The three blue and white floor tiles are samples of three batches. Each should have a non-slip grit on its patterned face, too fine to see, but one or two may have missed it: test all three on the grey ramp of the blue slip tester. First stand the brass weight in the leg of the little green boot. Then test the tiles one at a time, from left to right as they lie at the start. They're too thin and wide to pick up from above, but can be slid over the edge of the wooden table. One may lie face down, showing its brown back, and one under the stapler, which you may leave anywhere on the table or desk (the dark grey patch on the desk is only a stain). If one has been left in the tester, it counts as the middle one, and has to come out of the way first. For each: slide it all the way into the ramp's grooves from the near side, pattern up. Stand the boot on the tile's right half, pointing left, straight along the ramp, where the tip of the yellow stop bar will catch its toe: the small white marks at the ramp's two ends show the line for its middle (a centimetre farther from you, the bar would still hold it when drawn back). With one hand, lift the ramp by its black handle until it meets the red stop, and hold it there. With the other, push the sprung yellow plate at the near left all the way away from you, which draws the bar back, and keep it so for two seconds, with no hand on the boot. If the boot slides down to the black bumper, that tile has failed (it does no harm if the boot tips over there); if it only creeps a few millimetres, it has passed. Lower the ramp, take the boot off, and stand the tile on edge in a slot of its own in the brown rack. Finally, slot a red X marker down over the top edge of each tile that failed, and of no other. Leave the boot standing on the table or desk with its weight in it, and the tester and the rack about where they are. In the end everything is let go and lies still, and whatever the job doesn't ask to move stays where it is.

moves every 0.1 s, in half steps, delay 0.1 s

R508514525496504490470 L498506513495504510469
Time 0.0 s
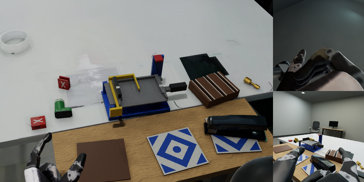C543 R603638370422482560562492578070e611661264 L472636347544437564417499556071e508667248

R520532554494510481470 L493510525489508520469
R522534563494510478487 L491512529486508523487
R524530567493512480500 L492508531488510523500
R526530570490512479500 L493508532488510523500
R526528570491512481500 L492510533486510523500
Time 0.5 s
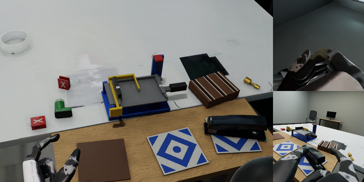C543 R606645381424499565565485575043e614663272 L471639352555450567420492560043e499667250

R527524571493512480500 L493508532486510523500
R527524571491512481500 L493508532487510525500
R526524573490512482500 L492508533487510525500
R518512548494508490500 L493502522492506515500
R516512549492508491500 L494502521492506515500
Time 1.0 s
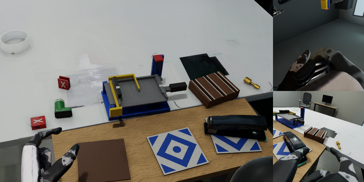C543 R612652396431516571568480570043e618664286 L470642358567470568427486567043e487667253

R521522561487510485500 L495508525489508520500
R523522573486512483500 L492508531488508523500
R513508549492508491500 L493502522492506515500
R510508552491506492500 L494502524492506515500
R514520562485508489500e482492568 L492508528489508520500
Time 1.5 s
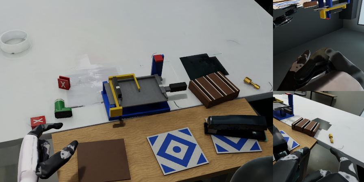C543 R616656408438530573570480568043e619664299 L469645363574485566432482572043e478665257

R517522575483510486500e460490582 L491508532488508523500
R504516578482508492500 L491506532487508525500
R490518580478506496500 L492506533485508526500
R486516576479506497500e415470597 L491504532487508525500
R473512576480504501500 L491504532488508523500
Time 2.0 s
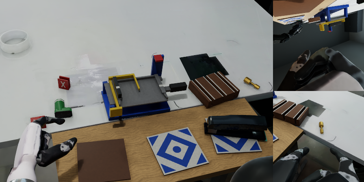C543 R621663424449552569572482567043e610660317 L469648369579507561441479578043e467662263

R462514575477500501500 L489506533487508525500
R461512571479498500500 L489506533487508525500
R454510569480494501500 L489502533487506525500e478488548
R446512566477492501500 L489504533487506525500e486492551
R447512561479492500500e469436577 L493498535489506520500
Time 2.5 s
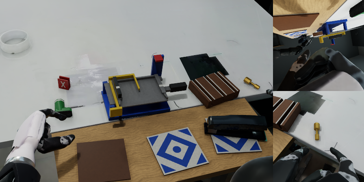C543 R614670439450566556571494570043e599651336 L467653376578532553451479585043e459658271

R467496542490496504500 L490502540485506526500
R481490521 L488506545483508533500e477478565
R498492507 L487506549483508536500e486478573
Re477490507 L491502550483508533500
Re470488508 L496502551482510531500
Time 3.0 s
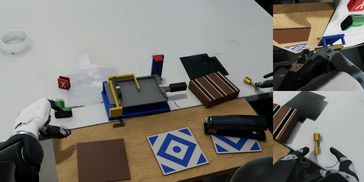C543 R609670446449570550569499572043e596643345 L465658384569558542461482590043e454654284

R491502502 L488502550482508534500e493472577
R483500502 L485502550482506537500e504476578
R496502498 L492500552483508533500
R503504497e472486508 L502502554482510531500
Re469484511 L495504552482506534500e520474578
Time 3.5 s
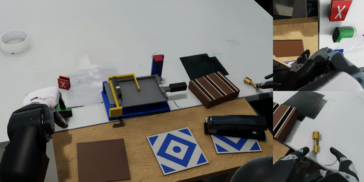C543 R610670446449570550570499572043e593642346 L462662394550583525472489595043e453648300

R493498501 L494502548483506533500e530482572
R493500501 L507500544487506522500
R502504499 L503498537489504518500
R503504497e480486507 L501494523494502511500
Re478484508 L499494520495500510500e529502528
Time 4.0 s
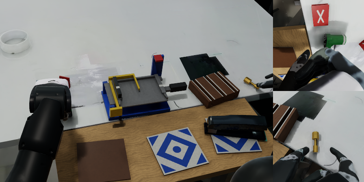C543 R610670446449570550570499571043e590640347 L461666402530595511478496597043e457644313

R494498502 L496498520495500512500e534504527
R496500501 L507502520495502507500
L504500520495502510500
R504502499 L496498520495500512500
Re485486507 L500498518494502511500
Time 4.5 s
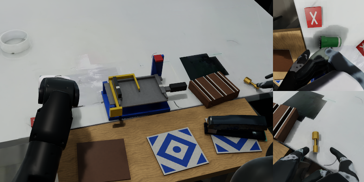C543 R610670446449569551570499571043e587638348 L460667406520598506478499598043e461643318

Re485488507 L500496513497502505500e516496518
R494498502 L499492508e513500509
R496500501 L501494504
L498496501
L497496503
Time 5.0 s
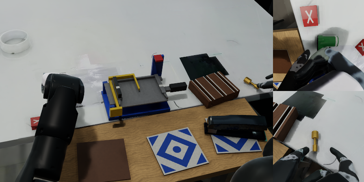C543 R610670446449570550570500571043e586637349 L461668407517599503480500598043e463642320

L497494503
L498496501
L498496501
hold
hold
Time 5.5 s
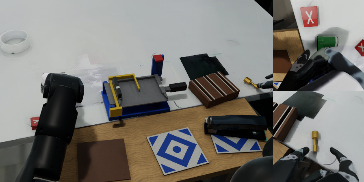C543 R610670446449570550570499571043e586637349 L460667407517599503480500598043e463642321

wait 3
R496500501497500497500 L501502502498500513500
R491500505496500495500 L504504502494500526500
R488498508 L515504503494502521500
R487498509497500497500 L521506506494502521500
R489500509496500495500 L512506505495500528500e532508512
R491498508e486482512 L517506504497502521500e535512510
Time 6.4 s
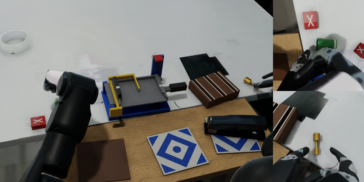C543 R607671447450572548569500572043e585635350 L459667408496600499478500598043e466642323

R494496508497502497500e485478513 L523512502494502518500
R488494510497502497500 L516514500493500522500
R485494510 L514514501494502518500
R488498508497500497500 L514510504496502514500
R491500508 L510510502497500515500e531510505
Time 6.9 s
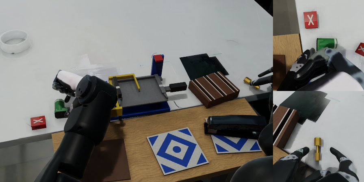C543 R605671449452575545569500573043e583632352 L462669408478597495479500598043e472644325

R494498508497502497500 L510510502498500513500e531512502
R494498508496502495500e491478513 L517518501
R492498509496502495500e491476513 L508518501497502503500
R488494510 L503514500
R491496511500500497500 L503516500
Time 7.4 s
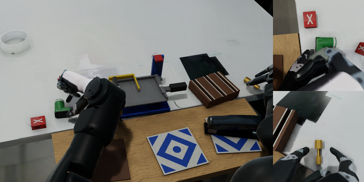C543 R602672450455578543569500572043e581628354 L462670409470595494479500598043e476645326

R497502508 L503516500e520514493
R497502505 L504514499e522514494
R500504506e499482511 L509518498
R502506509499502498500e502480514 L506516498
R495500510 L502512499
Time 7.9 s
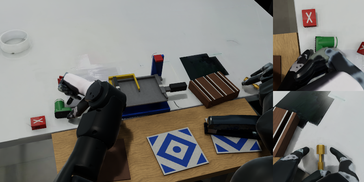C543 R600673451456580542569500573043e581626355 L463673409469595494480500598043e479646325

R501494507 L502512499
R508496503 L503512500
R510498502 L503514500
R510500502 L503514500e515510495
R508498501 L502514499e517510496
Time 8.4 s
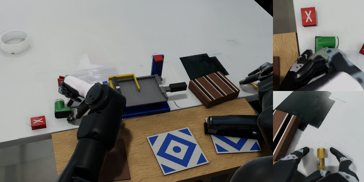C543 R598673452455579542569500573043e581625357 L463675409469595494480500598043e479647325

R506498500 L506516498
Re497488505 L504516499
Re494488505 L503516500
R495496504 L502516499
R497496503 L503518497
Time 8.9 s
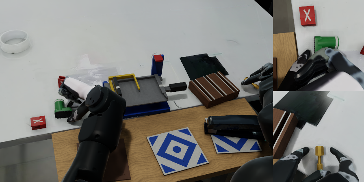C543 R600673452456580542569500572043e581624357 L463676409468595494480499598043e481648324

R500500500 L500500500500500500500
L500500500
hold
hold
L502504499
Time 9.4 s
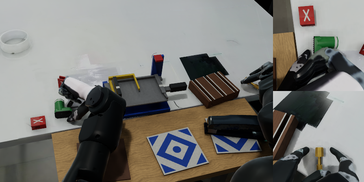C543 R599673452456579542569500572043e580623357 L463676410468595495480498598043e481648324

R500502500 L502504499
R500506500
R500510500
R503512500
R504512499
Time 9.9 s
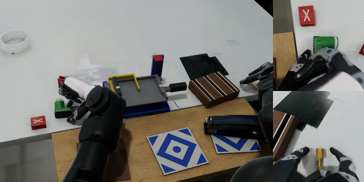C543 R599673453456579542569500572043e581623358 L463676410468595495480498598043e481648324

R504512499
R504512499
R503514497
R506514498
R505516496
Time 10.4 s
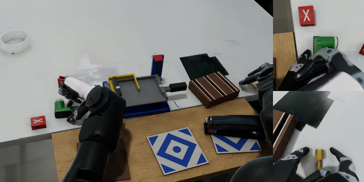C543 R598675453456579542569499573043e582623358 L463676410468595495480499598043e481648325

R506516498
R505516496
R505518496e505496503
R505522493e507496505
R500500500500500500500
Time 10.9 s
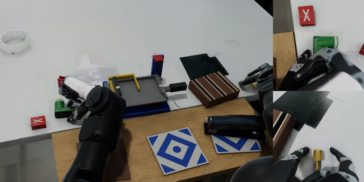C543 R599675454457579544568497573043e583623359 L463676410468595495480499598043e481648325

R500500500
hold
R500506497
R500504494497502503500 L499498496
R501504492495502504500 L499496493499500498500
R499504490495502504500 L498498494499498498460
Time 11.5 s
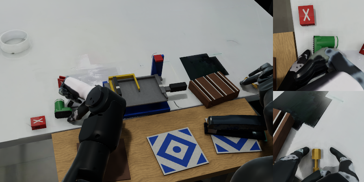C543 R600675454457579544569497573043e583622359 L463676410469595495480499598043e481648324

R499506490494502505500 L496498495498498501460
R498508491495502504460 L495498497500500500488
R499508493497502503460 L493496498501500502489
R500508494498502501488 L494498500500500503489
R499508496498500501487 L496500498
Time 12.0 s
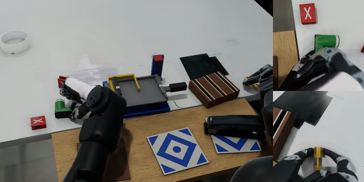C543 R600676453456579543569499572016e582622359 L464676409470595495480499598015e481648324

R499508496498500501487 L497498500
R499508496 L497496500
R499506498
R499506498
R502504499
R502506499
R502506499 Le510504499
R500506497e500494503 Le510504499
R500506497e500494503
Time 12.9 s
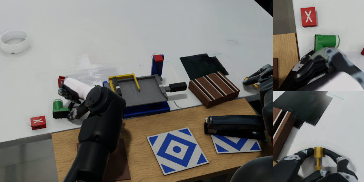C543 R600676453456579543569499572016e582622359 L462676409468595493480500598015e482648324

R500504500 L504502502
R502504499
R500504497
R502504496
R503504497
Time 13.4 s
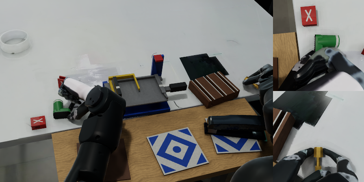C543 R600676453456578544569499572016e582621359 L463676409469595494480500598015e482649324

R500504497
hold
R502504499
R499504498
hold
R502490499 L500492497500504500490
R502478499 L499484496500510500490
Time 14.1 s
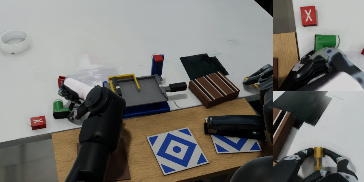C543 R600676453456579543569499572016e582621359 L463676409469595494480500598015e482649323

R496464501 L496484493502518499490
R492448507 L490486488500524500490
R487438506502492496490 L484492482500532503490
R481428506503486495490 L484494482501536502490
R474430501503478492490 L483496478500536503490
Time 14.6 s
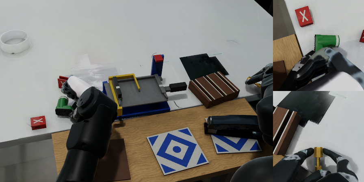C543 R600672450455581538568504573016e578620358 L465673407470595501503499600015e474650318

R468434496504470489490 L480496477500536503490e409478459
R464442489504464489490 L482496479500538503490e401466462
R463446487502462487490 L472492480501538507490
R464448486501462486490 L475492480500536506490
R463448485502462487490 L480494480498536504490
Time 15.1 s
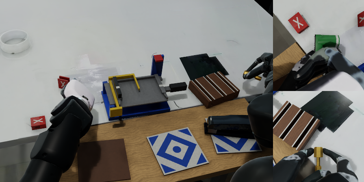C543 R593662445452585522545503589016e573619357 L464672404473595513537498593015e456645310

R464450486504462486490e502512493 L484496479498538504490e420442474
R464456486504462486490e509520492 L482496479500538503490e419432477
R468468485506460482490 L468498475498536507490
R476478481507462481490 L470492478500536506490
R473480481511464482490 L476496476500536503490
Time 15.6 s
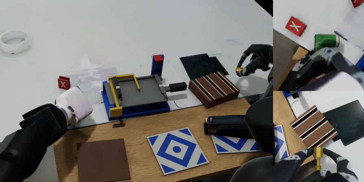C543 R584655439458591505513501599016e574622355 L464673398479595522568498574015e441635304

R470478484511464482490e525540486 L476502473498536504490
R470484481510462481490e542550485 L474500473498536504490
R478492477507462478490 L473498475498536504490
R487492479507464478490 L473498475500536506490
R481488482510464478490 L473496478500536506490
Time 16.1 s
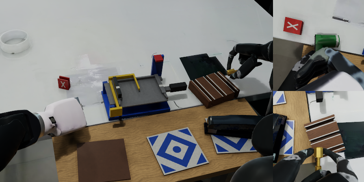C543 R575653433470595498481496598016e580630352 L463674391489596527589497545015e432620303

R481488482511462480490 L476498478501534504490
R482488479511462480490e566520503 L477498483501532504490
R486490481510464478490 L483502486501526502490e498468523
R484488482509464477490 L485506492501520502490e503472524
R479486481509462479490 L486510499501512504490
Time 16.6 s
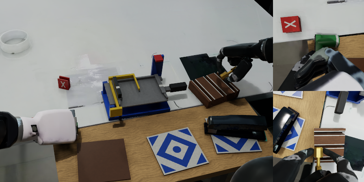C543 R569651427485599496451496587016e593636352 L460676384497596529599498517015e430612307

R476484481511462480490e563488517 L490514504
R473488478516466478490 L494510502501500502524
R469496474519468479490 L497508500500500500524e502482514
R450502467522470483490e526512491 L497504500500500500515e500476516
R440508462528470484490 L495504497498502504506
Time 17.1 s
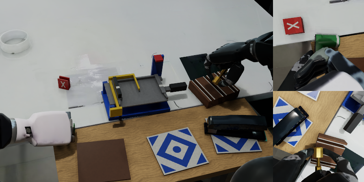C543 R562651420502600503428500570016e603636353 L458677385498595531599498514028e431610309

R461506473519482491490
R458510470519484491490
R443512465526480491490e517516486 L497500500
R442510463520480493490e526506493 Le499480511
R452514462522482489490 Le500476513
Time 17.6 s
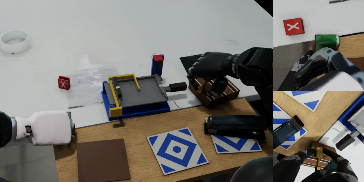C543 R550654413509597522418495557016e605641349 L458677385497595531599498514030e431608311

R453512467526482488490 L496500498
R451510465520482493490e510504496
R442512460520480493490e511500501 L500482500
R443512462526478488490 L500468500
R454508468521482490490 L500470500
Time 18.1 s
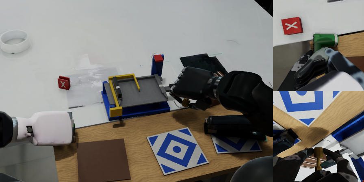C543 R540658405514590541412493546016e607643346 L459676384498595530599499512030e431605312

R448512461519482491490 L494462505e494456505
R436514457526478491490e494496505 L495460504e494452505
R443512459519480494490e500486516 L495466504
R449512462521480490490 L495478507
R445504471529482488490 L497492503
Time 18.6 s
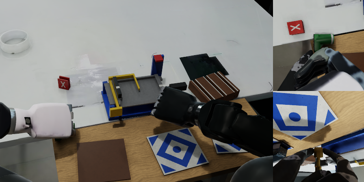C543 R530664396515581557406494533016e605645344 L459669384498595530599499512030e429598312

R450508467519482491490 L497496503
R442512458516480494490 L496496501e502480509
R446508465522482492490e476496503 L496496501e504478510
R449512462519484491490e476494505 L497496503
R464506473510486494490 L503494503
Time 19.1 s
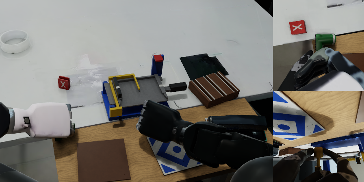C543 R520666390514567573402497522016e601646343 L458669384496595530599500513030e429596313

R467496483510488496490
R468496485513488497490
R467500481512488495490
R471500482510490496490
R474498485509492498490 Le505488509
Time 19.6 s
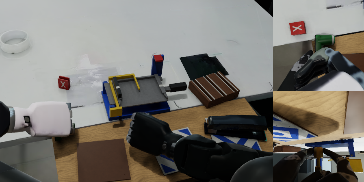C543 R515668386512560579401499515016e598646343 L458669385497595530599499513030e430595313

R477498486506492498490 Le504488510
R478500487506492498490
R478498487509492498490
R480498489507492499490
R484498490504494499490
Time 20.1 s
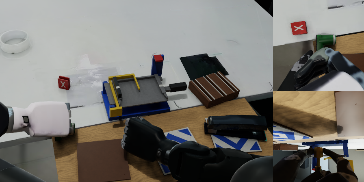C543 R511669384510556582401500512016e596646342 L458668384496595530599499514030e430594314

R489496494
R492494494
R492494497
R492496497
R492496497
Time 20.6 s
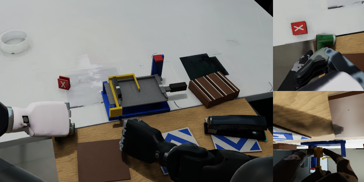C543 R511669383510555583401501511016e595646342 L458668384496595530599499514030e430594314

R495496497
R497496500
hold
hold
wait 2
R501510502 L500498503496486495517
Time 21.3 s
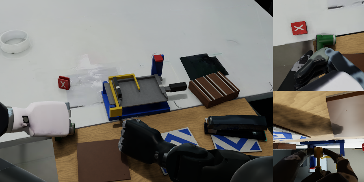C543 R510669383509555583401501510016e595646342 L458668384497595530599499514030e430594314

R503520503 L501496504492470491517
R504526502 L501496502489466491509
R504526502 L497494500491466489500
R504526499 L497496500491466489500
R502522499 L497498500491466489500
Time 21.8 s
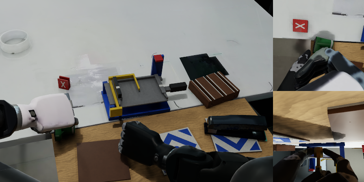C543 R510672384509554584400501510016e595646341 L460666387498597524592492538043e428593312

R500518497 L498498501491466489500
R499516496 L500498503491464489500
R499516496 L501498502491464489500
R499516496 L503498500491466489500
R500510497 L500500500491466489500
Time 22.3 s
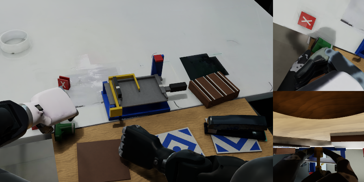C543 R510676384509554584400501510016e595647340 L460665388502599516574488566043e427593309

R500506497 L501500502491466489500
R499502496 L501500502491466489500
R500502497 L503500503491466489500
R500504497 L504502505490466488500
R500504497 L507502505490466488500
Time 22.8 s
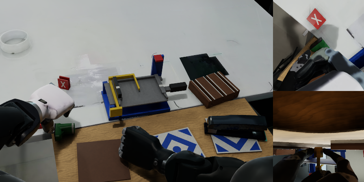C543 R510676384509554584400501510016e595648340 L458665389508599509547488587043e427594309

R499502496 L510502505491468489500
L512502505492468488500e505532503
L510504505491466487500e507578483
R502504499 L510508502490466485500
L510516496490464482500
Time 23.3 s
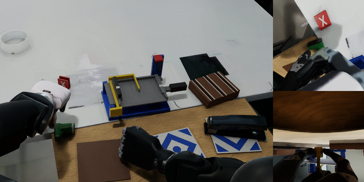C543 R510676384509554584400500510016e595648339 L458663392513599506518492598043e429603309

L510524494489462481500e555654478
L513528494489460478500
L520528496489462478500
L516522497493478485500
L517514498498494489500
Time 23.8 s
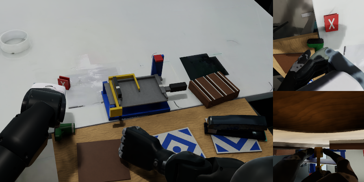C543 R510676384509554584400500510016e595648339 L459664393522598504487498599043e440631307

L505508496
L497504497
L497504497
L497504497
L499504498
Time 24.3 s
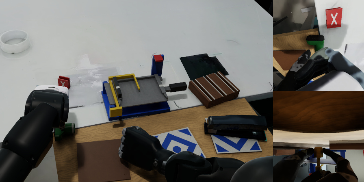C543 R510676384509554584400500510016e595648339 L461665393525597505485499599043e443634307

hold
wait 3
R499498498499498498525 L503502500499502517500
R500498500499500498525 L506506500498504534500
R500496500500500500515 L517508501496508538500
R498494501500500500505 L527508503496510535500
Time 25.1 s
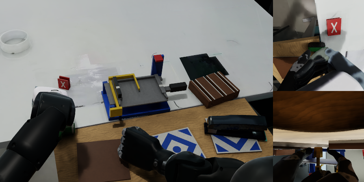C543 R510676384508554584400500509030e595648339 L458667392509600502486499599043e444635308

R500494503 L522506504497510537500e538528520
R498494501 L521506506496508538500e546536516
R498494501 L528514502495508534500
R500494503 L526518499495508534500
R500482487 L520516499496508538500
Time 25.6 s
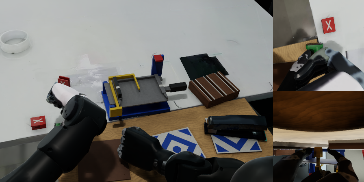C543 R510676384508554584400500509031e595648339 L461667393475597501493497600043e452639313

R499472472 L518514500496508538500e546536505
R498466464498498504500 L520516501495508536500e551544498
R504468465498496507500 L523524499494506529500
R520476472493494514500 L517532496494504524500
R537484479487494519500 L511528498497504518500e536532487
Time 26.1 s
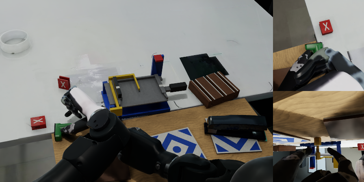C543 R510669377505556583400497508031e597648339 L463670394445584501499498600043e460645314

R556490488485494526500 L509528498498504510500e537536481
R566492493483492533500 L512536495
R577500497481492533500 L505522496497500500460
R582502500482494531500 L503506500500500500460
R575500501484496530500 L503498503503500500478e523518490
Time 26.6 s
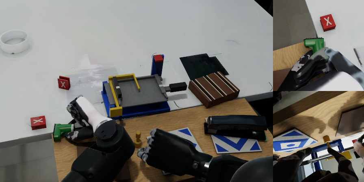C543 R520667371480565573404471499031e616651335 L464676393439580499501501600026e465651311

R565504502486496523500 L503496503503500500478e526520488
R555504503489498518500 L507504499500500497478
R536502505495500510500e533506471 L506502500
R527500503494500508500e523508472
R523498499494498511500
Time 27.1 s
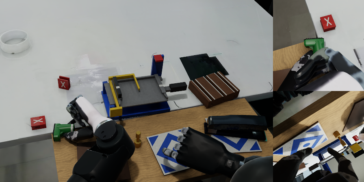C543 R532667371465567566411455499031e632650329 L464676393439579500500501600026e468653310

R523498499494498511500 Le522516492
R523500502494498508500 Le523518490
R521498503495498507500 L503504497
R520498501495498507500
R520498501495498507500
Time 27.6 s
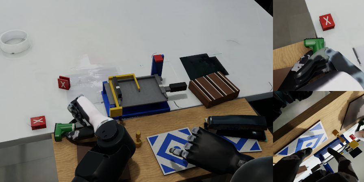C543 R535666369456566561416446499031e636650326 L465676393440580500501500600026e470654309

R514500501
R508502503 Le518512493
R503500503 Le516510494
R503498503 L503504497
R503498503
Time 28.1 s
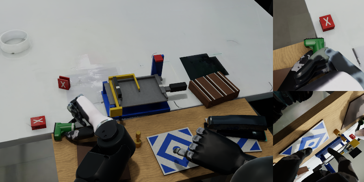C543 R537666369455566559417444499031e638650325 L464676393439579500500500600026e472656308

R501498504
hold
hold
hold
hold
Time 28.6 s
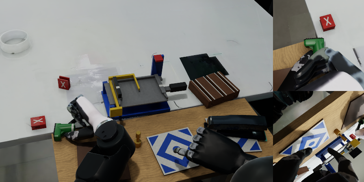C543 R538666369455567559417444499031e639650325 L464676393439580500501500600026e472656308

L500490500499500496490
L498478501499500490490
L497474503501500480490
L494474505502500475490
L490470506502500469490
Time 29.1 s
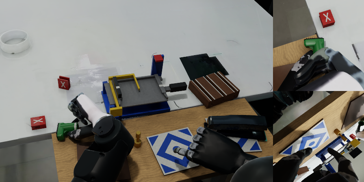C543 R538666369455567559417444499031e639650325 L467674393449586500503501600026e472655308

L487470506501500465490
L485472507501500465490
L482474507501498465490
L485478507501498462490
L485482507501498462490
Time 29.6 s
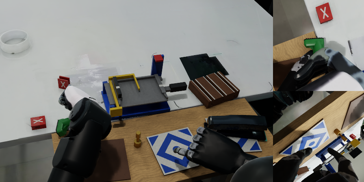C543 R538666369455567559417444499031e639650325 L467670395480598501505500600026e467652310

L484486509500500463490e456472501
L485490507500500463490e452470499
L475486508501498467490
L481488509501498465490
L484490506500498463490
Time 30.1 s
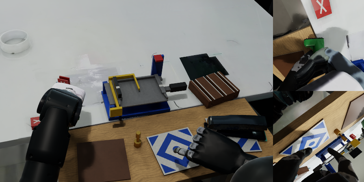C543 R538666369455567559417444499032e639650325 L467668396515599500506499600026e460648310

L487490506499500462490e466476498
L485492507501500462490e462474496
L478494508500498466490
L481500506497498463490
L488498508499498462490
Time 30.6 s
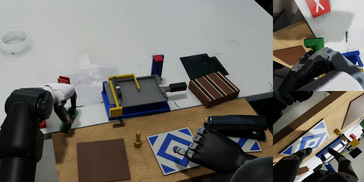C543 R538666369455567559417444499032e639650325 L466667397548588499507497600026e454644309

L487498509501498462490
L488500508500500460490e476476503
L490502506498500464490e473474502
L481508503497500476490
L487510503498500483490
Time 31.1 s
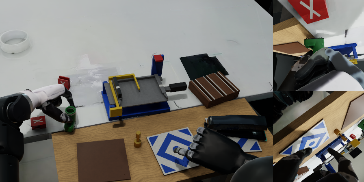C543 R538666369455567559417444499032e639650325 L465667399575567499507495600026e452641310

L493510504498500486490
L498508504501500492490
L498508504e486488499
L498508501e482486494
L495508497
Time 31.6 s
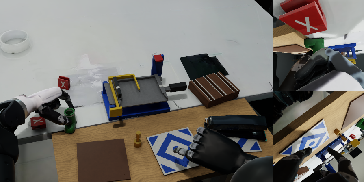C543 R538666369455567559417444499032e639650325 L465669400580560499507493600026e451639312

L490506498
L492504499
L493502498
L493502498
L496502498
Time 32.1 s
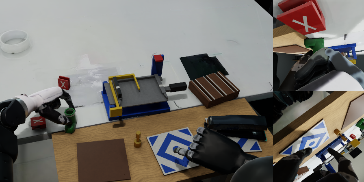C543 R538666369455567559417444499032e639650325 L465669400579561498507493600026e450638312

hold
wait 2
L500498500500500500526
L500498500500500500526
L489478499500490500517
L479460500500480500505
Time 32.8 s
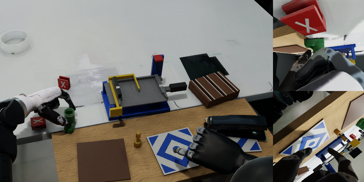C543 R538666369455567559417444499032e639650325 L464669400580561500505494600040e449638311

L482454494502476499500e477502461
L490456488503476497500e480506459
L510470472500478497490
L531476463501480492490
L551486455501482486500
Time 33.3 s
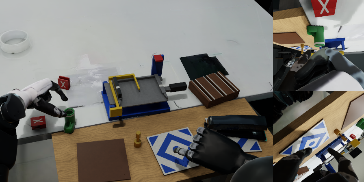C543 R538666369455567559417444499032e639650325 L462659398580558517483495598040e447641303

L562496449501484486500
L563502453500488487500
L567504458500490487500e570566471
L567502458500488487500e624586491
L578500462503490482500
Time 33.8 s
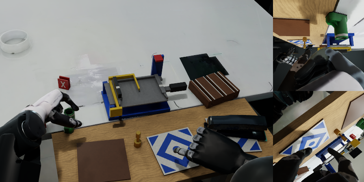C543 R538666369455567559417444499032e639650325 L472657388580553528468497595038e455652294

L586502468504492480500
L581506472503492485500e631550495
L577506476502494487500e615536496
L575508486502498490500
L564512492
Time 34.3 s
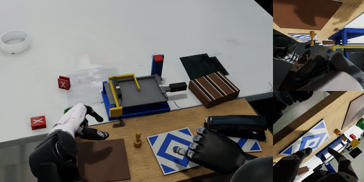C543 R538666369455567559417444499032e639650325 L489658382582545535461499592038e483665293

L553512494e579512500
L540508497e579508506
L535506501502500493500
L528506505
L521510503
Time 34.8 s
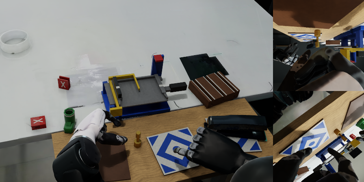C543 R538666369455567559417444499032e639650325 L499661381583543534462500592038e498667293

L517508504e553498510
L517508504e556496513
L521504506
L520504504
L513504502
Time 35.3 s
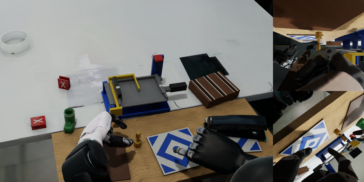C543 R538666369455567559417444499032e639650325 L503663381583543535461501592038e506667293

L507502502
hold
hold
hold
hold
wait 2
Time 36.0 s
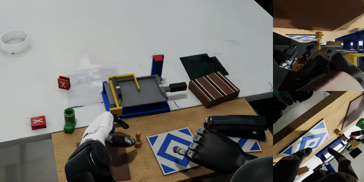C543 R538666369455567559417444499032e639650325 L504664382584543535461501592038e508667293

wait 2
L508504503
L518508508
L518506506
L518506506
L515508505
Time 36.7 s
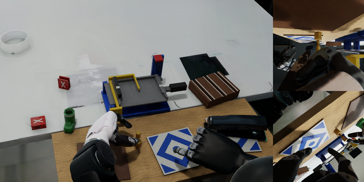C543 R538666369455567559417444499032e639650325 L506664383583543535461500592038e510667294

L518508506e524496503
L513504502e521496503
L513504502
L510506505
L512506505
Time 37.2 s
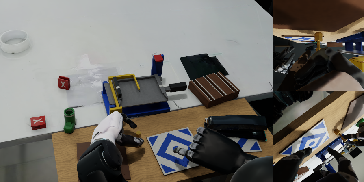C543 R538666369455567559417444499032e639650325 L509666384583543535461500592038e513666294

L512506505
L508504503500500500464
L506502500500500500464
L502500499500500500491
L502500499500500500493
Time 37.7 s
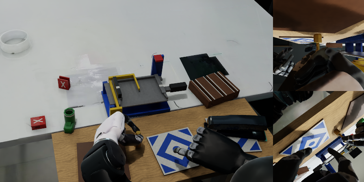C543 R538666369455567559417444499032e639650325 L511666385583543536461500592010e515666294

L503500500500500500493
L503500500500500500493
hold
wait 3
L493486498
L485470495
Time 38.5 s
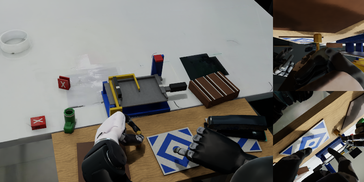C543 R538666369455567559417444499032e639650325 L511666385583543535461500592010e514666294

L465456493
L449446496501496502493
L431448499503492503493
L428450502504492502493
L435458501504492502493
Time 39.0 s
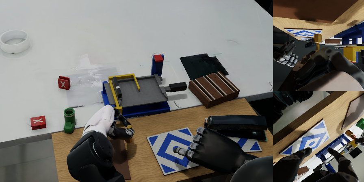C543 R538666369455567559417444499032e639650325 L503658383583543536459502591010e509665299

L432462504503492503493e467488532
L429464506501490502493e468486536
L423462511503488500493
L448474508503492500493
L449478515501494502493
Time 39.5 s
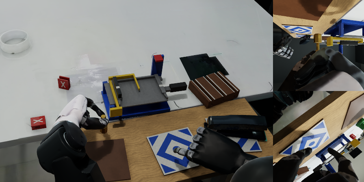C543 R538666369455567559417444499032e639650325 L487651384579543543452500588009e500663305

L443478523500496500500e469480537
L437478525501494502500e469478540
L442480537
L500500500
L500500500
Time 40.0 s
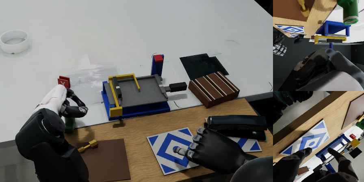C543 R538666369455567559417444499032e639650325 L476648389577544546449500586000e494660311

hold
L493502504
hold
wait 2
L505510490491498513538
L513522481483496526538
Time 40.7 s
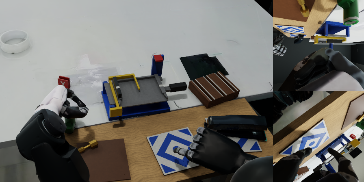C543 R538666369455567559417444499032e639650325 L476649389576545546448500585006e494660310

L524526476481496530522
L522536470477496531506
L516544473484498530500e486514465
L513528484491500513500
L508512493
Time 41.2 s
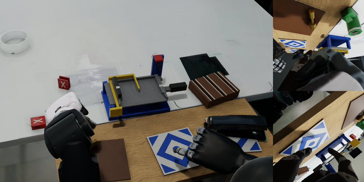C543 R538666369455567559417444499032e639650325 L480655384561567542445498583032e489662304

L502504496
L500502497
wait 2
L502522496497500503500
L503542495494498505500
L503536495495498504500e543508492
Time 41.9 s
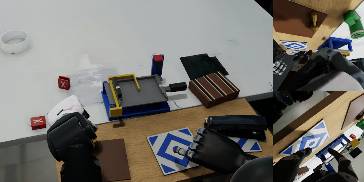C543 R538666369455567559417444499032e639650325 L480657384559569541444498583032e490663303

L509536495494500502500e554508495
L509534498496500501500
L507534496
L502524496e543502500
L505520496497500503500e553498507
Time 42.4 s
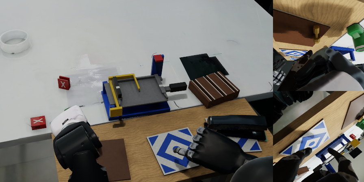C543 R538666369455567559417444499032e639650325 L480665383557573539445499583032e497665300

L508518501
L508516501499500498500
L502516499
L502518499497498503500e528498502
L503518497e531498502
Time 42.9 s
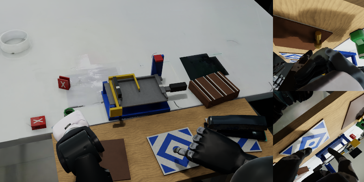C543 R538666369455567559417444499032e639650325 L481669382555574538444500583032e504665300

L508514501
L504506502
hold
hold
hold
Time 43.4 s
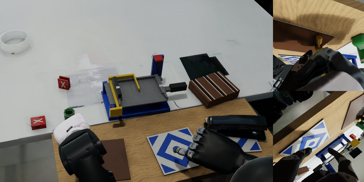C543 R538666369455567559417444499032e639650325 L482671382555575537443500582032e507665300

L500504500
L500508500
L500510500
L502512499
L503510500
L503510500
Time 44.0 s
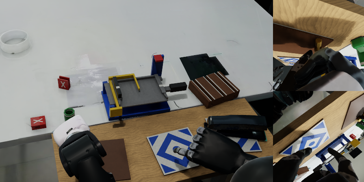C543 R538666369455567559417444499033e639650325 L481673382554575538443500582032e507665300

L503510500
L503510500
L503510500
L503510500500502500500
L503510500
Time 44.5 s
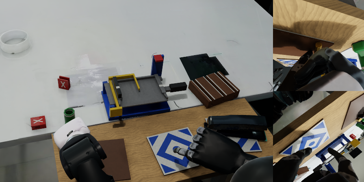C543 R538666369455567559417444499033e639650325 L481675382554575538443500582032e508665299

L503514500
L503514497
L500500500500500500500
hold
hold
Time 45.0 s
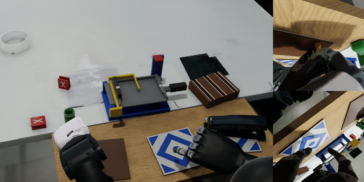C543 R538666369455567559417444499033e639650325 L481674383554575539443498582032e508665298

hold
hold
L502502499497502497500
L502502499497502497465
L502502499499500498465
L500500500500500500488
L500500500500500500487
L499500498500500500487
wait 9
L500494500500502503490
L501486502499504508490
L503486500499508517490
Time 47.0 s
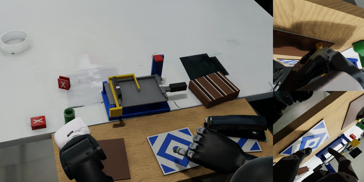C543 R538666369455567559417444499033e639650325 L482675382555575537444499583016e507665298

L504484502500512524490
L503488500498514531490
L503490500497516537490
L504492502497518537490
L504490502500518537490
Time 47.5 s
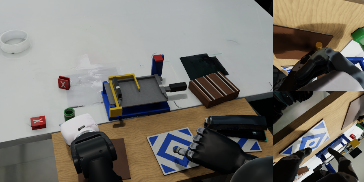C543 R538666369455567559417444499033e639650325 L483673382540587530455490589016e506666297

L501492502499516538490
L503494500499516538490
L506494500499518538490
L504496499497518537490
L503496500497518537490
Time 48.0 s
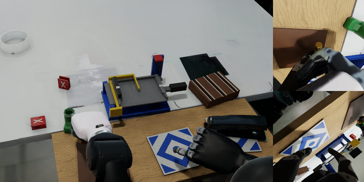C543 R538666369455567559417444499033e639650325 L484672382514596524473481594017e502667294

L503496500499518538490
L503496500499518538490e458502486
L506498500497518537490e453500485
L500498500499518538490
L501498502499518538490
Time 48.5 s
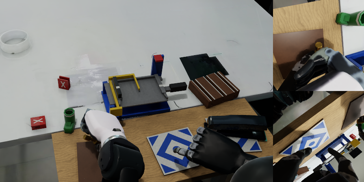C543 R538666369455567559417444499033e639650325 L485672381487597521494478597017e495668291

L503500500497518537490
L506500500497518537490e451494495
L503500500499518538490e445492497
L500498500498518541490
L500498500499516538490
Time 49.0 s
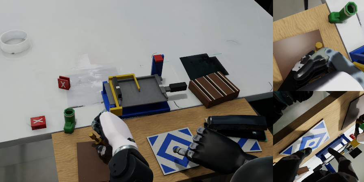C543 R538666369455567559417444499033e639650325 L486673381461589523515482597017e486667288

L504498502497518537490
L504500502497518537490e447484509
L501498502499518538490e441480514
L497494503500516540490
L498494504499514535490
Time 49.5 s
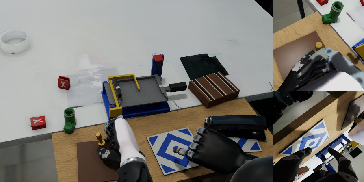C543 R538666369455567559417444499033e639650325 L487674380439574528534492594017e477664288

L501500504499514527490
L501500504500510521490e457478521
L500504503500506516490e460478524
L498502507504504510490
L497504505
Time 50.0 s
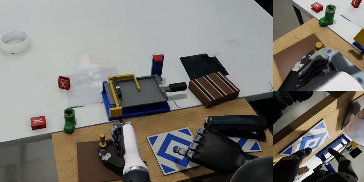C543 R538666369455567559417444499033e639650325 L488675380429562533542500591017e470661291

L497510503
L497508503e488492510
L498506501e488492510
L498504501
hold
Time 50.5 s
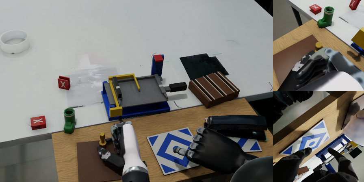C543 R538666369455567559417444499033e639650325 L488675381429560535543498590017e468660293

hold
hold
hold
hold
L500498500497500500527
L500492500497500500527
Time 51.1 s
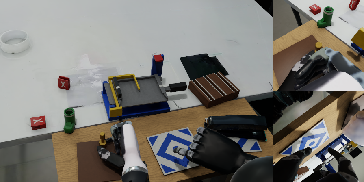C543 R538666369455567559417444499033e639650325 L488676381429561535543498590018e468660293

L509476495500500500517
L518460493503500500505
L524450495
L526450496503502495500e504494520
L521456500504500486500e506496519
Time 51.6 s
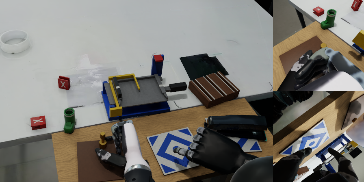C543 R538666369455567559417444499033e639650325 L488672378428561532541502591034e467660294

L515456503507496481500
L507466502506492474500
L503472503505492466500
L498476504507490462500
L494476502507488462500
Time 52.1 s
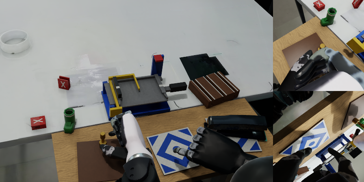C543 R538666369455567559417444499033e639650325 L491666378441575529537493593034e469660296

L494478502506488461500
L494478502506488461500
L493478501507486462500e529516488
L493480501507486462500e535518488
L497484500504488459500
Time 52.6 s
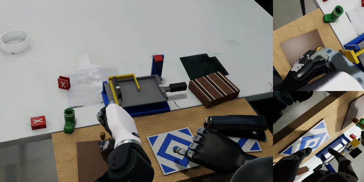C543 R538666369455567559417444499033e639650325 L489663378465590526523482596034e471661295

L496482501506488461500
L490478504507486462500
L490480501506486461500e529510496
L490482501504486462500e531512497
L490484501504486462500
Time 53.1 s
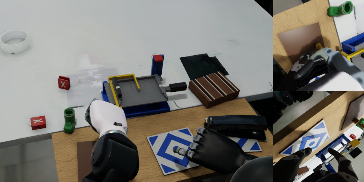C543 R538666369455567559417444499033e639650325 L488661378496597525507476597034e476663294

L490488501505486464500
L487490500505486464500
L489494499504486462500
L486496502504486462500
L486498502504486462500
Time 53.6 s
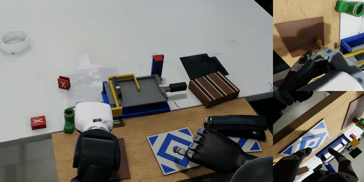C543 R538666369455567559417444499033e639650325 L487660378526593526490476596034e479664292

L484500503505484464500e534510494
L486500502505484464500e541512496
L490500501504486462500
L487500500503486463500
L483500502503484463500
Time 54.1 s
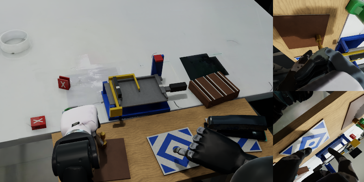C543 R538666369455567559417444499033e639650325 L486661378552580531473481594034e485666291

L486500502503484463500e538506504
L486502502503486463500e543506507
L489502502503486461500
L487502500501486462500
L487502500503486463500
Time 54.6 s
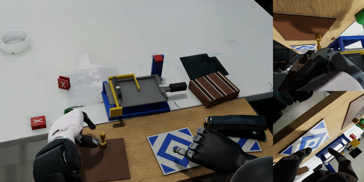C543 R538666369455567559417444499033e639650325 L483662379572558538459492591034e491667292

L487504500503486463500
L490502501502490477500e528500510
L490500501500492494500e522500510
L498496501
hold
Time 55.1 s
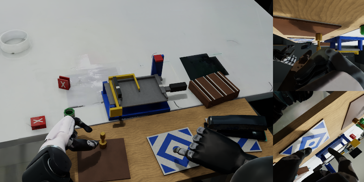C543 R538666369455567559417444499033e639650325 L482663378580542543453501588034e495667292

L496498501
L496498501
L498496501
hold
hold
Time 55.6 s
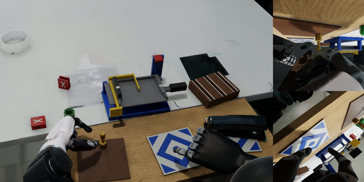C543 R538666369455567559417444499033e639650325 L482663378579543543452501588034e496667292

hold
hold
L507504505
L516510510
L523510512
L522510510
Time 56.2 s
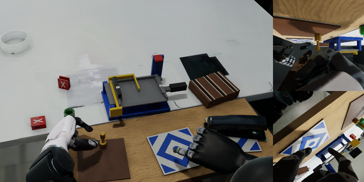C543 R538666369455567559417444499033e639650325 L483664379579543544451500587034e498667293

L519508510e526498509
L511506506e522498510
L512504505
L511506506
L514508507
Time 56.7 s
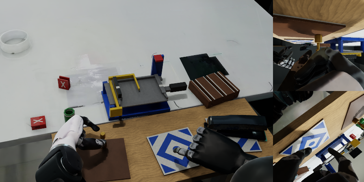C543 R538666369455567559417444499033e639650325 L486665381579543544452500587034e502667294

L514506507
L508504503500502500463
L504502502500502500463
L501500502500500500489
L501500502500500500493
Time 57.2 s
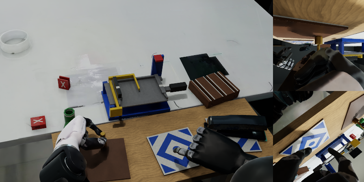C543 R538666369455567559417444499033e639650325 L488666382579543544451501587011e503667294

L501502502500500500493
L501500502500500500493
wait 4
L497490503
L494478505
L488464510
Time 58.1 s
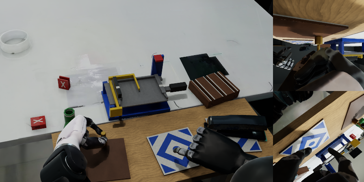C543 R538666369455567559417444499033e639650325 L488666382579543543452501588011e503667295

L482454516
L468450525
L461448531
L449452536e463474558
L443458541e460470558
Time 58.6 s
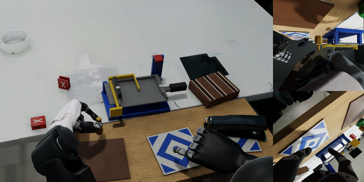C543 R538666369455567559417444499033e639650325 L484657387580542542453501588011e497664303

L440466544
L445472540
L457478529
L464484526
L469490522
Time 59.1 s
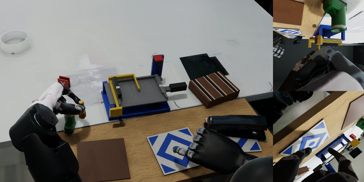C543 R538666369455567559417444499033e639650325 L473652395580543542452502588011e488658313

L470492518
L475492514
L484492509
L487494509
L487498509
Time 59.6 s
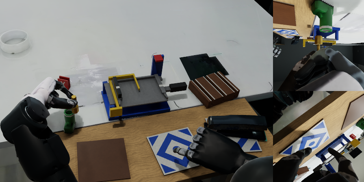C543 R538666369455567559417444499033e639650325 L468652399580543542452502588011e484656315

L484500509
L484502509
L484500509
L488498505
L491494502
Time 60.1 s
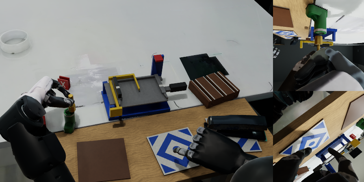C543 R538666369455567559417444499033e639650325 L466653401580543542452502588011e483655316

L496494501
L496494501
L496494501
L496494501
L497496500
hold
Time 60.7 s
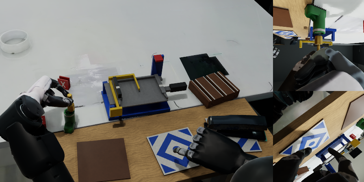C543 R538666369455567559417444499033e639650325 L465653401580543543452502588011e482654316

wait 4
L494502500
L490504498
L490508498
L496510498
L500512500
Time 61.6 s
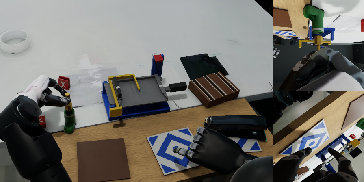C543 R538666369455567559417444499034e639650325 L464653401579543543452500588011e482654316

L502512499
L502512499
L502514499
L503516500
L503516500
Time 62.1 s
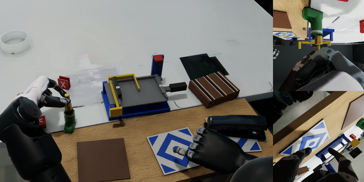C543 R538666369455567559417444499034e639650325 L463654401579543544452499588011e482655316

L504516499
L503520497
L503524497e495506485
L502530496e494508484
L500500500500500500493
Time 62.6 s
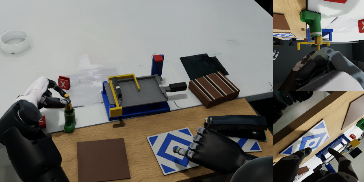C543 R538666369455567559417444499034e639650325 L463654402579541545452497588011e481655315

L500500500
L502504499
L502508499
L502506499
L502506499
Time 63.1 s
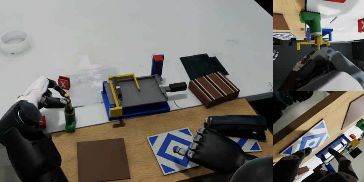C543 R538666369455567559417444499034e639650325 L463654402579541545452496588011e481655314

L502506499
L502508499
L502506499
hold
L503498500
L503494500494500500493
L504492499493500498493
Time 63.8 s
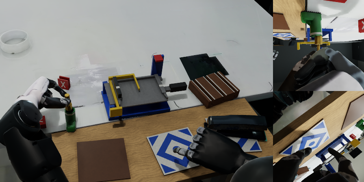C543 R538666369455567559417444499034e639650325 L463654402579541545451497587011e481655314

L506492500
L507492502497500500493
L507490502
L507490502
L504494502
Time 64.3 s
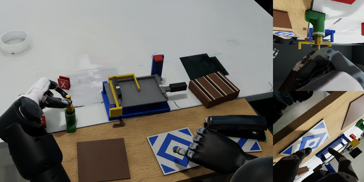C543 R538666369455567559417444499034e639650325 L464654401580542543451502587011e481655315

L501496502
hold
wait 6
L500494500
L500488497497500500493
L505492496
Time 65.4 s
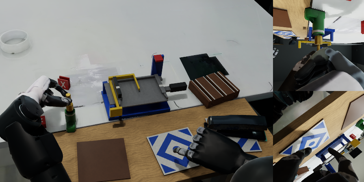C543 R538666369455567559417444499034e639650325 L464653401579543543451502587011e481654316

L509498498
L507508496
L506512495
L505510496
L503508497
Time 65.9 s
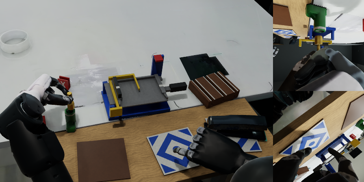C543 R538666369455567559417444499034e639650325 L465652401579543543451502587011e481654316

L502504499
L502504499
L502504499
hold
hold
hold
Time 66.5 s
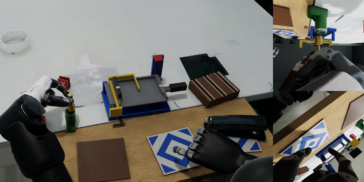C543 R538666369455567559417444499034e639650325 L465653401579543543451503587011e482655315

hold
L500504500
L503508500
L502510499
L502510499
L502510499
L502510499
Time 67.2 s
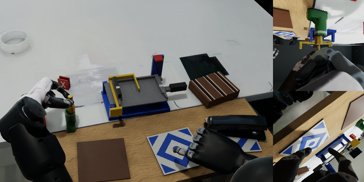C543 R538666369455567559417444499034e639650325 L465654401579543543451502587011e482655315

L502512499
L502516499
L500520497
L500500500500500500493
L500500500
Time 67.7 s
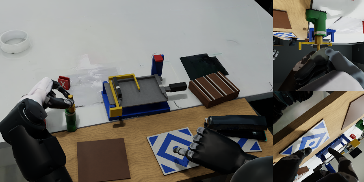C543 R538666369455567559417444499034e639650325 L465654401579543544451499587011e482656314

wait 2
L497494500
L497486500
L496486501
L496486501499500498493
L497490503
L497494503
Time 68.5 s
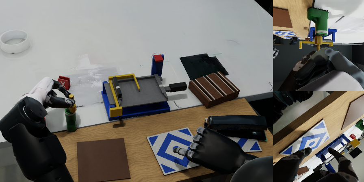C543 R538666369455567559417444499034e639650325 L466654401580543543452502588011e482655315

L496496501
L497498500
L497496500
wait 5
L497504500
L496508501
L496506501
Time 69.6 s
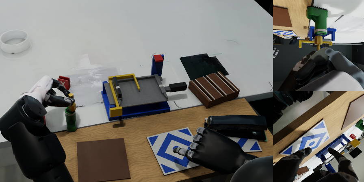C543 R538666369455567559417444499034e639650325 L466654401580543543452502587011e482655315

hold
hold
hold
L497500500
hold
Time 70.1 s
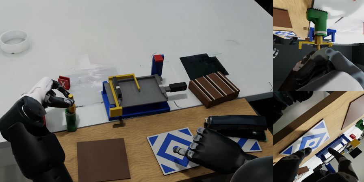C543 R538666369455567559417444499034e639650325 L466654402580543543452502588011e482655315

L494500500
L494500500
L497502500
L500506500
L500508500
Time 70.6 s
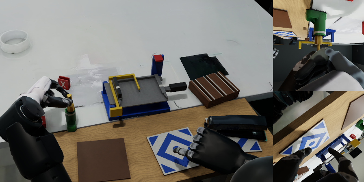C543 R538666369455567559417444499034e639650325 L465654402579543543452501588011e481655315

L502510499
L503512500
L503514500
L503516500
L503516500
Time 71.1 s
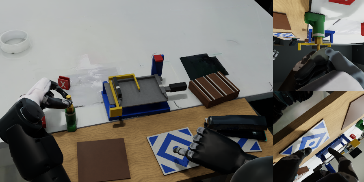C543 R538666369455567559417444499034e639650325 L464656402579543543452501588011e481655315

L503512500
L502512499
L502514499
L503514500
L503516500
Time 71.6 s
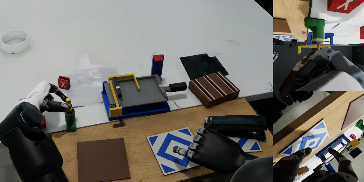C543 R538666369455567559417444499034e639650325 L463658402579543544451501587011e481656314

L503516500
L504516499
L506516500
L506518500
L506514500
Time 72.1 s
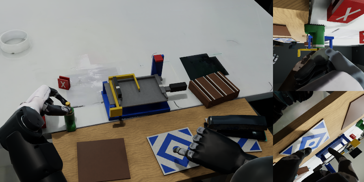C543 R538666369455567559417444499034e639650325 L463662402579543544451501587011e481656313

L504510499
L506504500
L506502500
L506502500
L506504500
L504502499
hold
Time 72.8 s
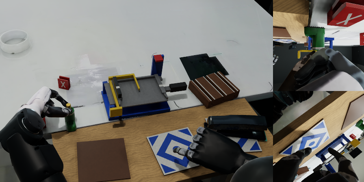C543 R538666369455567559417444499034e639650325 L463663402579543544451501587011e482657313

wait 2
L503498500
L504492502
L507490505
L510488505
L511494506
L515496508
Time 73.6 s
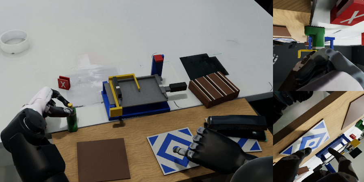C543 R538666369455567559417444499034e639650325 L465663402579542544451501587011e483657313

L516496510
L516496510
L511496509
L508496509
L508498509
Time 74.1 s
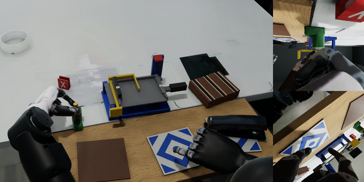C543 R538666369455567559417444499034e639650325 L468663403580542543452502587011e485657313

L505500506
L501500504
Le509498508
Le509498508
hold
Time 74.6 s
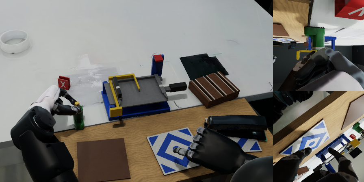C543 R538666369455567559417444499034e639650325 L469663404579543544451501587011e486657314

hold
hold
hold
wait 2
R497492479495498515494 L500500500500500500540
R495484457486496530494 L500500500500500500540
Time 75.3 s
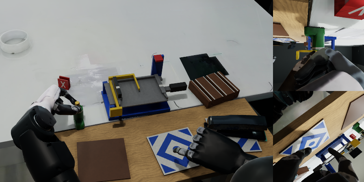C543 R537665369453566559418443499034e639650324 L469663404579543544451501587015e487657315

R497496447482496534500 L500500500500500500527
R497506447482496534500 L500500500500500500509
R494520447480498535500 L500502500500500500505
R494530447480498535500e481532429
R493546446479496534500
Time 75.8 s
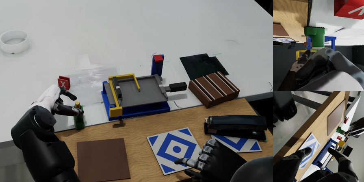C543 R536664357432554548439421502033e639655313 L469663404579543544451501587043e487657315

R493554446479496534500
R494540466486498517500
R494538471488498513500 L500504500498490501500
R494534471490498519500 L500504500497482503500
R492540472489498518500 L506500500497480503500
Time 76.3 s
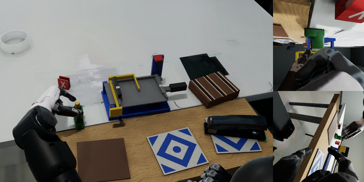C543 R535673348419543541457410510033e633659303 L468664404577545546448502585043e488657315

R492536472489498515500 L506500500498484501500e545500509
R493520482492498509500 L506500500500492500500e539498511
R493508492 L507502502498482501500
R496500498 L503502503497468505500
L511500504498464504500
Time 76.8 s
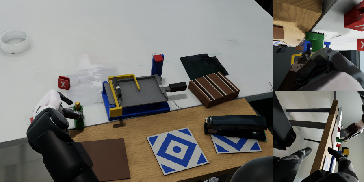C543 R535678345416538538464408514033e628661301 L467666403566550557434503575043e499657316

Re495502488 L515502503497464505500e592482518
Re495504488 L517504504498470504500e591476522
L522502510502474499500
R499502496 L514508507500484500500
L510512505499492498500
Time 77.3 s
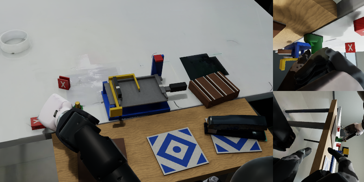C543 R534678345415537537466407516033e628662300 L468667404545555571416500554043e516654319

L501514502499492498500e530484511
L499508498500494500500e530482514
L507500505502498499460
L504496505502500499460
L500496503502500499477
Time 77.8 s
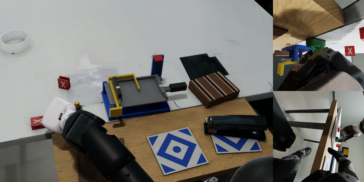C543 R534678344415537537466407515033e628662299 L469670404542555572413501550026e521652320

L500496503501500502478
L498498501501500502478
L498496501501500502478
L498498501
hold
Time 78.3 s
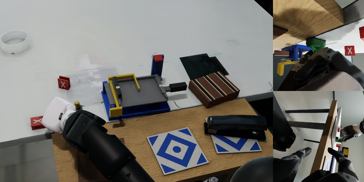C543 R534678344415537537466407515033e628662299 L468670404542555572413500550025e521652320

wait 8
L499496498500508500490
L499492498500518500490
L496494498499528498490
L485492497501532502490
L480496496500536503490
L481502493498538504490
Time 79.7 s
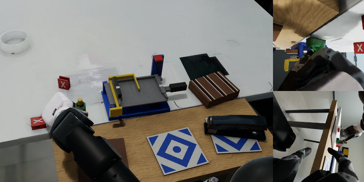C543 R534678344415537537466407515033e628662299 L471668405558553562426501568026e513653320

L481502493498538504490
L481500493497536503490
L482502494497536503490
L482498497500538503490e404496493
L483496499500540503490e396490490
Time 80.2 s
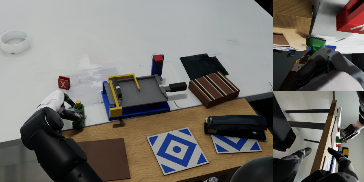C543 R534678344415537537466407515033e628662299 L470668404575553539453501589026e496654320

L476504494497538505490
L475506493495538504490
L483498496497538503490
L484494500500536503490e410456503
L486494502500534503490e400450497
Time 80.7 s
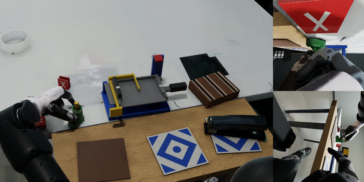C543 R534678344415537537466407515033e628662299 L469669404584552511487501599026e475648321

L478508496497524508490
L474514494495516507490
L485508495498510504533e437464486
L479508491495504510533
L476484494497500505538
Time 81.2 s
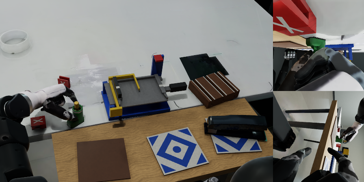C543 R534678344415537537466407515033e628662299 L467669404584553496504500600037e457639319

L473462499498500501521
L472446495500502503510
L477440491500504506500e460468490
L489438478496508511500e455470481
L492446467493514522500
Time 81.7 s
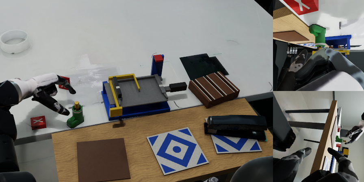C543 R534678344415537537466407515033e628662299 L463658403583555495506501600064e452634318

L509456455492520528500
L522462449492522528500
L528490444491524529500e460476472
L527516442489524530500e458476467
L517546443489522530500
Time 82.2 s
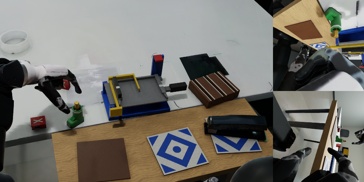C543 R534678344415537537466407515033e628662299 L468649393567571478523509597064e444629315

L516556449490520525500
L514556458491516521500
L512548465493512514500e480490480
L510542472495508510500e477482483
L499538477494506511500
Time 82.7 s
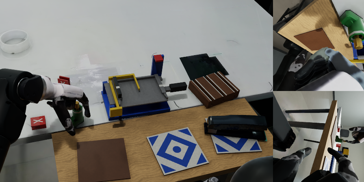C543 R534678344415537537466407515033e628662299 L473660384551579466534518592064e441629310

L498530483495504510500
L501524486497504505500
L504520486498504504500e490490495
L504520489497504505500e489488496
L500518487495504507500
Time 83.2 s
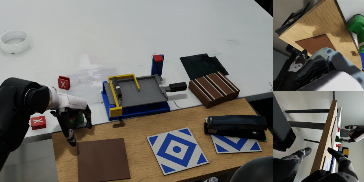C543 R534678344415537537466407515033e628662299 L474666380545581462536522591064e439627308

L501514492
L501514492498502504500
L498512494
L499506496
L499504496
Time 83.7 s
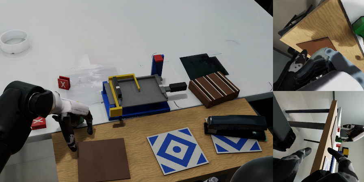C543 R534678344415537537466407515033e628662299 L474668379542582461537524590064e438627308

L497504497
L497504497
L497504497
L499504498
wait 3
L500512500
L500522500500500497500
L502526499
L500526497
L503524497
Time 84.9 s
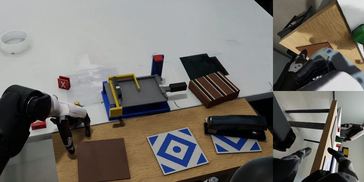C543 R534678344415537537466407515033e628662299 L473671379542582461537524590064e438628307

L504522499
L508516488e493496492
L510508478e487494485
L511508461
L515508453
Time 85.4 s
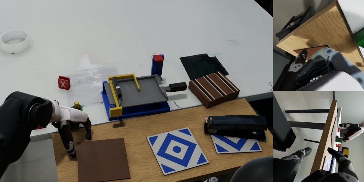C543 R534678344415537537466407515033e628662299 L474674378542583463536522590064e437628305

L517510443
L513510439
L513510436
L515510434
L515510434
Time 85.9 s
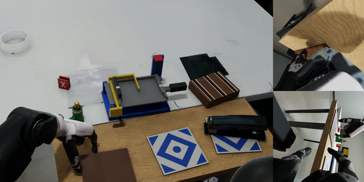C543 R534678344415537537466407515033e628662299 L479674367543582463537522590064e435629297

L515510434
L507494457
L500480479
L489470499500494500500
L482466507503490497500
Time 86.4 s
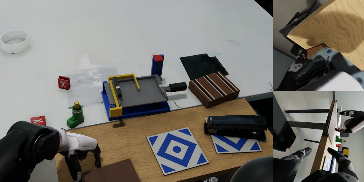C543 R534678344415537537466407515033e628662299 L481673357543582461537524590064e432629290

L471468515509482492481
L460474518513476491481
L450480519515470490491
L446488517512466487500
L443490517514464485500e506522455
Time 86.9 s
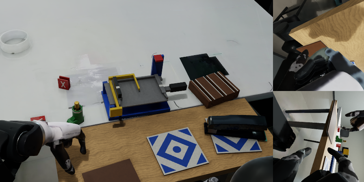C543 R534678344415537537466407515033e628662299 L473666363554582478522512597052e430628285

L443490517512462487500e512528458
L448492519513462484500
L452494521511464482500
L450494519510464481500
L452490521510464481500
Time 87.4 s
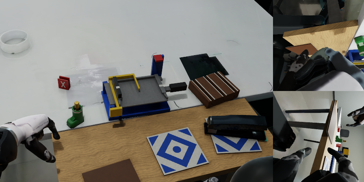C543 R534678344415537537466407515033e628662299 L459662368565576506491500600052e432632277

L452490521508464482500e529542491
L453490522508464482500e534548497
L456490522509462479500
L456492522509464479500
L472494514505478488500
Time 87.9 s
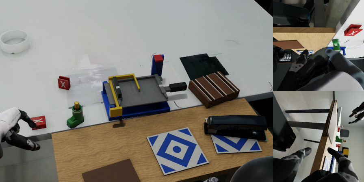C543 R534678344415537537466407515033e628662299 L447659374569564533460496592052e438640276

L478494511505480488500e555554527
L478494514505478485500e567560537
L482492519507478481500
L495492515505488488500
L493490514505492490500
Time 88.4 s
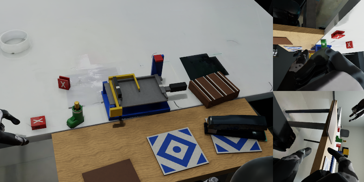C543 R534678344415537537466407515033e628662299 L439658376567558547444498583052e449651281

L489492512503490492500e533520529
L487494509502488493500e536520532
L495492512505490490500
L495492512505492490500
L489494509503490492500
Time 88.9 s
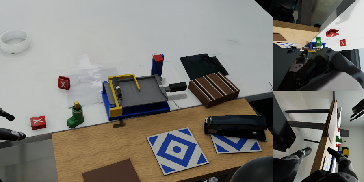C543 R534678344415537537466407515033e628662299 L436657378565553554437499578052e455654286

L491496508502490493500e532512533
L498498507500496494500e525510526
L507496508
L503496503
hold
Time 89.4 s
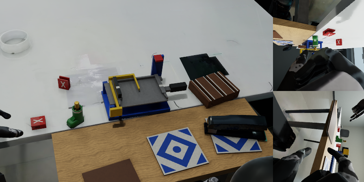C543 R534678344415537537466407515033e627662299 L435656379564551557433501574052e459656290

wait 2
R477500498
R455500500
R441496499503498503500
R438494498
R440492501
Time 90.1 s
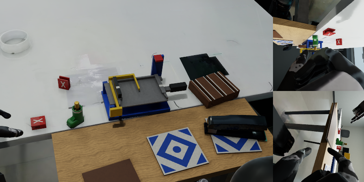C543 R527679344415538537466407516032e621663299 L435656379564551557433501574052e459656291

R444492503
R451496508
R457496511503498500500
R459496514
R463496516
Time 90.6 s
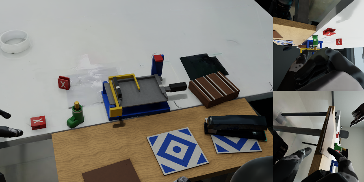C543 R516679345414537536467407515032e612664302 L435656379564551557433501574052e459656291

R475494511503498500469
R488494505503498500469
R497498503503500500493
hold
hold
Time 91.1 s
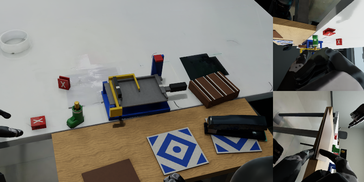C543 R512678346414535536468406514005e608664304 L435656379564551557433501574052e459656291

hold
R500486503
R501472504501500502498
R505454506502500509498
R509444508505500515498
R511436509509500519499e505500496
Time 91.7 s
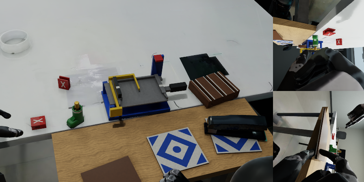C543 R512673346413533536469406512004e609664304 L435656379564551557433501574052e459656291

R512432514508500522499e502500499
R513424515508502525499
R512424511510500523499
R508450506506500516499
R503476503502498509499
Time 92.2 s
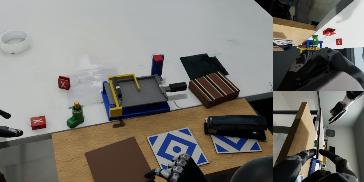C543 R514659349410518539483402506004e609664305 L435656379564551557433501574052e459656291

R503488503
R503490500
R503490500
R503490500
R501492502
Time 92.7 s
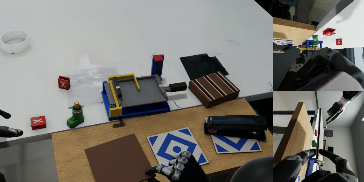C543 R514657350409516538485401506004e609664305 L435656379564551557433501574052e459656291

R501496502
hold
hold
hold
R513488515488502510499
R526478533476504521499
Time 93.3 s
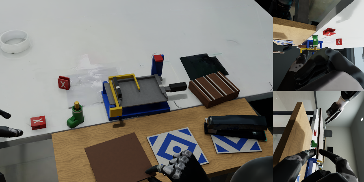C543 R515656350409515538487401507004e609664305 L435656379564551557433501574052e459656291

R531478539473504526499
R531482536471502525499
R530486535470502523499
R530486535470502523499
R529490533470502523499e506500500
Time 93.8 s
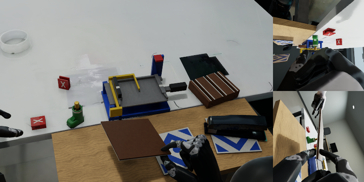C543 R523650361408503538510406531004e609664305 L435656379564551557433501574052e459656291

R529490530468500525499e508500503
R524492527471498522499
R525492529471498522499
R526494530470498523499
R525494529470498523499
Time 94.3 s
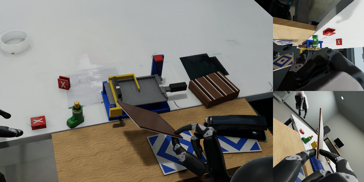C543 R531647370408492539530423556004e610664304 L435656379564551557433501574052e459656291

R524496524469498522499
R521496521469496522499e511500501
R520500520469496522499e514498504
R514502517472494519499
R513502515470494518499
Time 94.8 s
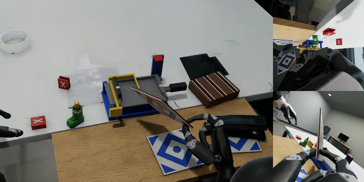C543 R537645377410484541544451575004e611664303 L435656379564551557433501574052e459656291

R512502511469496519499
R514504507467496520500
R511506504467494520500
R506506500469494519500
R504504499469494519500
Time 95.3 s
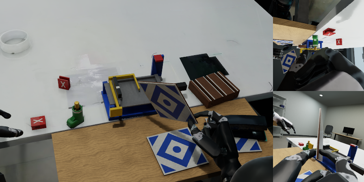C543 R541646381412479543546482587004e612664301 L435656379564551557433501574052e459656291

R500506494466492519500
R499506490466492519500
R497506487466492519500
R494508484466492519500
R492508478468492518500
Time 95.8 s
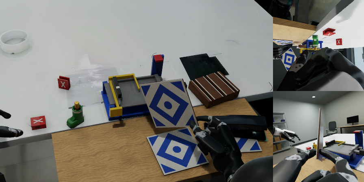C543 R541648380413478544541517589004e610665296 L435656379564551557433501574052e459656291

R490508477468492518500
R488512474465492517500
R488512474465492517500
R484514469466492516500e504500502
R484516466465492514500e512500511
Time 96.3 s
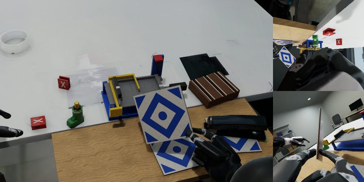C543 R538651375413479545530550581004e607665292 L435656379564551557433501574052e459656291

R477518461466488513500
R478514466468488512500
R478522466467488510500e502500509
R476522463466488513500e507500515
R472524461467488510500
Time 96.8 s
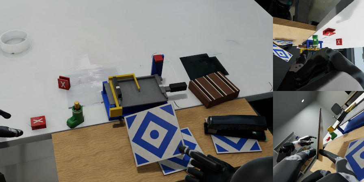C543 R533657366412483544516577561004e607665293 L435656379564551557433501574052e459656291

R474526464467488510500
R471528464467486510500e508498522
R470530465465488509500e513498531
R484518482483492502500
R487516488486492502500
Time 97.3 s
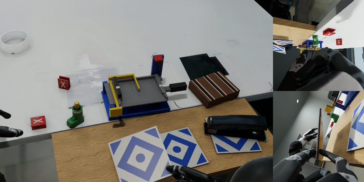C543 R527664357409488540503593536004e609665297 L435656379564551557433501574052e459656291

R480520480480492504500e530492553
R481520482480492504500e543484577
R493514492493492498500
R496510498496494498500
R491512492490494501500
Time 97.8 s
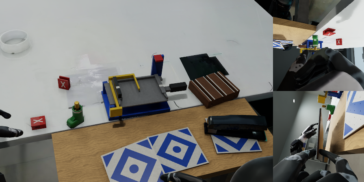C543 R524668353407491536499597522004e614663306 L435656379564551557433501574052e459656291

R489512491489494502500e508492528
R489510494491496502500e510490533
R492508497493494501500
R492508494493494501500
R490506495494496502500
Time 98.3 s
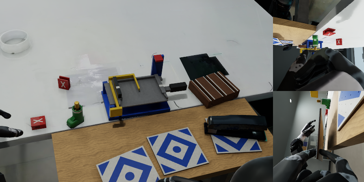C543 R521671351406493534497599512004e615662311 L435656379564551557433501574052e459656291

R493504495e507494520
R496500498e509494519
hold
hold
hold
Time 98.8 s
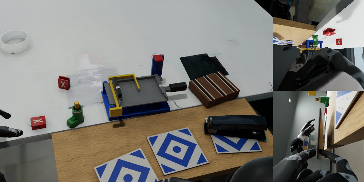C543 R521671350406494533497599510004e616661314 L435656379564551557433501574052e459656291

hold
hold
hold
hold
R500514500497500503500
R500528500492500507500
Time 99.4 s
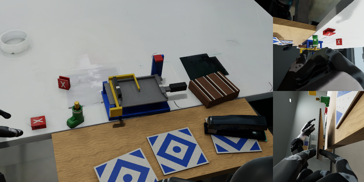C543 R520671350406492532495599510004e616661314 L435656379564551557433501574052e459656291

R503536497492500507500
R506536498494500502500e518496503
R506532498e516494510
R503526497
R502514499500500500530
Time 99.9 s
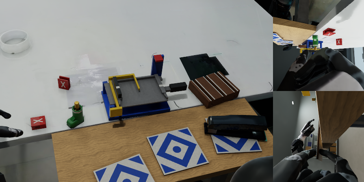C543 R520677350406489533490599506004e619661314 L435656379564551557433501574051e459656291

R504510499499500498530
R504506499500500497516
R503506497500500497505
R500504497
R502504499
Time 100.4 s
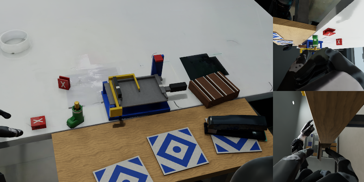C543 R520678350406488533490599506024e619660314 L435656379564551557433501574051e459656291

hold
R493502485503488497500
R486500475503480495500
R486500475505478493500
R492498488505486496500e505486536
R494500490505490496500e506484537
R495500491505490496500
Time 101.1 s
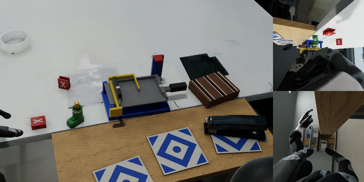C543 R518678345402491520493599507024e619659318 L435656379564551557433501574051e459656291

R494498490503488497500
R492498491503488497500
R492500488505488496500
R492498488505488496500e498484534
R495498491503490497500e499484533
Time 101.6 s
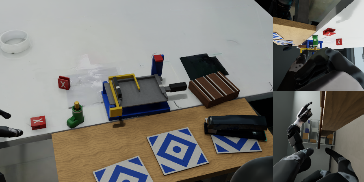C543 R516678342401493512494599509024e619657323 L435656379564551557433501574051e459656291

hold
R501500504
hold
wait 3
R490500506
R479498513
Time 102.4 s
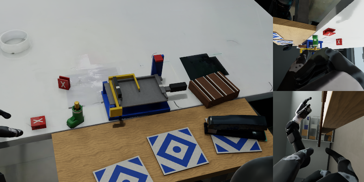C543 R516679342400495508495599510024e619655327 L435656379564551557433501574051e459656291

R473496518498498501500
R469492516e472486529
R479492513500498500473e481488524
R490494504503498500473
R496496498501500502493
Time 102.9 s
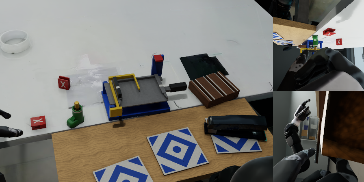C543 R512678345400495508495599509006e615653332 L435656379564551557433501574051e459656291

R497500497
hold
R497498497
R501482502
R504466505
R519452518500502500500
R533444535501506502500e530468540
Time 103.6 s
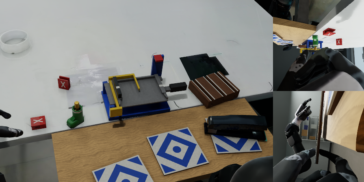C543 R512675345400495507496600508003e616652333 L435656379564551557433501574051e459656291

R541450554503510500500e539462545
R544460563504508499500
R536468556504508499500
R531474563504510499500
R528478569503512500500
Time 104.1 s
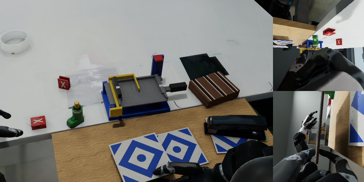C543 R520666356401495514496600509003e622646340 L435656379564551557433501574051e459656291

R526480570503512500500e522464534
R521486567502510499500e514464535
R514488565503508497500
R507490554502506499500
R504488541501506502500
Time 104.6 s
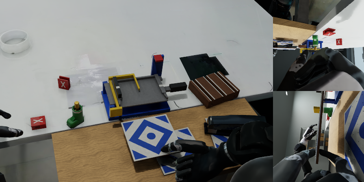C543 R525664370403497523499600508003e625640346 L435656379564551557433501574051e459656291

R502490533
R499494527500500500500e500478521
R498494523e498476523
R500492524500500500500
R499492520
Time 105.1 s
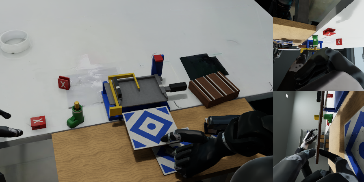C543 R525663376403497525498600507003e625636350 L435656379564551557433501574051e459656291

R499492520
R497492518500500500500
R499494514
R498494507
R500494503e502490509
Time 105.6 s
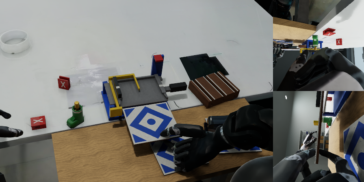C543 R525663380403497526499600506003e624635351 L435656379564551557433501574051e459656291

R498494501e502490509
R500494503
R500496503
hold
hold
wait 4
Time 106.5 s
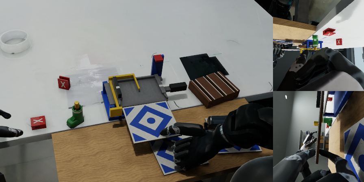C543 R524662381403497525499600507003e624633352 L435656379564551557433501574051e459656291

hold
R501496504
R501494510498502501500
R501496510
R500496513
R499496514
R498496513
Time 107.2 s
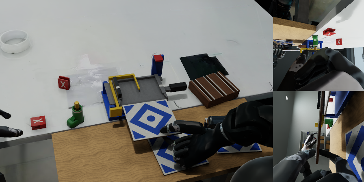C543 R524661382404497526498600506003e624633353 L435656379564551557433501574051e459656291

R496496511
R495498512e495484512
R496498511e498484513
R499504508495500497500
R500510506489500496500
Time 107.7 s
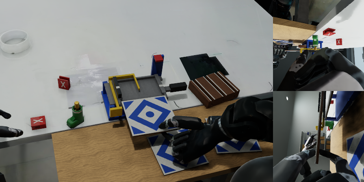C543 R524661385404496526498600505003e623630355 L435656379564551557433501574051e459656291

R500508503493500498500
hold
hold
hold
hold
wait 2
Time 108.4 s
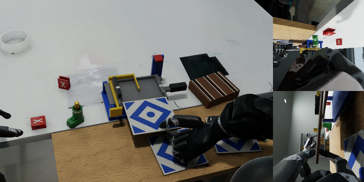C543 R524662386404498527499600501003e623629356 L435656379564551557433501574051e459656291

R500500506
R496500511499498498500
R496498514
R493494517500500500514
R493496517501500502506
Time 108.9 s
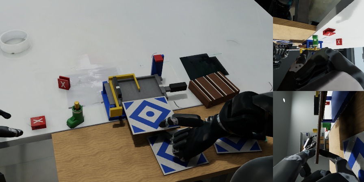C543 R524662387403499526499600500003e622629356 L435656379564551557433501574051e459656291

R495496515
R493498514
R493498514504498502500
R493496514
R493498514504500502500
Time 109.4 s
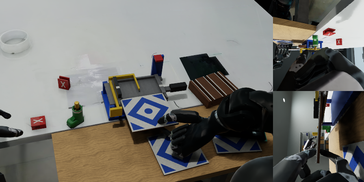C543 R523662390403499526499600501005e621628357 L435656379564551557433501574051e459656291

R492500515506500500500
R493500514506500500500
R493500514
R493500514506500500500
R492500512507500502500
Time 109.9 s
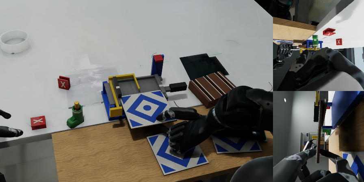C543 R523663394404498526499600503005e619627358 L435656379564551557433501574051e459656291

R492500512
R492500512
R495498512
R493498514504498499500
R493498514
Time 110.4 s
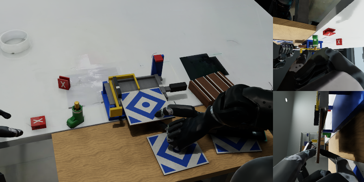C543 R522663397404497526498600505005e618627359 L435656379564551557433501574051e459656291

R493498514
R493498514
R492498515e492482512
R493498514504500502500e492480512
R495496515504500502496
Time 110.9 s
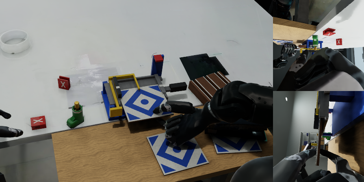C543 R521663400403496525498600506005e616625360 L435656379564551557433501574051e459656291

R496496517
R496496517
R494496518
R494496518
R494496518
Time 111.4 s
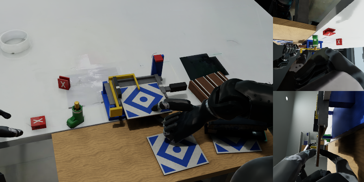C543 R520664403403496525498600507004e614623362 L435656379564551557433501574051e459656291

R494496518e489480512
R494496518e488478513
R496494517
R496494517
R494494518
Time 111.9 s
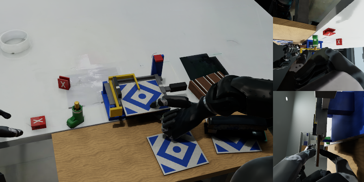C543 R519664406403496525498600507004e611620363 L435656379564551557433501574051e459656291

R494494518
R496494514
R497494508e495486507
R498494504e498488507
R498494504
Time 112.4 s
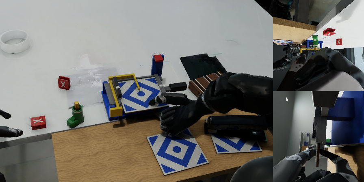C543 R518664408403496525498600507004e609619364 L435656379564551557433501574051e459656291

R500496503
R500496503
hold
hold
hold
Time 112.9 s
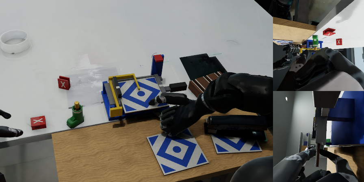C543 R518664408403496525498600507004e609618364 L435656379564551557433501574051e459656291

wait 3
R498498501500500500530 L519516518503502497500
R498498501500500500530 L539530535506506495500
R500498500500500500516 L543532534506508492500
R502504499499500498505 L554524538505508490500e561516543
R503506497 L556516544506508492500e568514555
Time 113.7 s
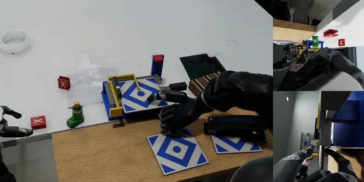C543 R518662409403495525497600508023e609617365 L440661384567548557435501576051e464658294

R502504496 L559506544508508488500
R500504497e500488506 L559502541506508489500
Re500486506 L559500541506508492500
R501498502 L551498538506506495500e550500539
R500494503 L558498537506508495500e558500542
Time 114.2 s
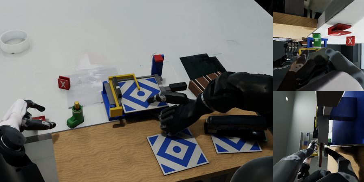C543 R518663408403496525498600507024e609616365 L452663393574540555440501580051e475660302

L568492542508508491500
L561494537506508492500
R516500481503500500500 L534496521505504496500
R531500463 L511498506
R534492454510496499518 Le519498513
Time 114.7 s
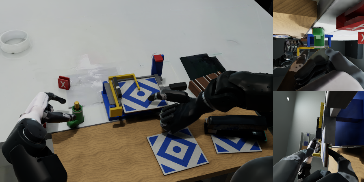C543 R519661407404494526497600509024e611616365 L463663400578534553444501583051e485659309

R533488456516494500518 Le519496516
R522472465525494502510 L505496503
R518464471531492499500 L503498503
R513460475534490500500
R510458481536490498500
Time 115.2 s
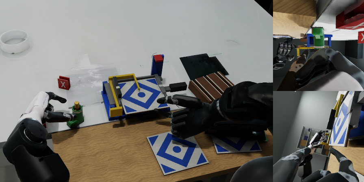C543 R524654399402489519495596529039e622616364 L464663400578534553444500583051e487659310

R509464487537490497500
R509468489537488497500e520502493 Le512496511
R509472495536488495500e519504491 Le512496511
R510478499533490495500 L504498502
R514490501533488492500
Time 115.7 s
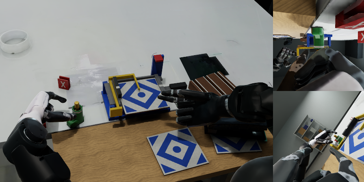C543 R525644397401486506492580559039e627614363 L464662400578534553444500583051e488659311

R514492507535488491500
R513494512535488488500
R512494516535486488500e510496499
R514498522535486488500e509498498
R517502525532488488500
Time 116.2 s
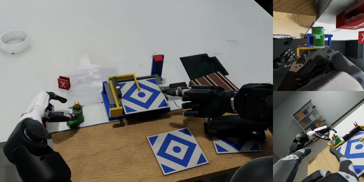C543 R528641399401495491490559580039e630611364 L464663400578534553444500583051e488659311

R518512527531488484500
R518516530531488481500
R517512535533488480500
R517514535531488478500
R520518538530488477500
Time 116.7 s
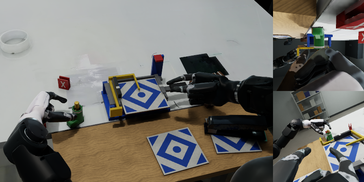C543 R532644406403512481487536592039e630608365 L464663400578534553444500583051e489659311

R521520540529488475500
R522524544527488474500
R522524544527488474500e485492507
R524526546526488472500e482494507
R521532543523490472500
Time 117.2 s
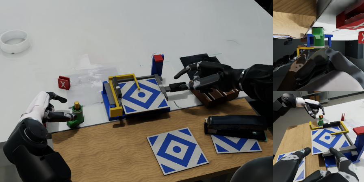C543 R538649417410538478482514597039e628604367 L464663400578534553444500583051e489659311

R520530541520490472500
R518526532516492476500
R512518526514492480500 Le507498508
R503510513508494488500 Le507498508
R501510510505496490500
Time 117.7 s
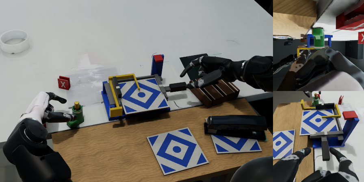C543 R544655426422559479478504597039e623602368 L464663400578534553444500583051e489659312

R504512510506496489500
R506512510506496489500
R505510509505496490500
R504510507505496490500
R502510506505496490500
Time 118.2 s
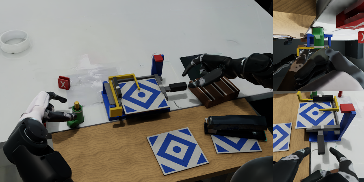C543 R546657429427565481476502597039e621601369 L464662400578534553444500583051e489659312

R502510506503496492500
R501508504502496493500
R498506501
R496502498
R495502497
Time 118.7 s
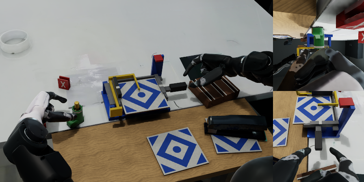C543 R547658430430569481475501597039e620601370 L464662400578534553444500583051e490659312

R496502495
R497504497
R497502497
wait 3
L507508505
L513516509
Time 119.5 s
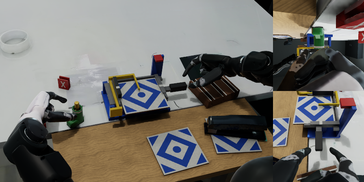C543 R547659430431569481474501597039e619600370 L464663400578534553444500583051e490659312

L518520511
L513516509
L512514508
L507510505
L508510503
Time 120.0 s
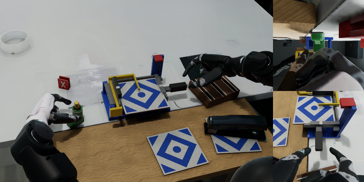C543 R547659430431570481474501597039e619600370 L466666402578534553444501583051e492659312

L507510505
L511512506
L511512506
L507508505498500501460
L503504503498500501460
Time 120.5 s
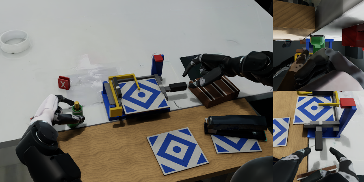C543 R547659430431570481474501597039e619600370 L468668404578534553444500583039e493659313

L500500500500500500475
L500502500500500500478
L500502500500500500478
L500500500500500500478
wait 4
L498486501
L500472500
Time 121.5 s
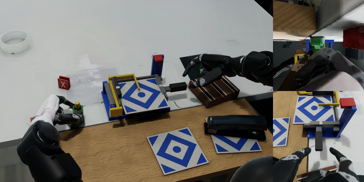C543 R547659430431570481474501597039e619600370 L469668404578534552444501583026e493659313

L504454505
L508440512501502502490
L525430526503510500490
L537426534504514499490
L555422545506518500490
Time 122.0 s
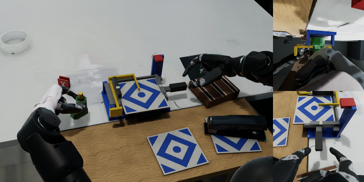C543 R547659430431570481474501597039e619600370 L472659406580534549447503585026e493656317

L566422552506522500490
L570434548504524499490
L567444540504522499490
L564452534503520497490
L570460529502522499490
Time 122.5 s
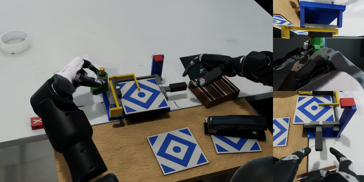C543 R547659430431570481474501597039e619600370 L486646415587533535462502592026e493648327

L575466528503524500490
L575470525503524500490
L578480523503524500490
L581488517503526500490
L578494514502526499490
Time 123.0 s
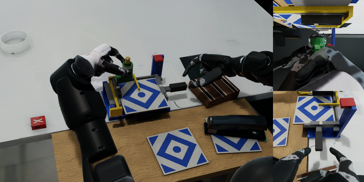C543 R547659430431570481474501597039e619600370 L503642421592534518480502598026e496642333

L564502513503520500490
L550504509503514500490e498492507
L542506506501512502490e493496504
L530510504500510503490
L514504504500506500490
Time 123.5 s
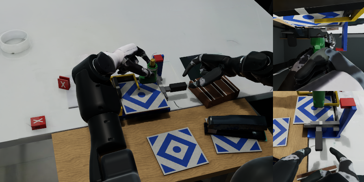C543 R547659430431570481474501597039e619600370 L518645423594534503496502600026e498640336

L507502505
L505502503503502500490
L507504502
L508506501503504500490
L508508501
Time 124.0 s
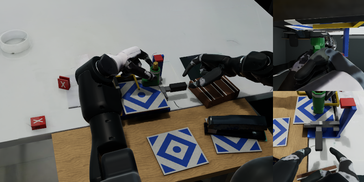C543 R547659430431570481474501597040e619600370 L520647423594534501498502600026e498640336

L508510501
L506506500
hold
L500496500e490500501
L500494500e490500501
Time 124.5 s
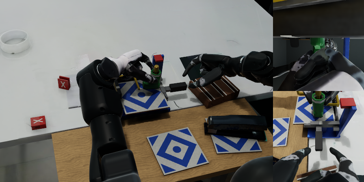C543 R547659430431570481474501597040e619600370 L521649423594534500499502600026e498640336

hold
L494496502
L494498502
L497498503
hold
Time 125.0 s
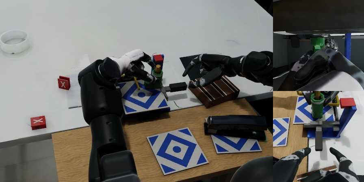C543 R547659430431570481474501597040e619600370 L521649423594535500500501600026e497640335

hold
hold
L497498503
L491498508
L492500507
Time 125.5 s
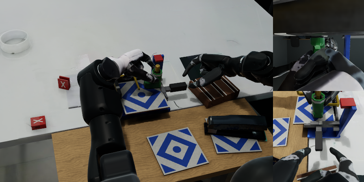C543 R547659430431570481474501597040e619600370 L521649424594534500499501600026e497640336

L492498507
L491498508
L492498507
L495504504
L498508501
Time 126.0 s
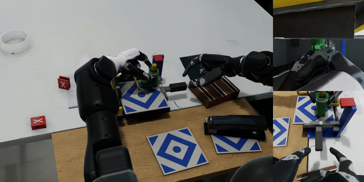C543 R547659430431570481474501597040e619600370 L519650425594534500499502600026e495639337

L502510499
L500512497
L500514497
L502516499
L502514499
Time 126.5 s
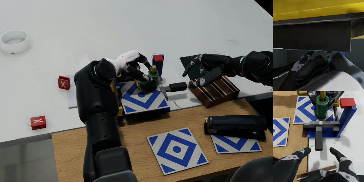C543 R547659430431570481474501597040e619600370 L519652425594534500499501600026e495639336

L500512497
L500512497
L500510497
L502506499
L502504499
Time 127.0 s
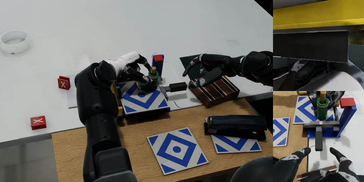C543 R547659430431570481474501597040e619600370 L519653426594534501499500600026e495639336

L500504497
L500506497
L500506497
hold
L502492499
L503482497
L505482496
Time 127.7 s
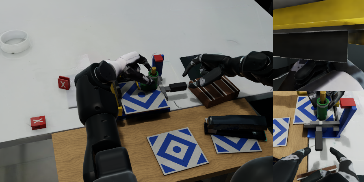C543 R547659430431570481474501597040e619600370 L519653425594534500499500600026e495639336

L508486493
L508496493
L508506493
L510512494
L509516495
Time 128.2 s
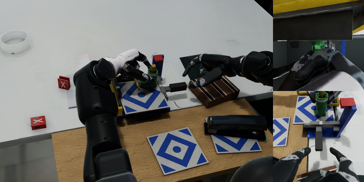C543 R547659430431570481474501597040e619600370 L519650425594535501499499600026e495640336

L506514498
L504508499
L504504499
L503502500
L506502500
L503502500
L503502500
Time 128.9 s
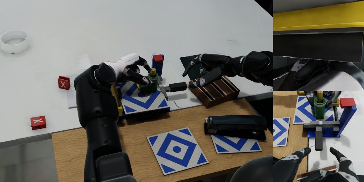C543 R547659430431570481474501597040e619600370 L519653424594534501499500600026e495641335

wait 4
L502498499500502500530
L502494499500502500530
L487482500499500498520
L474470501500500500505
L462462499501498502500
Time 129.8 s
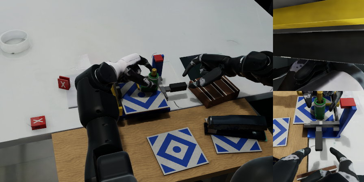C543 R547659430431570481474501597040e619600370 L520652423594535499500501600045e495641335

L451458495503496503500
L447462485505496512522
L448466476507496518522
L460474463509492526511
L475484450508492530500e473534463
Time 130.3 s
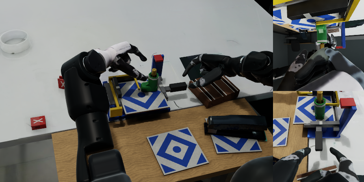C543 R547659430431570481474501597040e619600370 L511642420590543503499496600063e492641334

L511492443508494533500e490542458
L531500438509494537500
L551508440509494532500
L567514442509498526500
L560516453506500519500
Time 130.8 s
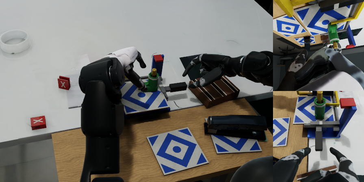C543 R547659430431570481474501597040e619600370 L513641408572568515492487599064e493649326

L549528452504500517500
L542540451506496522500e555538447
L539542453503498519500e556536449
L533552453502502514500
L513558454504498517500
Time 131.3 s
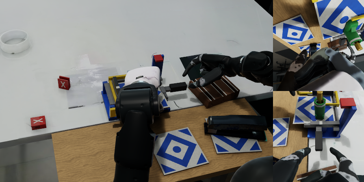C543 R547659430431570481474501597040e619600370 L523648398558579520493480598064e504657316

L503562455503496516500
L505542469499500508500
L499534477500500506500
L489530481501500507500
L487528482501500507500
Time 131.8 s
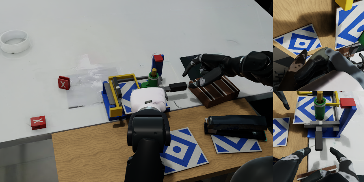C543 R547659430431570481474501597040e619600370 L524658391549584523493477597064e506663305

L487528485500498506500e504512470
L487524488501498504500e505510475
L492520488500500503500
L490518488500498503500
L489516491501498504500
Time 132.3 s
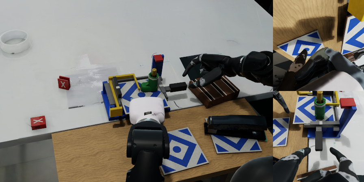C543 R547659430431570481474501597040e619600370 L522663388546586524494476597064e506665299

L491516492
L493514492500500503500
L495508494
L495504497
L496502498
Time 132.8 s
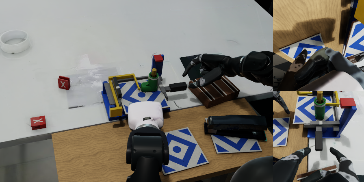C543 R547659430431570481474501597040e619600370 L522665387545586525493475597064e507666297

L496500498
L496500498
L496502498
L496502498
hold
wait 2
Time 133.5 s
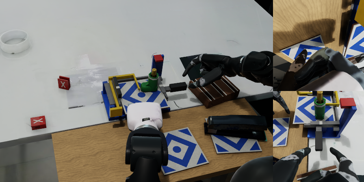C543 R547659430431570481474501597040e619600370 L521666387544586525494475597064e506666296

hold
L500500506
L498502513
L496500511
L496500511
L497498515
L496500517
L496498517
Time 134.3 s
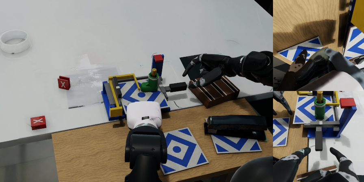C543 R547659430431570481474501597040e619600370 L521667389544587524494476597064e505666298

L496498514
L496498514
L498498513
L496498514
L498496510
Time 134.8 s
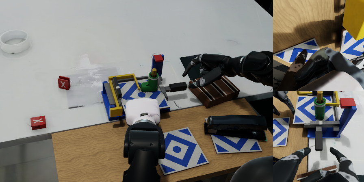C543 R547659430431570481474501597040e619600370 L520667392544587524494476597064e505665300

L498496507
L500498503
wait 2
R493508498 L498498504
R483516496 L498498507
R477522491 L497496484
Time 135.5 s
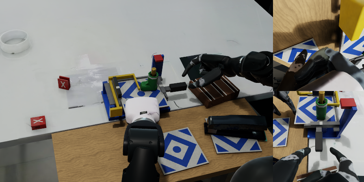C543 R546659430431569481474501597040e618601370 L520667393544586524494476597064e504665300

R475522490 L496494461502500496500
R478524490 L475488450504500486500
R478526490 L455494449499500477500
R486518493502500499460 L428492457499496474500
R493512495502500499460 L419490464501494470500
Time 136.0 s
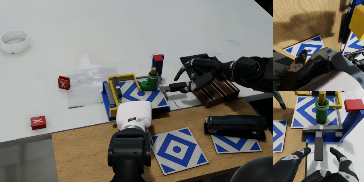C543 R540662429431569480474501596029e614604370 L516663385556579526492474596064e501667295

R500506497500500500484 L435496474500494479500
R500504497500500500487 L440502480500494479500
R500506497499500498487 L446502478502498466500
R502504499500500500487 L441512487501496462500
L442524497498494464500
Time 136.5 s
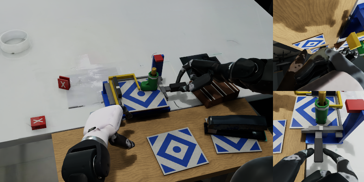C543 R540663429431570481474500596017e614604369 L503660380575559528485474595064e492668288

R502504499 L466522500497494479500
R502504499 L483514499498496494500
R500490497500500494490 L500504497
R499476496502500487490
R497462497504498480490
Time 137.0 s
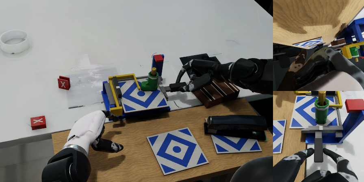C543 R540663428432571482475500597017e614603370 L497663380581550530479478595064e489668286

R494446500506498479490e502446511
R492438499507498475490e496436511
R489436496507498475490
R492452499505498485490
R492456499507496486490
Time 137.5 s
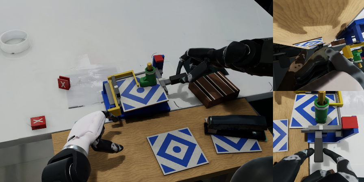C543 R539653428447584486475501597017e612591372 L497663380581550530479478595064e489668286

R492458499505498485490e474436504
R489456499505498485490e469430503
R489458502507498486490
R490462504506500489490
R491468502505500493490
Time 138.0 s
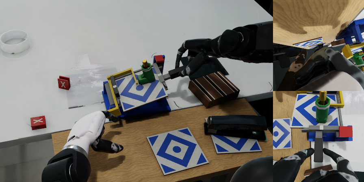C543 R537647427458590488474501596017e607580373 L497663380581550530479478595064e490668285

R493472501503500495490e473452497
R493474501503500495490e469448495
R493470504505498490490
R491470505505498493490
R491476502
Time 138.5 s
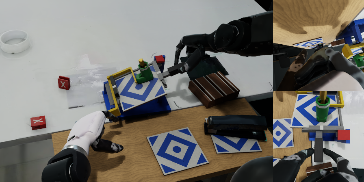C543 R536644426464592489474501596017e602573372 L497663380581550530479478595064e490668285

R494484502e489480496
R497486503e489482496
R497488503
R497488503
R497488503
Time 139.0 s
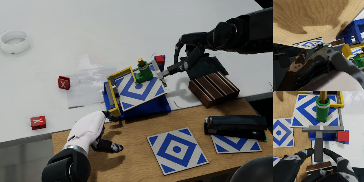C543 R536643426465593489473501596017e600570372 L497663380581550530479478595064e490668285

R498490504
R500492503
R500494503
R500496503
hold
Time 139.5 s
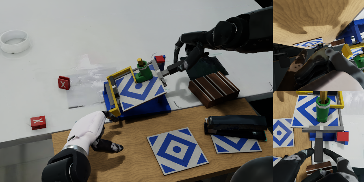C543 R536642426465593489473501596017e600569372 L497663380581550530479478595064e489668286

hold
R500494503 L496500514
R498492504 L492500528
R498492504 L490500535
R498492504e479478494 L490494535
R497492503e474474494 L493494525
R497494503 L493496522
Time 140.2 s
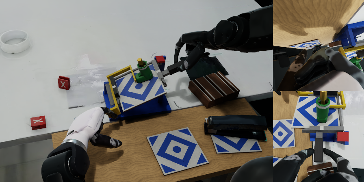C543 R536642426464592487474503596017e598568372 L496664385582549529479479595064e488667290

R495494504 L491496521
R495494504 L493496519
R495494504e479484494 L493496517
R497494503e478482493 L493496517
R497494503 L493496517
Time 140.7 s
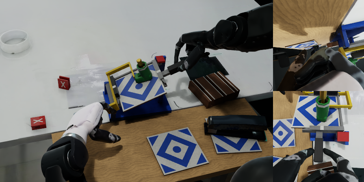C543 R536642426465593488473503596017e596566371 L495664388582549529479479595064e487666293

R497496503 L493496517
R497496503 L495496512
R497496503 L495496507
R497496503 L495496504
R498496501 L495498504
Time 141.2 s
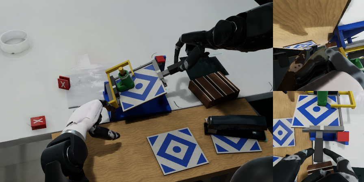C543 R536642426466593488473502596017e594565370 L495664390582549529479479595064e487666295

R498496501 L495498504
R498496501 L497498503
R498496501 L497496503
R498496501
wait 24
L502500487
L506500476
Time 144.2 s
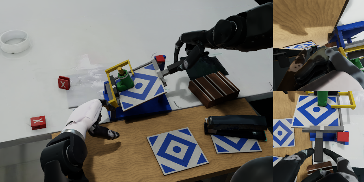C543 R536642426465593488473502596017e594564370 L494663390582550529479478595065e486665294

L508504469
L508512464
Re485492495 L508512464
R500502500e483490496 L510510462
R501512502500500500490 L511504461
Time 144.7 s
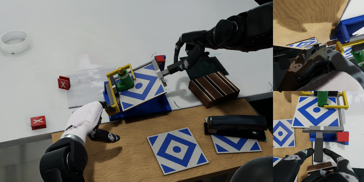C543 R536642426464593488473502596017e594564370 L495661385581550531479475595065e487667290

R505526503500500506490 L512498458
R511540504496502514490 L513492457
R516552500493502517490 L513488454
R522566494490502519490 L511496470
R526582491486502520490 L507506483
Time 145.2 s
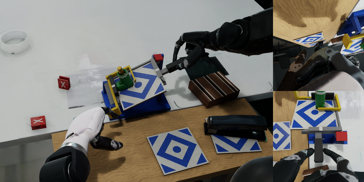C543 R535643428454588489473498596017e596568371 L497657377581550531479475595065e489668285

R529592488483500520490 L505512490
R528596484483500520490 L505512493494502500500
R524594479483500517490 L505512493
R520590477483500514490e536594498 L505510493
R516584476485500510490e530586495 L503508495
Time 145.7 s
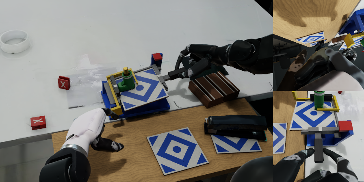C543 R538652430438577485473497596017e604583373 L497657376581551530479476595065e489668285

R515582474484502512490 L502506496
R510576472485500507490
R509570471487500503490
R506560471489498499531
R506552471489498496531e506532495 Le508500503
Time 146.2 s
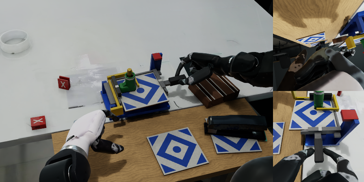C543 R539658431430570484474496596019e608594372 L497658376581551530479477595065e489668284

R504548470489498496519e506526495 Le508500503
R504548468486498496506
R507554465488498495500
R507552468489498494500
R503538476490498495500
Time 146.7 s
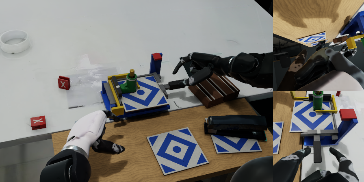C543 R540659431430570484474496597039e609596372 L498658375581550529480477595065e490668284

R500520484493498498500
R498510491
R499506496
R497504497
hold
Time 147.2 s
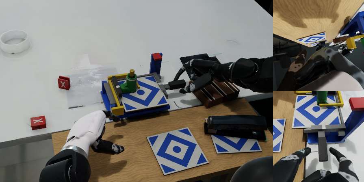C543 R540663429431570482474499597039e609597371 L498658375581551529480477595065e490668284

hold
R510490502
R517484504
R519480507
R516484510
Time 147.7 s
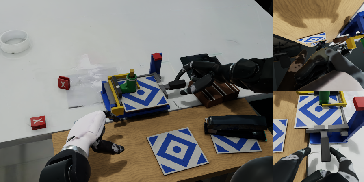C543 R541663428431570480473501596039e610597371 L498658375581551529480477595065e490668284

R512484508e523502499
R511486506e524506497
R515484508
R519492507
R518490506
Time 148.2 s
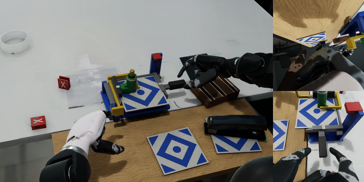C543 R543659430430569481474500596039e613596371 L498658375581551529480477595065e490668284

R512490505
R508494503
R505496503e511506498
R503496503e509506498
R504496505
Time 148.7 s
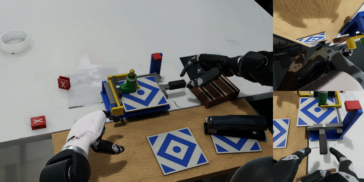C543 R545658430431570481473500596039e615596371 L498658375581551529480477595065e490668284

R505502503
R504500502
hold
hold
hold
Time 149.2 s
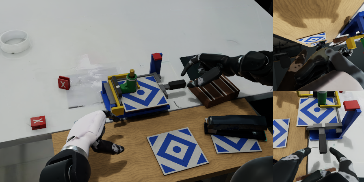C543 R545658430431570481474500597039e616596371 L498658375581551529480477595065e490668284

hold
hold
L467472523497500497481
L436442545495500494481
L420420572496500495490
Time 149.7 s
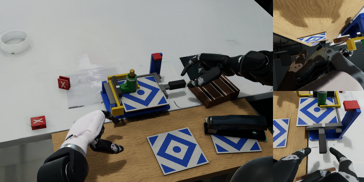C543 R545658430431570481474500596039e616596371 L496657377583549527480482596057e488667288

L423414585497502497500
L449428584497502497500
L467440578499500498500
L482450574499502496500e462446570
L490466546e470464542
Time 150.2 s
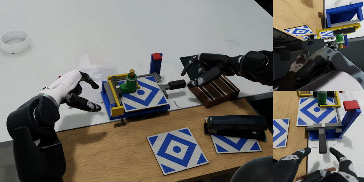C543 R545658430431570481474500596039e616596371 L483643394585547524480487597052e474656309

L501476550497502497500
L511480565496502495500
L516482573492502494500
L530484572495502494500
L542496567495502494500
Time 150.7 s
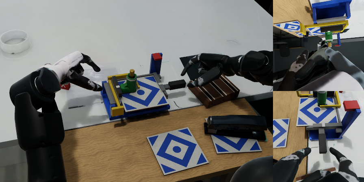C543 R545658430431570481474500596039e616596371 L483640408587545520481492598052e471647320

L550506557495504494500
L536504535496504495500
L528508520
L527514516499502498500
L530518514497502497500
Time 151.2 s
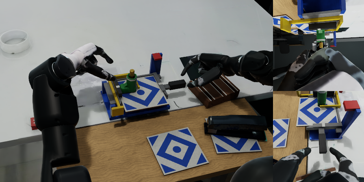C543 R545658430431570481474500596039e616596371 L491642417589543517483497598052e476643328

L526516512497502497500
L522512510
L518508508499500498500
L515508508
L512508508e521500509
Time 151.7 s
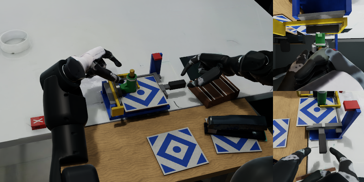C543 R545658430431570481474500596039e616596371 L496645419590541515484499599052e480643329

L512508508499500498500e523500509
L517504507
L511500504
L504498502
hold
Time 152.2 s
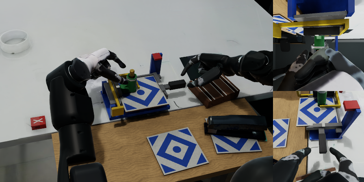C543 R545658430431570481474500597039e616596371 L499647420590541514484500599052e483643330

hold
L507506505
L514516504
L513514502
L513514502
L513514502
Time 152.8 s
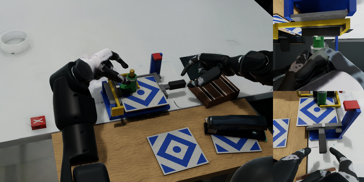C543 R545658430431570481474500597039e616596371 L501648421590541515484500599052e484644330

L514514501
L511512501
L508514501
L508514501e518502503
L511516501e520502501
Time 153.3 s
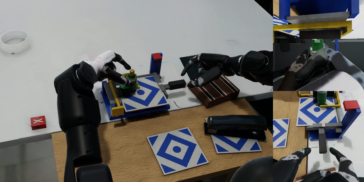C543 R545658430431570481474500597039e616596371 L503650422590541515484499599052e486644330

L514510501
L508508501497500500460
L502506499497500500460
L500502500500500500475
L500502500500500500478
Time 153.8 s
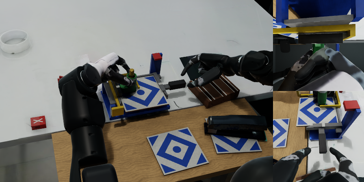C543 R545658430431570481474500597039e616596371 L504652422590541514485500599025e489645330

L500504500499500498478
L500504500499500498478
hold
hold
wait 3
R492486488491510508488 L503490500
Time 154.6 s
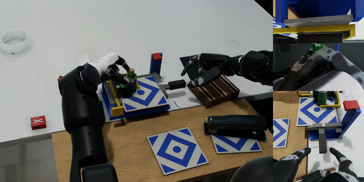C543 R545658430431570481474500597039e617596371 L505652422590541514485500599025e489644331

R486472475482518516488 L507476502
R483464465477520520494 L502456506
R486464465476522521500 L498442507503498500490
R486466465476522521500 L478428511506492500490
R484470463476522521500 L462424514507490502490
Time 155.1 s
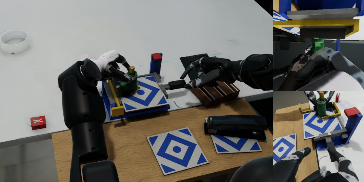C543 R542653423419556482489515598034e622594370 L505648422591540514483504599025e488643332

R487476464476520518500 L441442509506486500490
R487480464476518515500 L422458504506482500490e483488504
R493490474482512510500 L436476500504486502490e491494502
R490492477485510510500e512512495 L447494490504488502490
R492492475481516511500 L445508482504488502490
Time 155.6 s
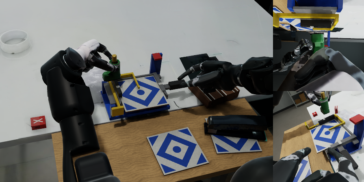C543 R539647416410542487501531595034e626593370 L492641423589540524473503596025e485641333

R491494474481514511500 L443516480504486502490
R491496474481512511500 L445534473501486502490
R492498475481512511500 L451542471503488503490
R491498474481512511500 L453546470503490503490
R489498475479514510500 L456550467503490503490e504532465
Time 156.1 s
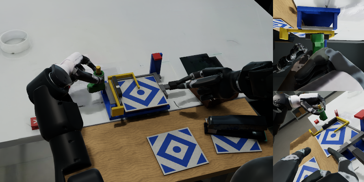C543 R537646410406532492508547588034e628596369 L481649417586540532464503593025e483647327

R488498476479514510500 L461552465504490502490e508532464
R486498478481512511500 L464552468503490500490
R483502475475514514500 L483532480
R481506469469516516500 L495508491
R478508469469516516500 L500486503
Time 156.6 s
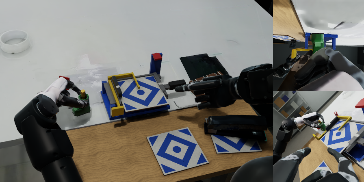C543 R535646405402522500514564575034e628599368 L473662410583542537458504591025e483653319

R478512471469516516500 L500482506507500502490
R479516476468516515500 L501484504507500502490
R478520477466516516500 L501484504
R477524483466516516500 L500490503
R478528487466514516500 L500494503
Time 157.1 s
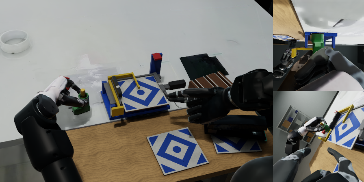C543 R530649399401510509513584553034e626606367 L473661410583542538458502591025e483653318

R479532494465514514500 L500494503
R479534500465514514500 L501496502
R477534504468512515500e477546486
R478534506472510514500e477544486
R483530504478508511500
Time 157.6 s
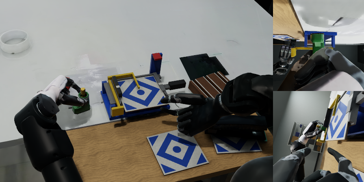C543 R526656400402502519507596526034e622614365 L473660410583541538458501591025e483653319

R486526502481504509500
R487518503485504507500
R488514505487504506500 Le508498506
R487514503488502505500 Le508498506
R488512505490502506500
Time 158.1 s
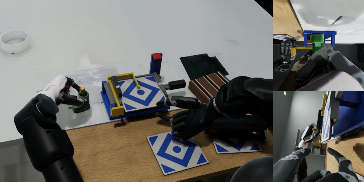C543 R524661401403499523502599513034e619619363 L473660411583541539457500590025e484653319

R490512504490504506500
R491512502490504504500
R492506499493502504500
R493500498
R495500497
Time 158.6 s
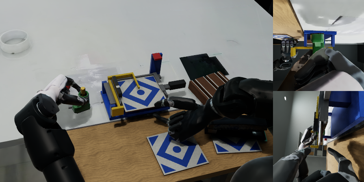C543 R523663403403498526500600507034e616620363 L473660410583541539457500590025e484653319

R496500495
R496500495
R495500497
R496500498
hold
hold
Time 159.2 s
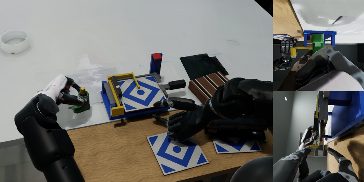C543 R522663402403497526499600507033e616620363 L473660410583541539457500590025e484653319

hold
R494500508
R486500517
R482500519
R480494517
R483494514
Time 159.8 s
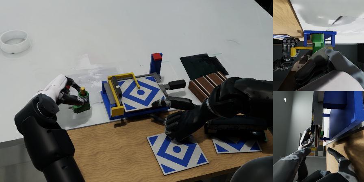C543 R521665405403498526499600505033e613620363 L473660410583541539457500591025e484653319

R491494511e485482510
R491496511e485480510
R491496513503498497500
R490496516
R488496510
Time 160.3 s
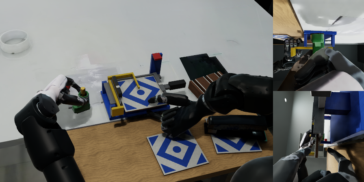C543 R519665408403497526499600505033e609618365 L473660410583541539457500591025e484653319

R492498507502498499469
R497498503502498499469
R498498501502500499493
hold
hold
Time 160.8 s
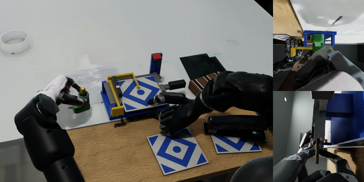C543 R517664409403498525499600506003e608617365 L473660410583541539457500591025e484653319

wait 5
R502498496
R505498490
R506500489
R505500485
R506500482
R505500485
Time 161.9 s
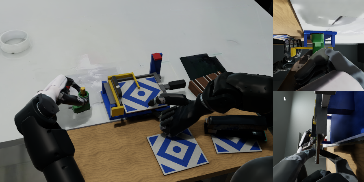C543 R518664407403499526500600507003e609617365 L473660410583541539457500591025e484653319

R505502485
R507502483
R505500485
R505500485
R505502485
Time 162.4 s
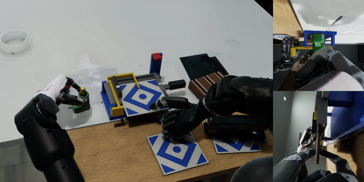C543 R519664404403498525500600506003e612618364 L473660410583541539457500591025e484653319

R505502485
R505502485
R507502483
R505500485
R505500485
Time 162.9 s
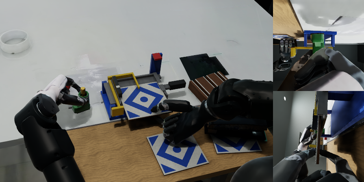C543 R520664401403498525500600506003e614619364 L473660410583541539457500591025e484653319

R505502485
R504502486
R505500485
R506500482
R505500485
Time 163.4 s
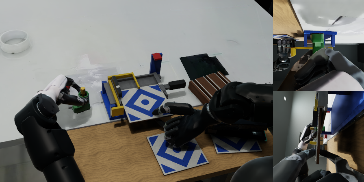C543 R520664398403498526500600506003e616619363 L473660410583541539457500591025e484653319

R505502485
R507502483
R505502485
R505502485
R505502485
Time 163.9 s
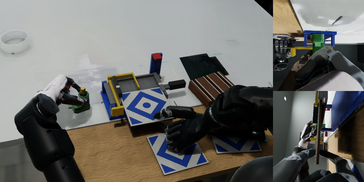C543 R521664395403498526499600505003e618620363 L473660410583541539457500591025e484653319

R505502485
R505502485
R507502483
R505502485
R503502492
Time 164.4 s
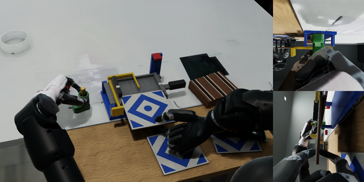C543 R522664393403498526499600505003e619621362 L473660410583541539457500591025e484653319

R502502496
hold
R503502497
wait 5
R507498481
R513496460
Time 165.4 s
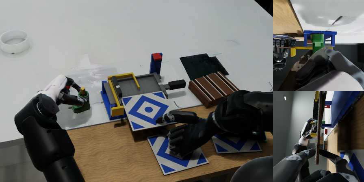C543 R523664391403498525499600506003e621621361 L473660410583541539457500591025e484653319

R516490452503498500500
R520488453506498500500
R523480472514500498500e530516482
R525472486522500494500e527516482
R524462506529502496500
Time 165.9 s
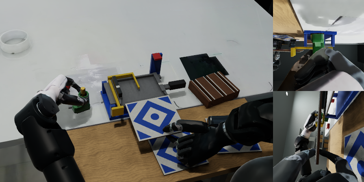C543 R527660382403497524501599514003e627623359 L473660410583541539457500591025e484653319

R523456520534502497500
R525456529537502494500
R523458530539500493500e518502493
R520456533540500492500e513508491
R518458532537502494500
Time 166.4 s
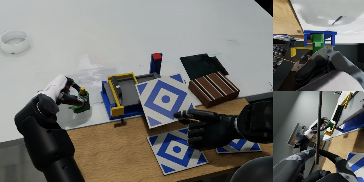C543 R532650388403495523506589546003e631622358 L473660410583541539457500591025e484653319

R516466531537500491500
R514466535539498490500
R514466538538498489500e507502496
R514462541539498490500e506508492
R514468538537500491500
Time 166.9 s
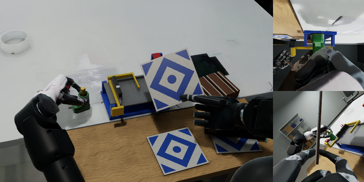C543 R536641396402495519511566574003e634621357 L473660410583541539457500591025e484653319

R513480531536500490500
R509478529538498489500
R508480528538498489500
R507478526538498489500e502506496
R506476529538498489500e502510493
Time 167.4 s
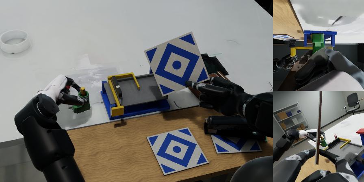C543 R539636403401499517515536592003e635621357 L473660410583541539457500591025e484653319

R507480526535498488500
R506486522534496487500
R501484520536496487500
R501484520538496486500e497502500
R500478521538496486500e496502501
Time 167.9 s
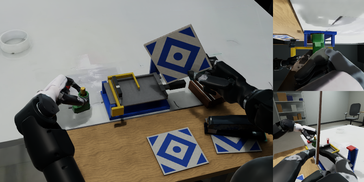C543 R540631409401505514514502599003e636621357 L473660410583541539457500591025e484653319

R501480520536498487500
R499486517535498486500
R496484514535496486500
R494482511537494484500
R494480511537494484500e494502502
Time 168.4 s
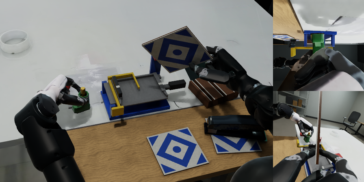C543 R540628412402515514508468594003e635620357 L473660410583541539457500591025e484653319

R494482508537494484500e494506500
R498486510535496486500
R497496505519498491500
R497498503
R496494501
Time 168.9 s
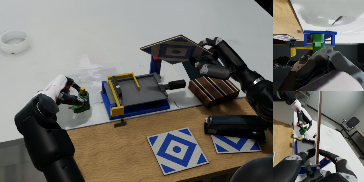C543 R541625414404523515500444583003e635619358 L473660410583541539457500591025e484653319

R494492500
R493492498
R494494500
hold
hold
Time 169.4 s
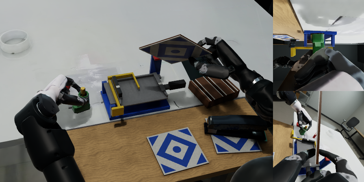C543 R540625414404523515500444583003e634619358 L473660410583541539457500591025e484653319

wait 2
R498496501515498493500
R498494501529496485500
R498492504534494481500
R500494506533496480500
R498492507534496481500e498494504
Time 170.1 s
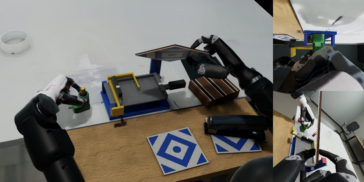C543 R538624413406529515489430570003e633617360 L473660410583541539457500591025e484653319

R501492507535496480500e500494503
R504496507533498480500
R501496504533496480500
R502494506534496478500
R505492506534498478500
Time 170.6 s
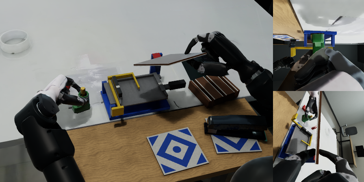C543 R537623413411541521471415545003e633614361 L473660410583541539457500591025e484653319

R508492506534498478500
R507492508534496478500
R509492511533498477500
R510492512533498477500
R513492512533498477500
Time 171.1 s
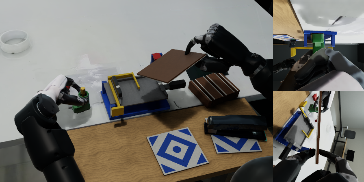C543 R537623412419550529452414517003e633607364 L473660410583541539457500591025e484653319

R513492515533498477500
R516492518533498477500
R517492517534498476500
R519492518533498474500
R520494520532498475500
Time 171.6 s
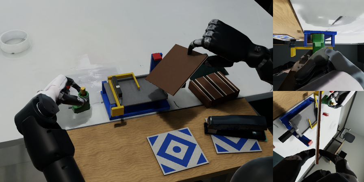C543 R539623413429557540434425490003e634599366 L473660410583541539457500591025e484653319

R524496524532498475500
R525500526533498474500e499450508
R528500526532498473500e498448507
R528498526532498473500
R529500530533498474500
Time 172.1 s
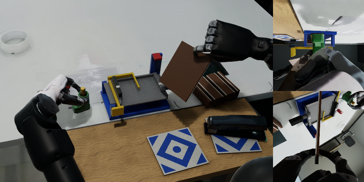C543 R544625417441561553420448469003e634589368 L473660410583541539457500591025e484653319

R532506531532498473500
R536514532529500472500
R537516534529500472500
R536518535529498475500
R533516532524500479500
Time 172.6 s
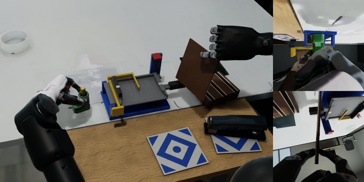C543 R552630423453559566413479456003e633584368 L473660410583541539457500591025e484653319

R526514527518500484500
R516506515511500491500
R513504515509500492500
R512504514511500491500
R513504515510500494500
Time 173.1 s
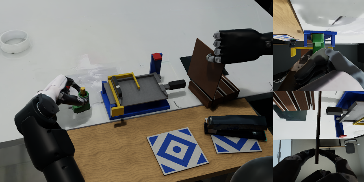C543 R557633427460556572412496453003e632582368 L473660410583541539457500591025e484653319

R510504512509500495500
R512506514509502492500e494492502
R509506511509500492500
R509504511510498494500
R505500509506500498500
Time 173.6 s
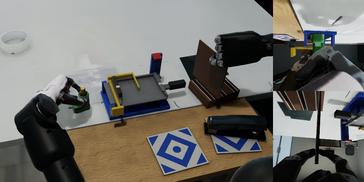C543 R560636429463554575412505452003e632581369 L473660410583541539457500591025e484653319

R502498506
R500498503
hold
hold
hold
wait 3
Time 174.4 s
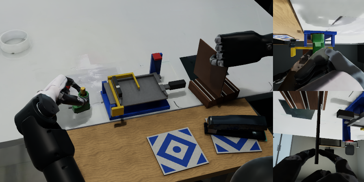C543 R560636430463553576412507453003e631581369 L473660410583541539457500591025e484653319

R501504502497502500500
R500510503494502500500
R498514501493502498500
R498518501493502498500
R499520498492502499500
R500518497493502501500
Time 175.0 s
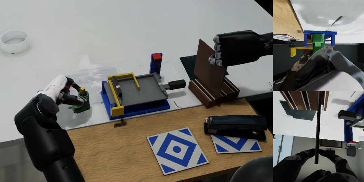C543 R560637432465555576411507454003e630581369 L473660410583541539457500591025e484653319

R499518496
R500522497
R500518497496502498500
R502518496
R500518494
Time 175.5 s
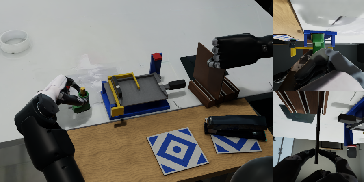C543 R560640432466556575411507454003e629583370 L473660410583541539457500591025e484653319

R502516496
R502518496498500501500
R502520499503500503500
R502518499
R503520497501500502500
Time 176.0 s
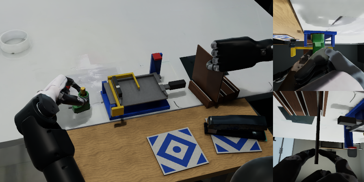C543 R560642432465556576411506455003e628585370 L473660410583541539457500591025e484653319

R503520497503500503500
R504520499
R506522498501500502500
R504522499504500502500
R503520497
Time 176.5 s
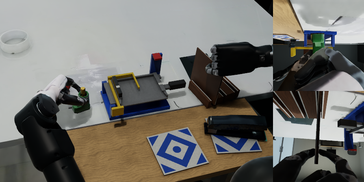C543 R560645432464552577411505455003e628588369 L473660410583541539457500591025e484653319

R503514497
R502508499
R502504499
R502504499
hold
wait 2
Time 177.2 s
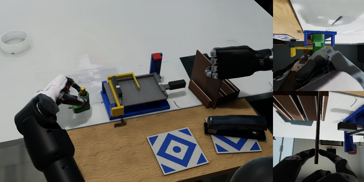C543 R560647431464552577411505455003e628590369 L473660410583541539457500591025e484653319

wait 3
R500502500
R501506502
R500506500500500500522
R501504502500500500522
R501502502500500500512
hold
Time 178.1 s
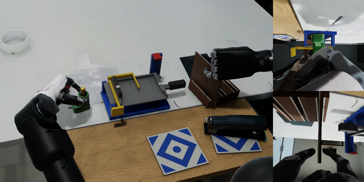C543 R560648432464552578411505456015e628591369 L473660410583541539457500591025e484653319

R499502496
R499502496
hold
R503486497
R505472493
R510452484
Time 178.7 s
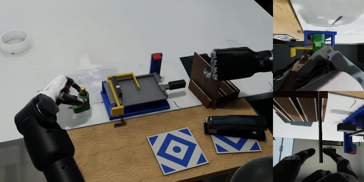C543 R560647430463552577411504455015e629590369 L473660410583541539457500591025e484653319

R516436481
R516434473497504500500
R517436467494508500500
R508450464489514499540
R503464463483516499540
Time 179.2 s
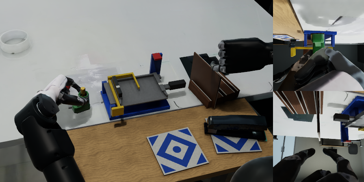C543 R562636424467554577409503458025e637580367 L473660410583541539457500591025e484653319

R491484465476520500531
R484498472473524499516
R478506471472522498508
R475508471472522498500
R472510471472522498500
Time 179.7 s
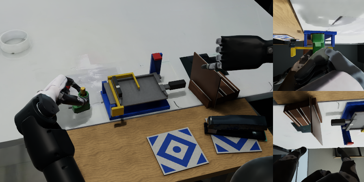C543 R561635418484571569402498479064e639574365 L473660410583541539457500591025e484653319

R468512469470520499500
R469512471470520499500
R471514472469520498500
R471516472469520498500
R469518471469520498500
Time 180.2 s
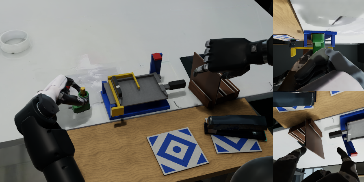C543 R556639412498587550400496502064e634574368 L473660410583541539457500591025e484653319

R469522471469518498500
R471522475469518498500
R471526475469520498500
R473528475470520496500e471528509
R472534474469518498500e468534509
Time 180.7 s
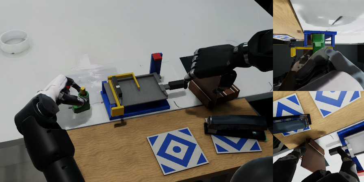C543 R550645406507597524402502520064e626577370 L473660410583541539457500591025e484653319

R474540473465520499500
R476548473465520496500
R475548474466518498500
R475548474468516496500
R479546476470514496500
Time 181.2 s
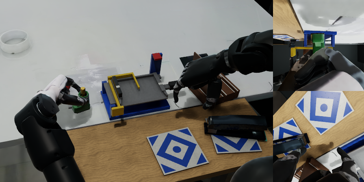C543 R545654401511599495407512536064e618584372 L473660410583541539457500591025e484653319

R480538477477510498500
R484532482482506500500
R488526484483506499500
R491522487486506499500
R491518487489504499500
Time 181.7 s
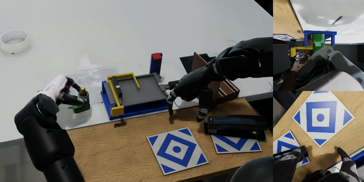C543 R542662398511597478411520542064e612590372 L473660410583541539457500591025e484653319

R492514488490502501500
R491514487490502501500
R492514488490504501500
R492512488490502501500
R495508491494500500500
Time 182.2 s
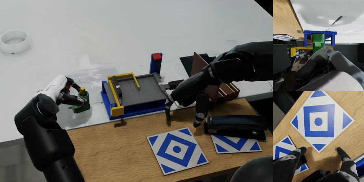C543 R540666397511595471413523543064e610593372 L473660410583541539457500591025e484653319

R496502493
R498500494
R499498496
R499498496
R499500496
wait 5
R499510498
R500520497497500500500
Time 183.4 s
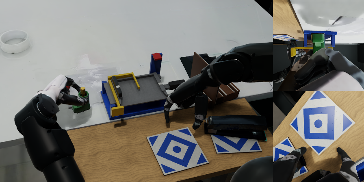C543 R540667396511595469413524543064e609594372 L473660410583541539457500591025e484653319

R500526497
R502526499
R502524499
R502522499
R500520500
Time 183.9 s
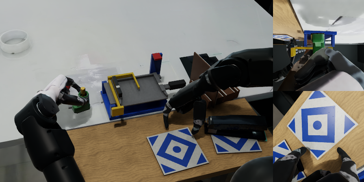C543 R540671395511594467413525542064e608597371 L473660410583541539457500591025e484653319

R501520502
R503514495
R506510489
R513510478
R518510469
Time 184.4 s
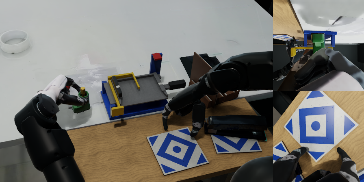C543 R539673394510594467413524543064e608599371 L473660410583541539457500591025e484653319

R520510462
R523508459
R523508459e534512494
R522510465e530512495
R518510469
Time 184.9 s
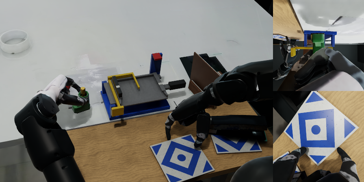C543 R541673386510594468413523543065e614599371 L473660410583541539457500591025e484653319

R514508480
R514508485
R514508485
R513510484
R513510484
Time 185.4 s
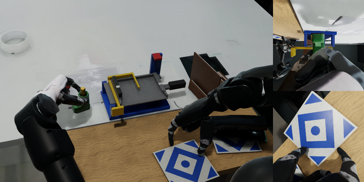C543 R543673381509594467413523543065e617599370 L473660410583541539457500591025e484653319

R514508483
R514508483
R511510491
R509510498
R509508498
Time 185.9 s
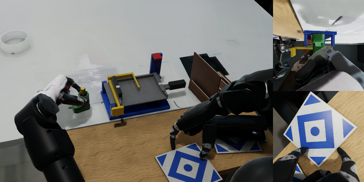C543 R543673378509594467413523542065e618599370 L473660410583541539457500591025e484653319

R509508498
R509510498
R509510498
R509508498
R507508499
R507508499
R506494500
R503480500
R501470504500500500500
R494460511
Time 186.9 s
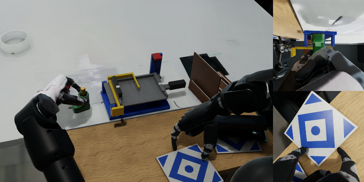C543 R545673377511594467413525542065e619599370 L473660410583541539457500591025e484653319

R503462492492512509463
R515466471482524513463
R525474462478528514483
R530482461475530514500
R528484462475530514500e558502481
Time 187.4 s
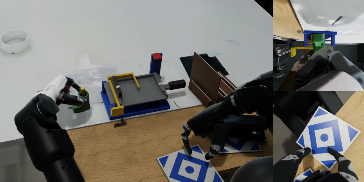C543 R548667370500589454418526551033e627598368 L473660410583541539457500591025e484653319

R528482465475532514500e555496481
R529484469475530511500
R528486471475530511500
R523486472476532512500
R523486472476532512500e545494479
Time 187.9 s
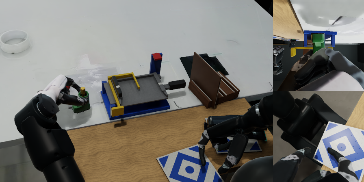C543 R554664360477574437430532564033e640601363 L473660410583541539457500591026e484653319

R523490475475532511500e540488482
R521488479478530508500
R518488481479530510500
R516490478475530511500
R516492481474532509500e531496481
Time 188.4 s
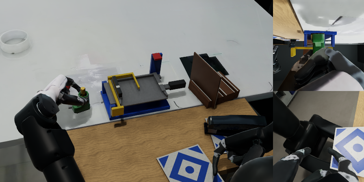C543 R559662352454557432445542572033e650602357 L473660410583541539457500591026e484653319

R513492484477532510500e527490485
R512494487478530508500
R509492489477530510500
R509498489475532508500
R509498492475532508500e517500486
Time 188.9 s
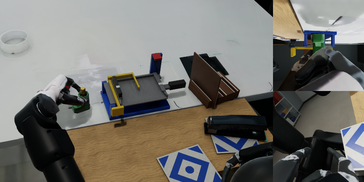C543 R561662347433537436461556573033e656604352 L473660410583541539457500591026e484653319

R505498493475532508500e512498490
R506502495477530507500
R500500500477530510500
R500504497474532507500
R498504501474532507500
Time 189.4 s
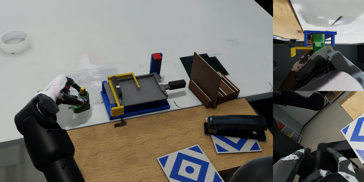C543 R562663344415518450476571566033e660607347 L473660410583541539457500591026e484653319

R494504500475532508500
R493510504475532508500
R490510504472530508500
R487512506474530507500
R485514510476530505500
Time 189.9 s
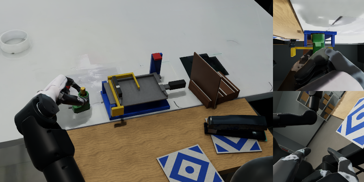C543 R562665344404504472489584553033e662614342 L473660410583541539457500591026e484653319

R482516510474530507500
R479516513474530509500
R476520515472530508500e488558465
R476524518474530507500e486564459
R476524515474530507500
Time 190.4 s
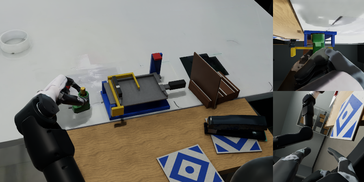C543 R558669346400495497494594533033e659624337 L473660410583541539457500591026e484653319

R478524514476526505500
R480516517483520504500
R483512517488516505500e484540469
R486510517491512502500e487540464
R489512512490512504500
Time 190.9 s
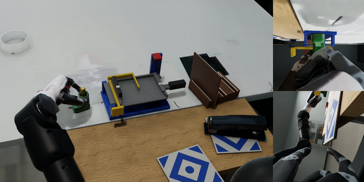C543 R554674348401492515495598519033e655634331 L473660410583541539457500591026e484653319

R488510510490512504500
R489508512491510502500
R489506515491510502500
R495504515496508501500e489524475
R496500511e493520477
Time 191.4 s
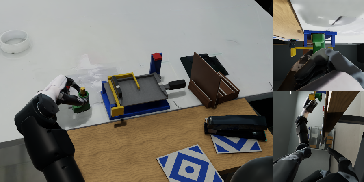C543 R551677349403492523495599511033e653640327 L473660410583541539457500591026e484653319

R498500507
R500498506
R501496510
R501496510
R498496507
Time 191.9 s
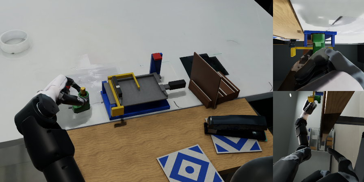C543 R551677350403492525494599509033e652642324 L473660410583541539457500591026e484653319

R498498504
hold
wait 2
R494500511500502500500
R486500520
R481498527500504500500
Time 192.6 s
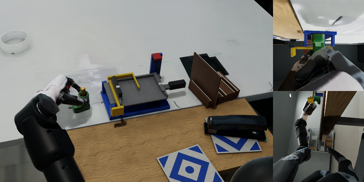C543 R551678351404493525495599510033e651642324 L473660410583541539457500591026e484653319

R478496530e474516507
R483498517498502501469e482514500
R491498505498502501469
R499500498497500500493
hold
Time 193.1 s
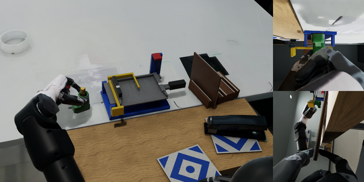C543 R548677356404492527495599511003e648644325 L473660410583541539457500591026e484653319

hold
hold
R498486501
R495468504
R486450523501504502500
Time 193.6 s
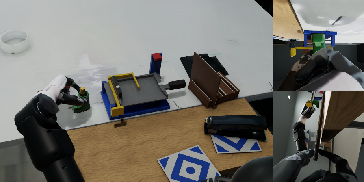C543 R547677355404494527497600509003e647644326 L473660410583541539457500591026e484653319

R476436542503506503500e475498529
R463434561504508502500e457498542
R447432570504508505500
R437444565505508506500
R433458560504508505500
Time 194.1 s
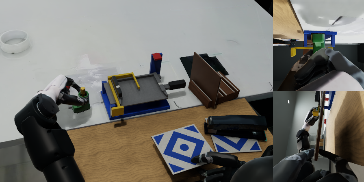C543 R541665366406495533498600509003e640643334 L473660410583541539457500591026e484653319

R444472543503506503500
R449478536
R457486532500504503500
R460490527
R466490522
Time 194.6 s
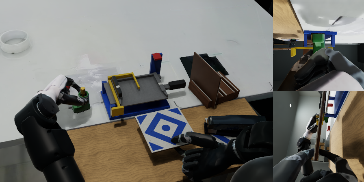C543 R530662375407494536497600509003e628643342 L473660410583541539457500591026e484653319

R479492513
R485492513500502500500
R487494516
R486492517
R487492516498500501500
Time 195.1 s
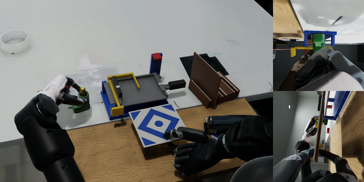C543 R526662379408495538498600509003e623642344 L473660410583541539457500591026e484653319

R487494516
R487492516
R489492512
R492492507
R495492504e498490510
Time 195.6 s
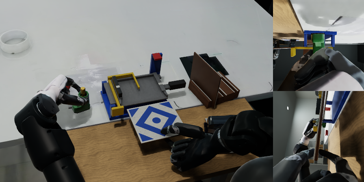C543 R525663382408497539500600507003e621641346 L473660410583541539457501591026e484653319

R494492502e501490510
R497494503
R501496504
R500498503
hold
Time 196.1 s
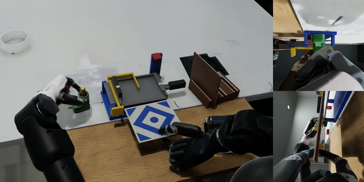C543 R524662382407496538499600507003e620640347 L473660410583541539457501591026e484653319

hold
hold
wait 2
R498500507
R498500513501504502500
R496500511
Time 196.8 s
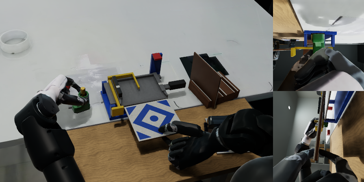C543 R523661383408495538498600507003e620640347 L473660410583541539457501591026e484653319

R495500510
R495500512
R494496511
R491496511
R491496511
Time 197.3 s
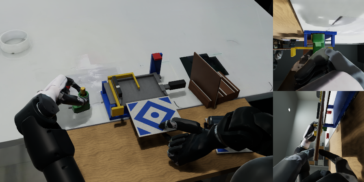C543 R524662386409496541499600508003e620639348 L473660410583541539457501591026e484653319

R491496508
R493500504494500500500
R493502504490500498500
R494502502493498498500
R496498501
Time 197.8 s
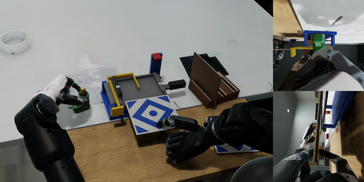C543 R522662387408497540499600504003e618639349 L473660410583541539457501591026e484653319

hold
hold
hold
hold
hold
hold
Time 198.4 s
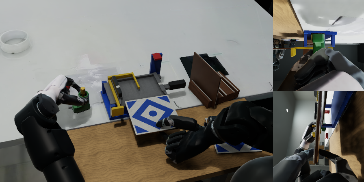C543 R522663387408498540499600503003e618638350 L473660410583541539457501591026e484653319

hold
hold
R501500502493496501500
R503502503486490502500
R502500506492494499500
R505500509e505486512
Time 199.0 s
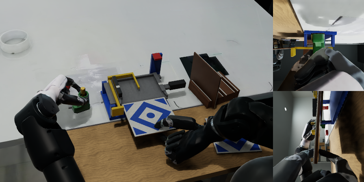C543 R521663387407500536498600497003e618637351 L473660410583541539457501591026e484653319

Re505490506
R504502499
R503502500
R503504500
R503504500
hold
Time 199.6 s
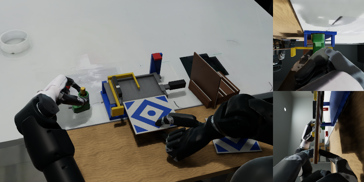C543 R522662388407500536499600497003e618635352 L473660410583541539457501591026e484653319

hold
R498502504
R498502510
R495498510498498501500
R495498512498498501514e497478518
R495500515500500500506e497474521
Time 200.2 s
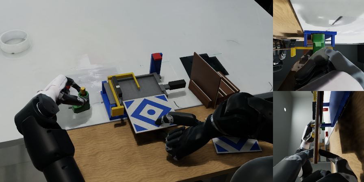C543 R521662389407500536498600496003e618634353 L473660410583541539457501591026e484653319

R496498514
R496496517
R495498515
R492498512
R491496511503498503500
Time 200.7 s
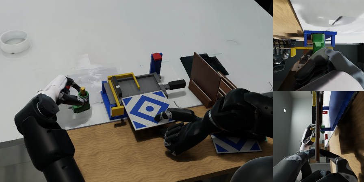C543 R521663393407501537500600496005e617631356 L473660410583541539457501591026e484653319

R491496511505498503500e495488510
R491498508e495488510
R492500509504498502500
R493500514
R494500511504498502500
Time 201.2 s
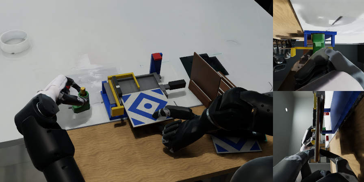C543 R520663396407498536498600499005e616629357 L473660410583541539457501591026e484653319

R492498509
R491498511504498502500
R491498511
R491498511
R489498512
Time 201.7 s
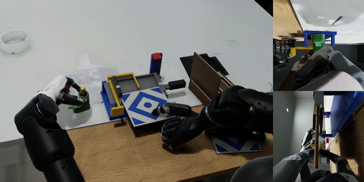C543 R520664399407497537497600500005e615629358 L473660410583541539457501591026e484653319

R489496509
R489496509504498502500
R488496510
R489498509
R489496509503498500496
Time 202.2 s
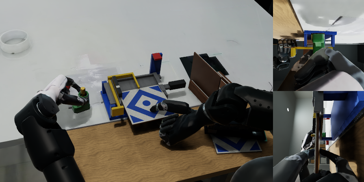C543 R519664402407496536497600501005e613628359 L473660410583541539457501591026e484653319

R491496511
R491496511
R491496511
R491498513
R491498511
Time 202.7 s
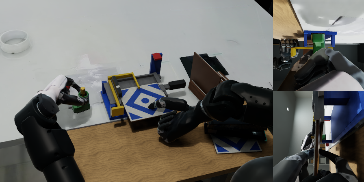C543 R518664405407496536497600502003e611627360 L473660410583541539457501591026e484653319

R491496511
R491496513
R492498512
R492496512
R492496512
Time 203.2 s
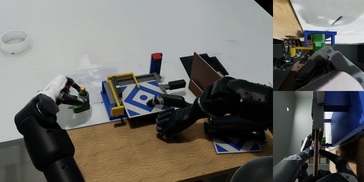C543 R517664407407496536497600502003e608625361 L473660410583541539457501591026e484653319

R492496512
R492496512
R492496515
R492496512
R494496508e494486508
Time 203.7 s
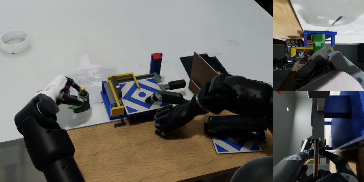C543 R516664410407496536497600502003e606624361 L473660410583541539457501591026e484653319

R495496504e498488507
R497496503
R500500500
hold
hold
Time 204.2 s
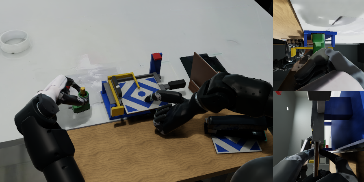C543 R515664411406496535497600502003e605623362 L473660410583541539457501591026e484653319

hold
R498500501500500500528
R498500501500500500528
R500500500500500500516
R500500500499500498505
hold
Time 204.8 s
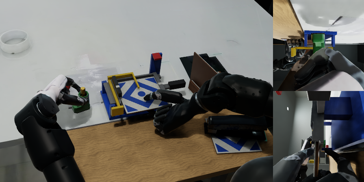C543 R515664411406496535497600503021e605623362 L473660410583541539457501591026e484653319

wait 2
R502500493502498499500
R502500487502494499500
R505500485502494499500
R508502485503494497500
R511504485502494496500
R511506485503494495500
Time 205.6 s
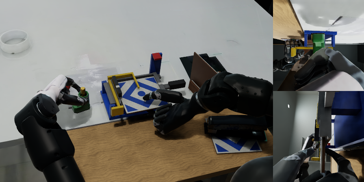C543 R515662409405495532496600504022e606622362 L473660410583541539457501591026e484653319

R511506491502496496475
R508508493500498497475e507492505
R500500500500500500494
R500500500
hold
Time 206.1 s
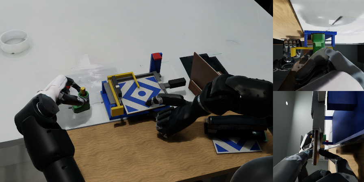C543 R516663407405497530498600505003e608621363 L473660410583541539457501591026e484653319

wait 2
R498498507
R496496511
R495494515
R494496518
R494494518
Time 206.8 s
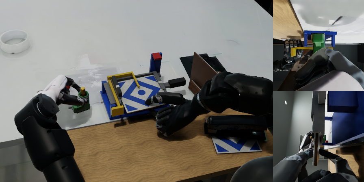C543 R516663408404498529499600505003e607620363 L473660410583541539457501591026e484653319

R494494518
R496494511
R499494508e497488505
R499494508e500488506
R500494506
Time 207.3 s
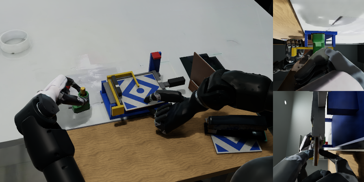C543 R515663410404498528499600504003e605619364 L473660410583541539457501591026e484653319

R500494506
R498494504
R498494504
R498494504
R498494504
R498494504
R498496504
R500496503500500503530
R500496503498500501530
R500500497499500498517
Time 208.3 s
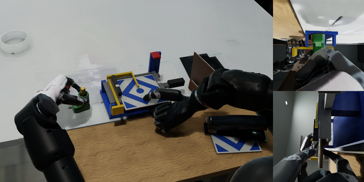C543 R514662411404497529498600505016e604618365 L473660410583541539457501591026e484653319

R502508493499500498505
R503510495
R505510496
R502506496
R500504497
R500504497
R500504497
R502504499
L518476508500502500490
L536454514
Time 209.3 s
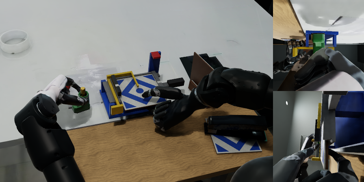C543 R514662411404497529498600505023e604618365 L473660410583541538457501590026e485653320

L548434522503504500490
L538452517
R509500487 L541458517502504499490
R522502476 L548460519499504498490
R530506471499500498500 L562448523500506500490
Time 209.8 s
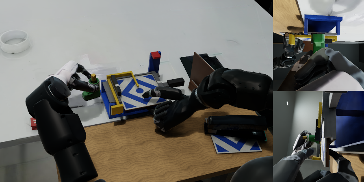C543 R515661410405496529497600506024e606618364 L481650414583541537459502591026e489650325

R525508483 L544460517503506500490
R527504485499506496500 L548468519503506500490e541482526
R530498479498510494500 L557476523500504500490e552480526
R533496471496510495500 L579468527502508496490
R534496484495512494516 L584476530503510497490
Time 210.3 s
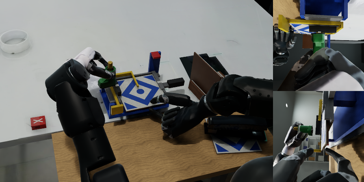C543 R520661404406498534500600505024e614620363 L492642419584542534462501592026e496645331

R536498495493514492516 L580490528502508499490
R535494504496516493509 L579498530500506500490
R521494503499510496500 L553498518e542484512
R523500520496514495500e503512492 L551506516500506500490e542488509
R534504542493522492500e498512494 L561514521500506497490
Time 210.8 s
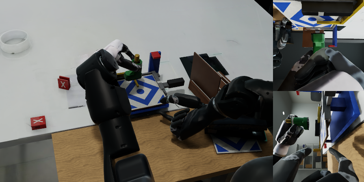C543 R527660404410504544505600502036e619620362 L508641424586542530467501594026e506642334

R527504537495520494500 L557518520
R525506544496518493500 L543522513
R523508551495518491500 L526524509501504502490
R524506556495518491500 L521526506
R511496538497512497500 L515522503
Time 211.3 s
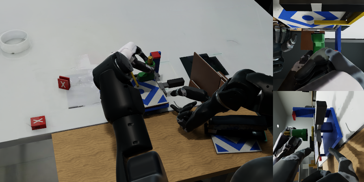C543 R535663415419512558512599495036e618621362 L517646428587541527469501595026e511640335

R508496528497510497500e486500502 L510512499
R511500525497510497500 L506504500
R510500523497508497500
R510502521499506496500
R506498519500506497500
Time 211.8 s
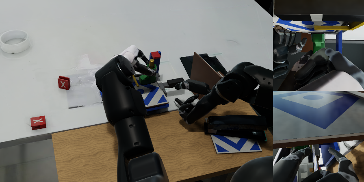C543 R539664421425516564514599491036e616620363 L518648428587542527470502595026e511641334

R503496516499506498500
R503496513499504498500
R505498515500506497500
R505498515500506497500
R501498510
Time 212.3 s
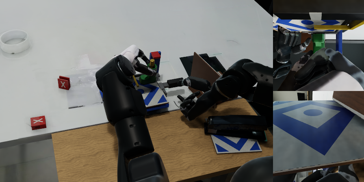C543 R541664425428518567515598490036e614619363 L518648428587542527470502595026e512641334

R500496506
R497494503
R496494501
R497494500
R497496500
hold
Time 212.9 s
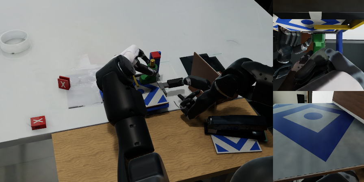C543 R541664426429518568516598490036e614619364 L519648428587542527470501595026e512641334

hold
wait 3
L501500502
L503502503
L503506503
L501510502
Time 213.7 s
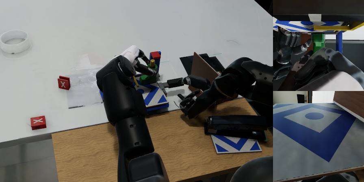C543 R541664426429518568516598490036e614619364 L519648429587542527470502595026e512641334

L500510500
L500514500
L500516500
L499514498
L499512498
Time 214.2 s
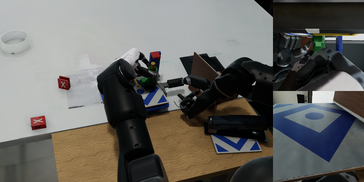C543 R541664426429518568516598490036e614619364 L519651429587542527470501595026e512641334

L497512500
L498514501
L497514500
L496514498
L496514498
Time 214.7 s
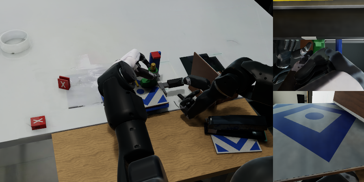C543 R541664426429518568516598490036e614619364 L519652429587541527470500595026e512642333

L497512497
L497512497
L500500500500500500490
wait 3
L495504497
L490504495
L492504494500500500530
L492504497500500500530
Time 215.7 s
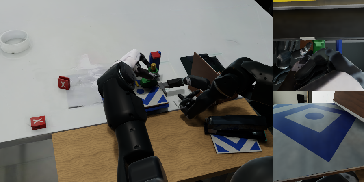C543 R541664426429518568516598490036e614619364 L519652429587541528471498596027e512642333

L495504497497500500520
L496504498497500500506
L496504498
L496504498
hold
L486490496
L475476493
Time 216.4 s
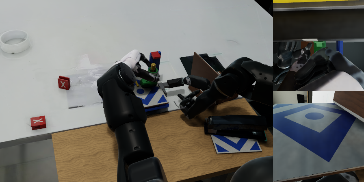C543 R541664426429518568516598490037e614619364 L520652429587541526472499596045e511643333

L467462486503496500500
L468456478504496502500
L480460459505498503521
L491468444508498503521
L501488431507496505511
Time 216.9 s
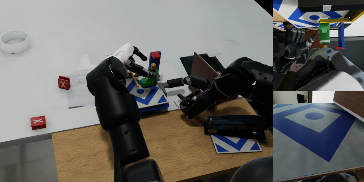C543 R541664426429518568516598490037e614619364 L514642422587541528471496596059e511644331

L514502424507498505505
L518510432505500503500e515544444
L511522433504498505500e504546438
L504532428505500506500
L501536428504500505500
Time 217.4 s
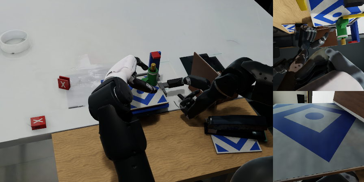C543 R541664426429518568516598490037e614619364 L516641406584543532470488595064e514654319

L491546431502500506500
L485548434502500506500
L479548439502500506500e469540424
L468550448504500507500e451538426
L451556453501498510500
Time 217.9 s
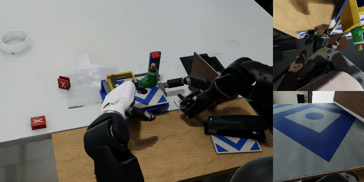C543 R541664426429518568516598490037e614619364 L515650392584544533472483595064e513662304

L448554458499498508500
L465534472500498506500
L467526483500498506500
L468520488e461508473
L467520489501500504500e459508474
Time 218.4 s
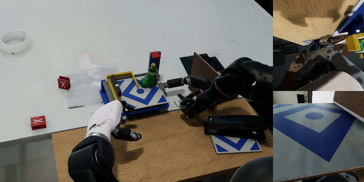C543 R541664426429518568516598490037e614619364 L506658385582547533473480594064e506667294

L468524488
L479518491501500504500
L482512494
L483512493
L482510494
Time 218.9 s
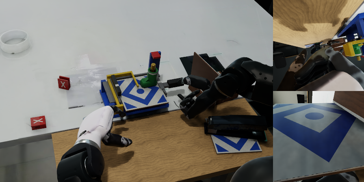C543 R541664426429518568516598490037e614619364 L502661383581549533474479594064e500668290

L482510494
L483510496501500502500
L489506496
L493504498
hold
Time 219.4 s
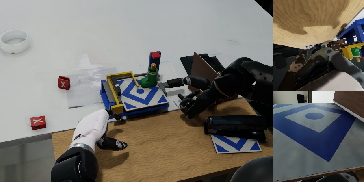C543 R541664426429518568516598490037e613619364 L499663382580549533474478594064e498668289

hold
hold
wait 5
R496500511
R489500520
R485498526
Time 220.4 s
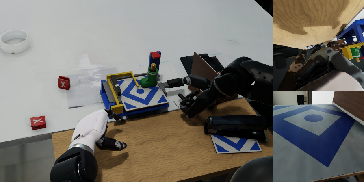C543 R541664427430519569516598490037e612619364 L499663382580549533474478594064e498668288

R480496525500500500500
R480496525
R480494525
R486494515498500501460
R491496505498500501460
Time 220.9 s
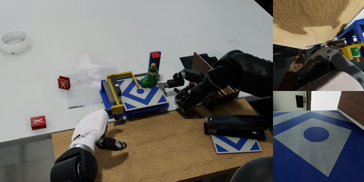C543 R538664433431520569517598489028e605616366 L499663382580549533474478594064e498668288

R494498500500500500485
R496498498501500502484
R495498497501498502484
R497488497500500497490
R496474498500500494490
R494456500505498490490
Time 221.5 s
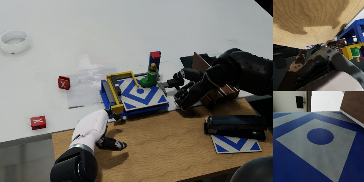C543 R538664434431521570518598489019e604615366 L499663382580549533474478594064e498668288

R492444499506498489490
R486436499508498488490
R483430499508498488490
R480430499511496488490
R479432500511496488490
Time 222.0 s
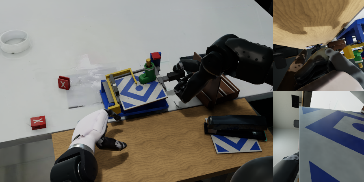C543 R537654432435528570531595490019e602608368 L499663382580549533474478594064e498668288

R479440500508498491490
R480446499506498492490
R484454500508498493490e488454510
R484458503507498496490
R487468503506498500490
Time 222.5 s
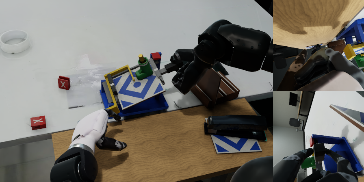C543 R534645431437532571540591494019e599600371 L499663382580549533474478594064e498668288

R491476505
R494482505
R494484505
R495486504
R495486504
R495488504
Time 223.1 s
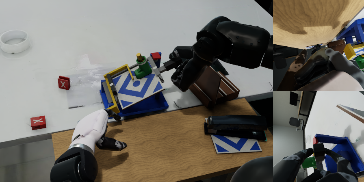C543 R533644431437532571540591495019e598598371 L499663382580549533474478594064e498668288

R495488504
R495488504 L496500514
R497490503 L491498526500498503500
R496490501 L488498532
R496492501 L489492533
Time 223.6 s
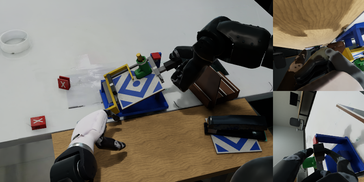C543 R533644431437532571540592494019e598598371 L498665384580550533474479594064e497668290

R497492503 L493494525
R497492503 L493496522
R497492503 L491496521
R497494503 L493496519
R497494503 L493496514
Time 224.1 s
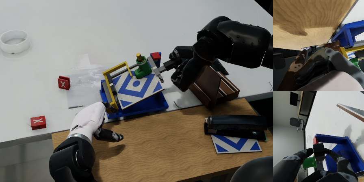C543 R533643431437532571540592494019e598598371 L496664389580550533474479594064e495667294

R498496501 L493498514
R498496501 L493498517
L493496517
L496496511
L497496505
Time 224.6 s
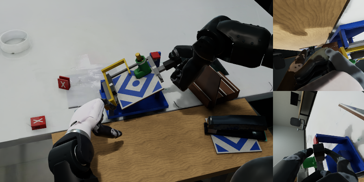C543 R533643431436531570539592495019e598598371 L495664392580550533474479594064e494666297

L498498504
L498498504
L497496503
L497498503
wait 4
R502502499 L498498501
R502504499
R502504499 L498498504
R502504499
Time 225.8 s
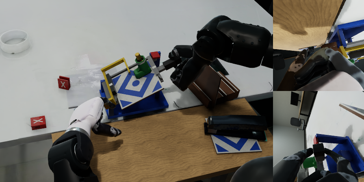C543 R533643431436531570539592495019e598598371 L495664393580550534474478594065e494666297

R502504499
R503504500
R503506500
R502504499
R502504499
R502504499
R502504499
R502504499
R502504499
R502504499
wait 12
L504500489
L507500478
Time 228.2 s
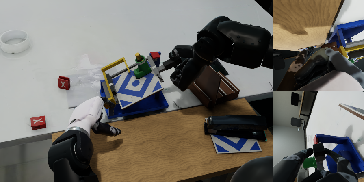C543 R533643431436531571539592495019e599598371 L495663393579551534474478594065e494666297

L511504470
L512508465
L514510464
L514508464
R506514500500500503490e508500501 L515500463
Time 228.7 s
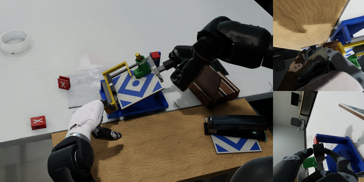C543 R533643431436531571539592495019e599598371 L495661388578551535474476593065e495667293

R508526501498500507490e514512498 L516494460
R511538501495500512490 L517486459
R517552501492502515490 L519484457
R518564500489502515490 L513492473
R521572497488502513490 L509502487
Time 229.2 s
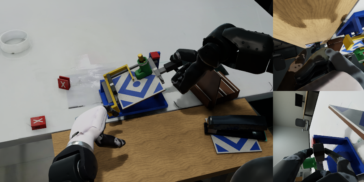C543 R534647432433524571531595496019e602602370 L498657379578551536473476593065e498668289

R519574494488502513490 L505508493
R519574491488502513490 L505508493
R516570491488502510490e510554481 L506508495
R515566490488502508490e504552480 L505508496
R511560485488502505490 L505506496e493502492
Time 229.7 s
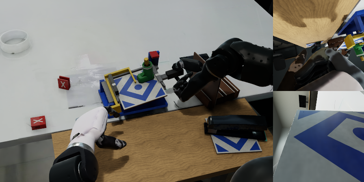C543 R536656434431518570519598494019e606610368 L498657379579551535473477593065e498668288

R508554485490500504490 L503504497
R507542486490500501527 L519486516499498498480
R505534485492500499527 L536468535500496497480
R503528485493500498517 L552452545500498494491
R505526488493500498505 L556446552502500493500
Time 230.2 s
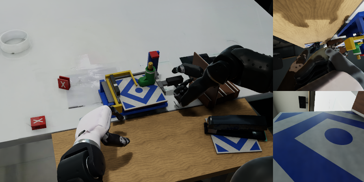C543 R537660434431517570515598491036e605614367 L502657381578551536470481593052e501668291

R506524489493500498500 L550446557502498493500
R505524488493500498500 L547448560500498494500
R502518490 L542450564499500493500
R502512493 L533452569501500492500e536462575
R502508496 L526456570499498493500e536458572
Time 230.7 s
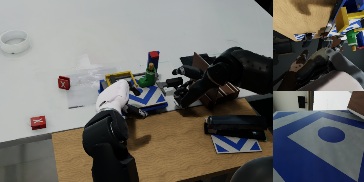C543 R537662434431518570516598490037e605614366 L511647394579548537466484593052e508662307

R503506497 L520460572499500493500
R502504499 L513462576499500493500
L503468577496498493500
R505502488 L496478578496498493500
R511502480 L493488575496500493500e500452558
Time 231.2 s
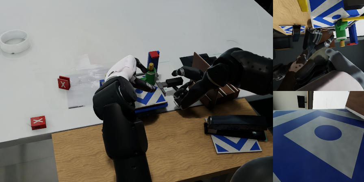C543 R537662433430518569516598490037e606615366 L515642411582545535465490593052e511653321

R514502477 L491494563495500494500e502456548
R518502490e520516493 L493490543
R516502491e518514493 L498498531499502498500
R513500491 L498510525497502497500
R512500492 L498516523
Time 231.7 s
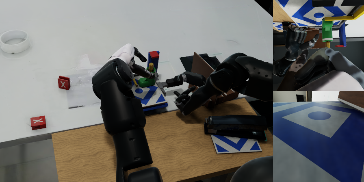C543 R538663427429519568515598489037e610618365 L515643422584543532466496594052e511646330

R513500497 L493512519499502498500
R511500498 L495508515e502486511
R511498498 L492506515499500498500e505486512
R511498498 L495504515
R511498498 L502504514499500498500
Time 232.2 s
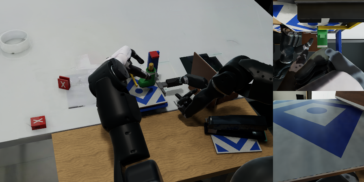C543 R539663425429519568515598488037e612619364 L513647426585542530467499594051e510643332

R510500499 L500504513
R510500502 L499500508
R508498503 L497496505
R508498506 L495494504
R507498505 L495494504
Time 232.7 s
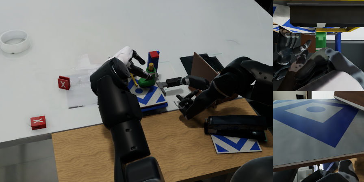C543 R540663424429519568515598488037e613619364 L514648427586542530467501594051e510642333

R507498505 L495496504
R505498506 L495496504
L497498503
hold
hold
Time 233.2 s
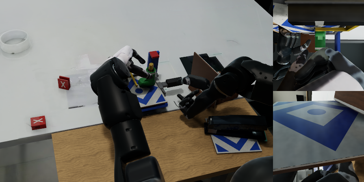C543 R540663425430519569515598489037e613619364 L514648427586542530467500594051e510642333

L508508503
L515516505499498498500
L517520504
L513514500
L510514499
L510514502
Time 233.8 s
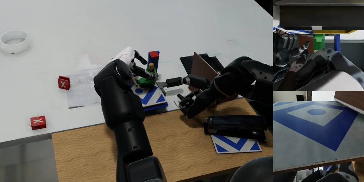C543 R540663425430519569515598489037e613619364 L516649429586541531466500594051e511642333

L513516502499498498500
L514516501
L514516501
L507516499
L504510499498498501460
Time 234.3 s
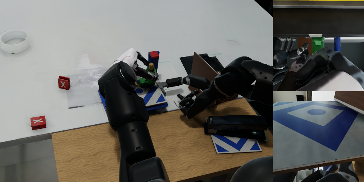C543 R540663425430519569515598489037e613619364 L518651430586541532465499594051e513642333

L502506499498498501460
L503506497498500501475
L503506497498500501479
L502506499497500500479
L500506497499500498479
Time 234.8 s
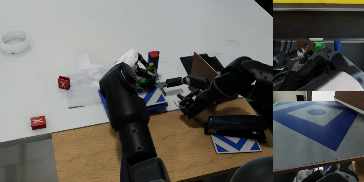C543 R540663425430519569515598489037e613619364 L518652430585541533465499594025e513642333

L500504497
L502504499
L502504499
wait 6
L502488499
L501474502
L494458500
L486444502
R488496471503494503490 L469442501
R476492444505486506490 L457436503508496503490
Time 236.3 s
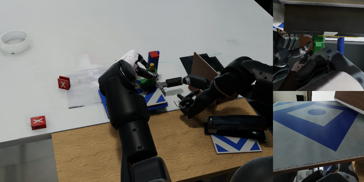C543 R540662424430518569515598489037e614619364 L518650428586541530466504594025e513642333

R471494433504484507495 L450442501507496505490
R473502439504484507500 L436448497505496503490
R472502443508482509500 L423452493507494502490e469488513
R472504450507482508500 L421454491507494502490e468488512
R469510458505482509500 L423462487507496502490
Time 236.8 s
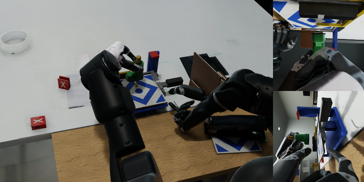C543 R532660411420510559510599496033e617623361 L507643425586541531464504593025e507641335

R460508466506480510500 L422470483505496503490
R463510469505480509500 L422476480505494503490
R456512477505480509500 L425494478505494503490
R454516487506480510500e471520491 L430510474505496503490
R457516490505482509500e469518492 L437518473504496502490
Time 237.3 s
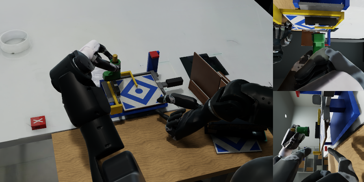C543 R523661404410500544502600504033e616626360 L492641421585541534462502593025e499642334

R474512491500492506500 L442526473504494502490
R489504496 L448534474504496502490
R496500498 L452536475
L463520485
L470514489503496503490
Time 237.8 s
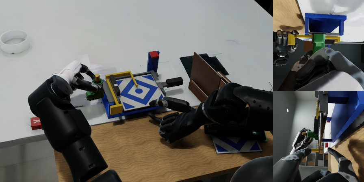C543 R519663403408497539499600505033e613628359 L481652414585541534461504592025e494648327

L474510494505496503490
L475510495505496503490e475512480
L478506496e473510481
L478506493
L482502497
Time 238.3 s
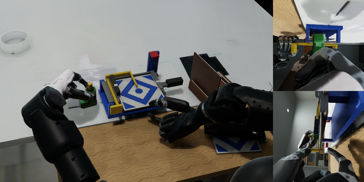C543 R519663403408497539499600505033e613628359 L477658412584541537459503591025e490651323

L484498500
L486494502
L484490500507500502490
L486492502
L487488503
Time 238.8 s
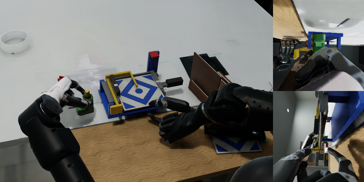C543 R519663403408497539499600505033e613628359 L475662410584541536459504591025e489653321

L490484504
L492478507
L492478507
L492478507
L492478507
L494480505
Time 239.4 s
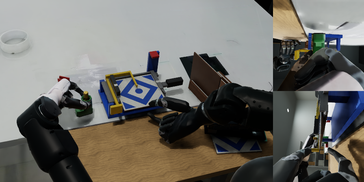C543 R519663403408497539499600505033e613628359 L474662410584541536459503591025e488653321

L498486504
L500494503
hold
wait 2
R492500515
R482500529
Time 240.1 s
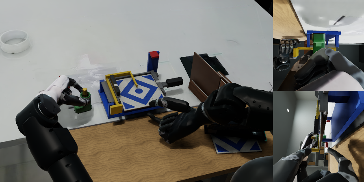C543 R519664403408497539499600505033e612628359 L474660410583541537459501591025e488652321

R478498535
R475492538
R476492537
R479494537
R479494534
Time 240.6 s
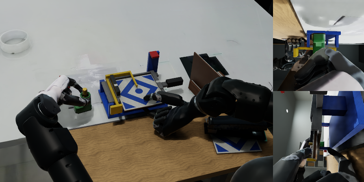C543 R516665411408497539499600505033e605625361 L474660410583541537459501591025e488652321

R481494533
R487492522
R491492511502500499469
R495490507503500500469
R495490504501500502491
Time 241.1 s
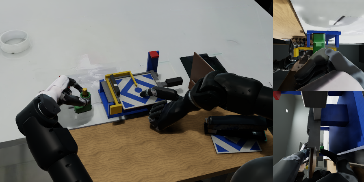C543 R513666416408498539499600505009e599623362 L474660410583541537459501591025e488652321

R497492503
R498492504
R498494504
R499494498503502500497
R502494493501504502497
R506498492500506500497
R505500485498504501497
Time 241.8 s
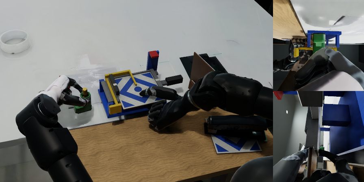C543 R513665416409498541500600506006e599623362 L474660410583541537459501591025e488652321

R508502482498504501497
R508504482498504501497
R507504481
R507504481499504498497
R505504485
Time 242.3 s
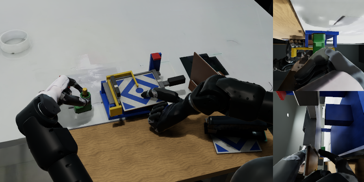C543 R514664413411497545500600506006e602625361 L474660410583541537459501591025e488652321

R501504489
R502504493
R502504493
R502504493
R502504493
R500504494
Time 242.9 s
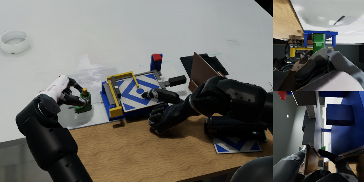C543 R514664413411497546500600506006e603626360 L474660410583541537459501591025e488652321

R500504494
R499504496
R499504496
hold
R500506500
R500508503
R501512504
R501514507
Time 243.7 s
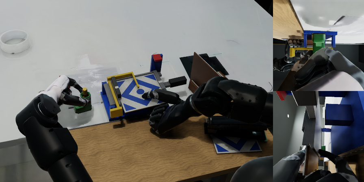C543 R514664412411497546499600505006e603626360 L474660410583541537459501591025e488652321

R498510504500500500523
R498506504500500500523
R500504503502502499513
R501502504
R502502506
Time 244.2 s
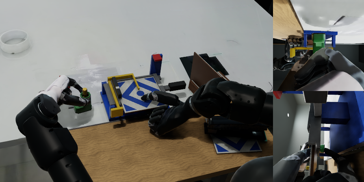C543 R514665412410497544499600505021e603626360 L474660410583541537459501591025e488652321

R504502507
R501502504
R506498495500490500500
R508496485500482500500
R512496487500482500500
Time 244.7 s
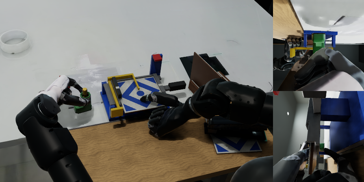C543 R513666410409497541498600505021e603626360 L474660410583541537459501591025e488652321

R516498497502492499500
R514498498502492499500
R512496492500488500500
R512496492500486500500
R512494495500488500500
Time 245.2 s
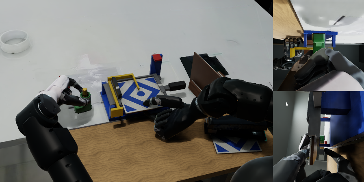C543 R515666407405497530498600505021e606625361 L474660410583541537459501591025e488652321

R510494496500492500500e510474515
R507494502502496499477e508478512
R507494508503498497477
R505498506502500499494
R507500508
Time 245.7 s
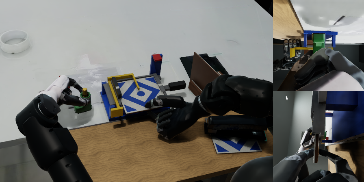C543 R516664405403496524497600505003e608622363 L474660410583541537459501591025e488652321

R507500508
R507500508
R507500505
R505500503
R504500505
R503500503
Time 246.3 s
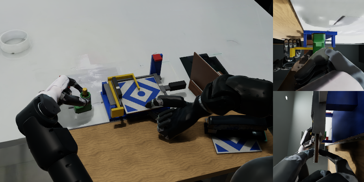C543 R516664406403496523497600505003e608621363 L474660410583541537459501591025e488652321

hold
R503502503
R503502503
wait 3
R502502496
R502502490
R501498489
R500498484
R497498479e511492504
R496498480e508488506
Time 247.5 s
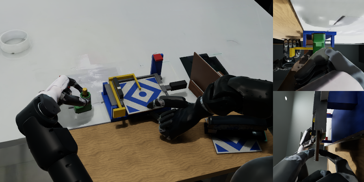C543 R517664405403497525498600506003e610621363 L474660410583541537459501591025e488652321

R497498479
R496498477498494501500
R496498477
R495498476
R495500473
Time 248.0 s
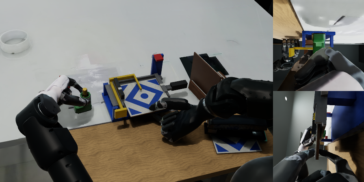C543 R519664403403497525498600506003e612620363 L474660410583541537459501591025e488652321

R496502474
R496502474
R496500471
R495500473
R495502473
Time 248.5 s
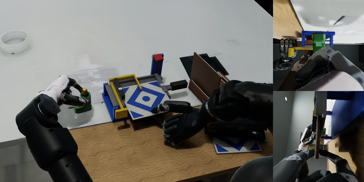C543 R520664401403497525498600506003e614621363 L474660410583541537459501591025e488652321

R494500471
R492500472e506498500
R494502471
R494500468
R492500470
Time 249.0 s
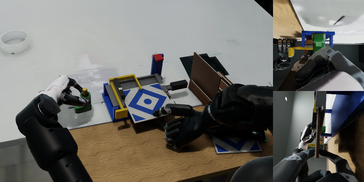C543 R521665398403497526499600506003e617621362 L474660410583541537459501591025e488652321

R492500470
R492500470
R492500470
R492500470
R492500467
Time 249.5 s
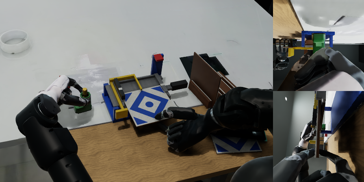C543 R522665395403497526499600506003e619621362 L474660410583541537459501591025e488652321

R491500468
R491500468
R491500468
R491500468
R491500474
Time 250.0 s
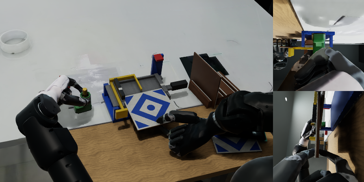C543 R523665392404497526498600505003e620622361 L474660410583541537459501591025e488652321

R489500478
R487500479
R487500479
R487500479
R488498484
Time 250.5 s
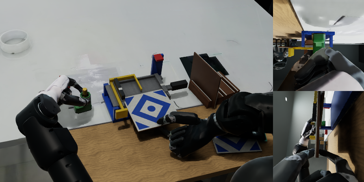C543 R523665392404497526498600505003e621622361 L474660410583541537459501591025e488652321

R492500488
R494500490
R494500490
R495500491
R496500495
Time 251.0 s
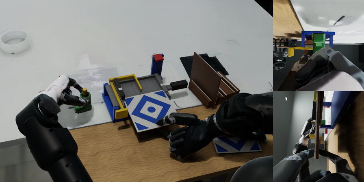C543 R523665391403497526498600505003e621623361 L474660410583541537459501591025e488652321

hold
hold
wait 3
R498498507
R496498514502498499500
R496494520
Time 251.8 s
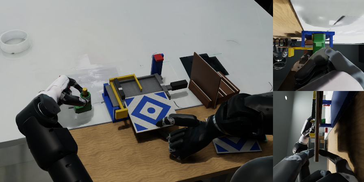C543 R522665390403497524498600504003e620623361 L474660410583541537459501591025e488652321

R496494520503498500500
R497494521
R500496518502502499524
R503496516502504499524
R503496516502504499513
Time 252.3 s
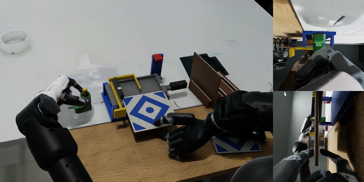C543 R521665391402497520498600504012e619622361 L474660410583541537459501591025e488652321

R503494513
R503494516
R502494511
R504496507
R502498509
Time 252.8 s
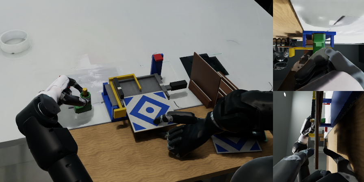C543 R521665392402497521498600505017e619621362 L474660410583541537459501591025e488652321

R504502510
R503502513
R503502513
R502500509501500502480
R501500504501500502480
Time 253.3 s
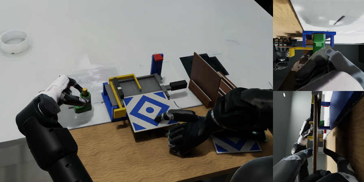C543 R522666394402498521499600505012e619621362 L474660410583541537459501591025e488652321

R501502502500500500495
hold
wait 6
R505500490499502498500
R510498481
R512498471
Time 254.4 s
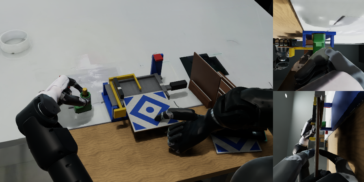C543 R522665394403497522498600506003e619621362 L474660410583541537459501591025e488652321

R514498467500502500500
R517494462
R522490455
R527474461507498496500
R533460471515496495500
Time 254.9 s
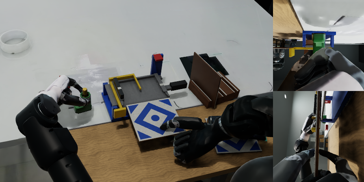C543 R526663385403498523499600505003e625622360 L474660410583541537459501591025e488652321

R539438496523492493500e543476500
R543424513531490489500e542460506
R542412530536490490500
R539410533539488490500
R536416535541488489500
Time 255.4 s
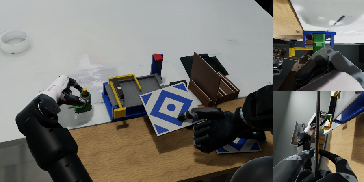C543 R535650385401503516507596527003e634614361 L474660410583541537459501591025e488652321

R533424532541488489500
R526434527541490489500
R522444526539490487500
R518454521539488487500
R516458521541490489500
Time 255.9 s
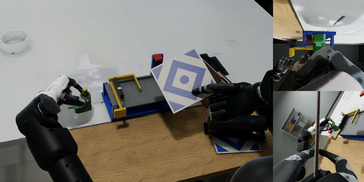C543 R542635393401509509512581558003e640601363 L474660410583541537459501591025e488652321

R511466519539492490500
R507472515538490489500
R506478513538492489500
R506482513539492490500
R504488510538492489500
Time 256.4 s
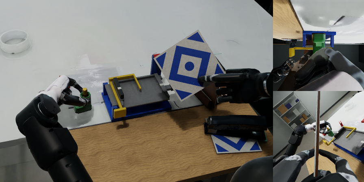C543 R545629398402517506514555583003e641597363 L474660410583541537459501591025e488652321

R504490510538494489500e500490503
R504492510538494489500
R502492509536494490500
R504492510536494490500
R504494510536494490500
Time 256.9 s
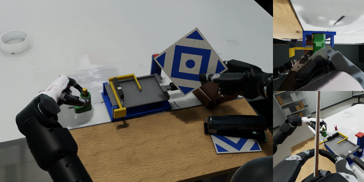C543 R546628400403525506512522597003e641596363 L474660410583541537459501591025e488652321

R506496510538496489500
R509498511538496489500
R508498509535496488500e506522492
R511500509535498488500e508526491
R513502509532498488500
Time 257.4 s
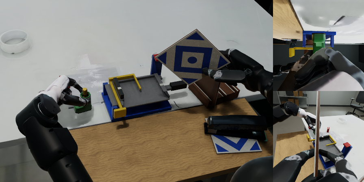C543 R547625404406532513508486599003e642597363 L474660410583541537459501591025e488652321

R512502508528498489500
R511500506522498492500
R510498505519498491500e512520490
R511496506521498490500e515522487
R515498508522498492500
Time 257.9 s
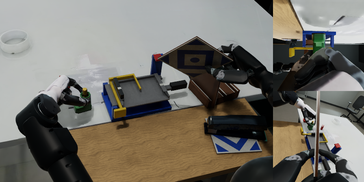C543 R549625406409537519504463593003e643600361 L474660410583541537459501591025e488652321

R512502505515500495500
R506502500
R502500496
R499498496
R499496496
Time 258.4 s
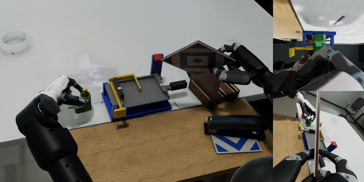C543 R551625407410539522503456590003e645602360 L474660410583541537459501591025e488652321

R499496496
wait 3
R510496505515498493500
R516492510529496485500
R526492515534498484500
R529492518534498484500e521506484
R531486518535498483500e522508483
R535488520532500482500
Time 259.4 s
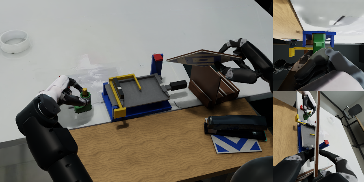C543 R555622408414542529492433574003e648601359 L474660410583541537459501591025e488652321

R540494521531502481500
R538490520533500480500
R537486518533498480500
R535482520534498478500e522492486
R537476521534498478500e524494485
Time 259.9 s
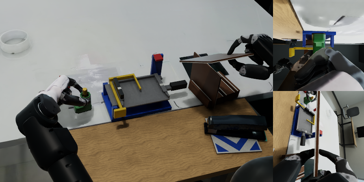C543 R563620412421547540477417551003e652598356 L474660410583541537459501591025e488652321

R541480523531498481500
R544486523529498478500
R541484523530498477500
R538480523532498475500
R537476524532498475500e515482493
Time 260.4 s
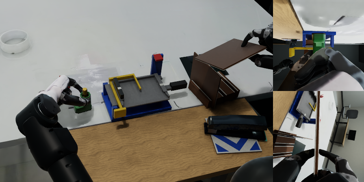C543 R572617416429549551458413525003e657595354 L474660410583541537459501591025e488652321

R535478522532496475500e512484492
R537482524530498477500
R534488524527498474500
R528484523527494474500
R524486524527494474500
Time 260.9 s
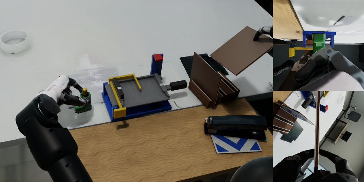C543 R580615420438550561437422500003e659590353 L474660410583541537459501591025e488652321

R519490526529494472500
R514496522526494472500
R510500523525494471500
R503506521525492471500
R497508521522490470500e479494516
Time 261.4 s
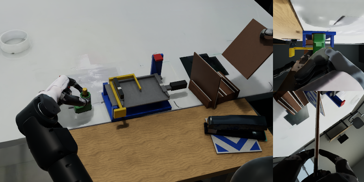C543 R586616426448551569419445480003e657585355 L474660410583541537459501591025e488652321

R487516519519490470500e474498519
R484520522520490472500
R477528522519488470500
R473532521518488469500
R465534520518488469500
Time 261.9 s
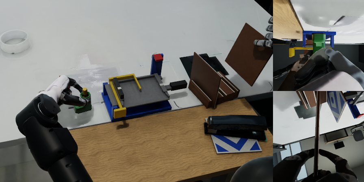C543 R585625430457553573410475465003e651584359 L474660410583541537459501591025e488652321

R462536520518488469500
R459534520515490474500
R459526517510492481500
R462522514507494486500
R468514515505496493500
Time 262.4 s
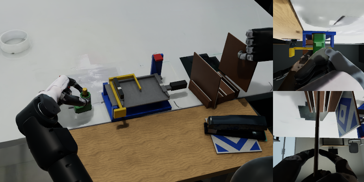C543 R578634433463554575411500455003e641584365 L474660410583541537459501591025e488652321

R472510514
R477508510503498497500
R480508507
R480504507
R481504509
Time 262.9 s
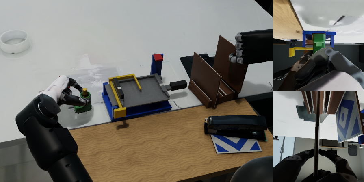C543 R574638436465555576411505455003e635586367 L474660410583541537459501591025e488652321

R481504506502498499500
R483504504
R489500502
R490498501
R493496501
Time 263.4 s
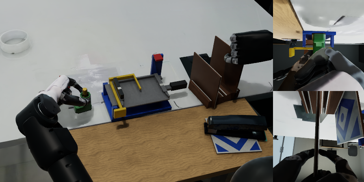C543 R572639437465555576411506455003e633588368 L474660410583541537459501591025e488652321

R494496500
R496496501
R496496501
R496496501
R496496501
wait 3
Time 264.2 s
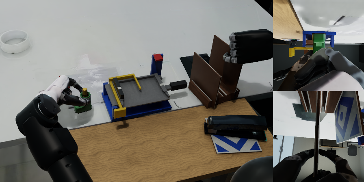C543 R571639437464554576411506454003e632588368 L474660410583541537459501591025e488652321

hold
R497506500496500501500
R496512501493500501500
R494514500493502501500
R493516498491502502500
R496518498491502502500
R496516501494502502500
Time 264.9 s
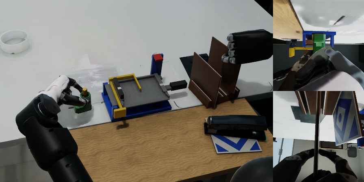C543 R570640438464557574411504454003e629589369 L474660410583541537459501591025e488652321

R497516500494500502500
R497518500494500502500
R497516500
R497518497
R499518498
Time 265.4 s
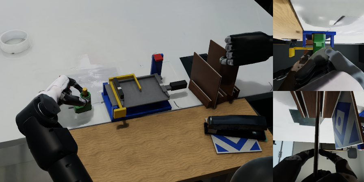C543 R570643438464559572411502454003e626591370 L474660410583541537459501591025e488652321

R502514499
R500516497500502503500
R502516499
R502516499501502504500
R500516500504500505500
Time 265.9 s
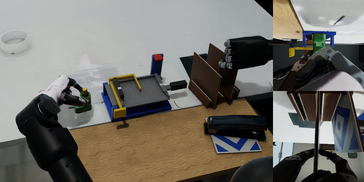C543 R570646438463559572411501454003e626594369 L474660410583541537459501591025e488652321

R503518500504500505500
R503518500
R502518499501502504500
R502518499504502505500
R502520499
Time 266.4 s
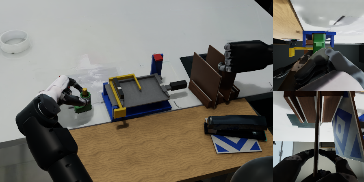C543 R570648438462555574411500454003e625597369 L474660410583541537459501591025e488652321

R502514499
R502508499
R502504499
hold
hold
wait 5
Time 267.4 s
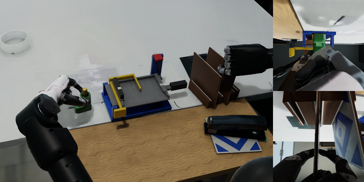C543 R570650438461554575411499455003e625599369 L474660410583541537459501591025e488652321

R501502502
R504504502
R501504502500500500520
R501502502500500500520
R501502502500500500511
hold
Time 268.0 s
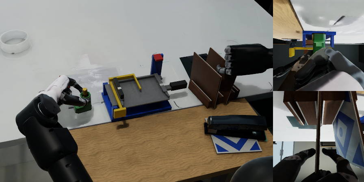C543 R570650438461554575411498455013e625600369 L474660410583541537459501591025e488652321

hold
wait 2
R502486496
R503470495
R509458492
R513446494
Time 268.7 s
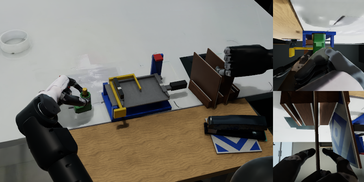C543 R569649436460554574412498453014e627598368 L474660410583541537459501591025e488652321

R520440483
R522438473
R529444457500494494500
R531452444499488490500
R527472437500482484523
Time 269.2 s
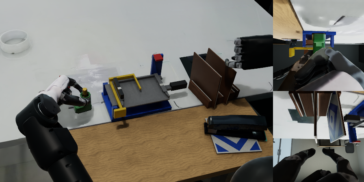C543 R572637429458555572413499451014e639586366 L474660410583541537459501591025e488652321

R523490432500478479523
R516496454500486484512
R512500455500484484505
R513510444499478480500
R510508454498482486500
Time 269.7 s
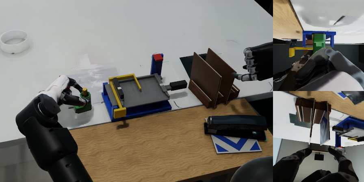C543 R576637414455562565423510437033e646578362 L474660410583541537459501591025e488652321

R509512455500480484527
R513524444499474477527
R508516461497482484513
R507518468498482486500e478476508
R508534461497474479500e468476515
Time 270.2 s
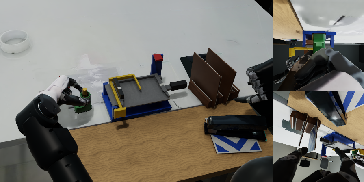C543 R578642402454570555437518425058e645574362 L474660410583541537459501591025e488652321

R505524475500480484500
R495524485501482486500
R500532487501478483500
R500534487498480483500
R497530497498484489500
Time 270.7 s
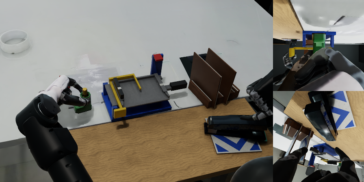C543 R580650396455577546454524414058e639572365 L474660410583541537459501591025e488652321

R500526503499488490500
R501524504499490490500e462500514
R498520501499490493500e464496513
R498516504499492493500
R494508505500494494500
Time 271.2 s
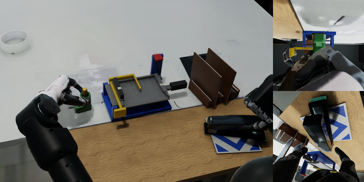C543 R581657396457581540465526410058e632574368 L474660410583541537459501591025e488652321

R497510505500494494500
R500512503500492494500
R500508503502496496500
R498504501
hold
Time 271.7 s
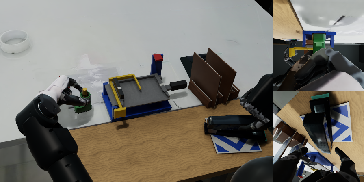C543 R579658397458582538469527409058e628575369 L474660410583541537459501591025e488652321

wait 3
R501512502
R498524504
R497528503
R497530500
R497524500
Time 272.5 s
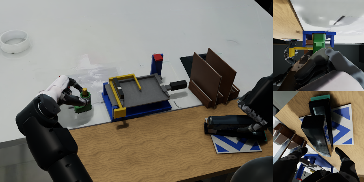C543 R579661398458582539470527409058e627578370 L474660410583541537459501591025e488652321

R497514500
R497512500
R498514501
R498518501
R498518501
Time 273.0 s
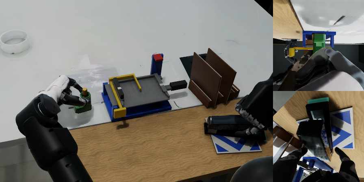C543 R579665398459582539470528409058e625581370 L474660410583541537459501591025e488652321

R498512501
R497506500498498501460
R497502500498498501460
R500502500500500500461
R500502500503500500472
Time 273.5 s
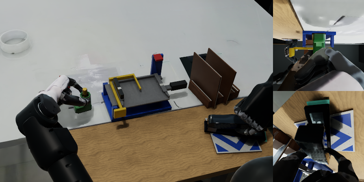C543 R578667398458583538470527408032e624583371 L474660410583541537459501591025e488652321

R500500500500500500472
R500500503500500500472
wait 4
R499490498
R496480498
R486476496
R475476493
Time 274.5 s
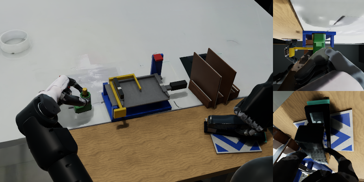C543 R578666397458583537471526408032e624582371 L474660410583541537459501591025e488652321

R462480490503498500490
R450482488
R440484483500498503490
R432488480500496503490
R429490476500494503490 L489494499
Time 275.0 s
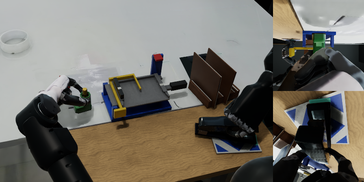C543 R570665394459583537472528408032e620579371 L474660410583541537459501591025e488652321

R427490473500494503490e447482506 L479490500
R423490472500494503490e441482506 L469484501e465492499
R421490470501490502490 L467484502e462490499
R446490481500494503490 L476492500
R446490478500494503490 L479492500
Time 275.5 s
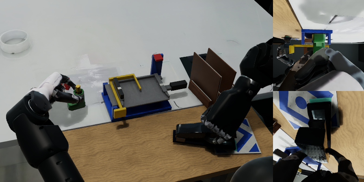C543 R554665388457583535477528407032e610578373 L469658411583541538459501591025e483651321

R438492474 L479490500
R449490481500496503490 L482490500
R441490472498492504490e446486496 L490494501
R435494474501492502490e435486495
R449494481503492500490
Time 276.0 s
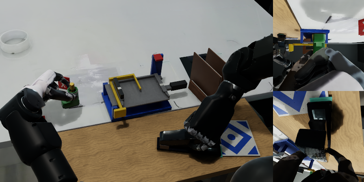C543 R543665382456583533480527406032e601578373 L466657411583541538458501591025e480650322

R439490476501492502490 Le488502492
R434492473501494502490 Le486502493
R443490480 L495504497
R438492471500494503490
R434496470498492501490e433496484
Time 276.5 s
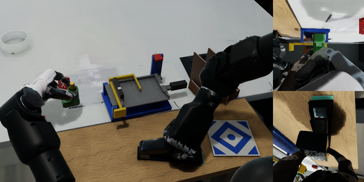C543 R531666376454583531486527405032e589578371 L466656411583541537459501591025e479650321

R445494479500494503490e442492484
R441496472501490502490
R436496466500490500490
R449496475
R445494471498494501490
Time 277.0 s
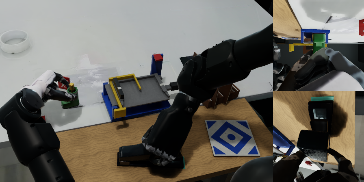C543 R518666371452583529491528405032e577579368 L465657410583541537459501591026e478650321

R438496469498494501490
R451494477
R451496471498494501490e452500475
R454496474498494501490e451500474
R453496480503494500490
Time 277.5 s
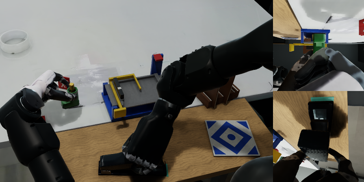C543 R507666365451583526495527404031e567581364 L465657411583541537459501591026e478650321

R470496484
R475498487500496500490
R477498488
R474500488 Le490500495
R478500487498498501490 Le490500495
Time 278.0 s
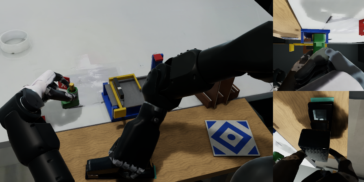C543 R500666362450582526498529404031e561582360 L466657411583540538459501591026e478650321

R482500489
R487502491
R488506492
R488510492
R491510492
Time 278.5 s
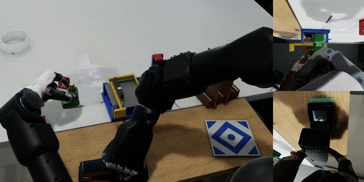C543 R496667361449582526499530404031e558584358 L466657411583541537459501591026e477650320

R496506493
R500504494
R502502496
R502502496
R502502496
hold
R502502499499500498532
R500502500499498498532
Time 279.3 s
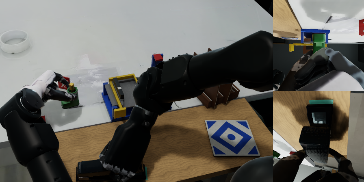C543 R495668361448582526499529404033e557585357 L465657410583541537459501591026e477650320

R499500498500498500521
R500498500500500500506
hold
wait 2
R503480500
R504462499
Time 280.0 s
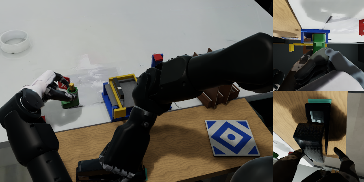C543 R495668360449582524499528404054e557584357 L465657411583541537459501591026e477650320

R513446500
R518436506
R526440512498504504500
R533444517497506505500
R538458523489512509513
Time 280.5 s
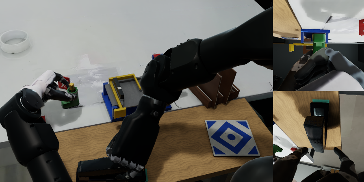C543 R500657358449583522499525403054e562574360 L465657411583541537459501591026e477650320

R537466524482518513513
R538484525476522515507e562504531
R538498525472526516500e564524532
R541508523472526514500
R540508521471526515500
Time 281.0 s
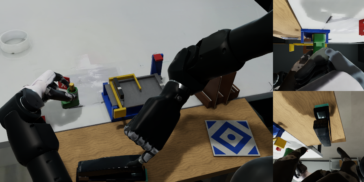C543 R508652363443580517482508402064e576573367 L465657411583541537459501591026e477650320

R537506521469528516500
R537506521469528516500
R538508520469528516500
R537510521471528515500e583560513
R537510521471530515500e584562509
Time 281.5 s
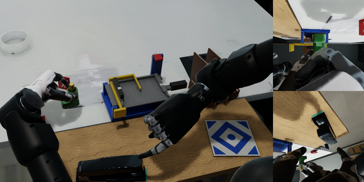C543 R516652367436576511462480410064e591583371 L465657411583541537459501591026e477650320

R540510521469530516500
R542512521469530513500
R540510521471530512500
R537508518472530514500
R537508518472530514500e573558484
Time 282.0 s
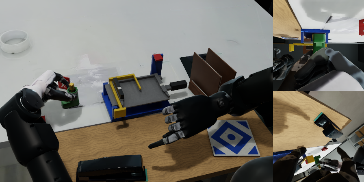C543 R524654371430570509446455429064e608595372 L465657411583541537459501591026e477650320

R538510517471528512500e572562480
R540512518468530512500
R540514518469530511500
R538514517471530509500
R537512518471530509500
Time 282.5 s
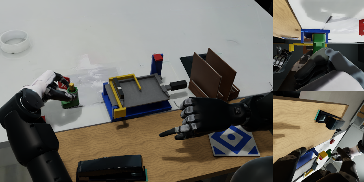C543 R531654374424564509439434457064e621606368 L465657411583541537459501591026e477650320

R536512517471530509500e556548467
R523510512483518504500e542538475
R523510509483516504500
R522506510481518506500
R522504513481518506500
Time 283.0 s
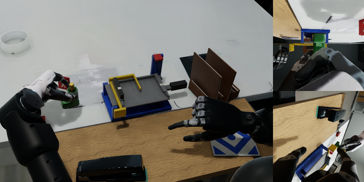C543 R536655377422561512438424481064e631613362 L465657411583541537459501591026e477650320

R517508507489512502500
R515506508491512502500e521520482
R513504509487514503500e524522479
R519506510484516503500
R519508510484514503500
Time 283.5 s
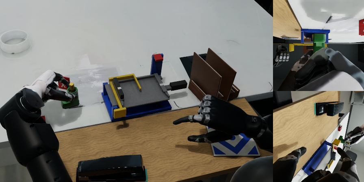C543 R539656379421560513439421497064e635617359 L465657411583541537459501591026e477650320

R514506507491510502500
R508504503497506500500
R504502502
R504502505
R504502507
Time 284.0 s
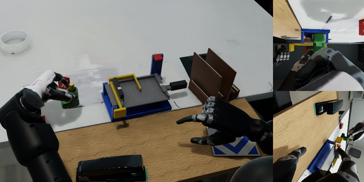C543 R541656379421560514440420504064e637619357 L465657411583541537459501591026e477650320

R502502506
hold
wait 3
R511502506487510503500
R522504513476522505500
R526508512471526506500
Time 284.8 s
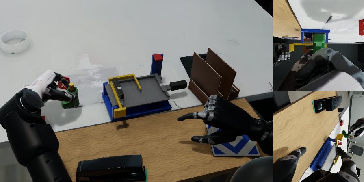C543 R542656381421559515442420513064e639619356 L465657411583541537459501591026e477650320

R526508509470524508500
R525506507470524508500
R526506509471524506500e528522468
R523506509470524505500e526522469
R525508510468526506500
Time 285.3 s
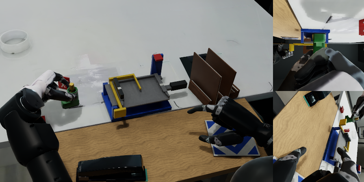C543 R548658385422559518453424546064e645623350 L465657411583541537459501591026e477650320

R522506507468524506500
R519504507468522506500
R519502510470522508500
R518502511471522506500
R516504510470522505500
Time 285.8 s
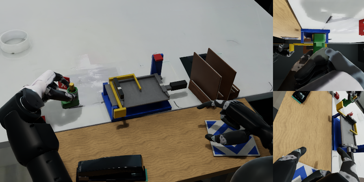C543 R553659389423561518470440574064e648626346 L465657411583541537459501591026e477650320

R516500510468522506500
R513500509468520506500
R512500511468520506500
R510498512468520506500
R509498513471520506500
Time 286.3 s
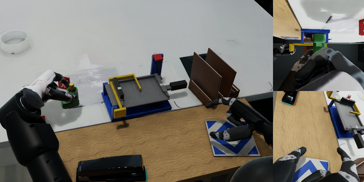C543 R558661393424563516490465593064e649627344 L465657411583541537459501591026e477650320

R506498513471518506500e493476525
R506498513468520506500e490458540
R502490517470516505500
R501480526476516505500
R503486524474518507500
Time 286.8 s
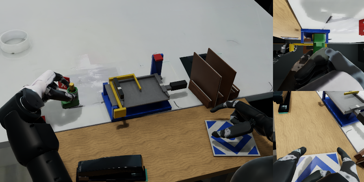C543 R561664395423563509509497600064e648622349 L465657411583541538459501591026e477650320

R503488524473518505500
R503490524471516506500e485458532
R501488528473516505500
R499490530473518505500
R497490527471516506500
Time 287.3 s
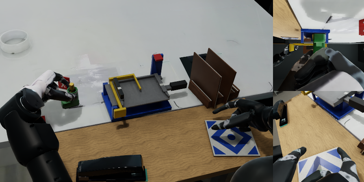C543 R562664398420560502523528593064e646615355 L465657411583541538459501591026e477650320

R497490521485510505500e487462525
R496488522485508505500
R494494518476512505500
R499492520484510503500
R496492520484508506500e484462522
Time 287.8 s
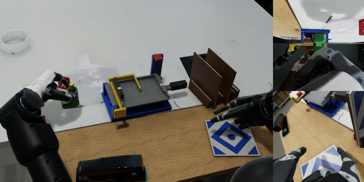C543 R563665402418557499532548582064e643608359 L465657411583541538459501591026e477650320

R493498517472512508500e480454525
R496492522486510502500
R494486521
R495492507
R496496501
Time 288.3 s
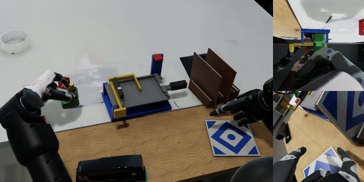C543 R563664405416554497536560572065e640603362 L465657411583541538459501591026e477650320

R496496501
R496498501
R496498501
hold
hold
hold
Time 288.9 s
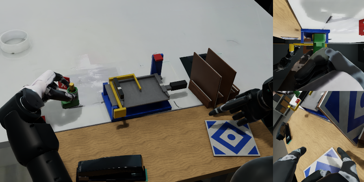C543 R562664405416554497535560572065e640603363 L465657411583541538459501591026e477650320

hold
R500512500
R500522500
R500526500
R500526497498500501500e491488508
R500526497e488480510
R504520502
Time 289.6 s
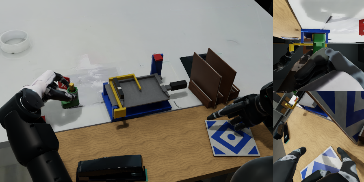C543 R562669404415553497535560572065e638603363 L465657411583541538459501591026e477650320

R500514506
R501518502
R502514490e492484507
R509514479e498478507
R512512468
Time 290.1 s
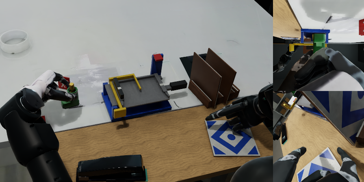C543 R561670405415552499535559573065e637601364 L465657411583541538459501591026e477650320

R518512460
R519512452
R522512449
R523512453
R521514458e518498493
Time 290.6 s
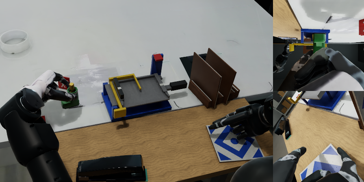C543 R563670397414552497534559573065e639599364 L465657411583541538459501591026e477650320

R520514465e513498494
R516512476
R514512477
R516514476
R516514476
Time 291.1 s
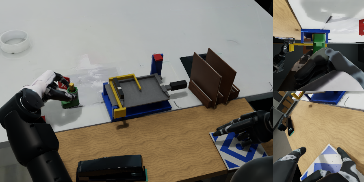C543 R564670392414551497533560573065e642599363 L465657411583541538459501591026e477650320

R514514477
R515514474
R514514477
R513512481
R512514487
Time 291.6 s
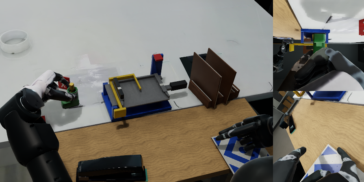C543 R565670389414551497533559573065e643599362 L465657411583541538459501591026e477650320

R511514491
R511512491
R511512491
R511514491
R509512492
R509512492
R508512491
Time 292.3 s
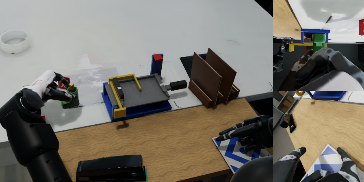C543 R566670388414551497533559573065e644599362 L465657411583541538459501591026e477650320

R511512485
R511512480
R514512477
R513512475
R508502482
R505494490499498498500
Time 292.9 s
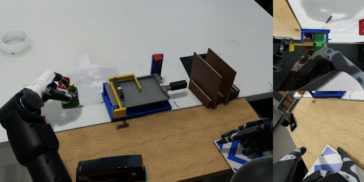C543 R567670386414551498534559573065e645599361 L465657411583541538459501591026e477650320

R503486497
R500478506
R495472510
R493466514504500502500
R506462489498504510463
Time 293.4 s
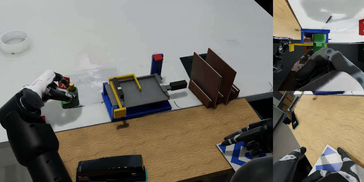C543 R568669384415553495534561572065e646597360 L465657411583541538459501591026e477650320

R520462462489508515463
R531464450485510516483
R534470447483510517500
R534472444480512520500
R530478455485512516500
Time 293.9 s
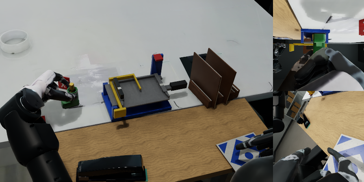C543 R573662372410543494530572562033e655594355 L465657411583541538459501591026e477650320

R531484457483514517500
R531484450478516524500
R533496450477520525500
R534506457476522524500
R532516467476522524500
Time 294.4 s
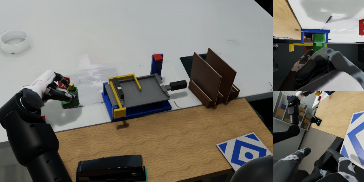C543 R579659359403525499522587544033e667594344 L465657411583541538459501591026e477650320

R530522477477522522500e538530443
R528532492480524523500e529540445
R527544501480526523500
R526552512480528520500
R522550523485526516500
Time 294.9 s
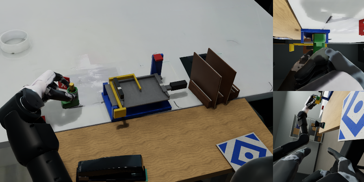C543 R585666354401505514508597522033e674601333 L465657411583541538459501591026e477650320

R513534521492518512500
R508526522495514510500e502534477
R507520526497512508500e502532477
R506518522497510508500
R503514519497508508500
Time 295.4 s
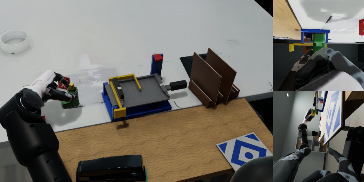C543 R589674358404498527502599514033e674608328 L465657411583541538459501591026e477650320

R502510517498506507500
R500508518500506506500
R502506517500506506500
R499506517500506506500
R500506516500506503500
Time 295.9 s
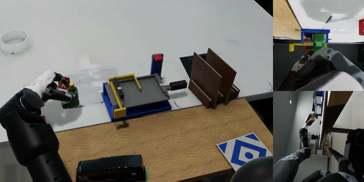C543 R590678360405495532498599510033e674611327 L465657411583541538459501591026e477650320

R498500513e501512492
R496494511e501508492
R497494508
R497496505
R497496508
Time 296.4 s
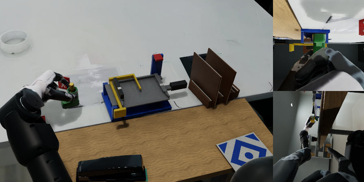C543 R590678361406494534497600509033e674613326 L465657411583541538459501591026e477650320

R498496507
R500496506
hold
hold
hold
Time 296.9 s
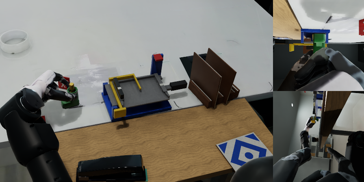C543 R590678362406493534496599510033e673613326 L465657411583541538459501591026e477650320

hold
R496500511500496500500
R494500521500492500500
R491498529501492502500
R488496532501490502500
R490494522501494502469
R493494514503500503469
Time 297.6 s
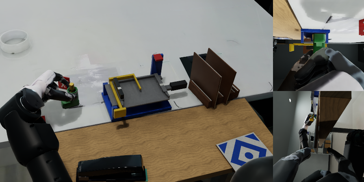C543 R589679366404495528497600509021e672612330 L465657411583541538459501591026e477650320

R497496503501500502493
hold
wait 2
R494484502
R490468504
R468456506
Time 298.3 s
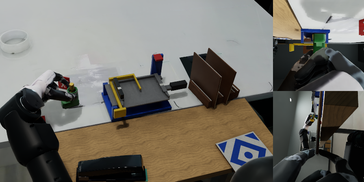C543 R588678366404494527496600509003e671612331 L465657411583541538459501591026e477650320

R455450515503504500500
R437452515
R428456515
R430462511501500504500
R427464513e466534522
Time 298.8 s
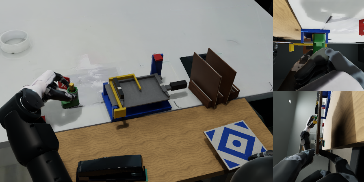C543 R577669369405495530498600509003e668612336 L465657411583541538459501591026e477650320

R423468511503502503500e459542523
R418470510
R417476505
R415476512501500504500
R415476512e436554518
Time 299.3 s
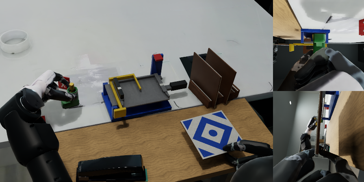C543 R561664373406495532498599510003e658620342 L465657411583541538459501591026e477650320

R414480511501502504500e430562511
R413486509500502506500
R417494505
R424496510500502503500e426548506
R431492512e431546499
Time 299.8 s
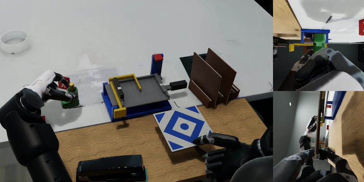C543 R542662375406494534497600509003e642630346 L465657411583541538459501591026e477650320

R440496507
R453502501497500500500
R473498502
R477494507e475518495
R479498510500500500500e475518493
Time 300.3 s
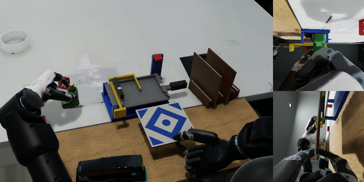C543 R532662377406494535497600509003e631636347 L465657411583541538459501591026e477650320

R477500507
R481504503497500500500
R484502506
R484498506
R482496507498500501500
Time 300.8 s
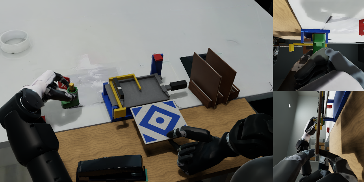C543 R528662379407495536498600508003e627638347 L465657411583541538459501591026e477650320

R485496505
R490496501
R496496498
R497496500
R497496500
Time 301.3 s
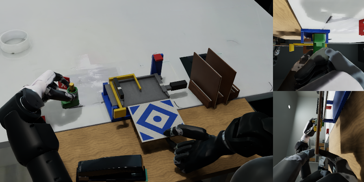C543 R527663381407495537498600507003e625638348 L465657411583541538459501591026e477650320

R497496500
hold
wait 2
R498500504496498498500
R495498510493498498500
R496496514
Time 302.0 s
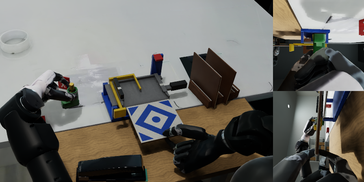C543 R526662380406496535498600505003e624638348 L465657411583541538459501591026e477650320

R497496515
R496500514499500498500
R496500511
R496498511
R496500514499500498500
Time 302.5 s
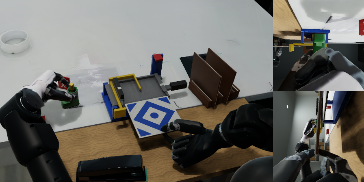C543 R525662383406498535499600504003e623636351 L465657411583541538459501591026e477650320

R496502511e498486513
R498504510494500500500
R501510504489500496500
R502506506495500497500
R501502504
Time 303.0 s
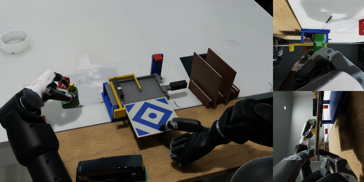C543 R524663384406500535500600498003e621634352 L465657411583541538459501591026e477650320

R503502503
R503502503
R501504502
R501502502
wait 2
R502502506
R504502510497502500500
R502504514497502500514
R500504516500500500506
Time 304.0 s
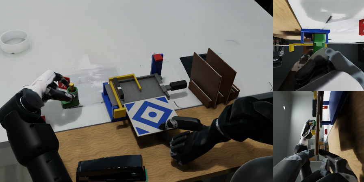C543 R524663386406501534500600498003e621633353 L465657411583541538459501591026e477650320

R500504513e502484511
R496498511e500484513
R497498515
R499498517
R496500514501502502500
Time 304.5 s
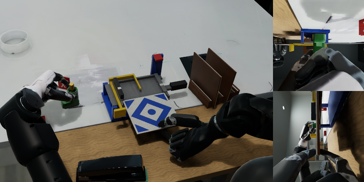C543 R524664389406502534501600498005e620631355 L465657411583541538459501591026e477650320

R495500512
R495502510503500503500
R494500511
R492500512504500502500e494492508
R492500512
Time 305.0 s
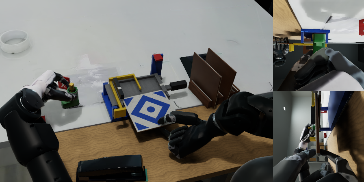C543 R524664392406500535500600498005e620630356 L465657411583541538459501591026e477650320

R493498514
R493500514
R494500511503500500500
R492498509
R492500512503498503500
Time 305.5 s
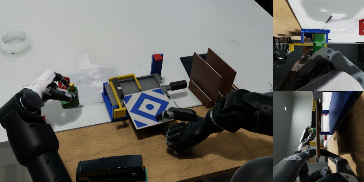C543 R523664395407500536500600500005e618629357 L465657411583541538459501591026e477650320

R492498512
R495500512
R492500512
R494500511
R492500512
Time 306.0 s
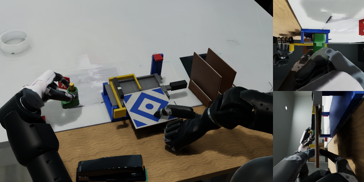C543 R521665398406498535499600501005e616628358 L465657411583541538459501591026e477650320

R493500514
R495500512
R495502512503502500496
R496502517
R496502514
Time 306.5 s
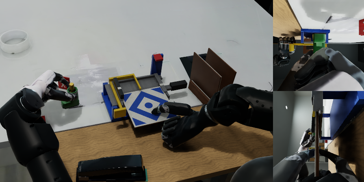C543 R520664400406498534498600502003e614627359 L465657411583541538459501591026e477650320

R496502517
R500500500500500500500
R500500500
hold
hold
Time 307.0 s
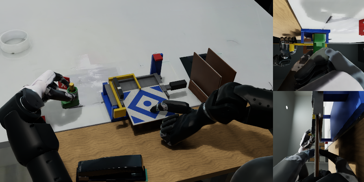C543 R519664402406497534498600502003e613627359 L465657411583541538459501591026e477650320

R500502500500500500522
R501502502500500500522
R501500502500500500512
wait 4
R504502489503502500500
R507502481
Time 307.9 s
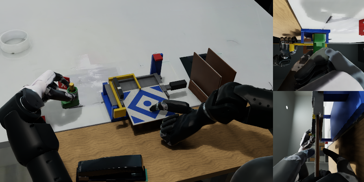C543 R519664402406497534498600503016e613627359 L465657411583541538459501591026e477650320

R507502478503500500500
R509508487
R511510491502502499500
R509508489503504497500
R511508485
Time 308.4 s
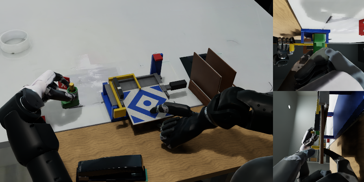C543 R519663398406495535496600505016e615629358 L465657411583541538459501591026e477650320

R508508482
R509508487502502499500
R508508493502502499481
R506506498502500499481
R506504500
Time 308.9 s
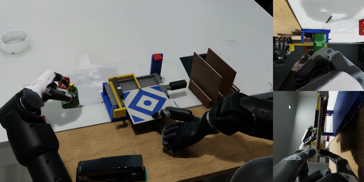C543 R520664396407494536496600506005e617630356 L465657411583541538459501591026e477650320

R504504502
R504504502
R504504502
R503502500
R503502500
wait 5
R497502505
R494502508
R489500509
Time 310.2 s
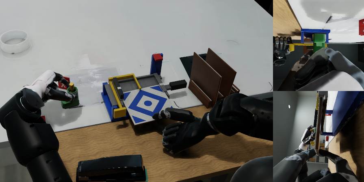C543 R520664395407495535497600507003e617630356 L465657411583541538459501591026e477650320

R488498513
R500500500
R500500500
R496498498
R496498501
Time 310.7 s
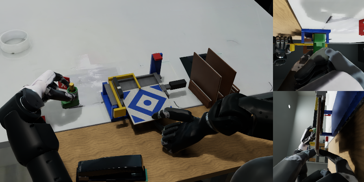C543 R520665396406495535497600507003e616630357 L465657411583541538459501591026e477650320

R494496500
R494496500500498500516
R494496500500498500516
R496496498500498500508
R495498497
R497500497
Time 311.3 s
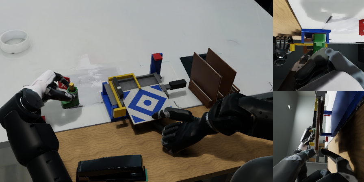C543 R520665396407495535497600507010e617630356 L465657411583541538459501591026e477650320

R497500497
R504498489
R508498482498500501500
R510498481
R511504488
R509504489499504498500
R509502489
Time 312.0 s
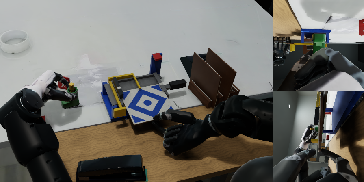C543 R521664394407495535497600506010e618631356 L465657411583541538459501591026e477650320

R508500485
R511502485497500500500e511516485
R511502488e508518485
R505502493498502501487
R502502496501500502487
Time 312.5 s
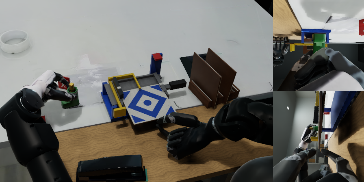C543 R523664391407497537498600505007e620633354 L465657411583541538459501591026e477650320

R499500498
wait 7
R500500506
R496502511498502501500
R496502511
R494500511
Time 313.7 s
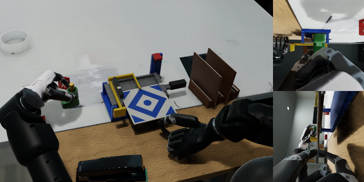C543 R524665392407497537498600505000e620634353 L465657411583541538459501591026e477650320

R492498512
R492498509
R491494513
R491496513
R491496511500500500500
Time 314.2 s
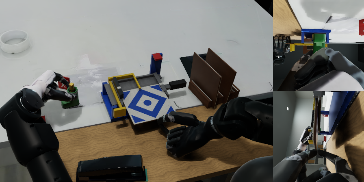C543 R523666395407497538499600506000e619633354 L465657411583541538459501591026e477650320

R491496511
R491496513
R492496512
R491494513
R489494512
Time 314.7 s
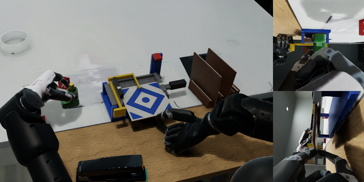C543 R522666397408497538500600506000e617632355 L465657411583541538459501591026e477650320

R491494511
R491494511
R491494513
R491494511
R491494511
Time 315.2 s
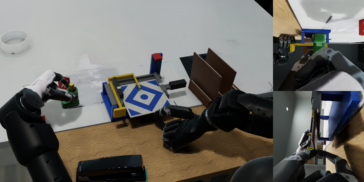C543 R521666400408497538500600506000e615631356 L465657411583541538459501591026e477650320

R489494512
R489494512
R489494512
R492494507
R494494502
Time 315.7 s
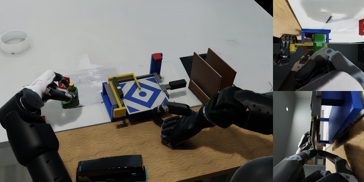C543 R520666403408497538500600506000e613630357 L465657411583541538459501591026e477650320

R494494500
R494494500
R494494500
R497496500
hold
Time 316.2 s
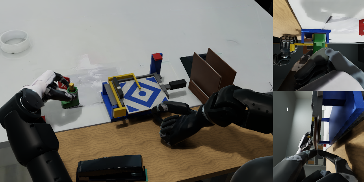C543 R520665403407497538499600506000e612630357 L465657411583541538459501591026e478650320

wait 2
R500500503 L523486514
R498500504 L546472529
R498500504 L560458538500502500490
R498500504 L571454542502506499490
R498500504 L568454539503506500490
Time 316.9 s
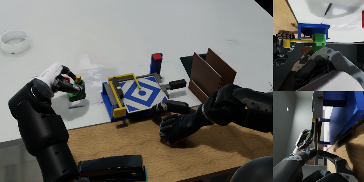C543 R519665404407497538499600506000e612629358 L471652415583542538457501590026e481648324

R498500504 L567456537
L570458532502506499490
L575458528502506499490
L573460527502506499490e559476534
R513498497499506498500 L579466521502508499490e566478530
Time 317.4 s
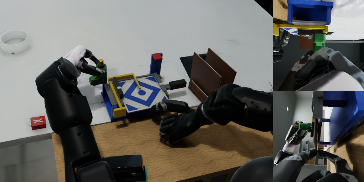C543 R519665404407497537499600505000e612629358 L485644422583542536460501592026e489644331

R526496488497508497500 L587468518503508497490
R534496484497508497500 L583474513502508499490
R549502495495510494540 L579486509502508499490
R555504505493514492540 L582496503502508499490
R552500511496516493526 L578502501499508498490e562496502
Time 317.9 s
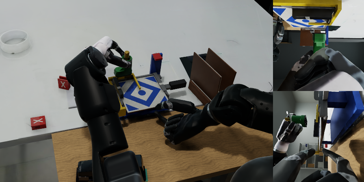C543 R524663403410499543501600504022e616630357 L503640425585542532465501594026e501641335

R555502527495520491509 L577514500499506498490e563500496
R558506540494522490505 L581522502500508497490
R544504533495516491500 L558520500502506499490
R536504538496514493500 L537526500
R531506545496516493500 L524530500
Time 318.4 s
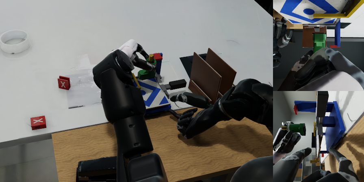C543 R534663409417506555507600499036e620628357 L517642426587541528469500595026e511641334

R531504548496516493500 L520532499498502501490
R516502528498510494500 L517522498
R512502524499508496500 L510510499
R512504524497506497500 L506500500
R511504522496506495500 L506498500
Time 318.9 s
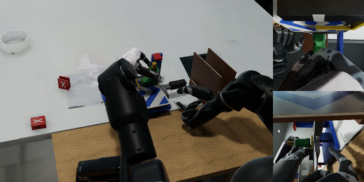C543 R540664418423511563511599496036e619626359 L520648426587541527469502595026e513643332

R507502518497506497500 L506498500
R505500515 L504498502
R505502512499504498500e496482511
R506504513499504496500e496482511
R509500516500504494500
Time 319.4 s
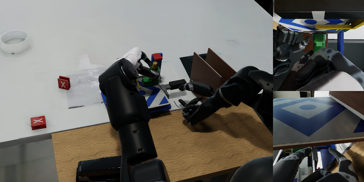C543 R541665421426514566512599493036e618624360 L520648426587541527469501595026e513643332

R509500513
R505500506
hold
hold
hold
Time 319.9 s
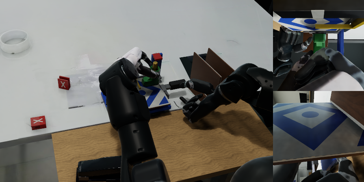C543 R542665424428515568514599493037e617622361 L520648426587541527470501595026e513643332

hold
L500506500
L500512500
L499512498
L500516497
L500518497
L500516497
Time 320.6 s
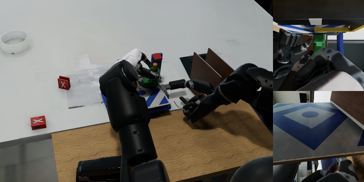C543 R542665424428515568514599493037e617622361 L520649426586542528469501595026e513643332

L500514497
L500516497
L500516497
L500516497
L499512498
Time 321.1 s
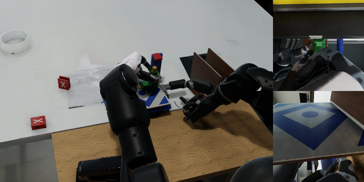C543 R542665424428515568514599493037e617622361 L520652426586542528469500595026e513644331

L500506497
L500506497
L500506497
L500506497
L499504498
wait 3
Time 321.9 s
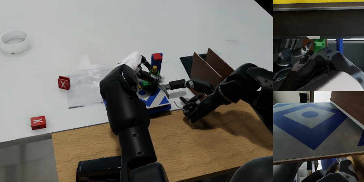C543 R542665424428515568514599493037e617622361 L520652426586542528470499595026e513644331

hold
L502502499499502498530
L502502499499500498530
L500502500500500500520
L498500501500500500506
hold
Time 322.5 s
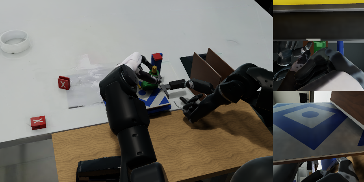C543 R542665424428515568514599493037e617622361 L521652426587541527470500595045e513644331

hold
hold
L486486496
L474472491
L466470482501498502500
L459472474
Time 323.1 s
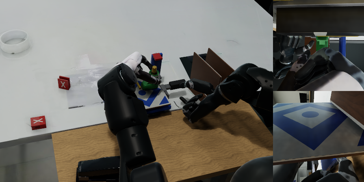C543 R542665424428515568514599493037e617622361 L520650425588541525472501596046e513645331

L465480454503492503521
L472490434501490502521
L486500454500492500511
L503504452501494502500
L512504434500496503500
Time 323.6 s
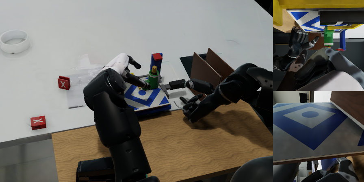C543 R542665424428515568514599493037e617622361 L512645414585542532466498594063e513649325

L514500427501496502500
L508510427501494502500
L505514424500496503500
L504518428500498503500
L489526435e493534443
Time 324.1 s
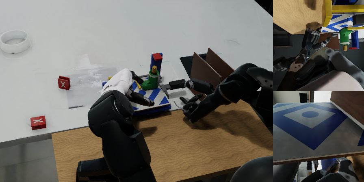C543 R542665424428515568514599493037e617622361 L513645398582544536463495593064e518656315

L478536435500498503500e476538439
L472538440
L461544452
L463540463497500503500
L462538472
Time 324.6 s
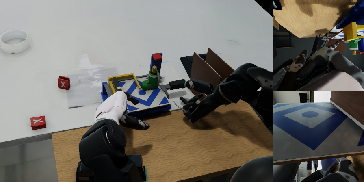C543 R542665424428515568514599493037e617622361 L510651385582544535464494593064e515663303

L468528478
L480518486e472512474
L484518490e473510478
L486520493
L488520495
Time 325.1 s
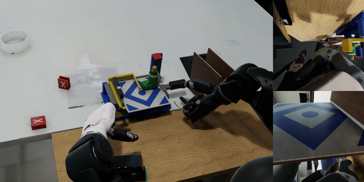C543 R542665424428515568514599493037e617622361 L504656381582545536463494593064e510666297

L490518495
L490516495
L490516495
L489516496498498501500
L492510497
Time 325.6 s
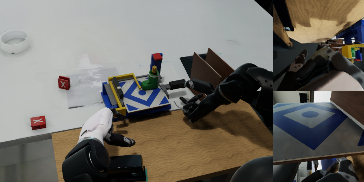C543 R542665424428515568514599493037e617622361 L503660381582546535463494593064e509667294

L496506498e486502493
L497502500e488502495
hold
hold
hold
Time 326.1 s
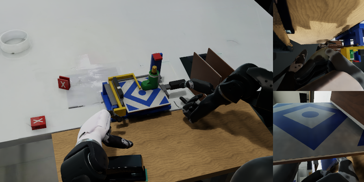C543 R542665424428515568514599493037e616622362 L501661380581546536462494592064e507667293

R494500511
R489500520
R485498526
R477494525
R477494525
R477494525
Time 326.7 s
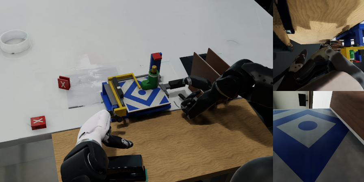C543 R542666429429516568515599492037e612621363 L501661380581546536462494592064e507667293

R482496516501498502460
R488496505500500500460
R496502498499500498488
R496502498
hold
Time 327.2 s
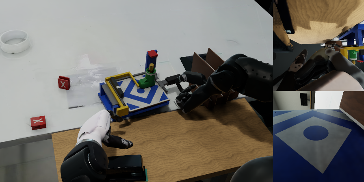C543 R538664432428514568514599494000e608619364 L501661380581546536462494592064e507667293

hold
R499486498502500499500
R499474498502500496500
R496460498503500492500
R496450501505500490500
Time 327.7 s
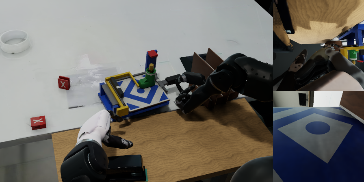C543 R538663431429517568517598493000e608618365 L501661380581546536462494592064e507667293

R494440502506498489500
R494436502508500488500
R490436504508500488500
R484438500508498488500e490444519
R487446500508500491500e489446518
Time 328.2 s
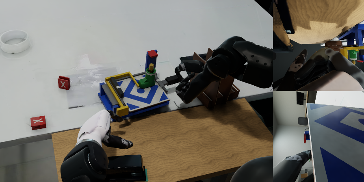C543 R536652430430522568526596495000e607611368 L501661380581546536462494592064e507667293

R490450501508500491500
R494460502506500492500
R492468499503500495500
R496480501
R497488503
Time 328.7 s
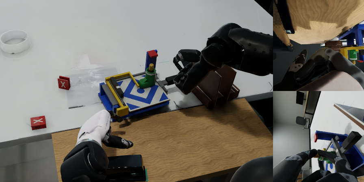C543 R534643429432524569533594499000e605603370 L501661380581546536462494592064e507667293

R501496502
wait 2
R511526504498490507540
R519554507496482514540
R525548507495490510526
R535556507492498507509
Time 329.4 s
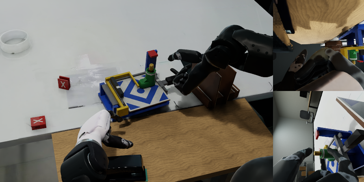C543 R534646429425521563528596502033e607605370 L501661380581546536462494592064e507667293

R521550503494496511505
R520546501494496511500
R518536500494500505500
R514530501497502505500
R508524501497500508500
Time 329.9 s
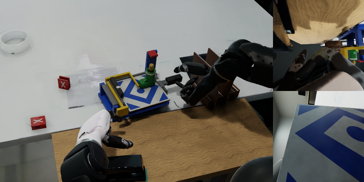C543 R538656430422519560522597498036e611610368 L501661380581546536462494592064e507667293

R510526499495500507500
R509524498497502505500
R504520499
R504518499498500504500
R506518500497500505500
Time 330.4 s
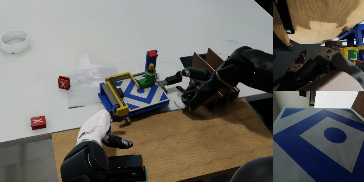C543 R540660430422517560518598496036e612613367 L501661380581546536462494592064e507667293

R507518499
R504514499
R500508497
hold
hold
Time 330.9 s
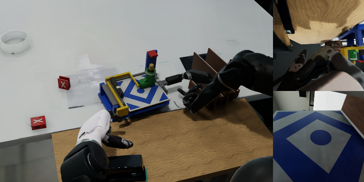C543 R541663430422516560517598495036e612614366 L501661380581546536462494592064e507667293

hold
R488502508497504503500
R479502518494510502500
R473500521496508501500
R472492519498504501500
R478490517498504501500
R485492510
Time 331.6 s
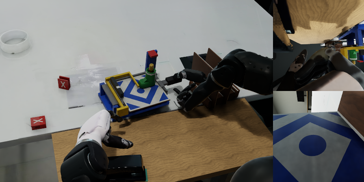C543 R538665434425518564516598490037e605614366 L501661380581546536462494592064e507667293

R487492509
R489494512
R489494515
R489492515
R489492512
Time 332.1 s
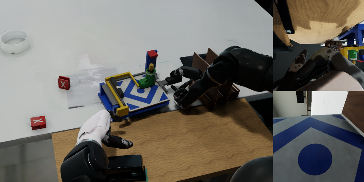C543 R536665436426519564516598490037e600613367 L501661380581546536462494592064e507667293

R492492509500500500460
R494494505500500500460
R497494503500498500486e495506497
R498496501502498499486
R497496500501500502486
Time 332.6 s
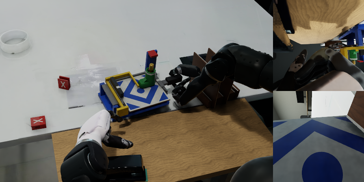C543 R535664438426519564515598489018e597612367 L501661380581546536462494592064e507667293

hold
hold
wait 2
R502498496500502500490
R505500490500504500490
R507500486501504502490
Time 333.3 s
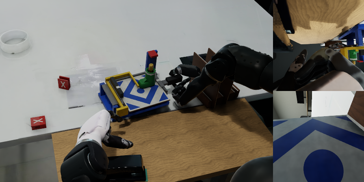C543 R535664437426519565515598489018e598613366 L501661380581546536462494592064e507667293

R508500485500504503490
R508500485498504501490
R508502485
R511502485500504500490
R511502485
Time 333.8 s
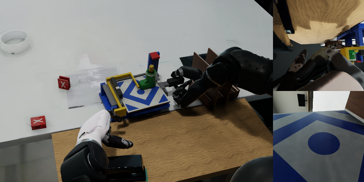C543 R536663435429517568514598490018e603616366 L501661380581546536462494592064e507667293

R511504485500504500490
R512504487499506498490
R505490490499502496490
R503476497500500494490
R500464500502500490490
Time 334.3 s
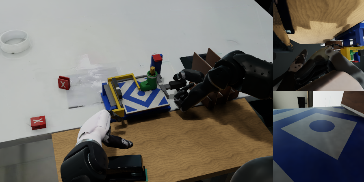C543 R538662431431518570515598489017e607617365 L501661380581546536462494592064e507667293

R497452503505500488490
R493442504506500489490
R490438504506500489490
R487440503508500488490
R485440505508500488490e484446519
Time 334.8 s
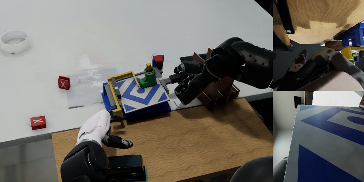C543 R537654430433524571524596490017e605612367 L501661380581546536462494592064e507667293

R485446505508500491490e486446517
R487448506508498491490
R490456506505500493490
R491462505505502496490
R495474507
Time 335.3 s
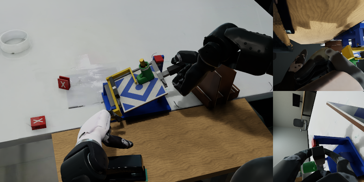C543 R534645429435528571533594493016e602603370 L501661380581546536462494592064e507667293

R499482508
R501488507
R501488507
R501488507
R501488507
R502488506
R501490504
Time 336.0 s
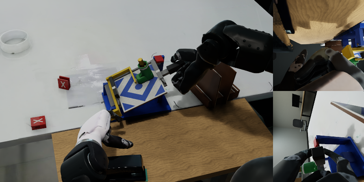C543 R534644429436529571534594493015e601602370 L501661380581546536462494592064e507667293

R501490504
R500492506 L492500512500502500500
R500494506 L484500522500504500500
R501494504 L480498528500506500500
R500494506 L478492530503506503500
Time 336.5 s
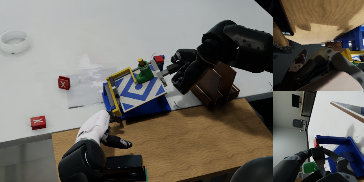C543 R534644429436529571534594492015e601602370 L501662382582546533464496593064e505667294

R500494506 L483494523
R498494504e503484503 L486494517
R498494504e503484503 L490494516
R501496502502498499490 L489494518501502502500
R495502494 L492494515
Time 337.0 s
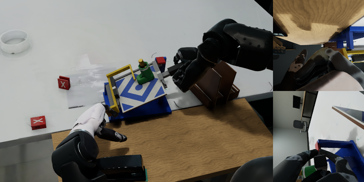C543 R535643430437528572534594493001e602600371 L498662386583547531466496594064e501666298

R496502495 L492494515
R496502495 L492494515
R496502495 L492494515
R496502495 L492494509
R496500498 L494494505
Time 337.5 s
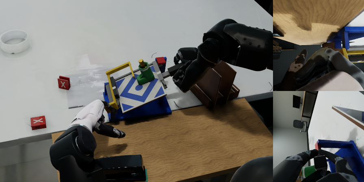C543 R535643430436528572534594494000e602600371 L497662389583547530467496594064e499665301

L497494503
L497496503
L497496503
L497496503
L498496501
hold
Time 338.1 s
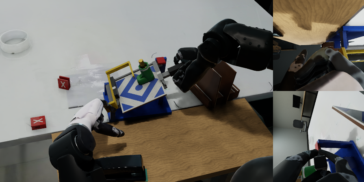C543 R535644430436528572534594494000e602600371 L496662389583547531467495594064e499665301

hold
hold
hold
L500500503
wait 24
L501500489500502500500
L502500477500504500500
L502504469499506498500
L500506466
L497508463497504500500
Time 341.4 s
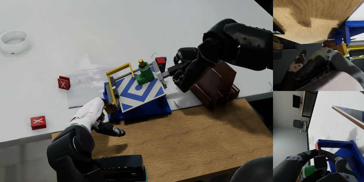C543 R535644430436528572534594493000e602600371 L497660387584546530470493595065e498665300

L499506462
R503514500500500503500 L498500464497502503500
R506526500498500507500 L501492467496502501500e479506479
R510540502496500511500 L501478470e474502485
R518556503495502510500 L501472470
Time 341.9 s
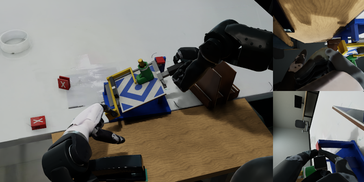C543 R534643431435525572530595495000e603601371 L497657381584546528471494596065e497666296

R525572502492502509500 L501482480
R530584498491502511500 L501496492
R529586496489504509500 L500506494
R530588495491504508500 L498508494
R526584491490502506500e510560478 L498506494
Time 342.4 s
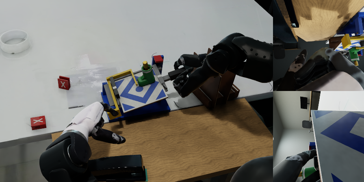C543 R536651434432516571518598495000e607608369 L497654378584546528472493596065e495666295

R523580490490502506500e507558478 L500506494
R521576487490502504500 L499506496
R519570489490502501500 L499504498
R518562487492502497500 L498482523502500499481
R515554487493502498500 L497462545500498497481
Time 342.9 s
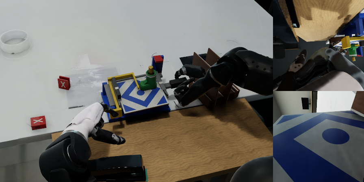C543 R537660434431513571510599492000e608616366 L497654378584546527472495596063e494666297

R515550487493502498500 L496450556502498499490
R514544488493500495540 L502444564504500499500
R514540488495500494540 L504450568503500497500
R515538487495500494528e501522489 L505454564
R515538487495500494511e501522489 L508458567500500497500
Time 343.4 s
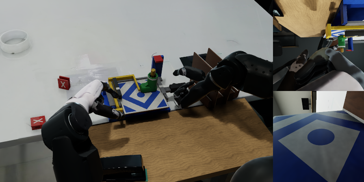C543 R537661434430511571508599492034e607617365 L497646391585545528470496595052e492660310

R514540485493502495506 L510462573e521458570
R514542485492502494500 L513466570502500496500e528458566
R512532490493502495500 L525470571503502495500
R509518495 L532480573502504496500
R506510498 L528486566
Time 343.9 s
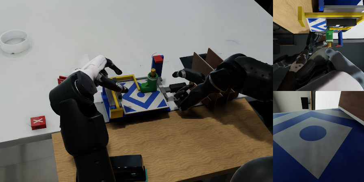C543 R538664433430513570509599491039e607619364 L498640407586543528470498595052e495652323

R504506499 L538498559500506497500
L550510557499508496500e539470535
L548512543499510496500e538476528
R504498486 L555520524499510496500
R505496472500498500500 L556530513500508497500
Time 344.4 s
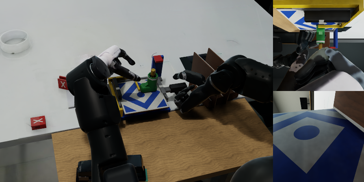C543 R538665432431514571509599489039e608620364 L507643419588542523474500597052e500645331

R508496469 L556536507497510497500
R516498470500496500500 L538524501497506497500
R517498467 L517508501
R516500470500496497500 L506500500
R513500475499494498500 L504498502
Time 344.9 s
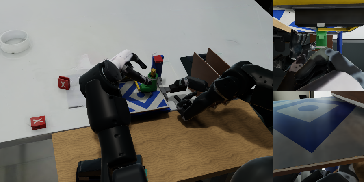C543 R539664424428514568509599489039e614622362 L514647421589541519478502598052e504645331

R513500481 L506498500
R511500485500498500500 L506498500
R508500485500496500500 L503498500
R508502485 L503500500
R509500487499498498500
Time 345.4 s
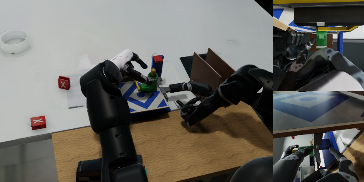C543 R540664419426514565510599489039e618623361 L514647421589541519478501598052e504645331

R508500485499496498500
R508500493
R506500498
R503500500
hold
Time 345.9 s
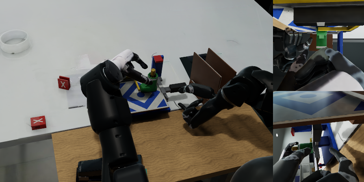C543 R541664417424515564511599489039e620623360 L515647421589541519478501598052e504645331

hold
L505508503
L511516506501496502500
L515520508
L517522504499498498500
L511518504
L507512502
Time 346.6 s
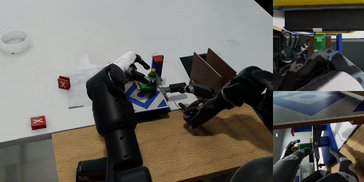C543 R541664417425515564511599489039e620623360 L517649423589540522476500597052e506646330

L505512503498498501500
L507512505498496501500
L511514504
L510514502498498501500
L504510502498498501460
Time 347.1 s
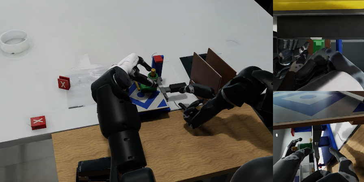C543 R541664417425515564511599489039e620623360 L519652424588540524474499597052e508646330

L502506499499498498460
L500504500499498498475
L500504500497500500478
L500504500497500500478
L499504498497500500478
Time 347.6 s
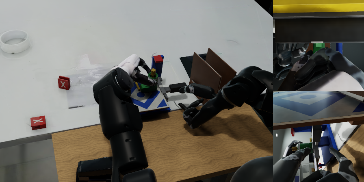C543 R541664417425515564511599489039e620623360 L519652424588540524474499596025e509646329

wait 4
L501486502
L504470502
L495454504
L484448506
R488496474503492503488 L459444511507498502490
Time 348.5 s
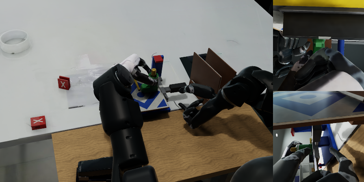C543 R541664417425515564511599489039e620623360 L520650423589541522474504597025e508645331

R475492447508482506488 L440450513507496502490
R476496444505480506494 L441462511506496500490
R479504457504482505500 L436468508506496500490
R475500468507482505500 L430472508e465482514
R471500467508482506500 L417474508e458480515
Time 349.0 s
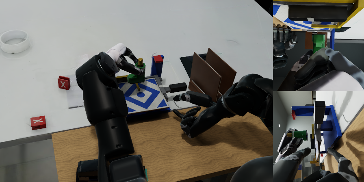C543 R536663407416510553508599494034e622625359 L508644424588541524473503596025e501642334

R479502476504488505500 L441476509506496500490
R477506480504486505500 L441482499506494500490
R469504482505482506500 L436486490506496500490
R462504480507480508500 L430492486
R460506484508480506500 L424508479504494502490
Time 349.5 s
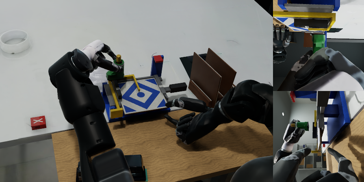C543 R529663402409503541504600500033e621626358 L493642424587541526470502596025e494641335

R460506487507478508500 L433524471503492500490
R460506490505480506500 L443532468503492500490
R475500498505490503500 L453544467
R486498499 L458552467503496500490e472536455
R494498500 L463554469e474534454
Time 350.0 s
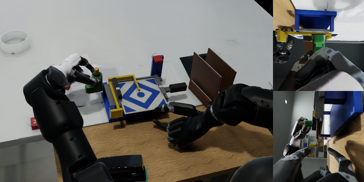C543 R523665399404497528499600505033e617626359 L480650417586540530466502594025e487645329

R497498500 L473536478500496503490
R496498498e498488507 L481530484
R496498498e499488508 L485526492
R500496503 L485528492
R500496503 L486522493
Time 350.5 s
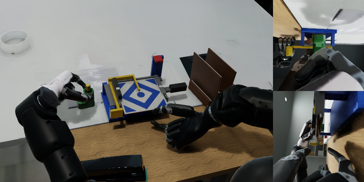C543 R521665398404497526499600506033e617626360 L475660413586541532465502593025e484650323

L489516496
L492510499506498500490
L493506501
L496504501
hold
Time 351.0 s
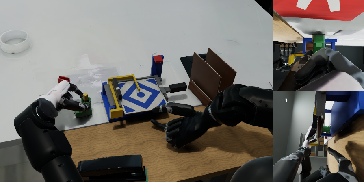C543 R521664398404497527499600506033e617625360 L474667411585541532464503593025e483652320

L497500503
L497504503
L498504501
hold
Re500490506
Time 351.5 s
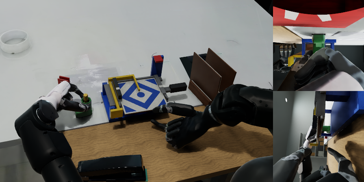C543 R521664398404497527499600506033e617625360 L474667412585541533464501593025e483652320

Re500490506
hold
hold
hold
hold
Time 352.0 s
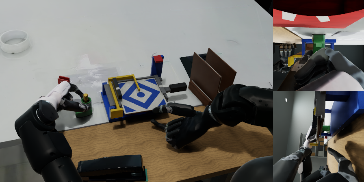C543 R521664398404497527499600506033e617624361 L474667412585541533464500593025e483652320

hold
R494500511 L498498501500500500532
R486500520 L498498501500500500532
R481500524 L498498501500500500522
R474498519 L498498501500500500506
R476498518
R476498518
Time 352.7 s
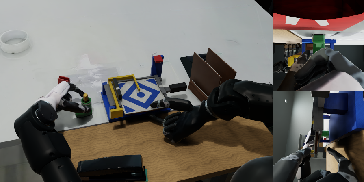C543 R520665405404498528500600507033e613622362 L473668412585541533464500593047e483652320

R481498509498500501469
R487496500498500501469
R493500495497498500493
R495502494
R496500495
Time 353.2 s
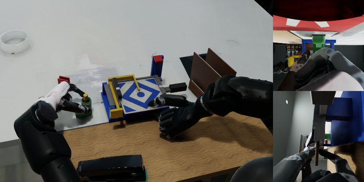C543 R518664407404497529498600506002e609622363 L473668412585541533464500593047e483652320

R495500494
R496500495 L488486495
R496500495 L475472490
R493500495 L465468488500498506500
R493500498e492486507 L463472487496498511500
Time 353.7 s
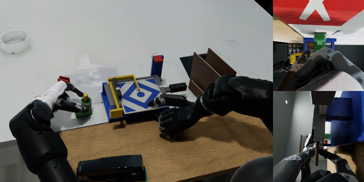C543 R518664407404497529499600506002e609621363 L471665410585541532464501593047e481652320

R490500498e491484508 L467484489493500519500
R492504499 L467492489491502526500
R496504501 L471500488489504533500e465494490
R495502497 L471504488489504539500e464494489
R497502497 L467508486486502542500
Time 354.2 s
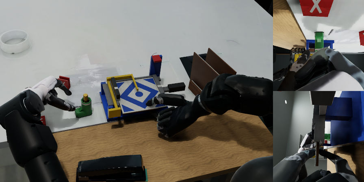C543 R516664407404498528499600505002e608619364 L463663408576559528465500594047e475650319

R499502496 L467508486487502540500
R499502496 L468508485486504539500
L468508485486504539500
R500504500 L468506485486504542500
R500504500 L471504485487506540500
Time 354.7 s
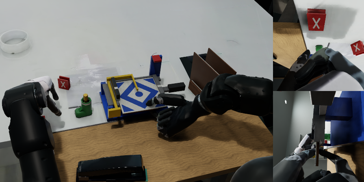C543 R516664407404498528499600505002e608619364 L455665404551584519467499594047e469648318

R500504497 L474502485487506537500e471490491
R499502496 L475502487489504530500e471490491
R500502497e500492503 L475504487491502526500
R500504497 L484504490493500517500
R502504499 L489504494495500512500
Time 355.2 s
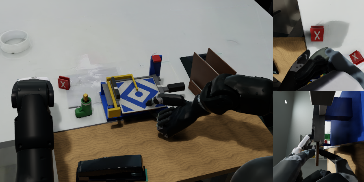C543 R516664407404497528499600505002e608619364 L449665402528595510471499596047e465647316

R503504500 L489502494493500514500
R503504500 L486500493493502517500
R502504499 L486500493494502518500
L486500493494502518500
L493500495496502511500
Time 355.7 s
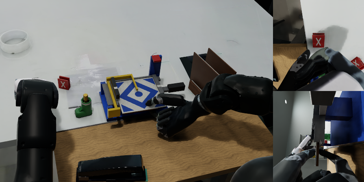C543 R516664407404498528499600505002e607618365 L446666400517598505471500596047e463646316

R502504499
R502504499
R500502497
R500502497
R500502497
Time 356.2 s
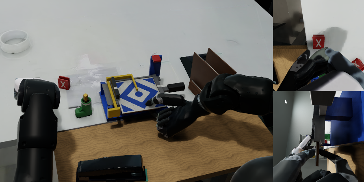C543 R516664407404498528499600505002e608618365 L445666400514599504472500596047e463646316

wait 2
R505502496
R509500495
R513498491
R513496491
R512496490
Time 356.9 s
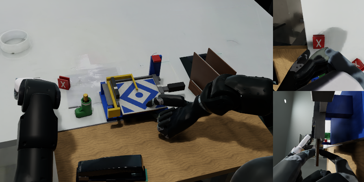C543 R517664406404498528500600506003e609618365 L445666400513599504472500596047e463646316

R512496490
R511496488
R511496488
R509498492
R508498493
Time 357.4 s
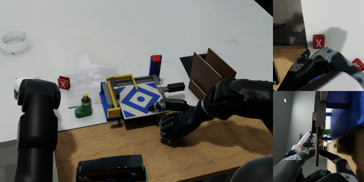C543 R518664402404498527500600505003e612619364 L445666400513599504472500596047e463646316

R508498491
R506498492
R506498498
R506498500
R505496503
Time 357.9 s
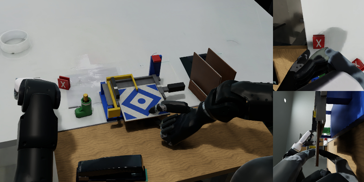C543 R518664401404498527500600505003e613619364 L445666400513599504472500596047e463646316

R505496503
R505496503
R505498503
R504498505
R503498503
R501498504
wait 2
R502498493
R504500483501502502500
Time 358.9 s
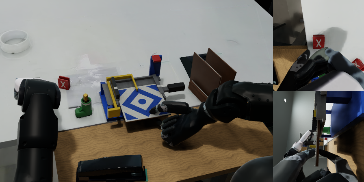C543 R519664400404498527499600505003e614620363 L445666400513599504472500596047e463646316

R506502479
R506502474
R508504472
R509504471
R509504471
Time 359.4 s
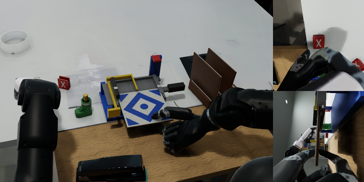C543 R520664395404497529498600505003e617622362 L445666400513599504472500596047e463646316

R508506469
R510504465e517524483
R511504461e520528480
R516496457502500499500
R522492455503498497500
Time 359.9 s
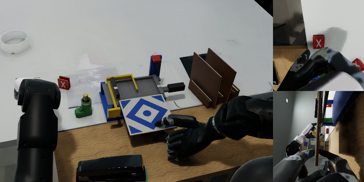C543 R522663387404496528498600506003e621625359 L445666400513599504472500596047e463646316

R534478466512496495500
R545472479520496493500e547504484
R558460497529494488500e555494487
R565456507532492488500
R566452515536492487500
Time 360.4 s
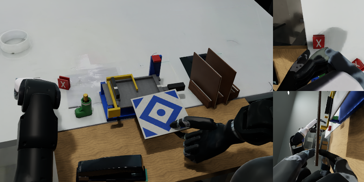C543 R532655382403497525503597522003e631624356 L445666400513599504472500596047e463646316

R567454519539492487500
R561454519539492487500
R558456518539492484500e552468490
R551460516539494484500e545474488
R548464516538496489500
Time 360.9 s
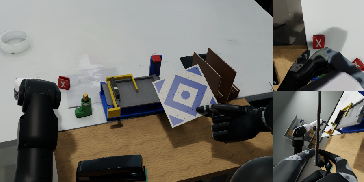C543 R546643387401500517510583555003e644615355 L445666400513599504472500596047e463646316

R543472513538494489500
R540476513538496486500
R533480511538496486500
R529482509538496486500
R525486510536498487500
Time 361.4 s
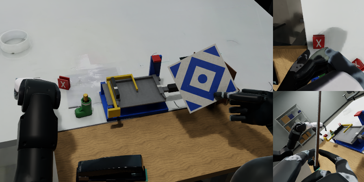C543 R555634391401504514514557581003e652610353 L445666400513599504472500596047e463646316

R522490510536500487500e514512485
R518494508535500486500e508518485
R515496508535502486500
R512496508535502486500
R511500506535502486500
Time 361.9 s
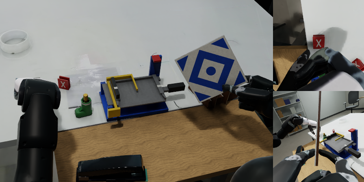C543 R559629394402510516518524595003e654611350 L445666400513599504472500596048e463646316

R508502506535502486500
R508504506534504484500
R507504508535504483500e497536481
R505504506535504483500e497544479
R507506505532506485500
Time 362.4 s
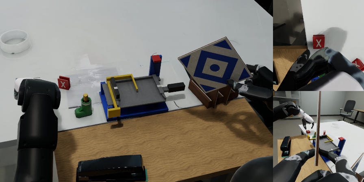C543 R561627396404517523521487597003e655614348 L445666400513599504472500596048e463646316

R505508503532504485500
R505502503534504484500
R508502506534506481500e499532480
R503504503519502489500e499530480
R502512499
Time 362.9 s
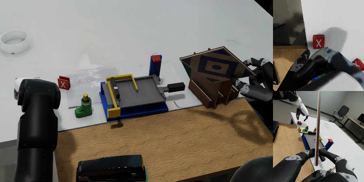C543 R563625398408522532520455587003e655619345 L445666400513599504472500596048e463646316

R500510497
hold
hold
hold
hold
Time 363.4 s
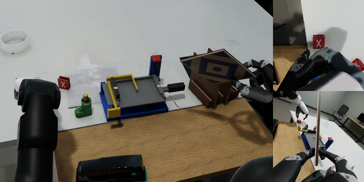C543 R564626398408523533520455587003e655621344 L445666400513599504472500596048e463646316

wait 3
R504498502513502491500
R510494505528504484500
R514494507533506480500e504514486
R519494510534508478500e507518481
R525494510533508480500
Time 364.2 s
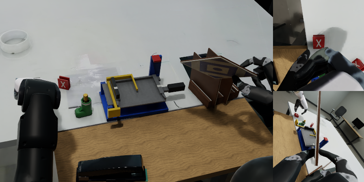C543 R565624398411525539515436575003e655622343 L445666400513599504472500596048e463646316

R523498509530506479500
R523494509530506477500
R528492510532508475500e517504480
R532486512533506474500e519506476
R537488513530508477500
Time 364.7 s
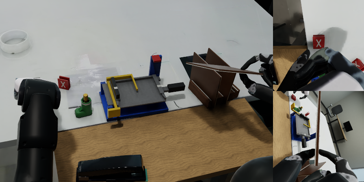C543 R569622399418528550502415552003e658622341 L445666400513599504472500596048e463646316

R540492510527508474500
R540488513529508472500
R542486514530506471500e527482482
R542482514530506471500e527484479
R547482515526508472500
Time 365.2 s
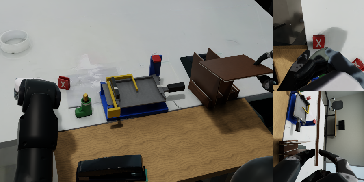C543 R577619401428531562483405527003e663618338 L445666400513599504472500596048e463646316

R547486512526506469500
R548484516527504466500
R548482519527504466500e528464486
R547478520527504466500e525468486
R550480521523504469500
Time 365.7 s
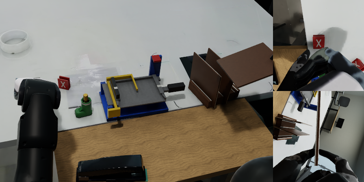C543 R586615403438533571458410506003e669610335 L445666400513599504472500596048e463646316

R547488520521502466500
R545486525522502465500
R540484528522500465500
R536484530521498463500
R532488533520498462500
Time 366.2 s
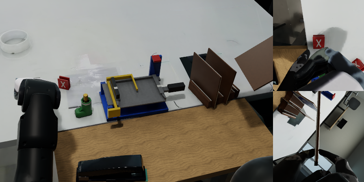C543 R596615408448537577433427490003e673601334 L445666400513599504472500596048e463646316

R526490536518496463500
R518496540517494464500e491476521
R511500543517494464500e484480527
R501506547515492466500
R489510549512488465500
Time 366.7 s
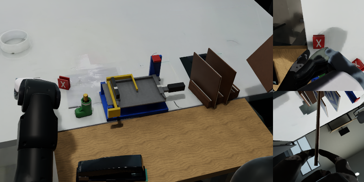C543 R601618416458542580413456477003e671594339 L445666400513599504472500596048e463646316

R476518552510486465500
R468518554511484467500
R458522552509482468500
R452524552508482469500
R460510537506488482500
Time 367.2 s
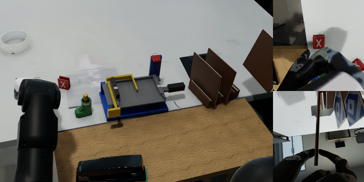C543 R598628428463550579408489464003e660592351 L445666400513599504472500596048e463646316

R458508531504490489500e443482544
R462516530504490489500e442482543
R465514533505492488500
R466502522505494493500
R471500515505496496500
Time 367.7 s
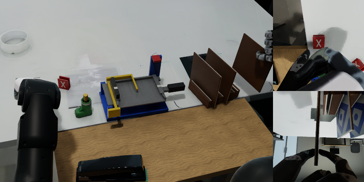C543 R591634434464553577410501456003e648590361 L445666400513599504472500596048e463646316

R476504512
R479504513502496499500
R479504510e472494514
R482500510
R484498509502498499500
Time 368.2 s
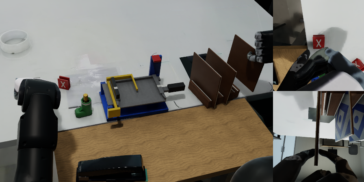C543 R587637437464554576411505454003e641591364 L445666400513599504472500596048e463646316

R482496510
R482498510
R487496506
R493494504
R497492503
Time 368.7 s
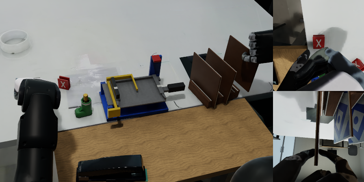C543 R584638438464554576411505454003e638592366 L445666400513599504472500596048e463646316

R498492501
R497490503
R497490503
R498492501
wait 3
R496504501496500498500
R492508499493500498500
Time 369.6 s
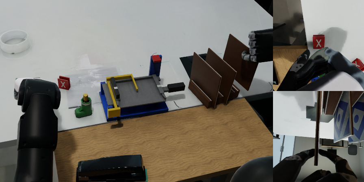C543 R584638439464554576412506454003e637591366 L445666400513599504472500596048e463646316

R489510499493500498500
R487512498494500500500
R490514498493502501500
R493512498493502501500
R493516498494500500500
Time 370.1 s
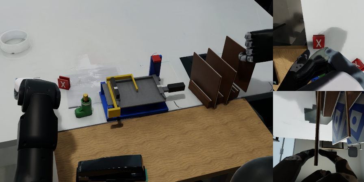C543 R582639439464557574411505454003e635592367 L445666400513599504472500596048e463646316

R495518497494500500500
R495516497
R499518496
R500520497
R500518497e490500504
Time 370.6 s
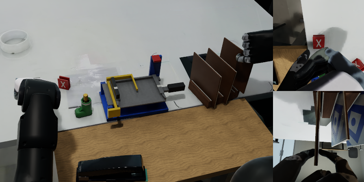C543 R581641439464558573411504454003e632593368 L445666400513599504472500596048e463646316

R499520496e491502502
R502522496
R500510500
R502516499
R500520497500500503500
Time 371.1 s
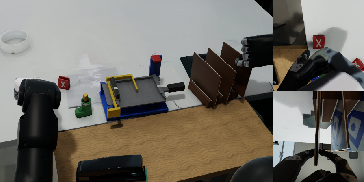C543 R581644439465559573411503454003e631594368 L445666400513599504472500596048e463646316

R500518497
R502522496
R502520499501500502500
R500518497
R500516497
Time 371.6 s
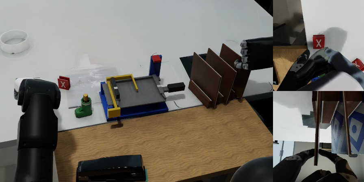C543 R581646439463557574411503454003e629597368 L445666400513599504472500596048e463646316

R500510497
R500506497
R502506499
R502504499
R500504497
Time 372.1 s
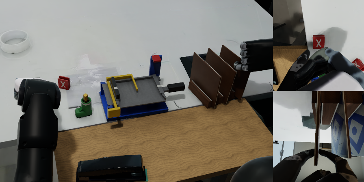C543 R581647439463557574411502454003e629598368 L445666400513599504472500596048e463646316

R502506499
R503504500
hold
hold
hold
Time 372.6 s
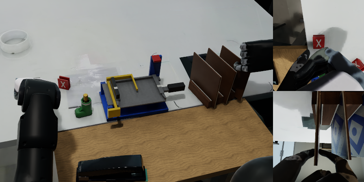C543 R581648439463557574411502454003e629598368 L445666400513599504472500596048e463646316

R502504499
R503510497
R503508497498500501518
R502506499500500500518
R502504499500500500510
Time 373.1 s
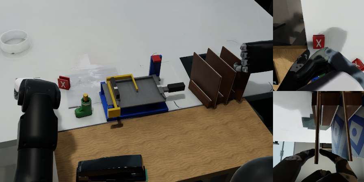C543 R581648439463556574411502454008e629599368 L445666400513599504472500596048e463646316

hold
hold
R502504499
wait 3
L503512500
L503524500
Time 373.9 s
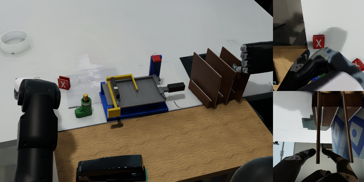C543 R581649439463557574411502454012e629599367 L445666400513599504472500596048e463646316

L504532499
L505536496
R502486499 L507534496
R502472496 L509532498
R506456492 L506526498
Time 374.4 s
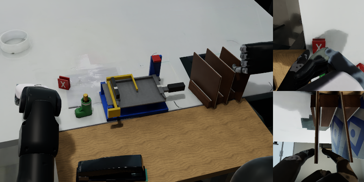C543 R581649438462557573412501453012e631598367 L445672400512599504472499596048e464648314

R515446490 L504522499
R521434482 L503514500500500497460
R524430476500502503500 L503510500500500497460
R536434469502506509500 L503504500500500500471
R544440465502510514500 L504504499500500500474
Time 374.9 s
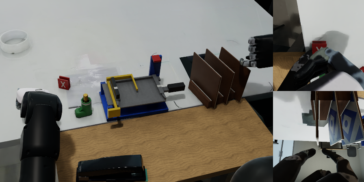C543 R583638432462557573411501453012e643590363 L445675399512599504472500596030e464649313

R555456460501514520500e579472453 L504504499500500497474
R564476461501516526500e576488447 L504506499500500497474
R572496458499518527540 L503504500
R575504459496520530540 L504504499
R577508457496520532524 L504504499
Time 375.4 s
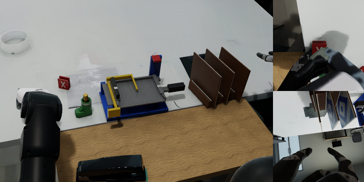C543 R593628423459547578409482463039e660586352 L445675400512599504472499596030e464649313

R578508459498520531510 L503504500
R572510461498520528506 L502504499
R563510469497516524500e541538443
R552508474497512521500e532538451
R535510483498510513500
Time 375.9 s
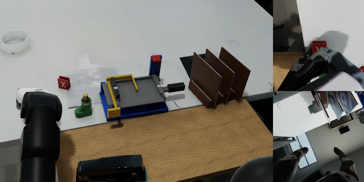C543 R608627416460536584412459475054e671593340 L445674400513599505472499596030e465649313

R528514484497508508500
R525502489499508511500
R523498490499506511500e515524471
R521502490498506510500e514528470
R521504490498506507500
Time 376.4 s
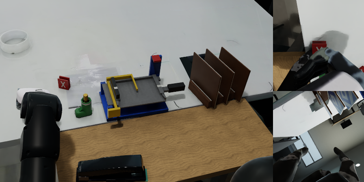C543 R614627413461532587415451480054e674597334 L445675400513599505472499596030e465649313

R516510488498504507500
R516506491498504507500
R516500491499504508500e507524475
R512498495500504506500e506522479
R505506496
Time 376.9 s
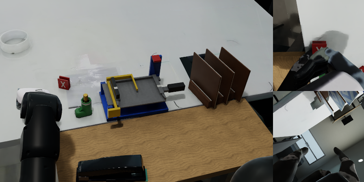C543 R617627411462529588418446482054e676601330 L445675400513599505472499596030e465649313

R500510497
hold
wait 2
L500486500
L500472500
L501452502502498499490
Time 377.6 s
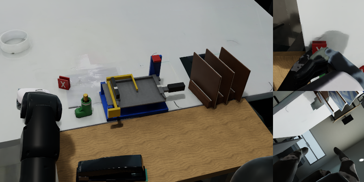C543 R617628410462530588418445483054e676602329 L446674399514599504472500596030e465649313

L498434507506498498490
L502424511509498489490
L503414516515498484490
L503412516519496479490
L505416515520494472490
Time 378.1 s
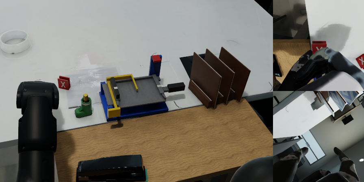C543 R617628410462530588418445483054e676602329 L451665399527596505472503596030e464647316

L508418512521492469490
L509420511519492470490e481480509
L520424514519494470490e484482509
L520428514518494471490
L537432515519494470490
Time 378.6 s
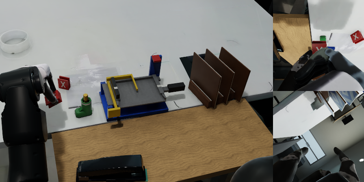C543 R617628410462530588418445483054e676602329 L456651401554582519468500595030e463645318

L550432518521492469490
L564442519518496469490
L561450519516498473490
L548456516514498480490
L528468510511498491490
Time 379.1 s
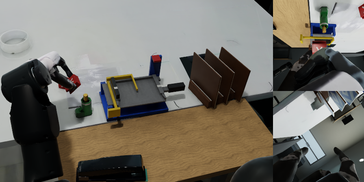C543 R617628410462530588418445483054e676602329 L468641404572562530463498593030e470646321

L522472507509498492490
L519470507508496491490
L519470507508498491490e538500520
L517472507508498493490e540498521
L515472508509498495490
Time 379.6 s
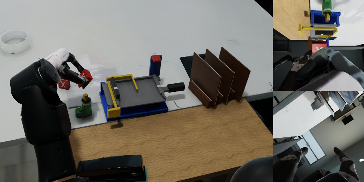C543 R617628410462530588418445483054e676602329 L475637405578553533462498592030e477647324

L511476506507498496490
L505478506507498496490
L505476506507496496490
L507476505506496498490e530494516
L502478506506498500490e524494516
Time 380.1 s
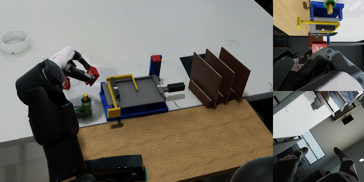C543 R617628410462530588418445483054e676602329 L479636406580548535461498592030e482648325

L501480504
L494482502
L493484501
L493486501
L493486501
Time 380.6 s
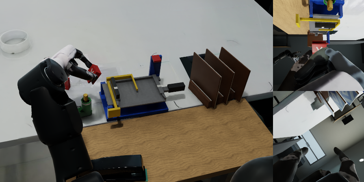C543 R617628410462530588418445483054e676602329 L480635407581547536461498592030e485647326

L494488502
L493492501
L496496501
hold
hold
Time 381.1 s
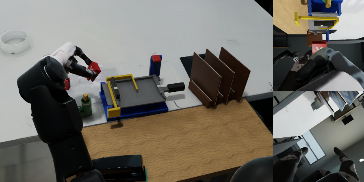C543 R617628410462530588418445483054e676602329 L479633407580547536461496592030e485647327

hold
L504500502e502502499
L515496508504502499490e506502500
L531492518510506496490e510504499
L550490528515510493490e513504500
L571492533515512490490e520506499
L584490536516514488490e524506500
L595488537518514484490e527506501
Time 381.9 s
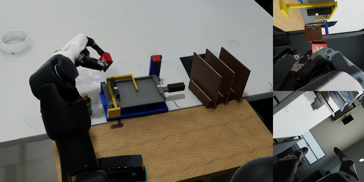C543 R617628410462530588418445483055e676602329 L488629413584539537466486593030e487647327

L602486536518514481490e528506499
L608488533517512477490e533508498
L611490531516510473490e534508497
L614494525512508471490e536508495
L611500521509506471490e536508495
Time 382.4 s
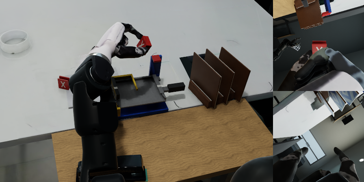C543 R617628410462530588418445483055e676602329 L513622422593515534470474592030e494648328

L605504517505504469490e537506497
L600510514501502467490e536506495
L593516512497500469490e536506495
L586524510494496471490e536504495
L577532507491494474490e534504494
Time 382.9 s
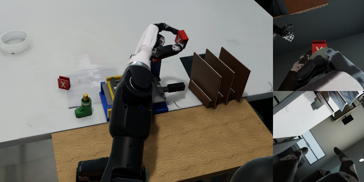C543 R617628410462530588418445483055e676602329 L535621426593487534464478590030e501649327

L571538505489494478490e532504494
L561540503487494479490e529504494
L554540501486494483490e526502493
L546538498487494488490e523502496
L537534497488494489490e519502494
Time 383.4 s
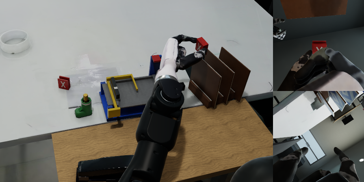C543 R617628410462530588418445483055e676602329 L548627428586472542455493589030e508650326

L527528498491496492490e515502495
L519522497492498497490e510502496
L509512498e506502498
L504508499
L504506499
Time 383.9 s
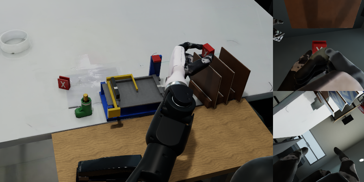C543 R617628410462530588418445483055e676602329 L553631428584471546452499588030e510650326

L504506499
L504506499
L502506499
L502504499
hold
hold
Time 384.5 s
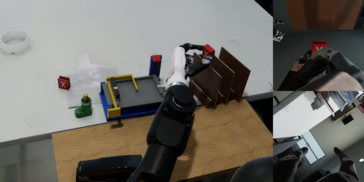C543 R617628410462530588418445483055e676602329 L553632428584471546452500588030e511650325

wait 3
L503506500
L507510502
L508510501
L508508501499502498490
L508508501e490496506
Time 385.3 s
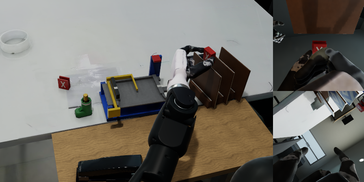C543 R617628410462530588418445483055e676602329 L554634428584472546452501588030e511650325

L507508502e485496507
L504510502501502504490
L497510505500500506490
L495506504
L497500503
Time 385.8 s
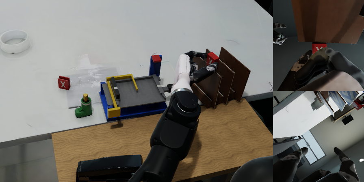C543 R617628410462530588418445483055e676602329 L557637427585472546454504588030e511650326

L497498503
L495498504
L497496503e488496505
L496496501
L496496501
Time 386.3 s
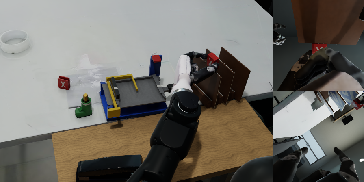C543 R617628410462530588418445483055e676602329 L557638428585473546453504588030e510649326

L496498501
hold
hold
hold
hold
hold
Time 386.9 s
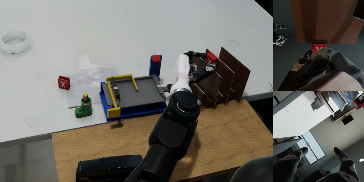C543 R617628410462530588418445483055e676602329 L557638428585473546453503588030e509649326

L500502500
L499506498498498501490
L497510500
L499514498
L502514499497498503490
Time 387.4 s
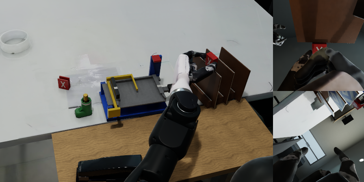C543 R617628410462530588418445483055e676602329 L556638428584473546453503588030e509649326

L502516499e485496505
L504518499e484496506
L501522502500502506490
L500516503
L501516502498500504490
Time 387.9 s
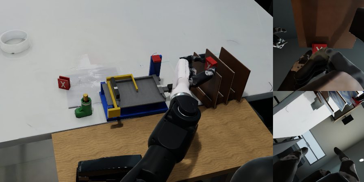C543 R617628410462530588418445483055e676602329 L557642428584474547452503588030e507649327

L503512500
L504512499
L503514500
L503514500e490494506
L503512500e488494508
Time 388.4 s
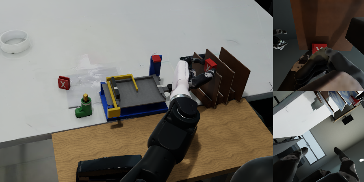C543 R617628410462530588418445483055e676602329 L557643428584474547452503588030e507649327

L502510499
L497506500
L497506500
L498506501
L498506501
L500506500
L500506500
L500504500
L500504500
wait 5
L500500500
hold
hold
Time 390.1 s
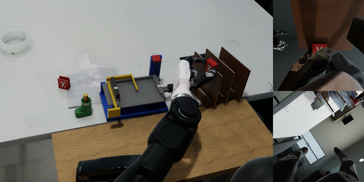C543 R617628410462530588418445483055e676602329 L557643428585476547452502588030e506648328

hold
L500498500
L500494500
L500494500500500500530
L500494500502500499530
L500494500502500499520
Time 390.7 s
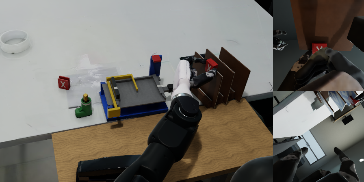C543 R617628410462530588418445483055e676602329 L557643428585476547452503588040e506648328

L500490500504500499505
L503486500
L503486500
L503488500
L489484491
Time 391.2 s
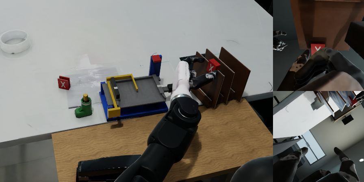C543 R617628410462530588418445483055e676602329 L557644428585476548452503587049e505648328

L474480485
L460478482e450508491
L453480480501500502500e441506490
L445466476511500506518
L439454476515502508518
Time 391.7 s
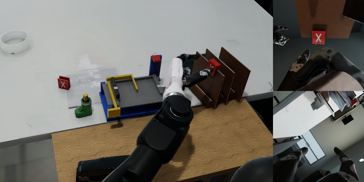C543 R617628410462530588418445483055e676602329 L551638424585475546452501588053e497649326

L428444472523502512509
L420434469529502515500
L413432464533502517500e396480484
L410432464533502517500e392472482
L406434465534502518500
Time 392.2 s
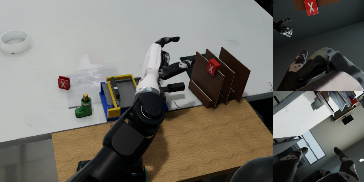C543 R617628410462530588418445483055e676602329 L534623417588474539455477586063e479648323

L405432463537502518500
L439462479522502513500
L474488494505500506500
L494500500
hold
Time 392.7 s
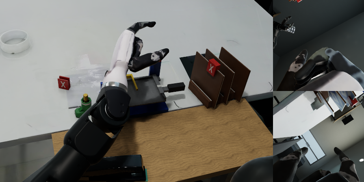C543 R617628410462530588418445483055e676602329 L519613412591475534458457580064e463643319

hold
hold
hold
hold
hold
hold
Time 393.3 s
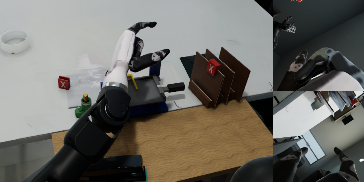C543 R617628410462530588418445483055e676602329 L519613411591475534459457581064e463643319

hold
hold
hold
hold
hold
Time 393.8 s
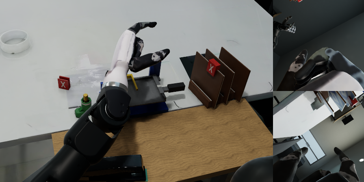C543 R617628410462530588418445483055e676602329 L519613411591475533459457581064e463643319

hold
hold
hold
hold
hold
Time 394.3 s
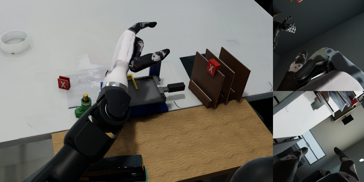C543 R617628410462530588418445483055e676602329 L519613411591475533459457581064e463643319

done
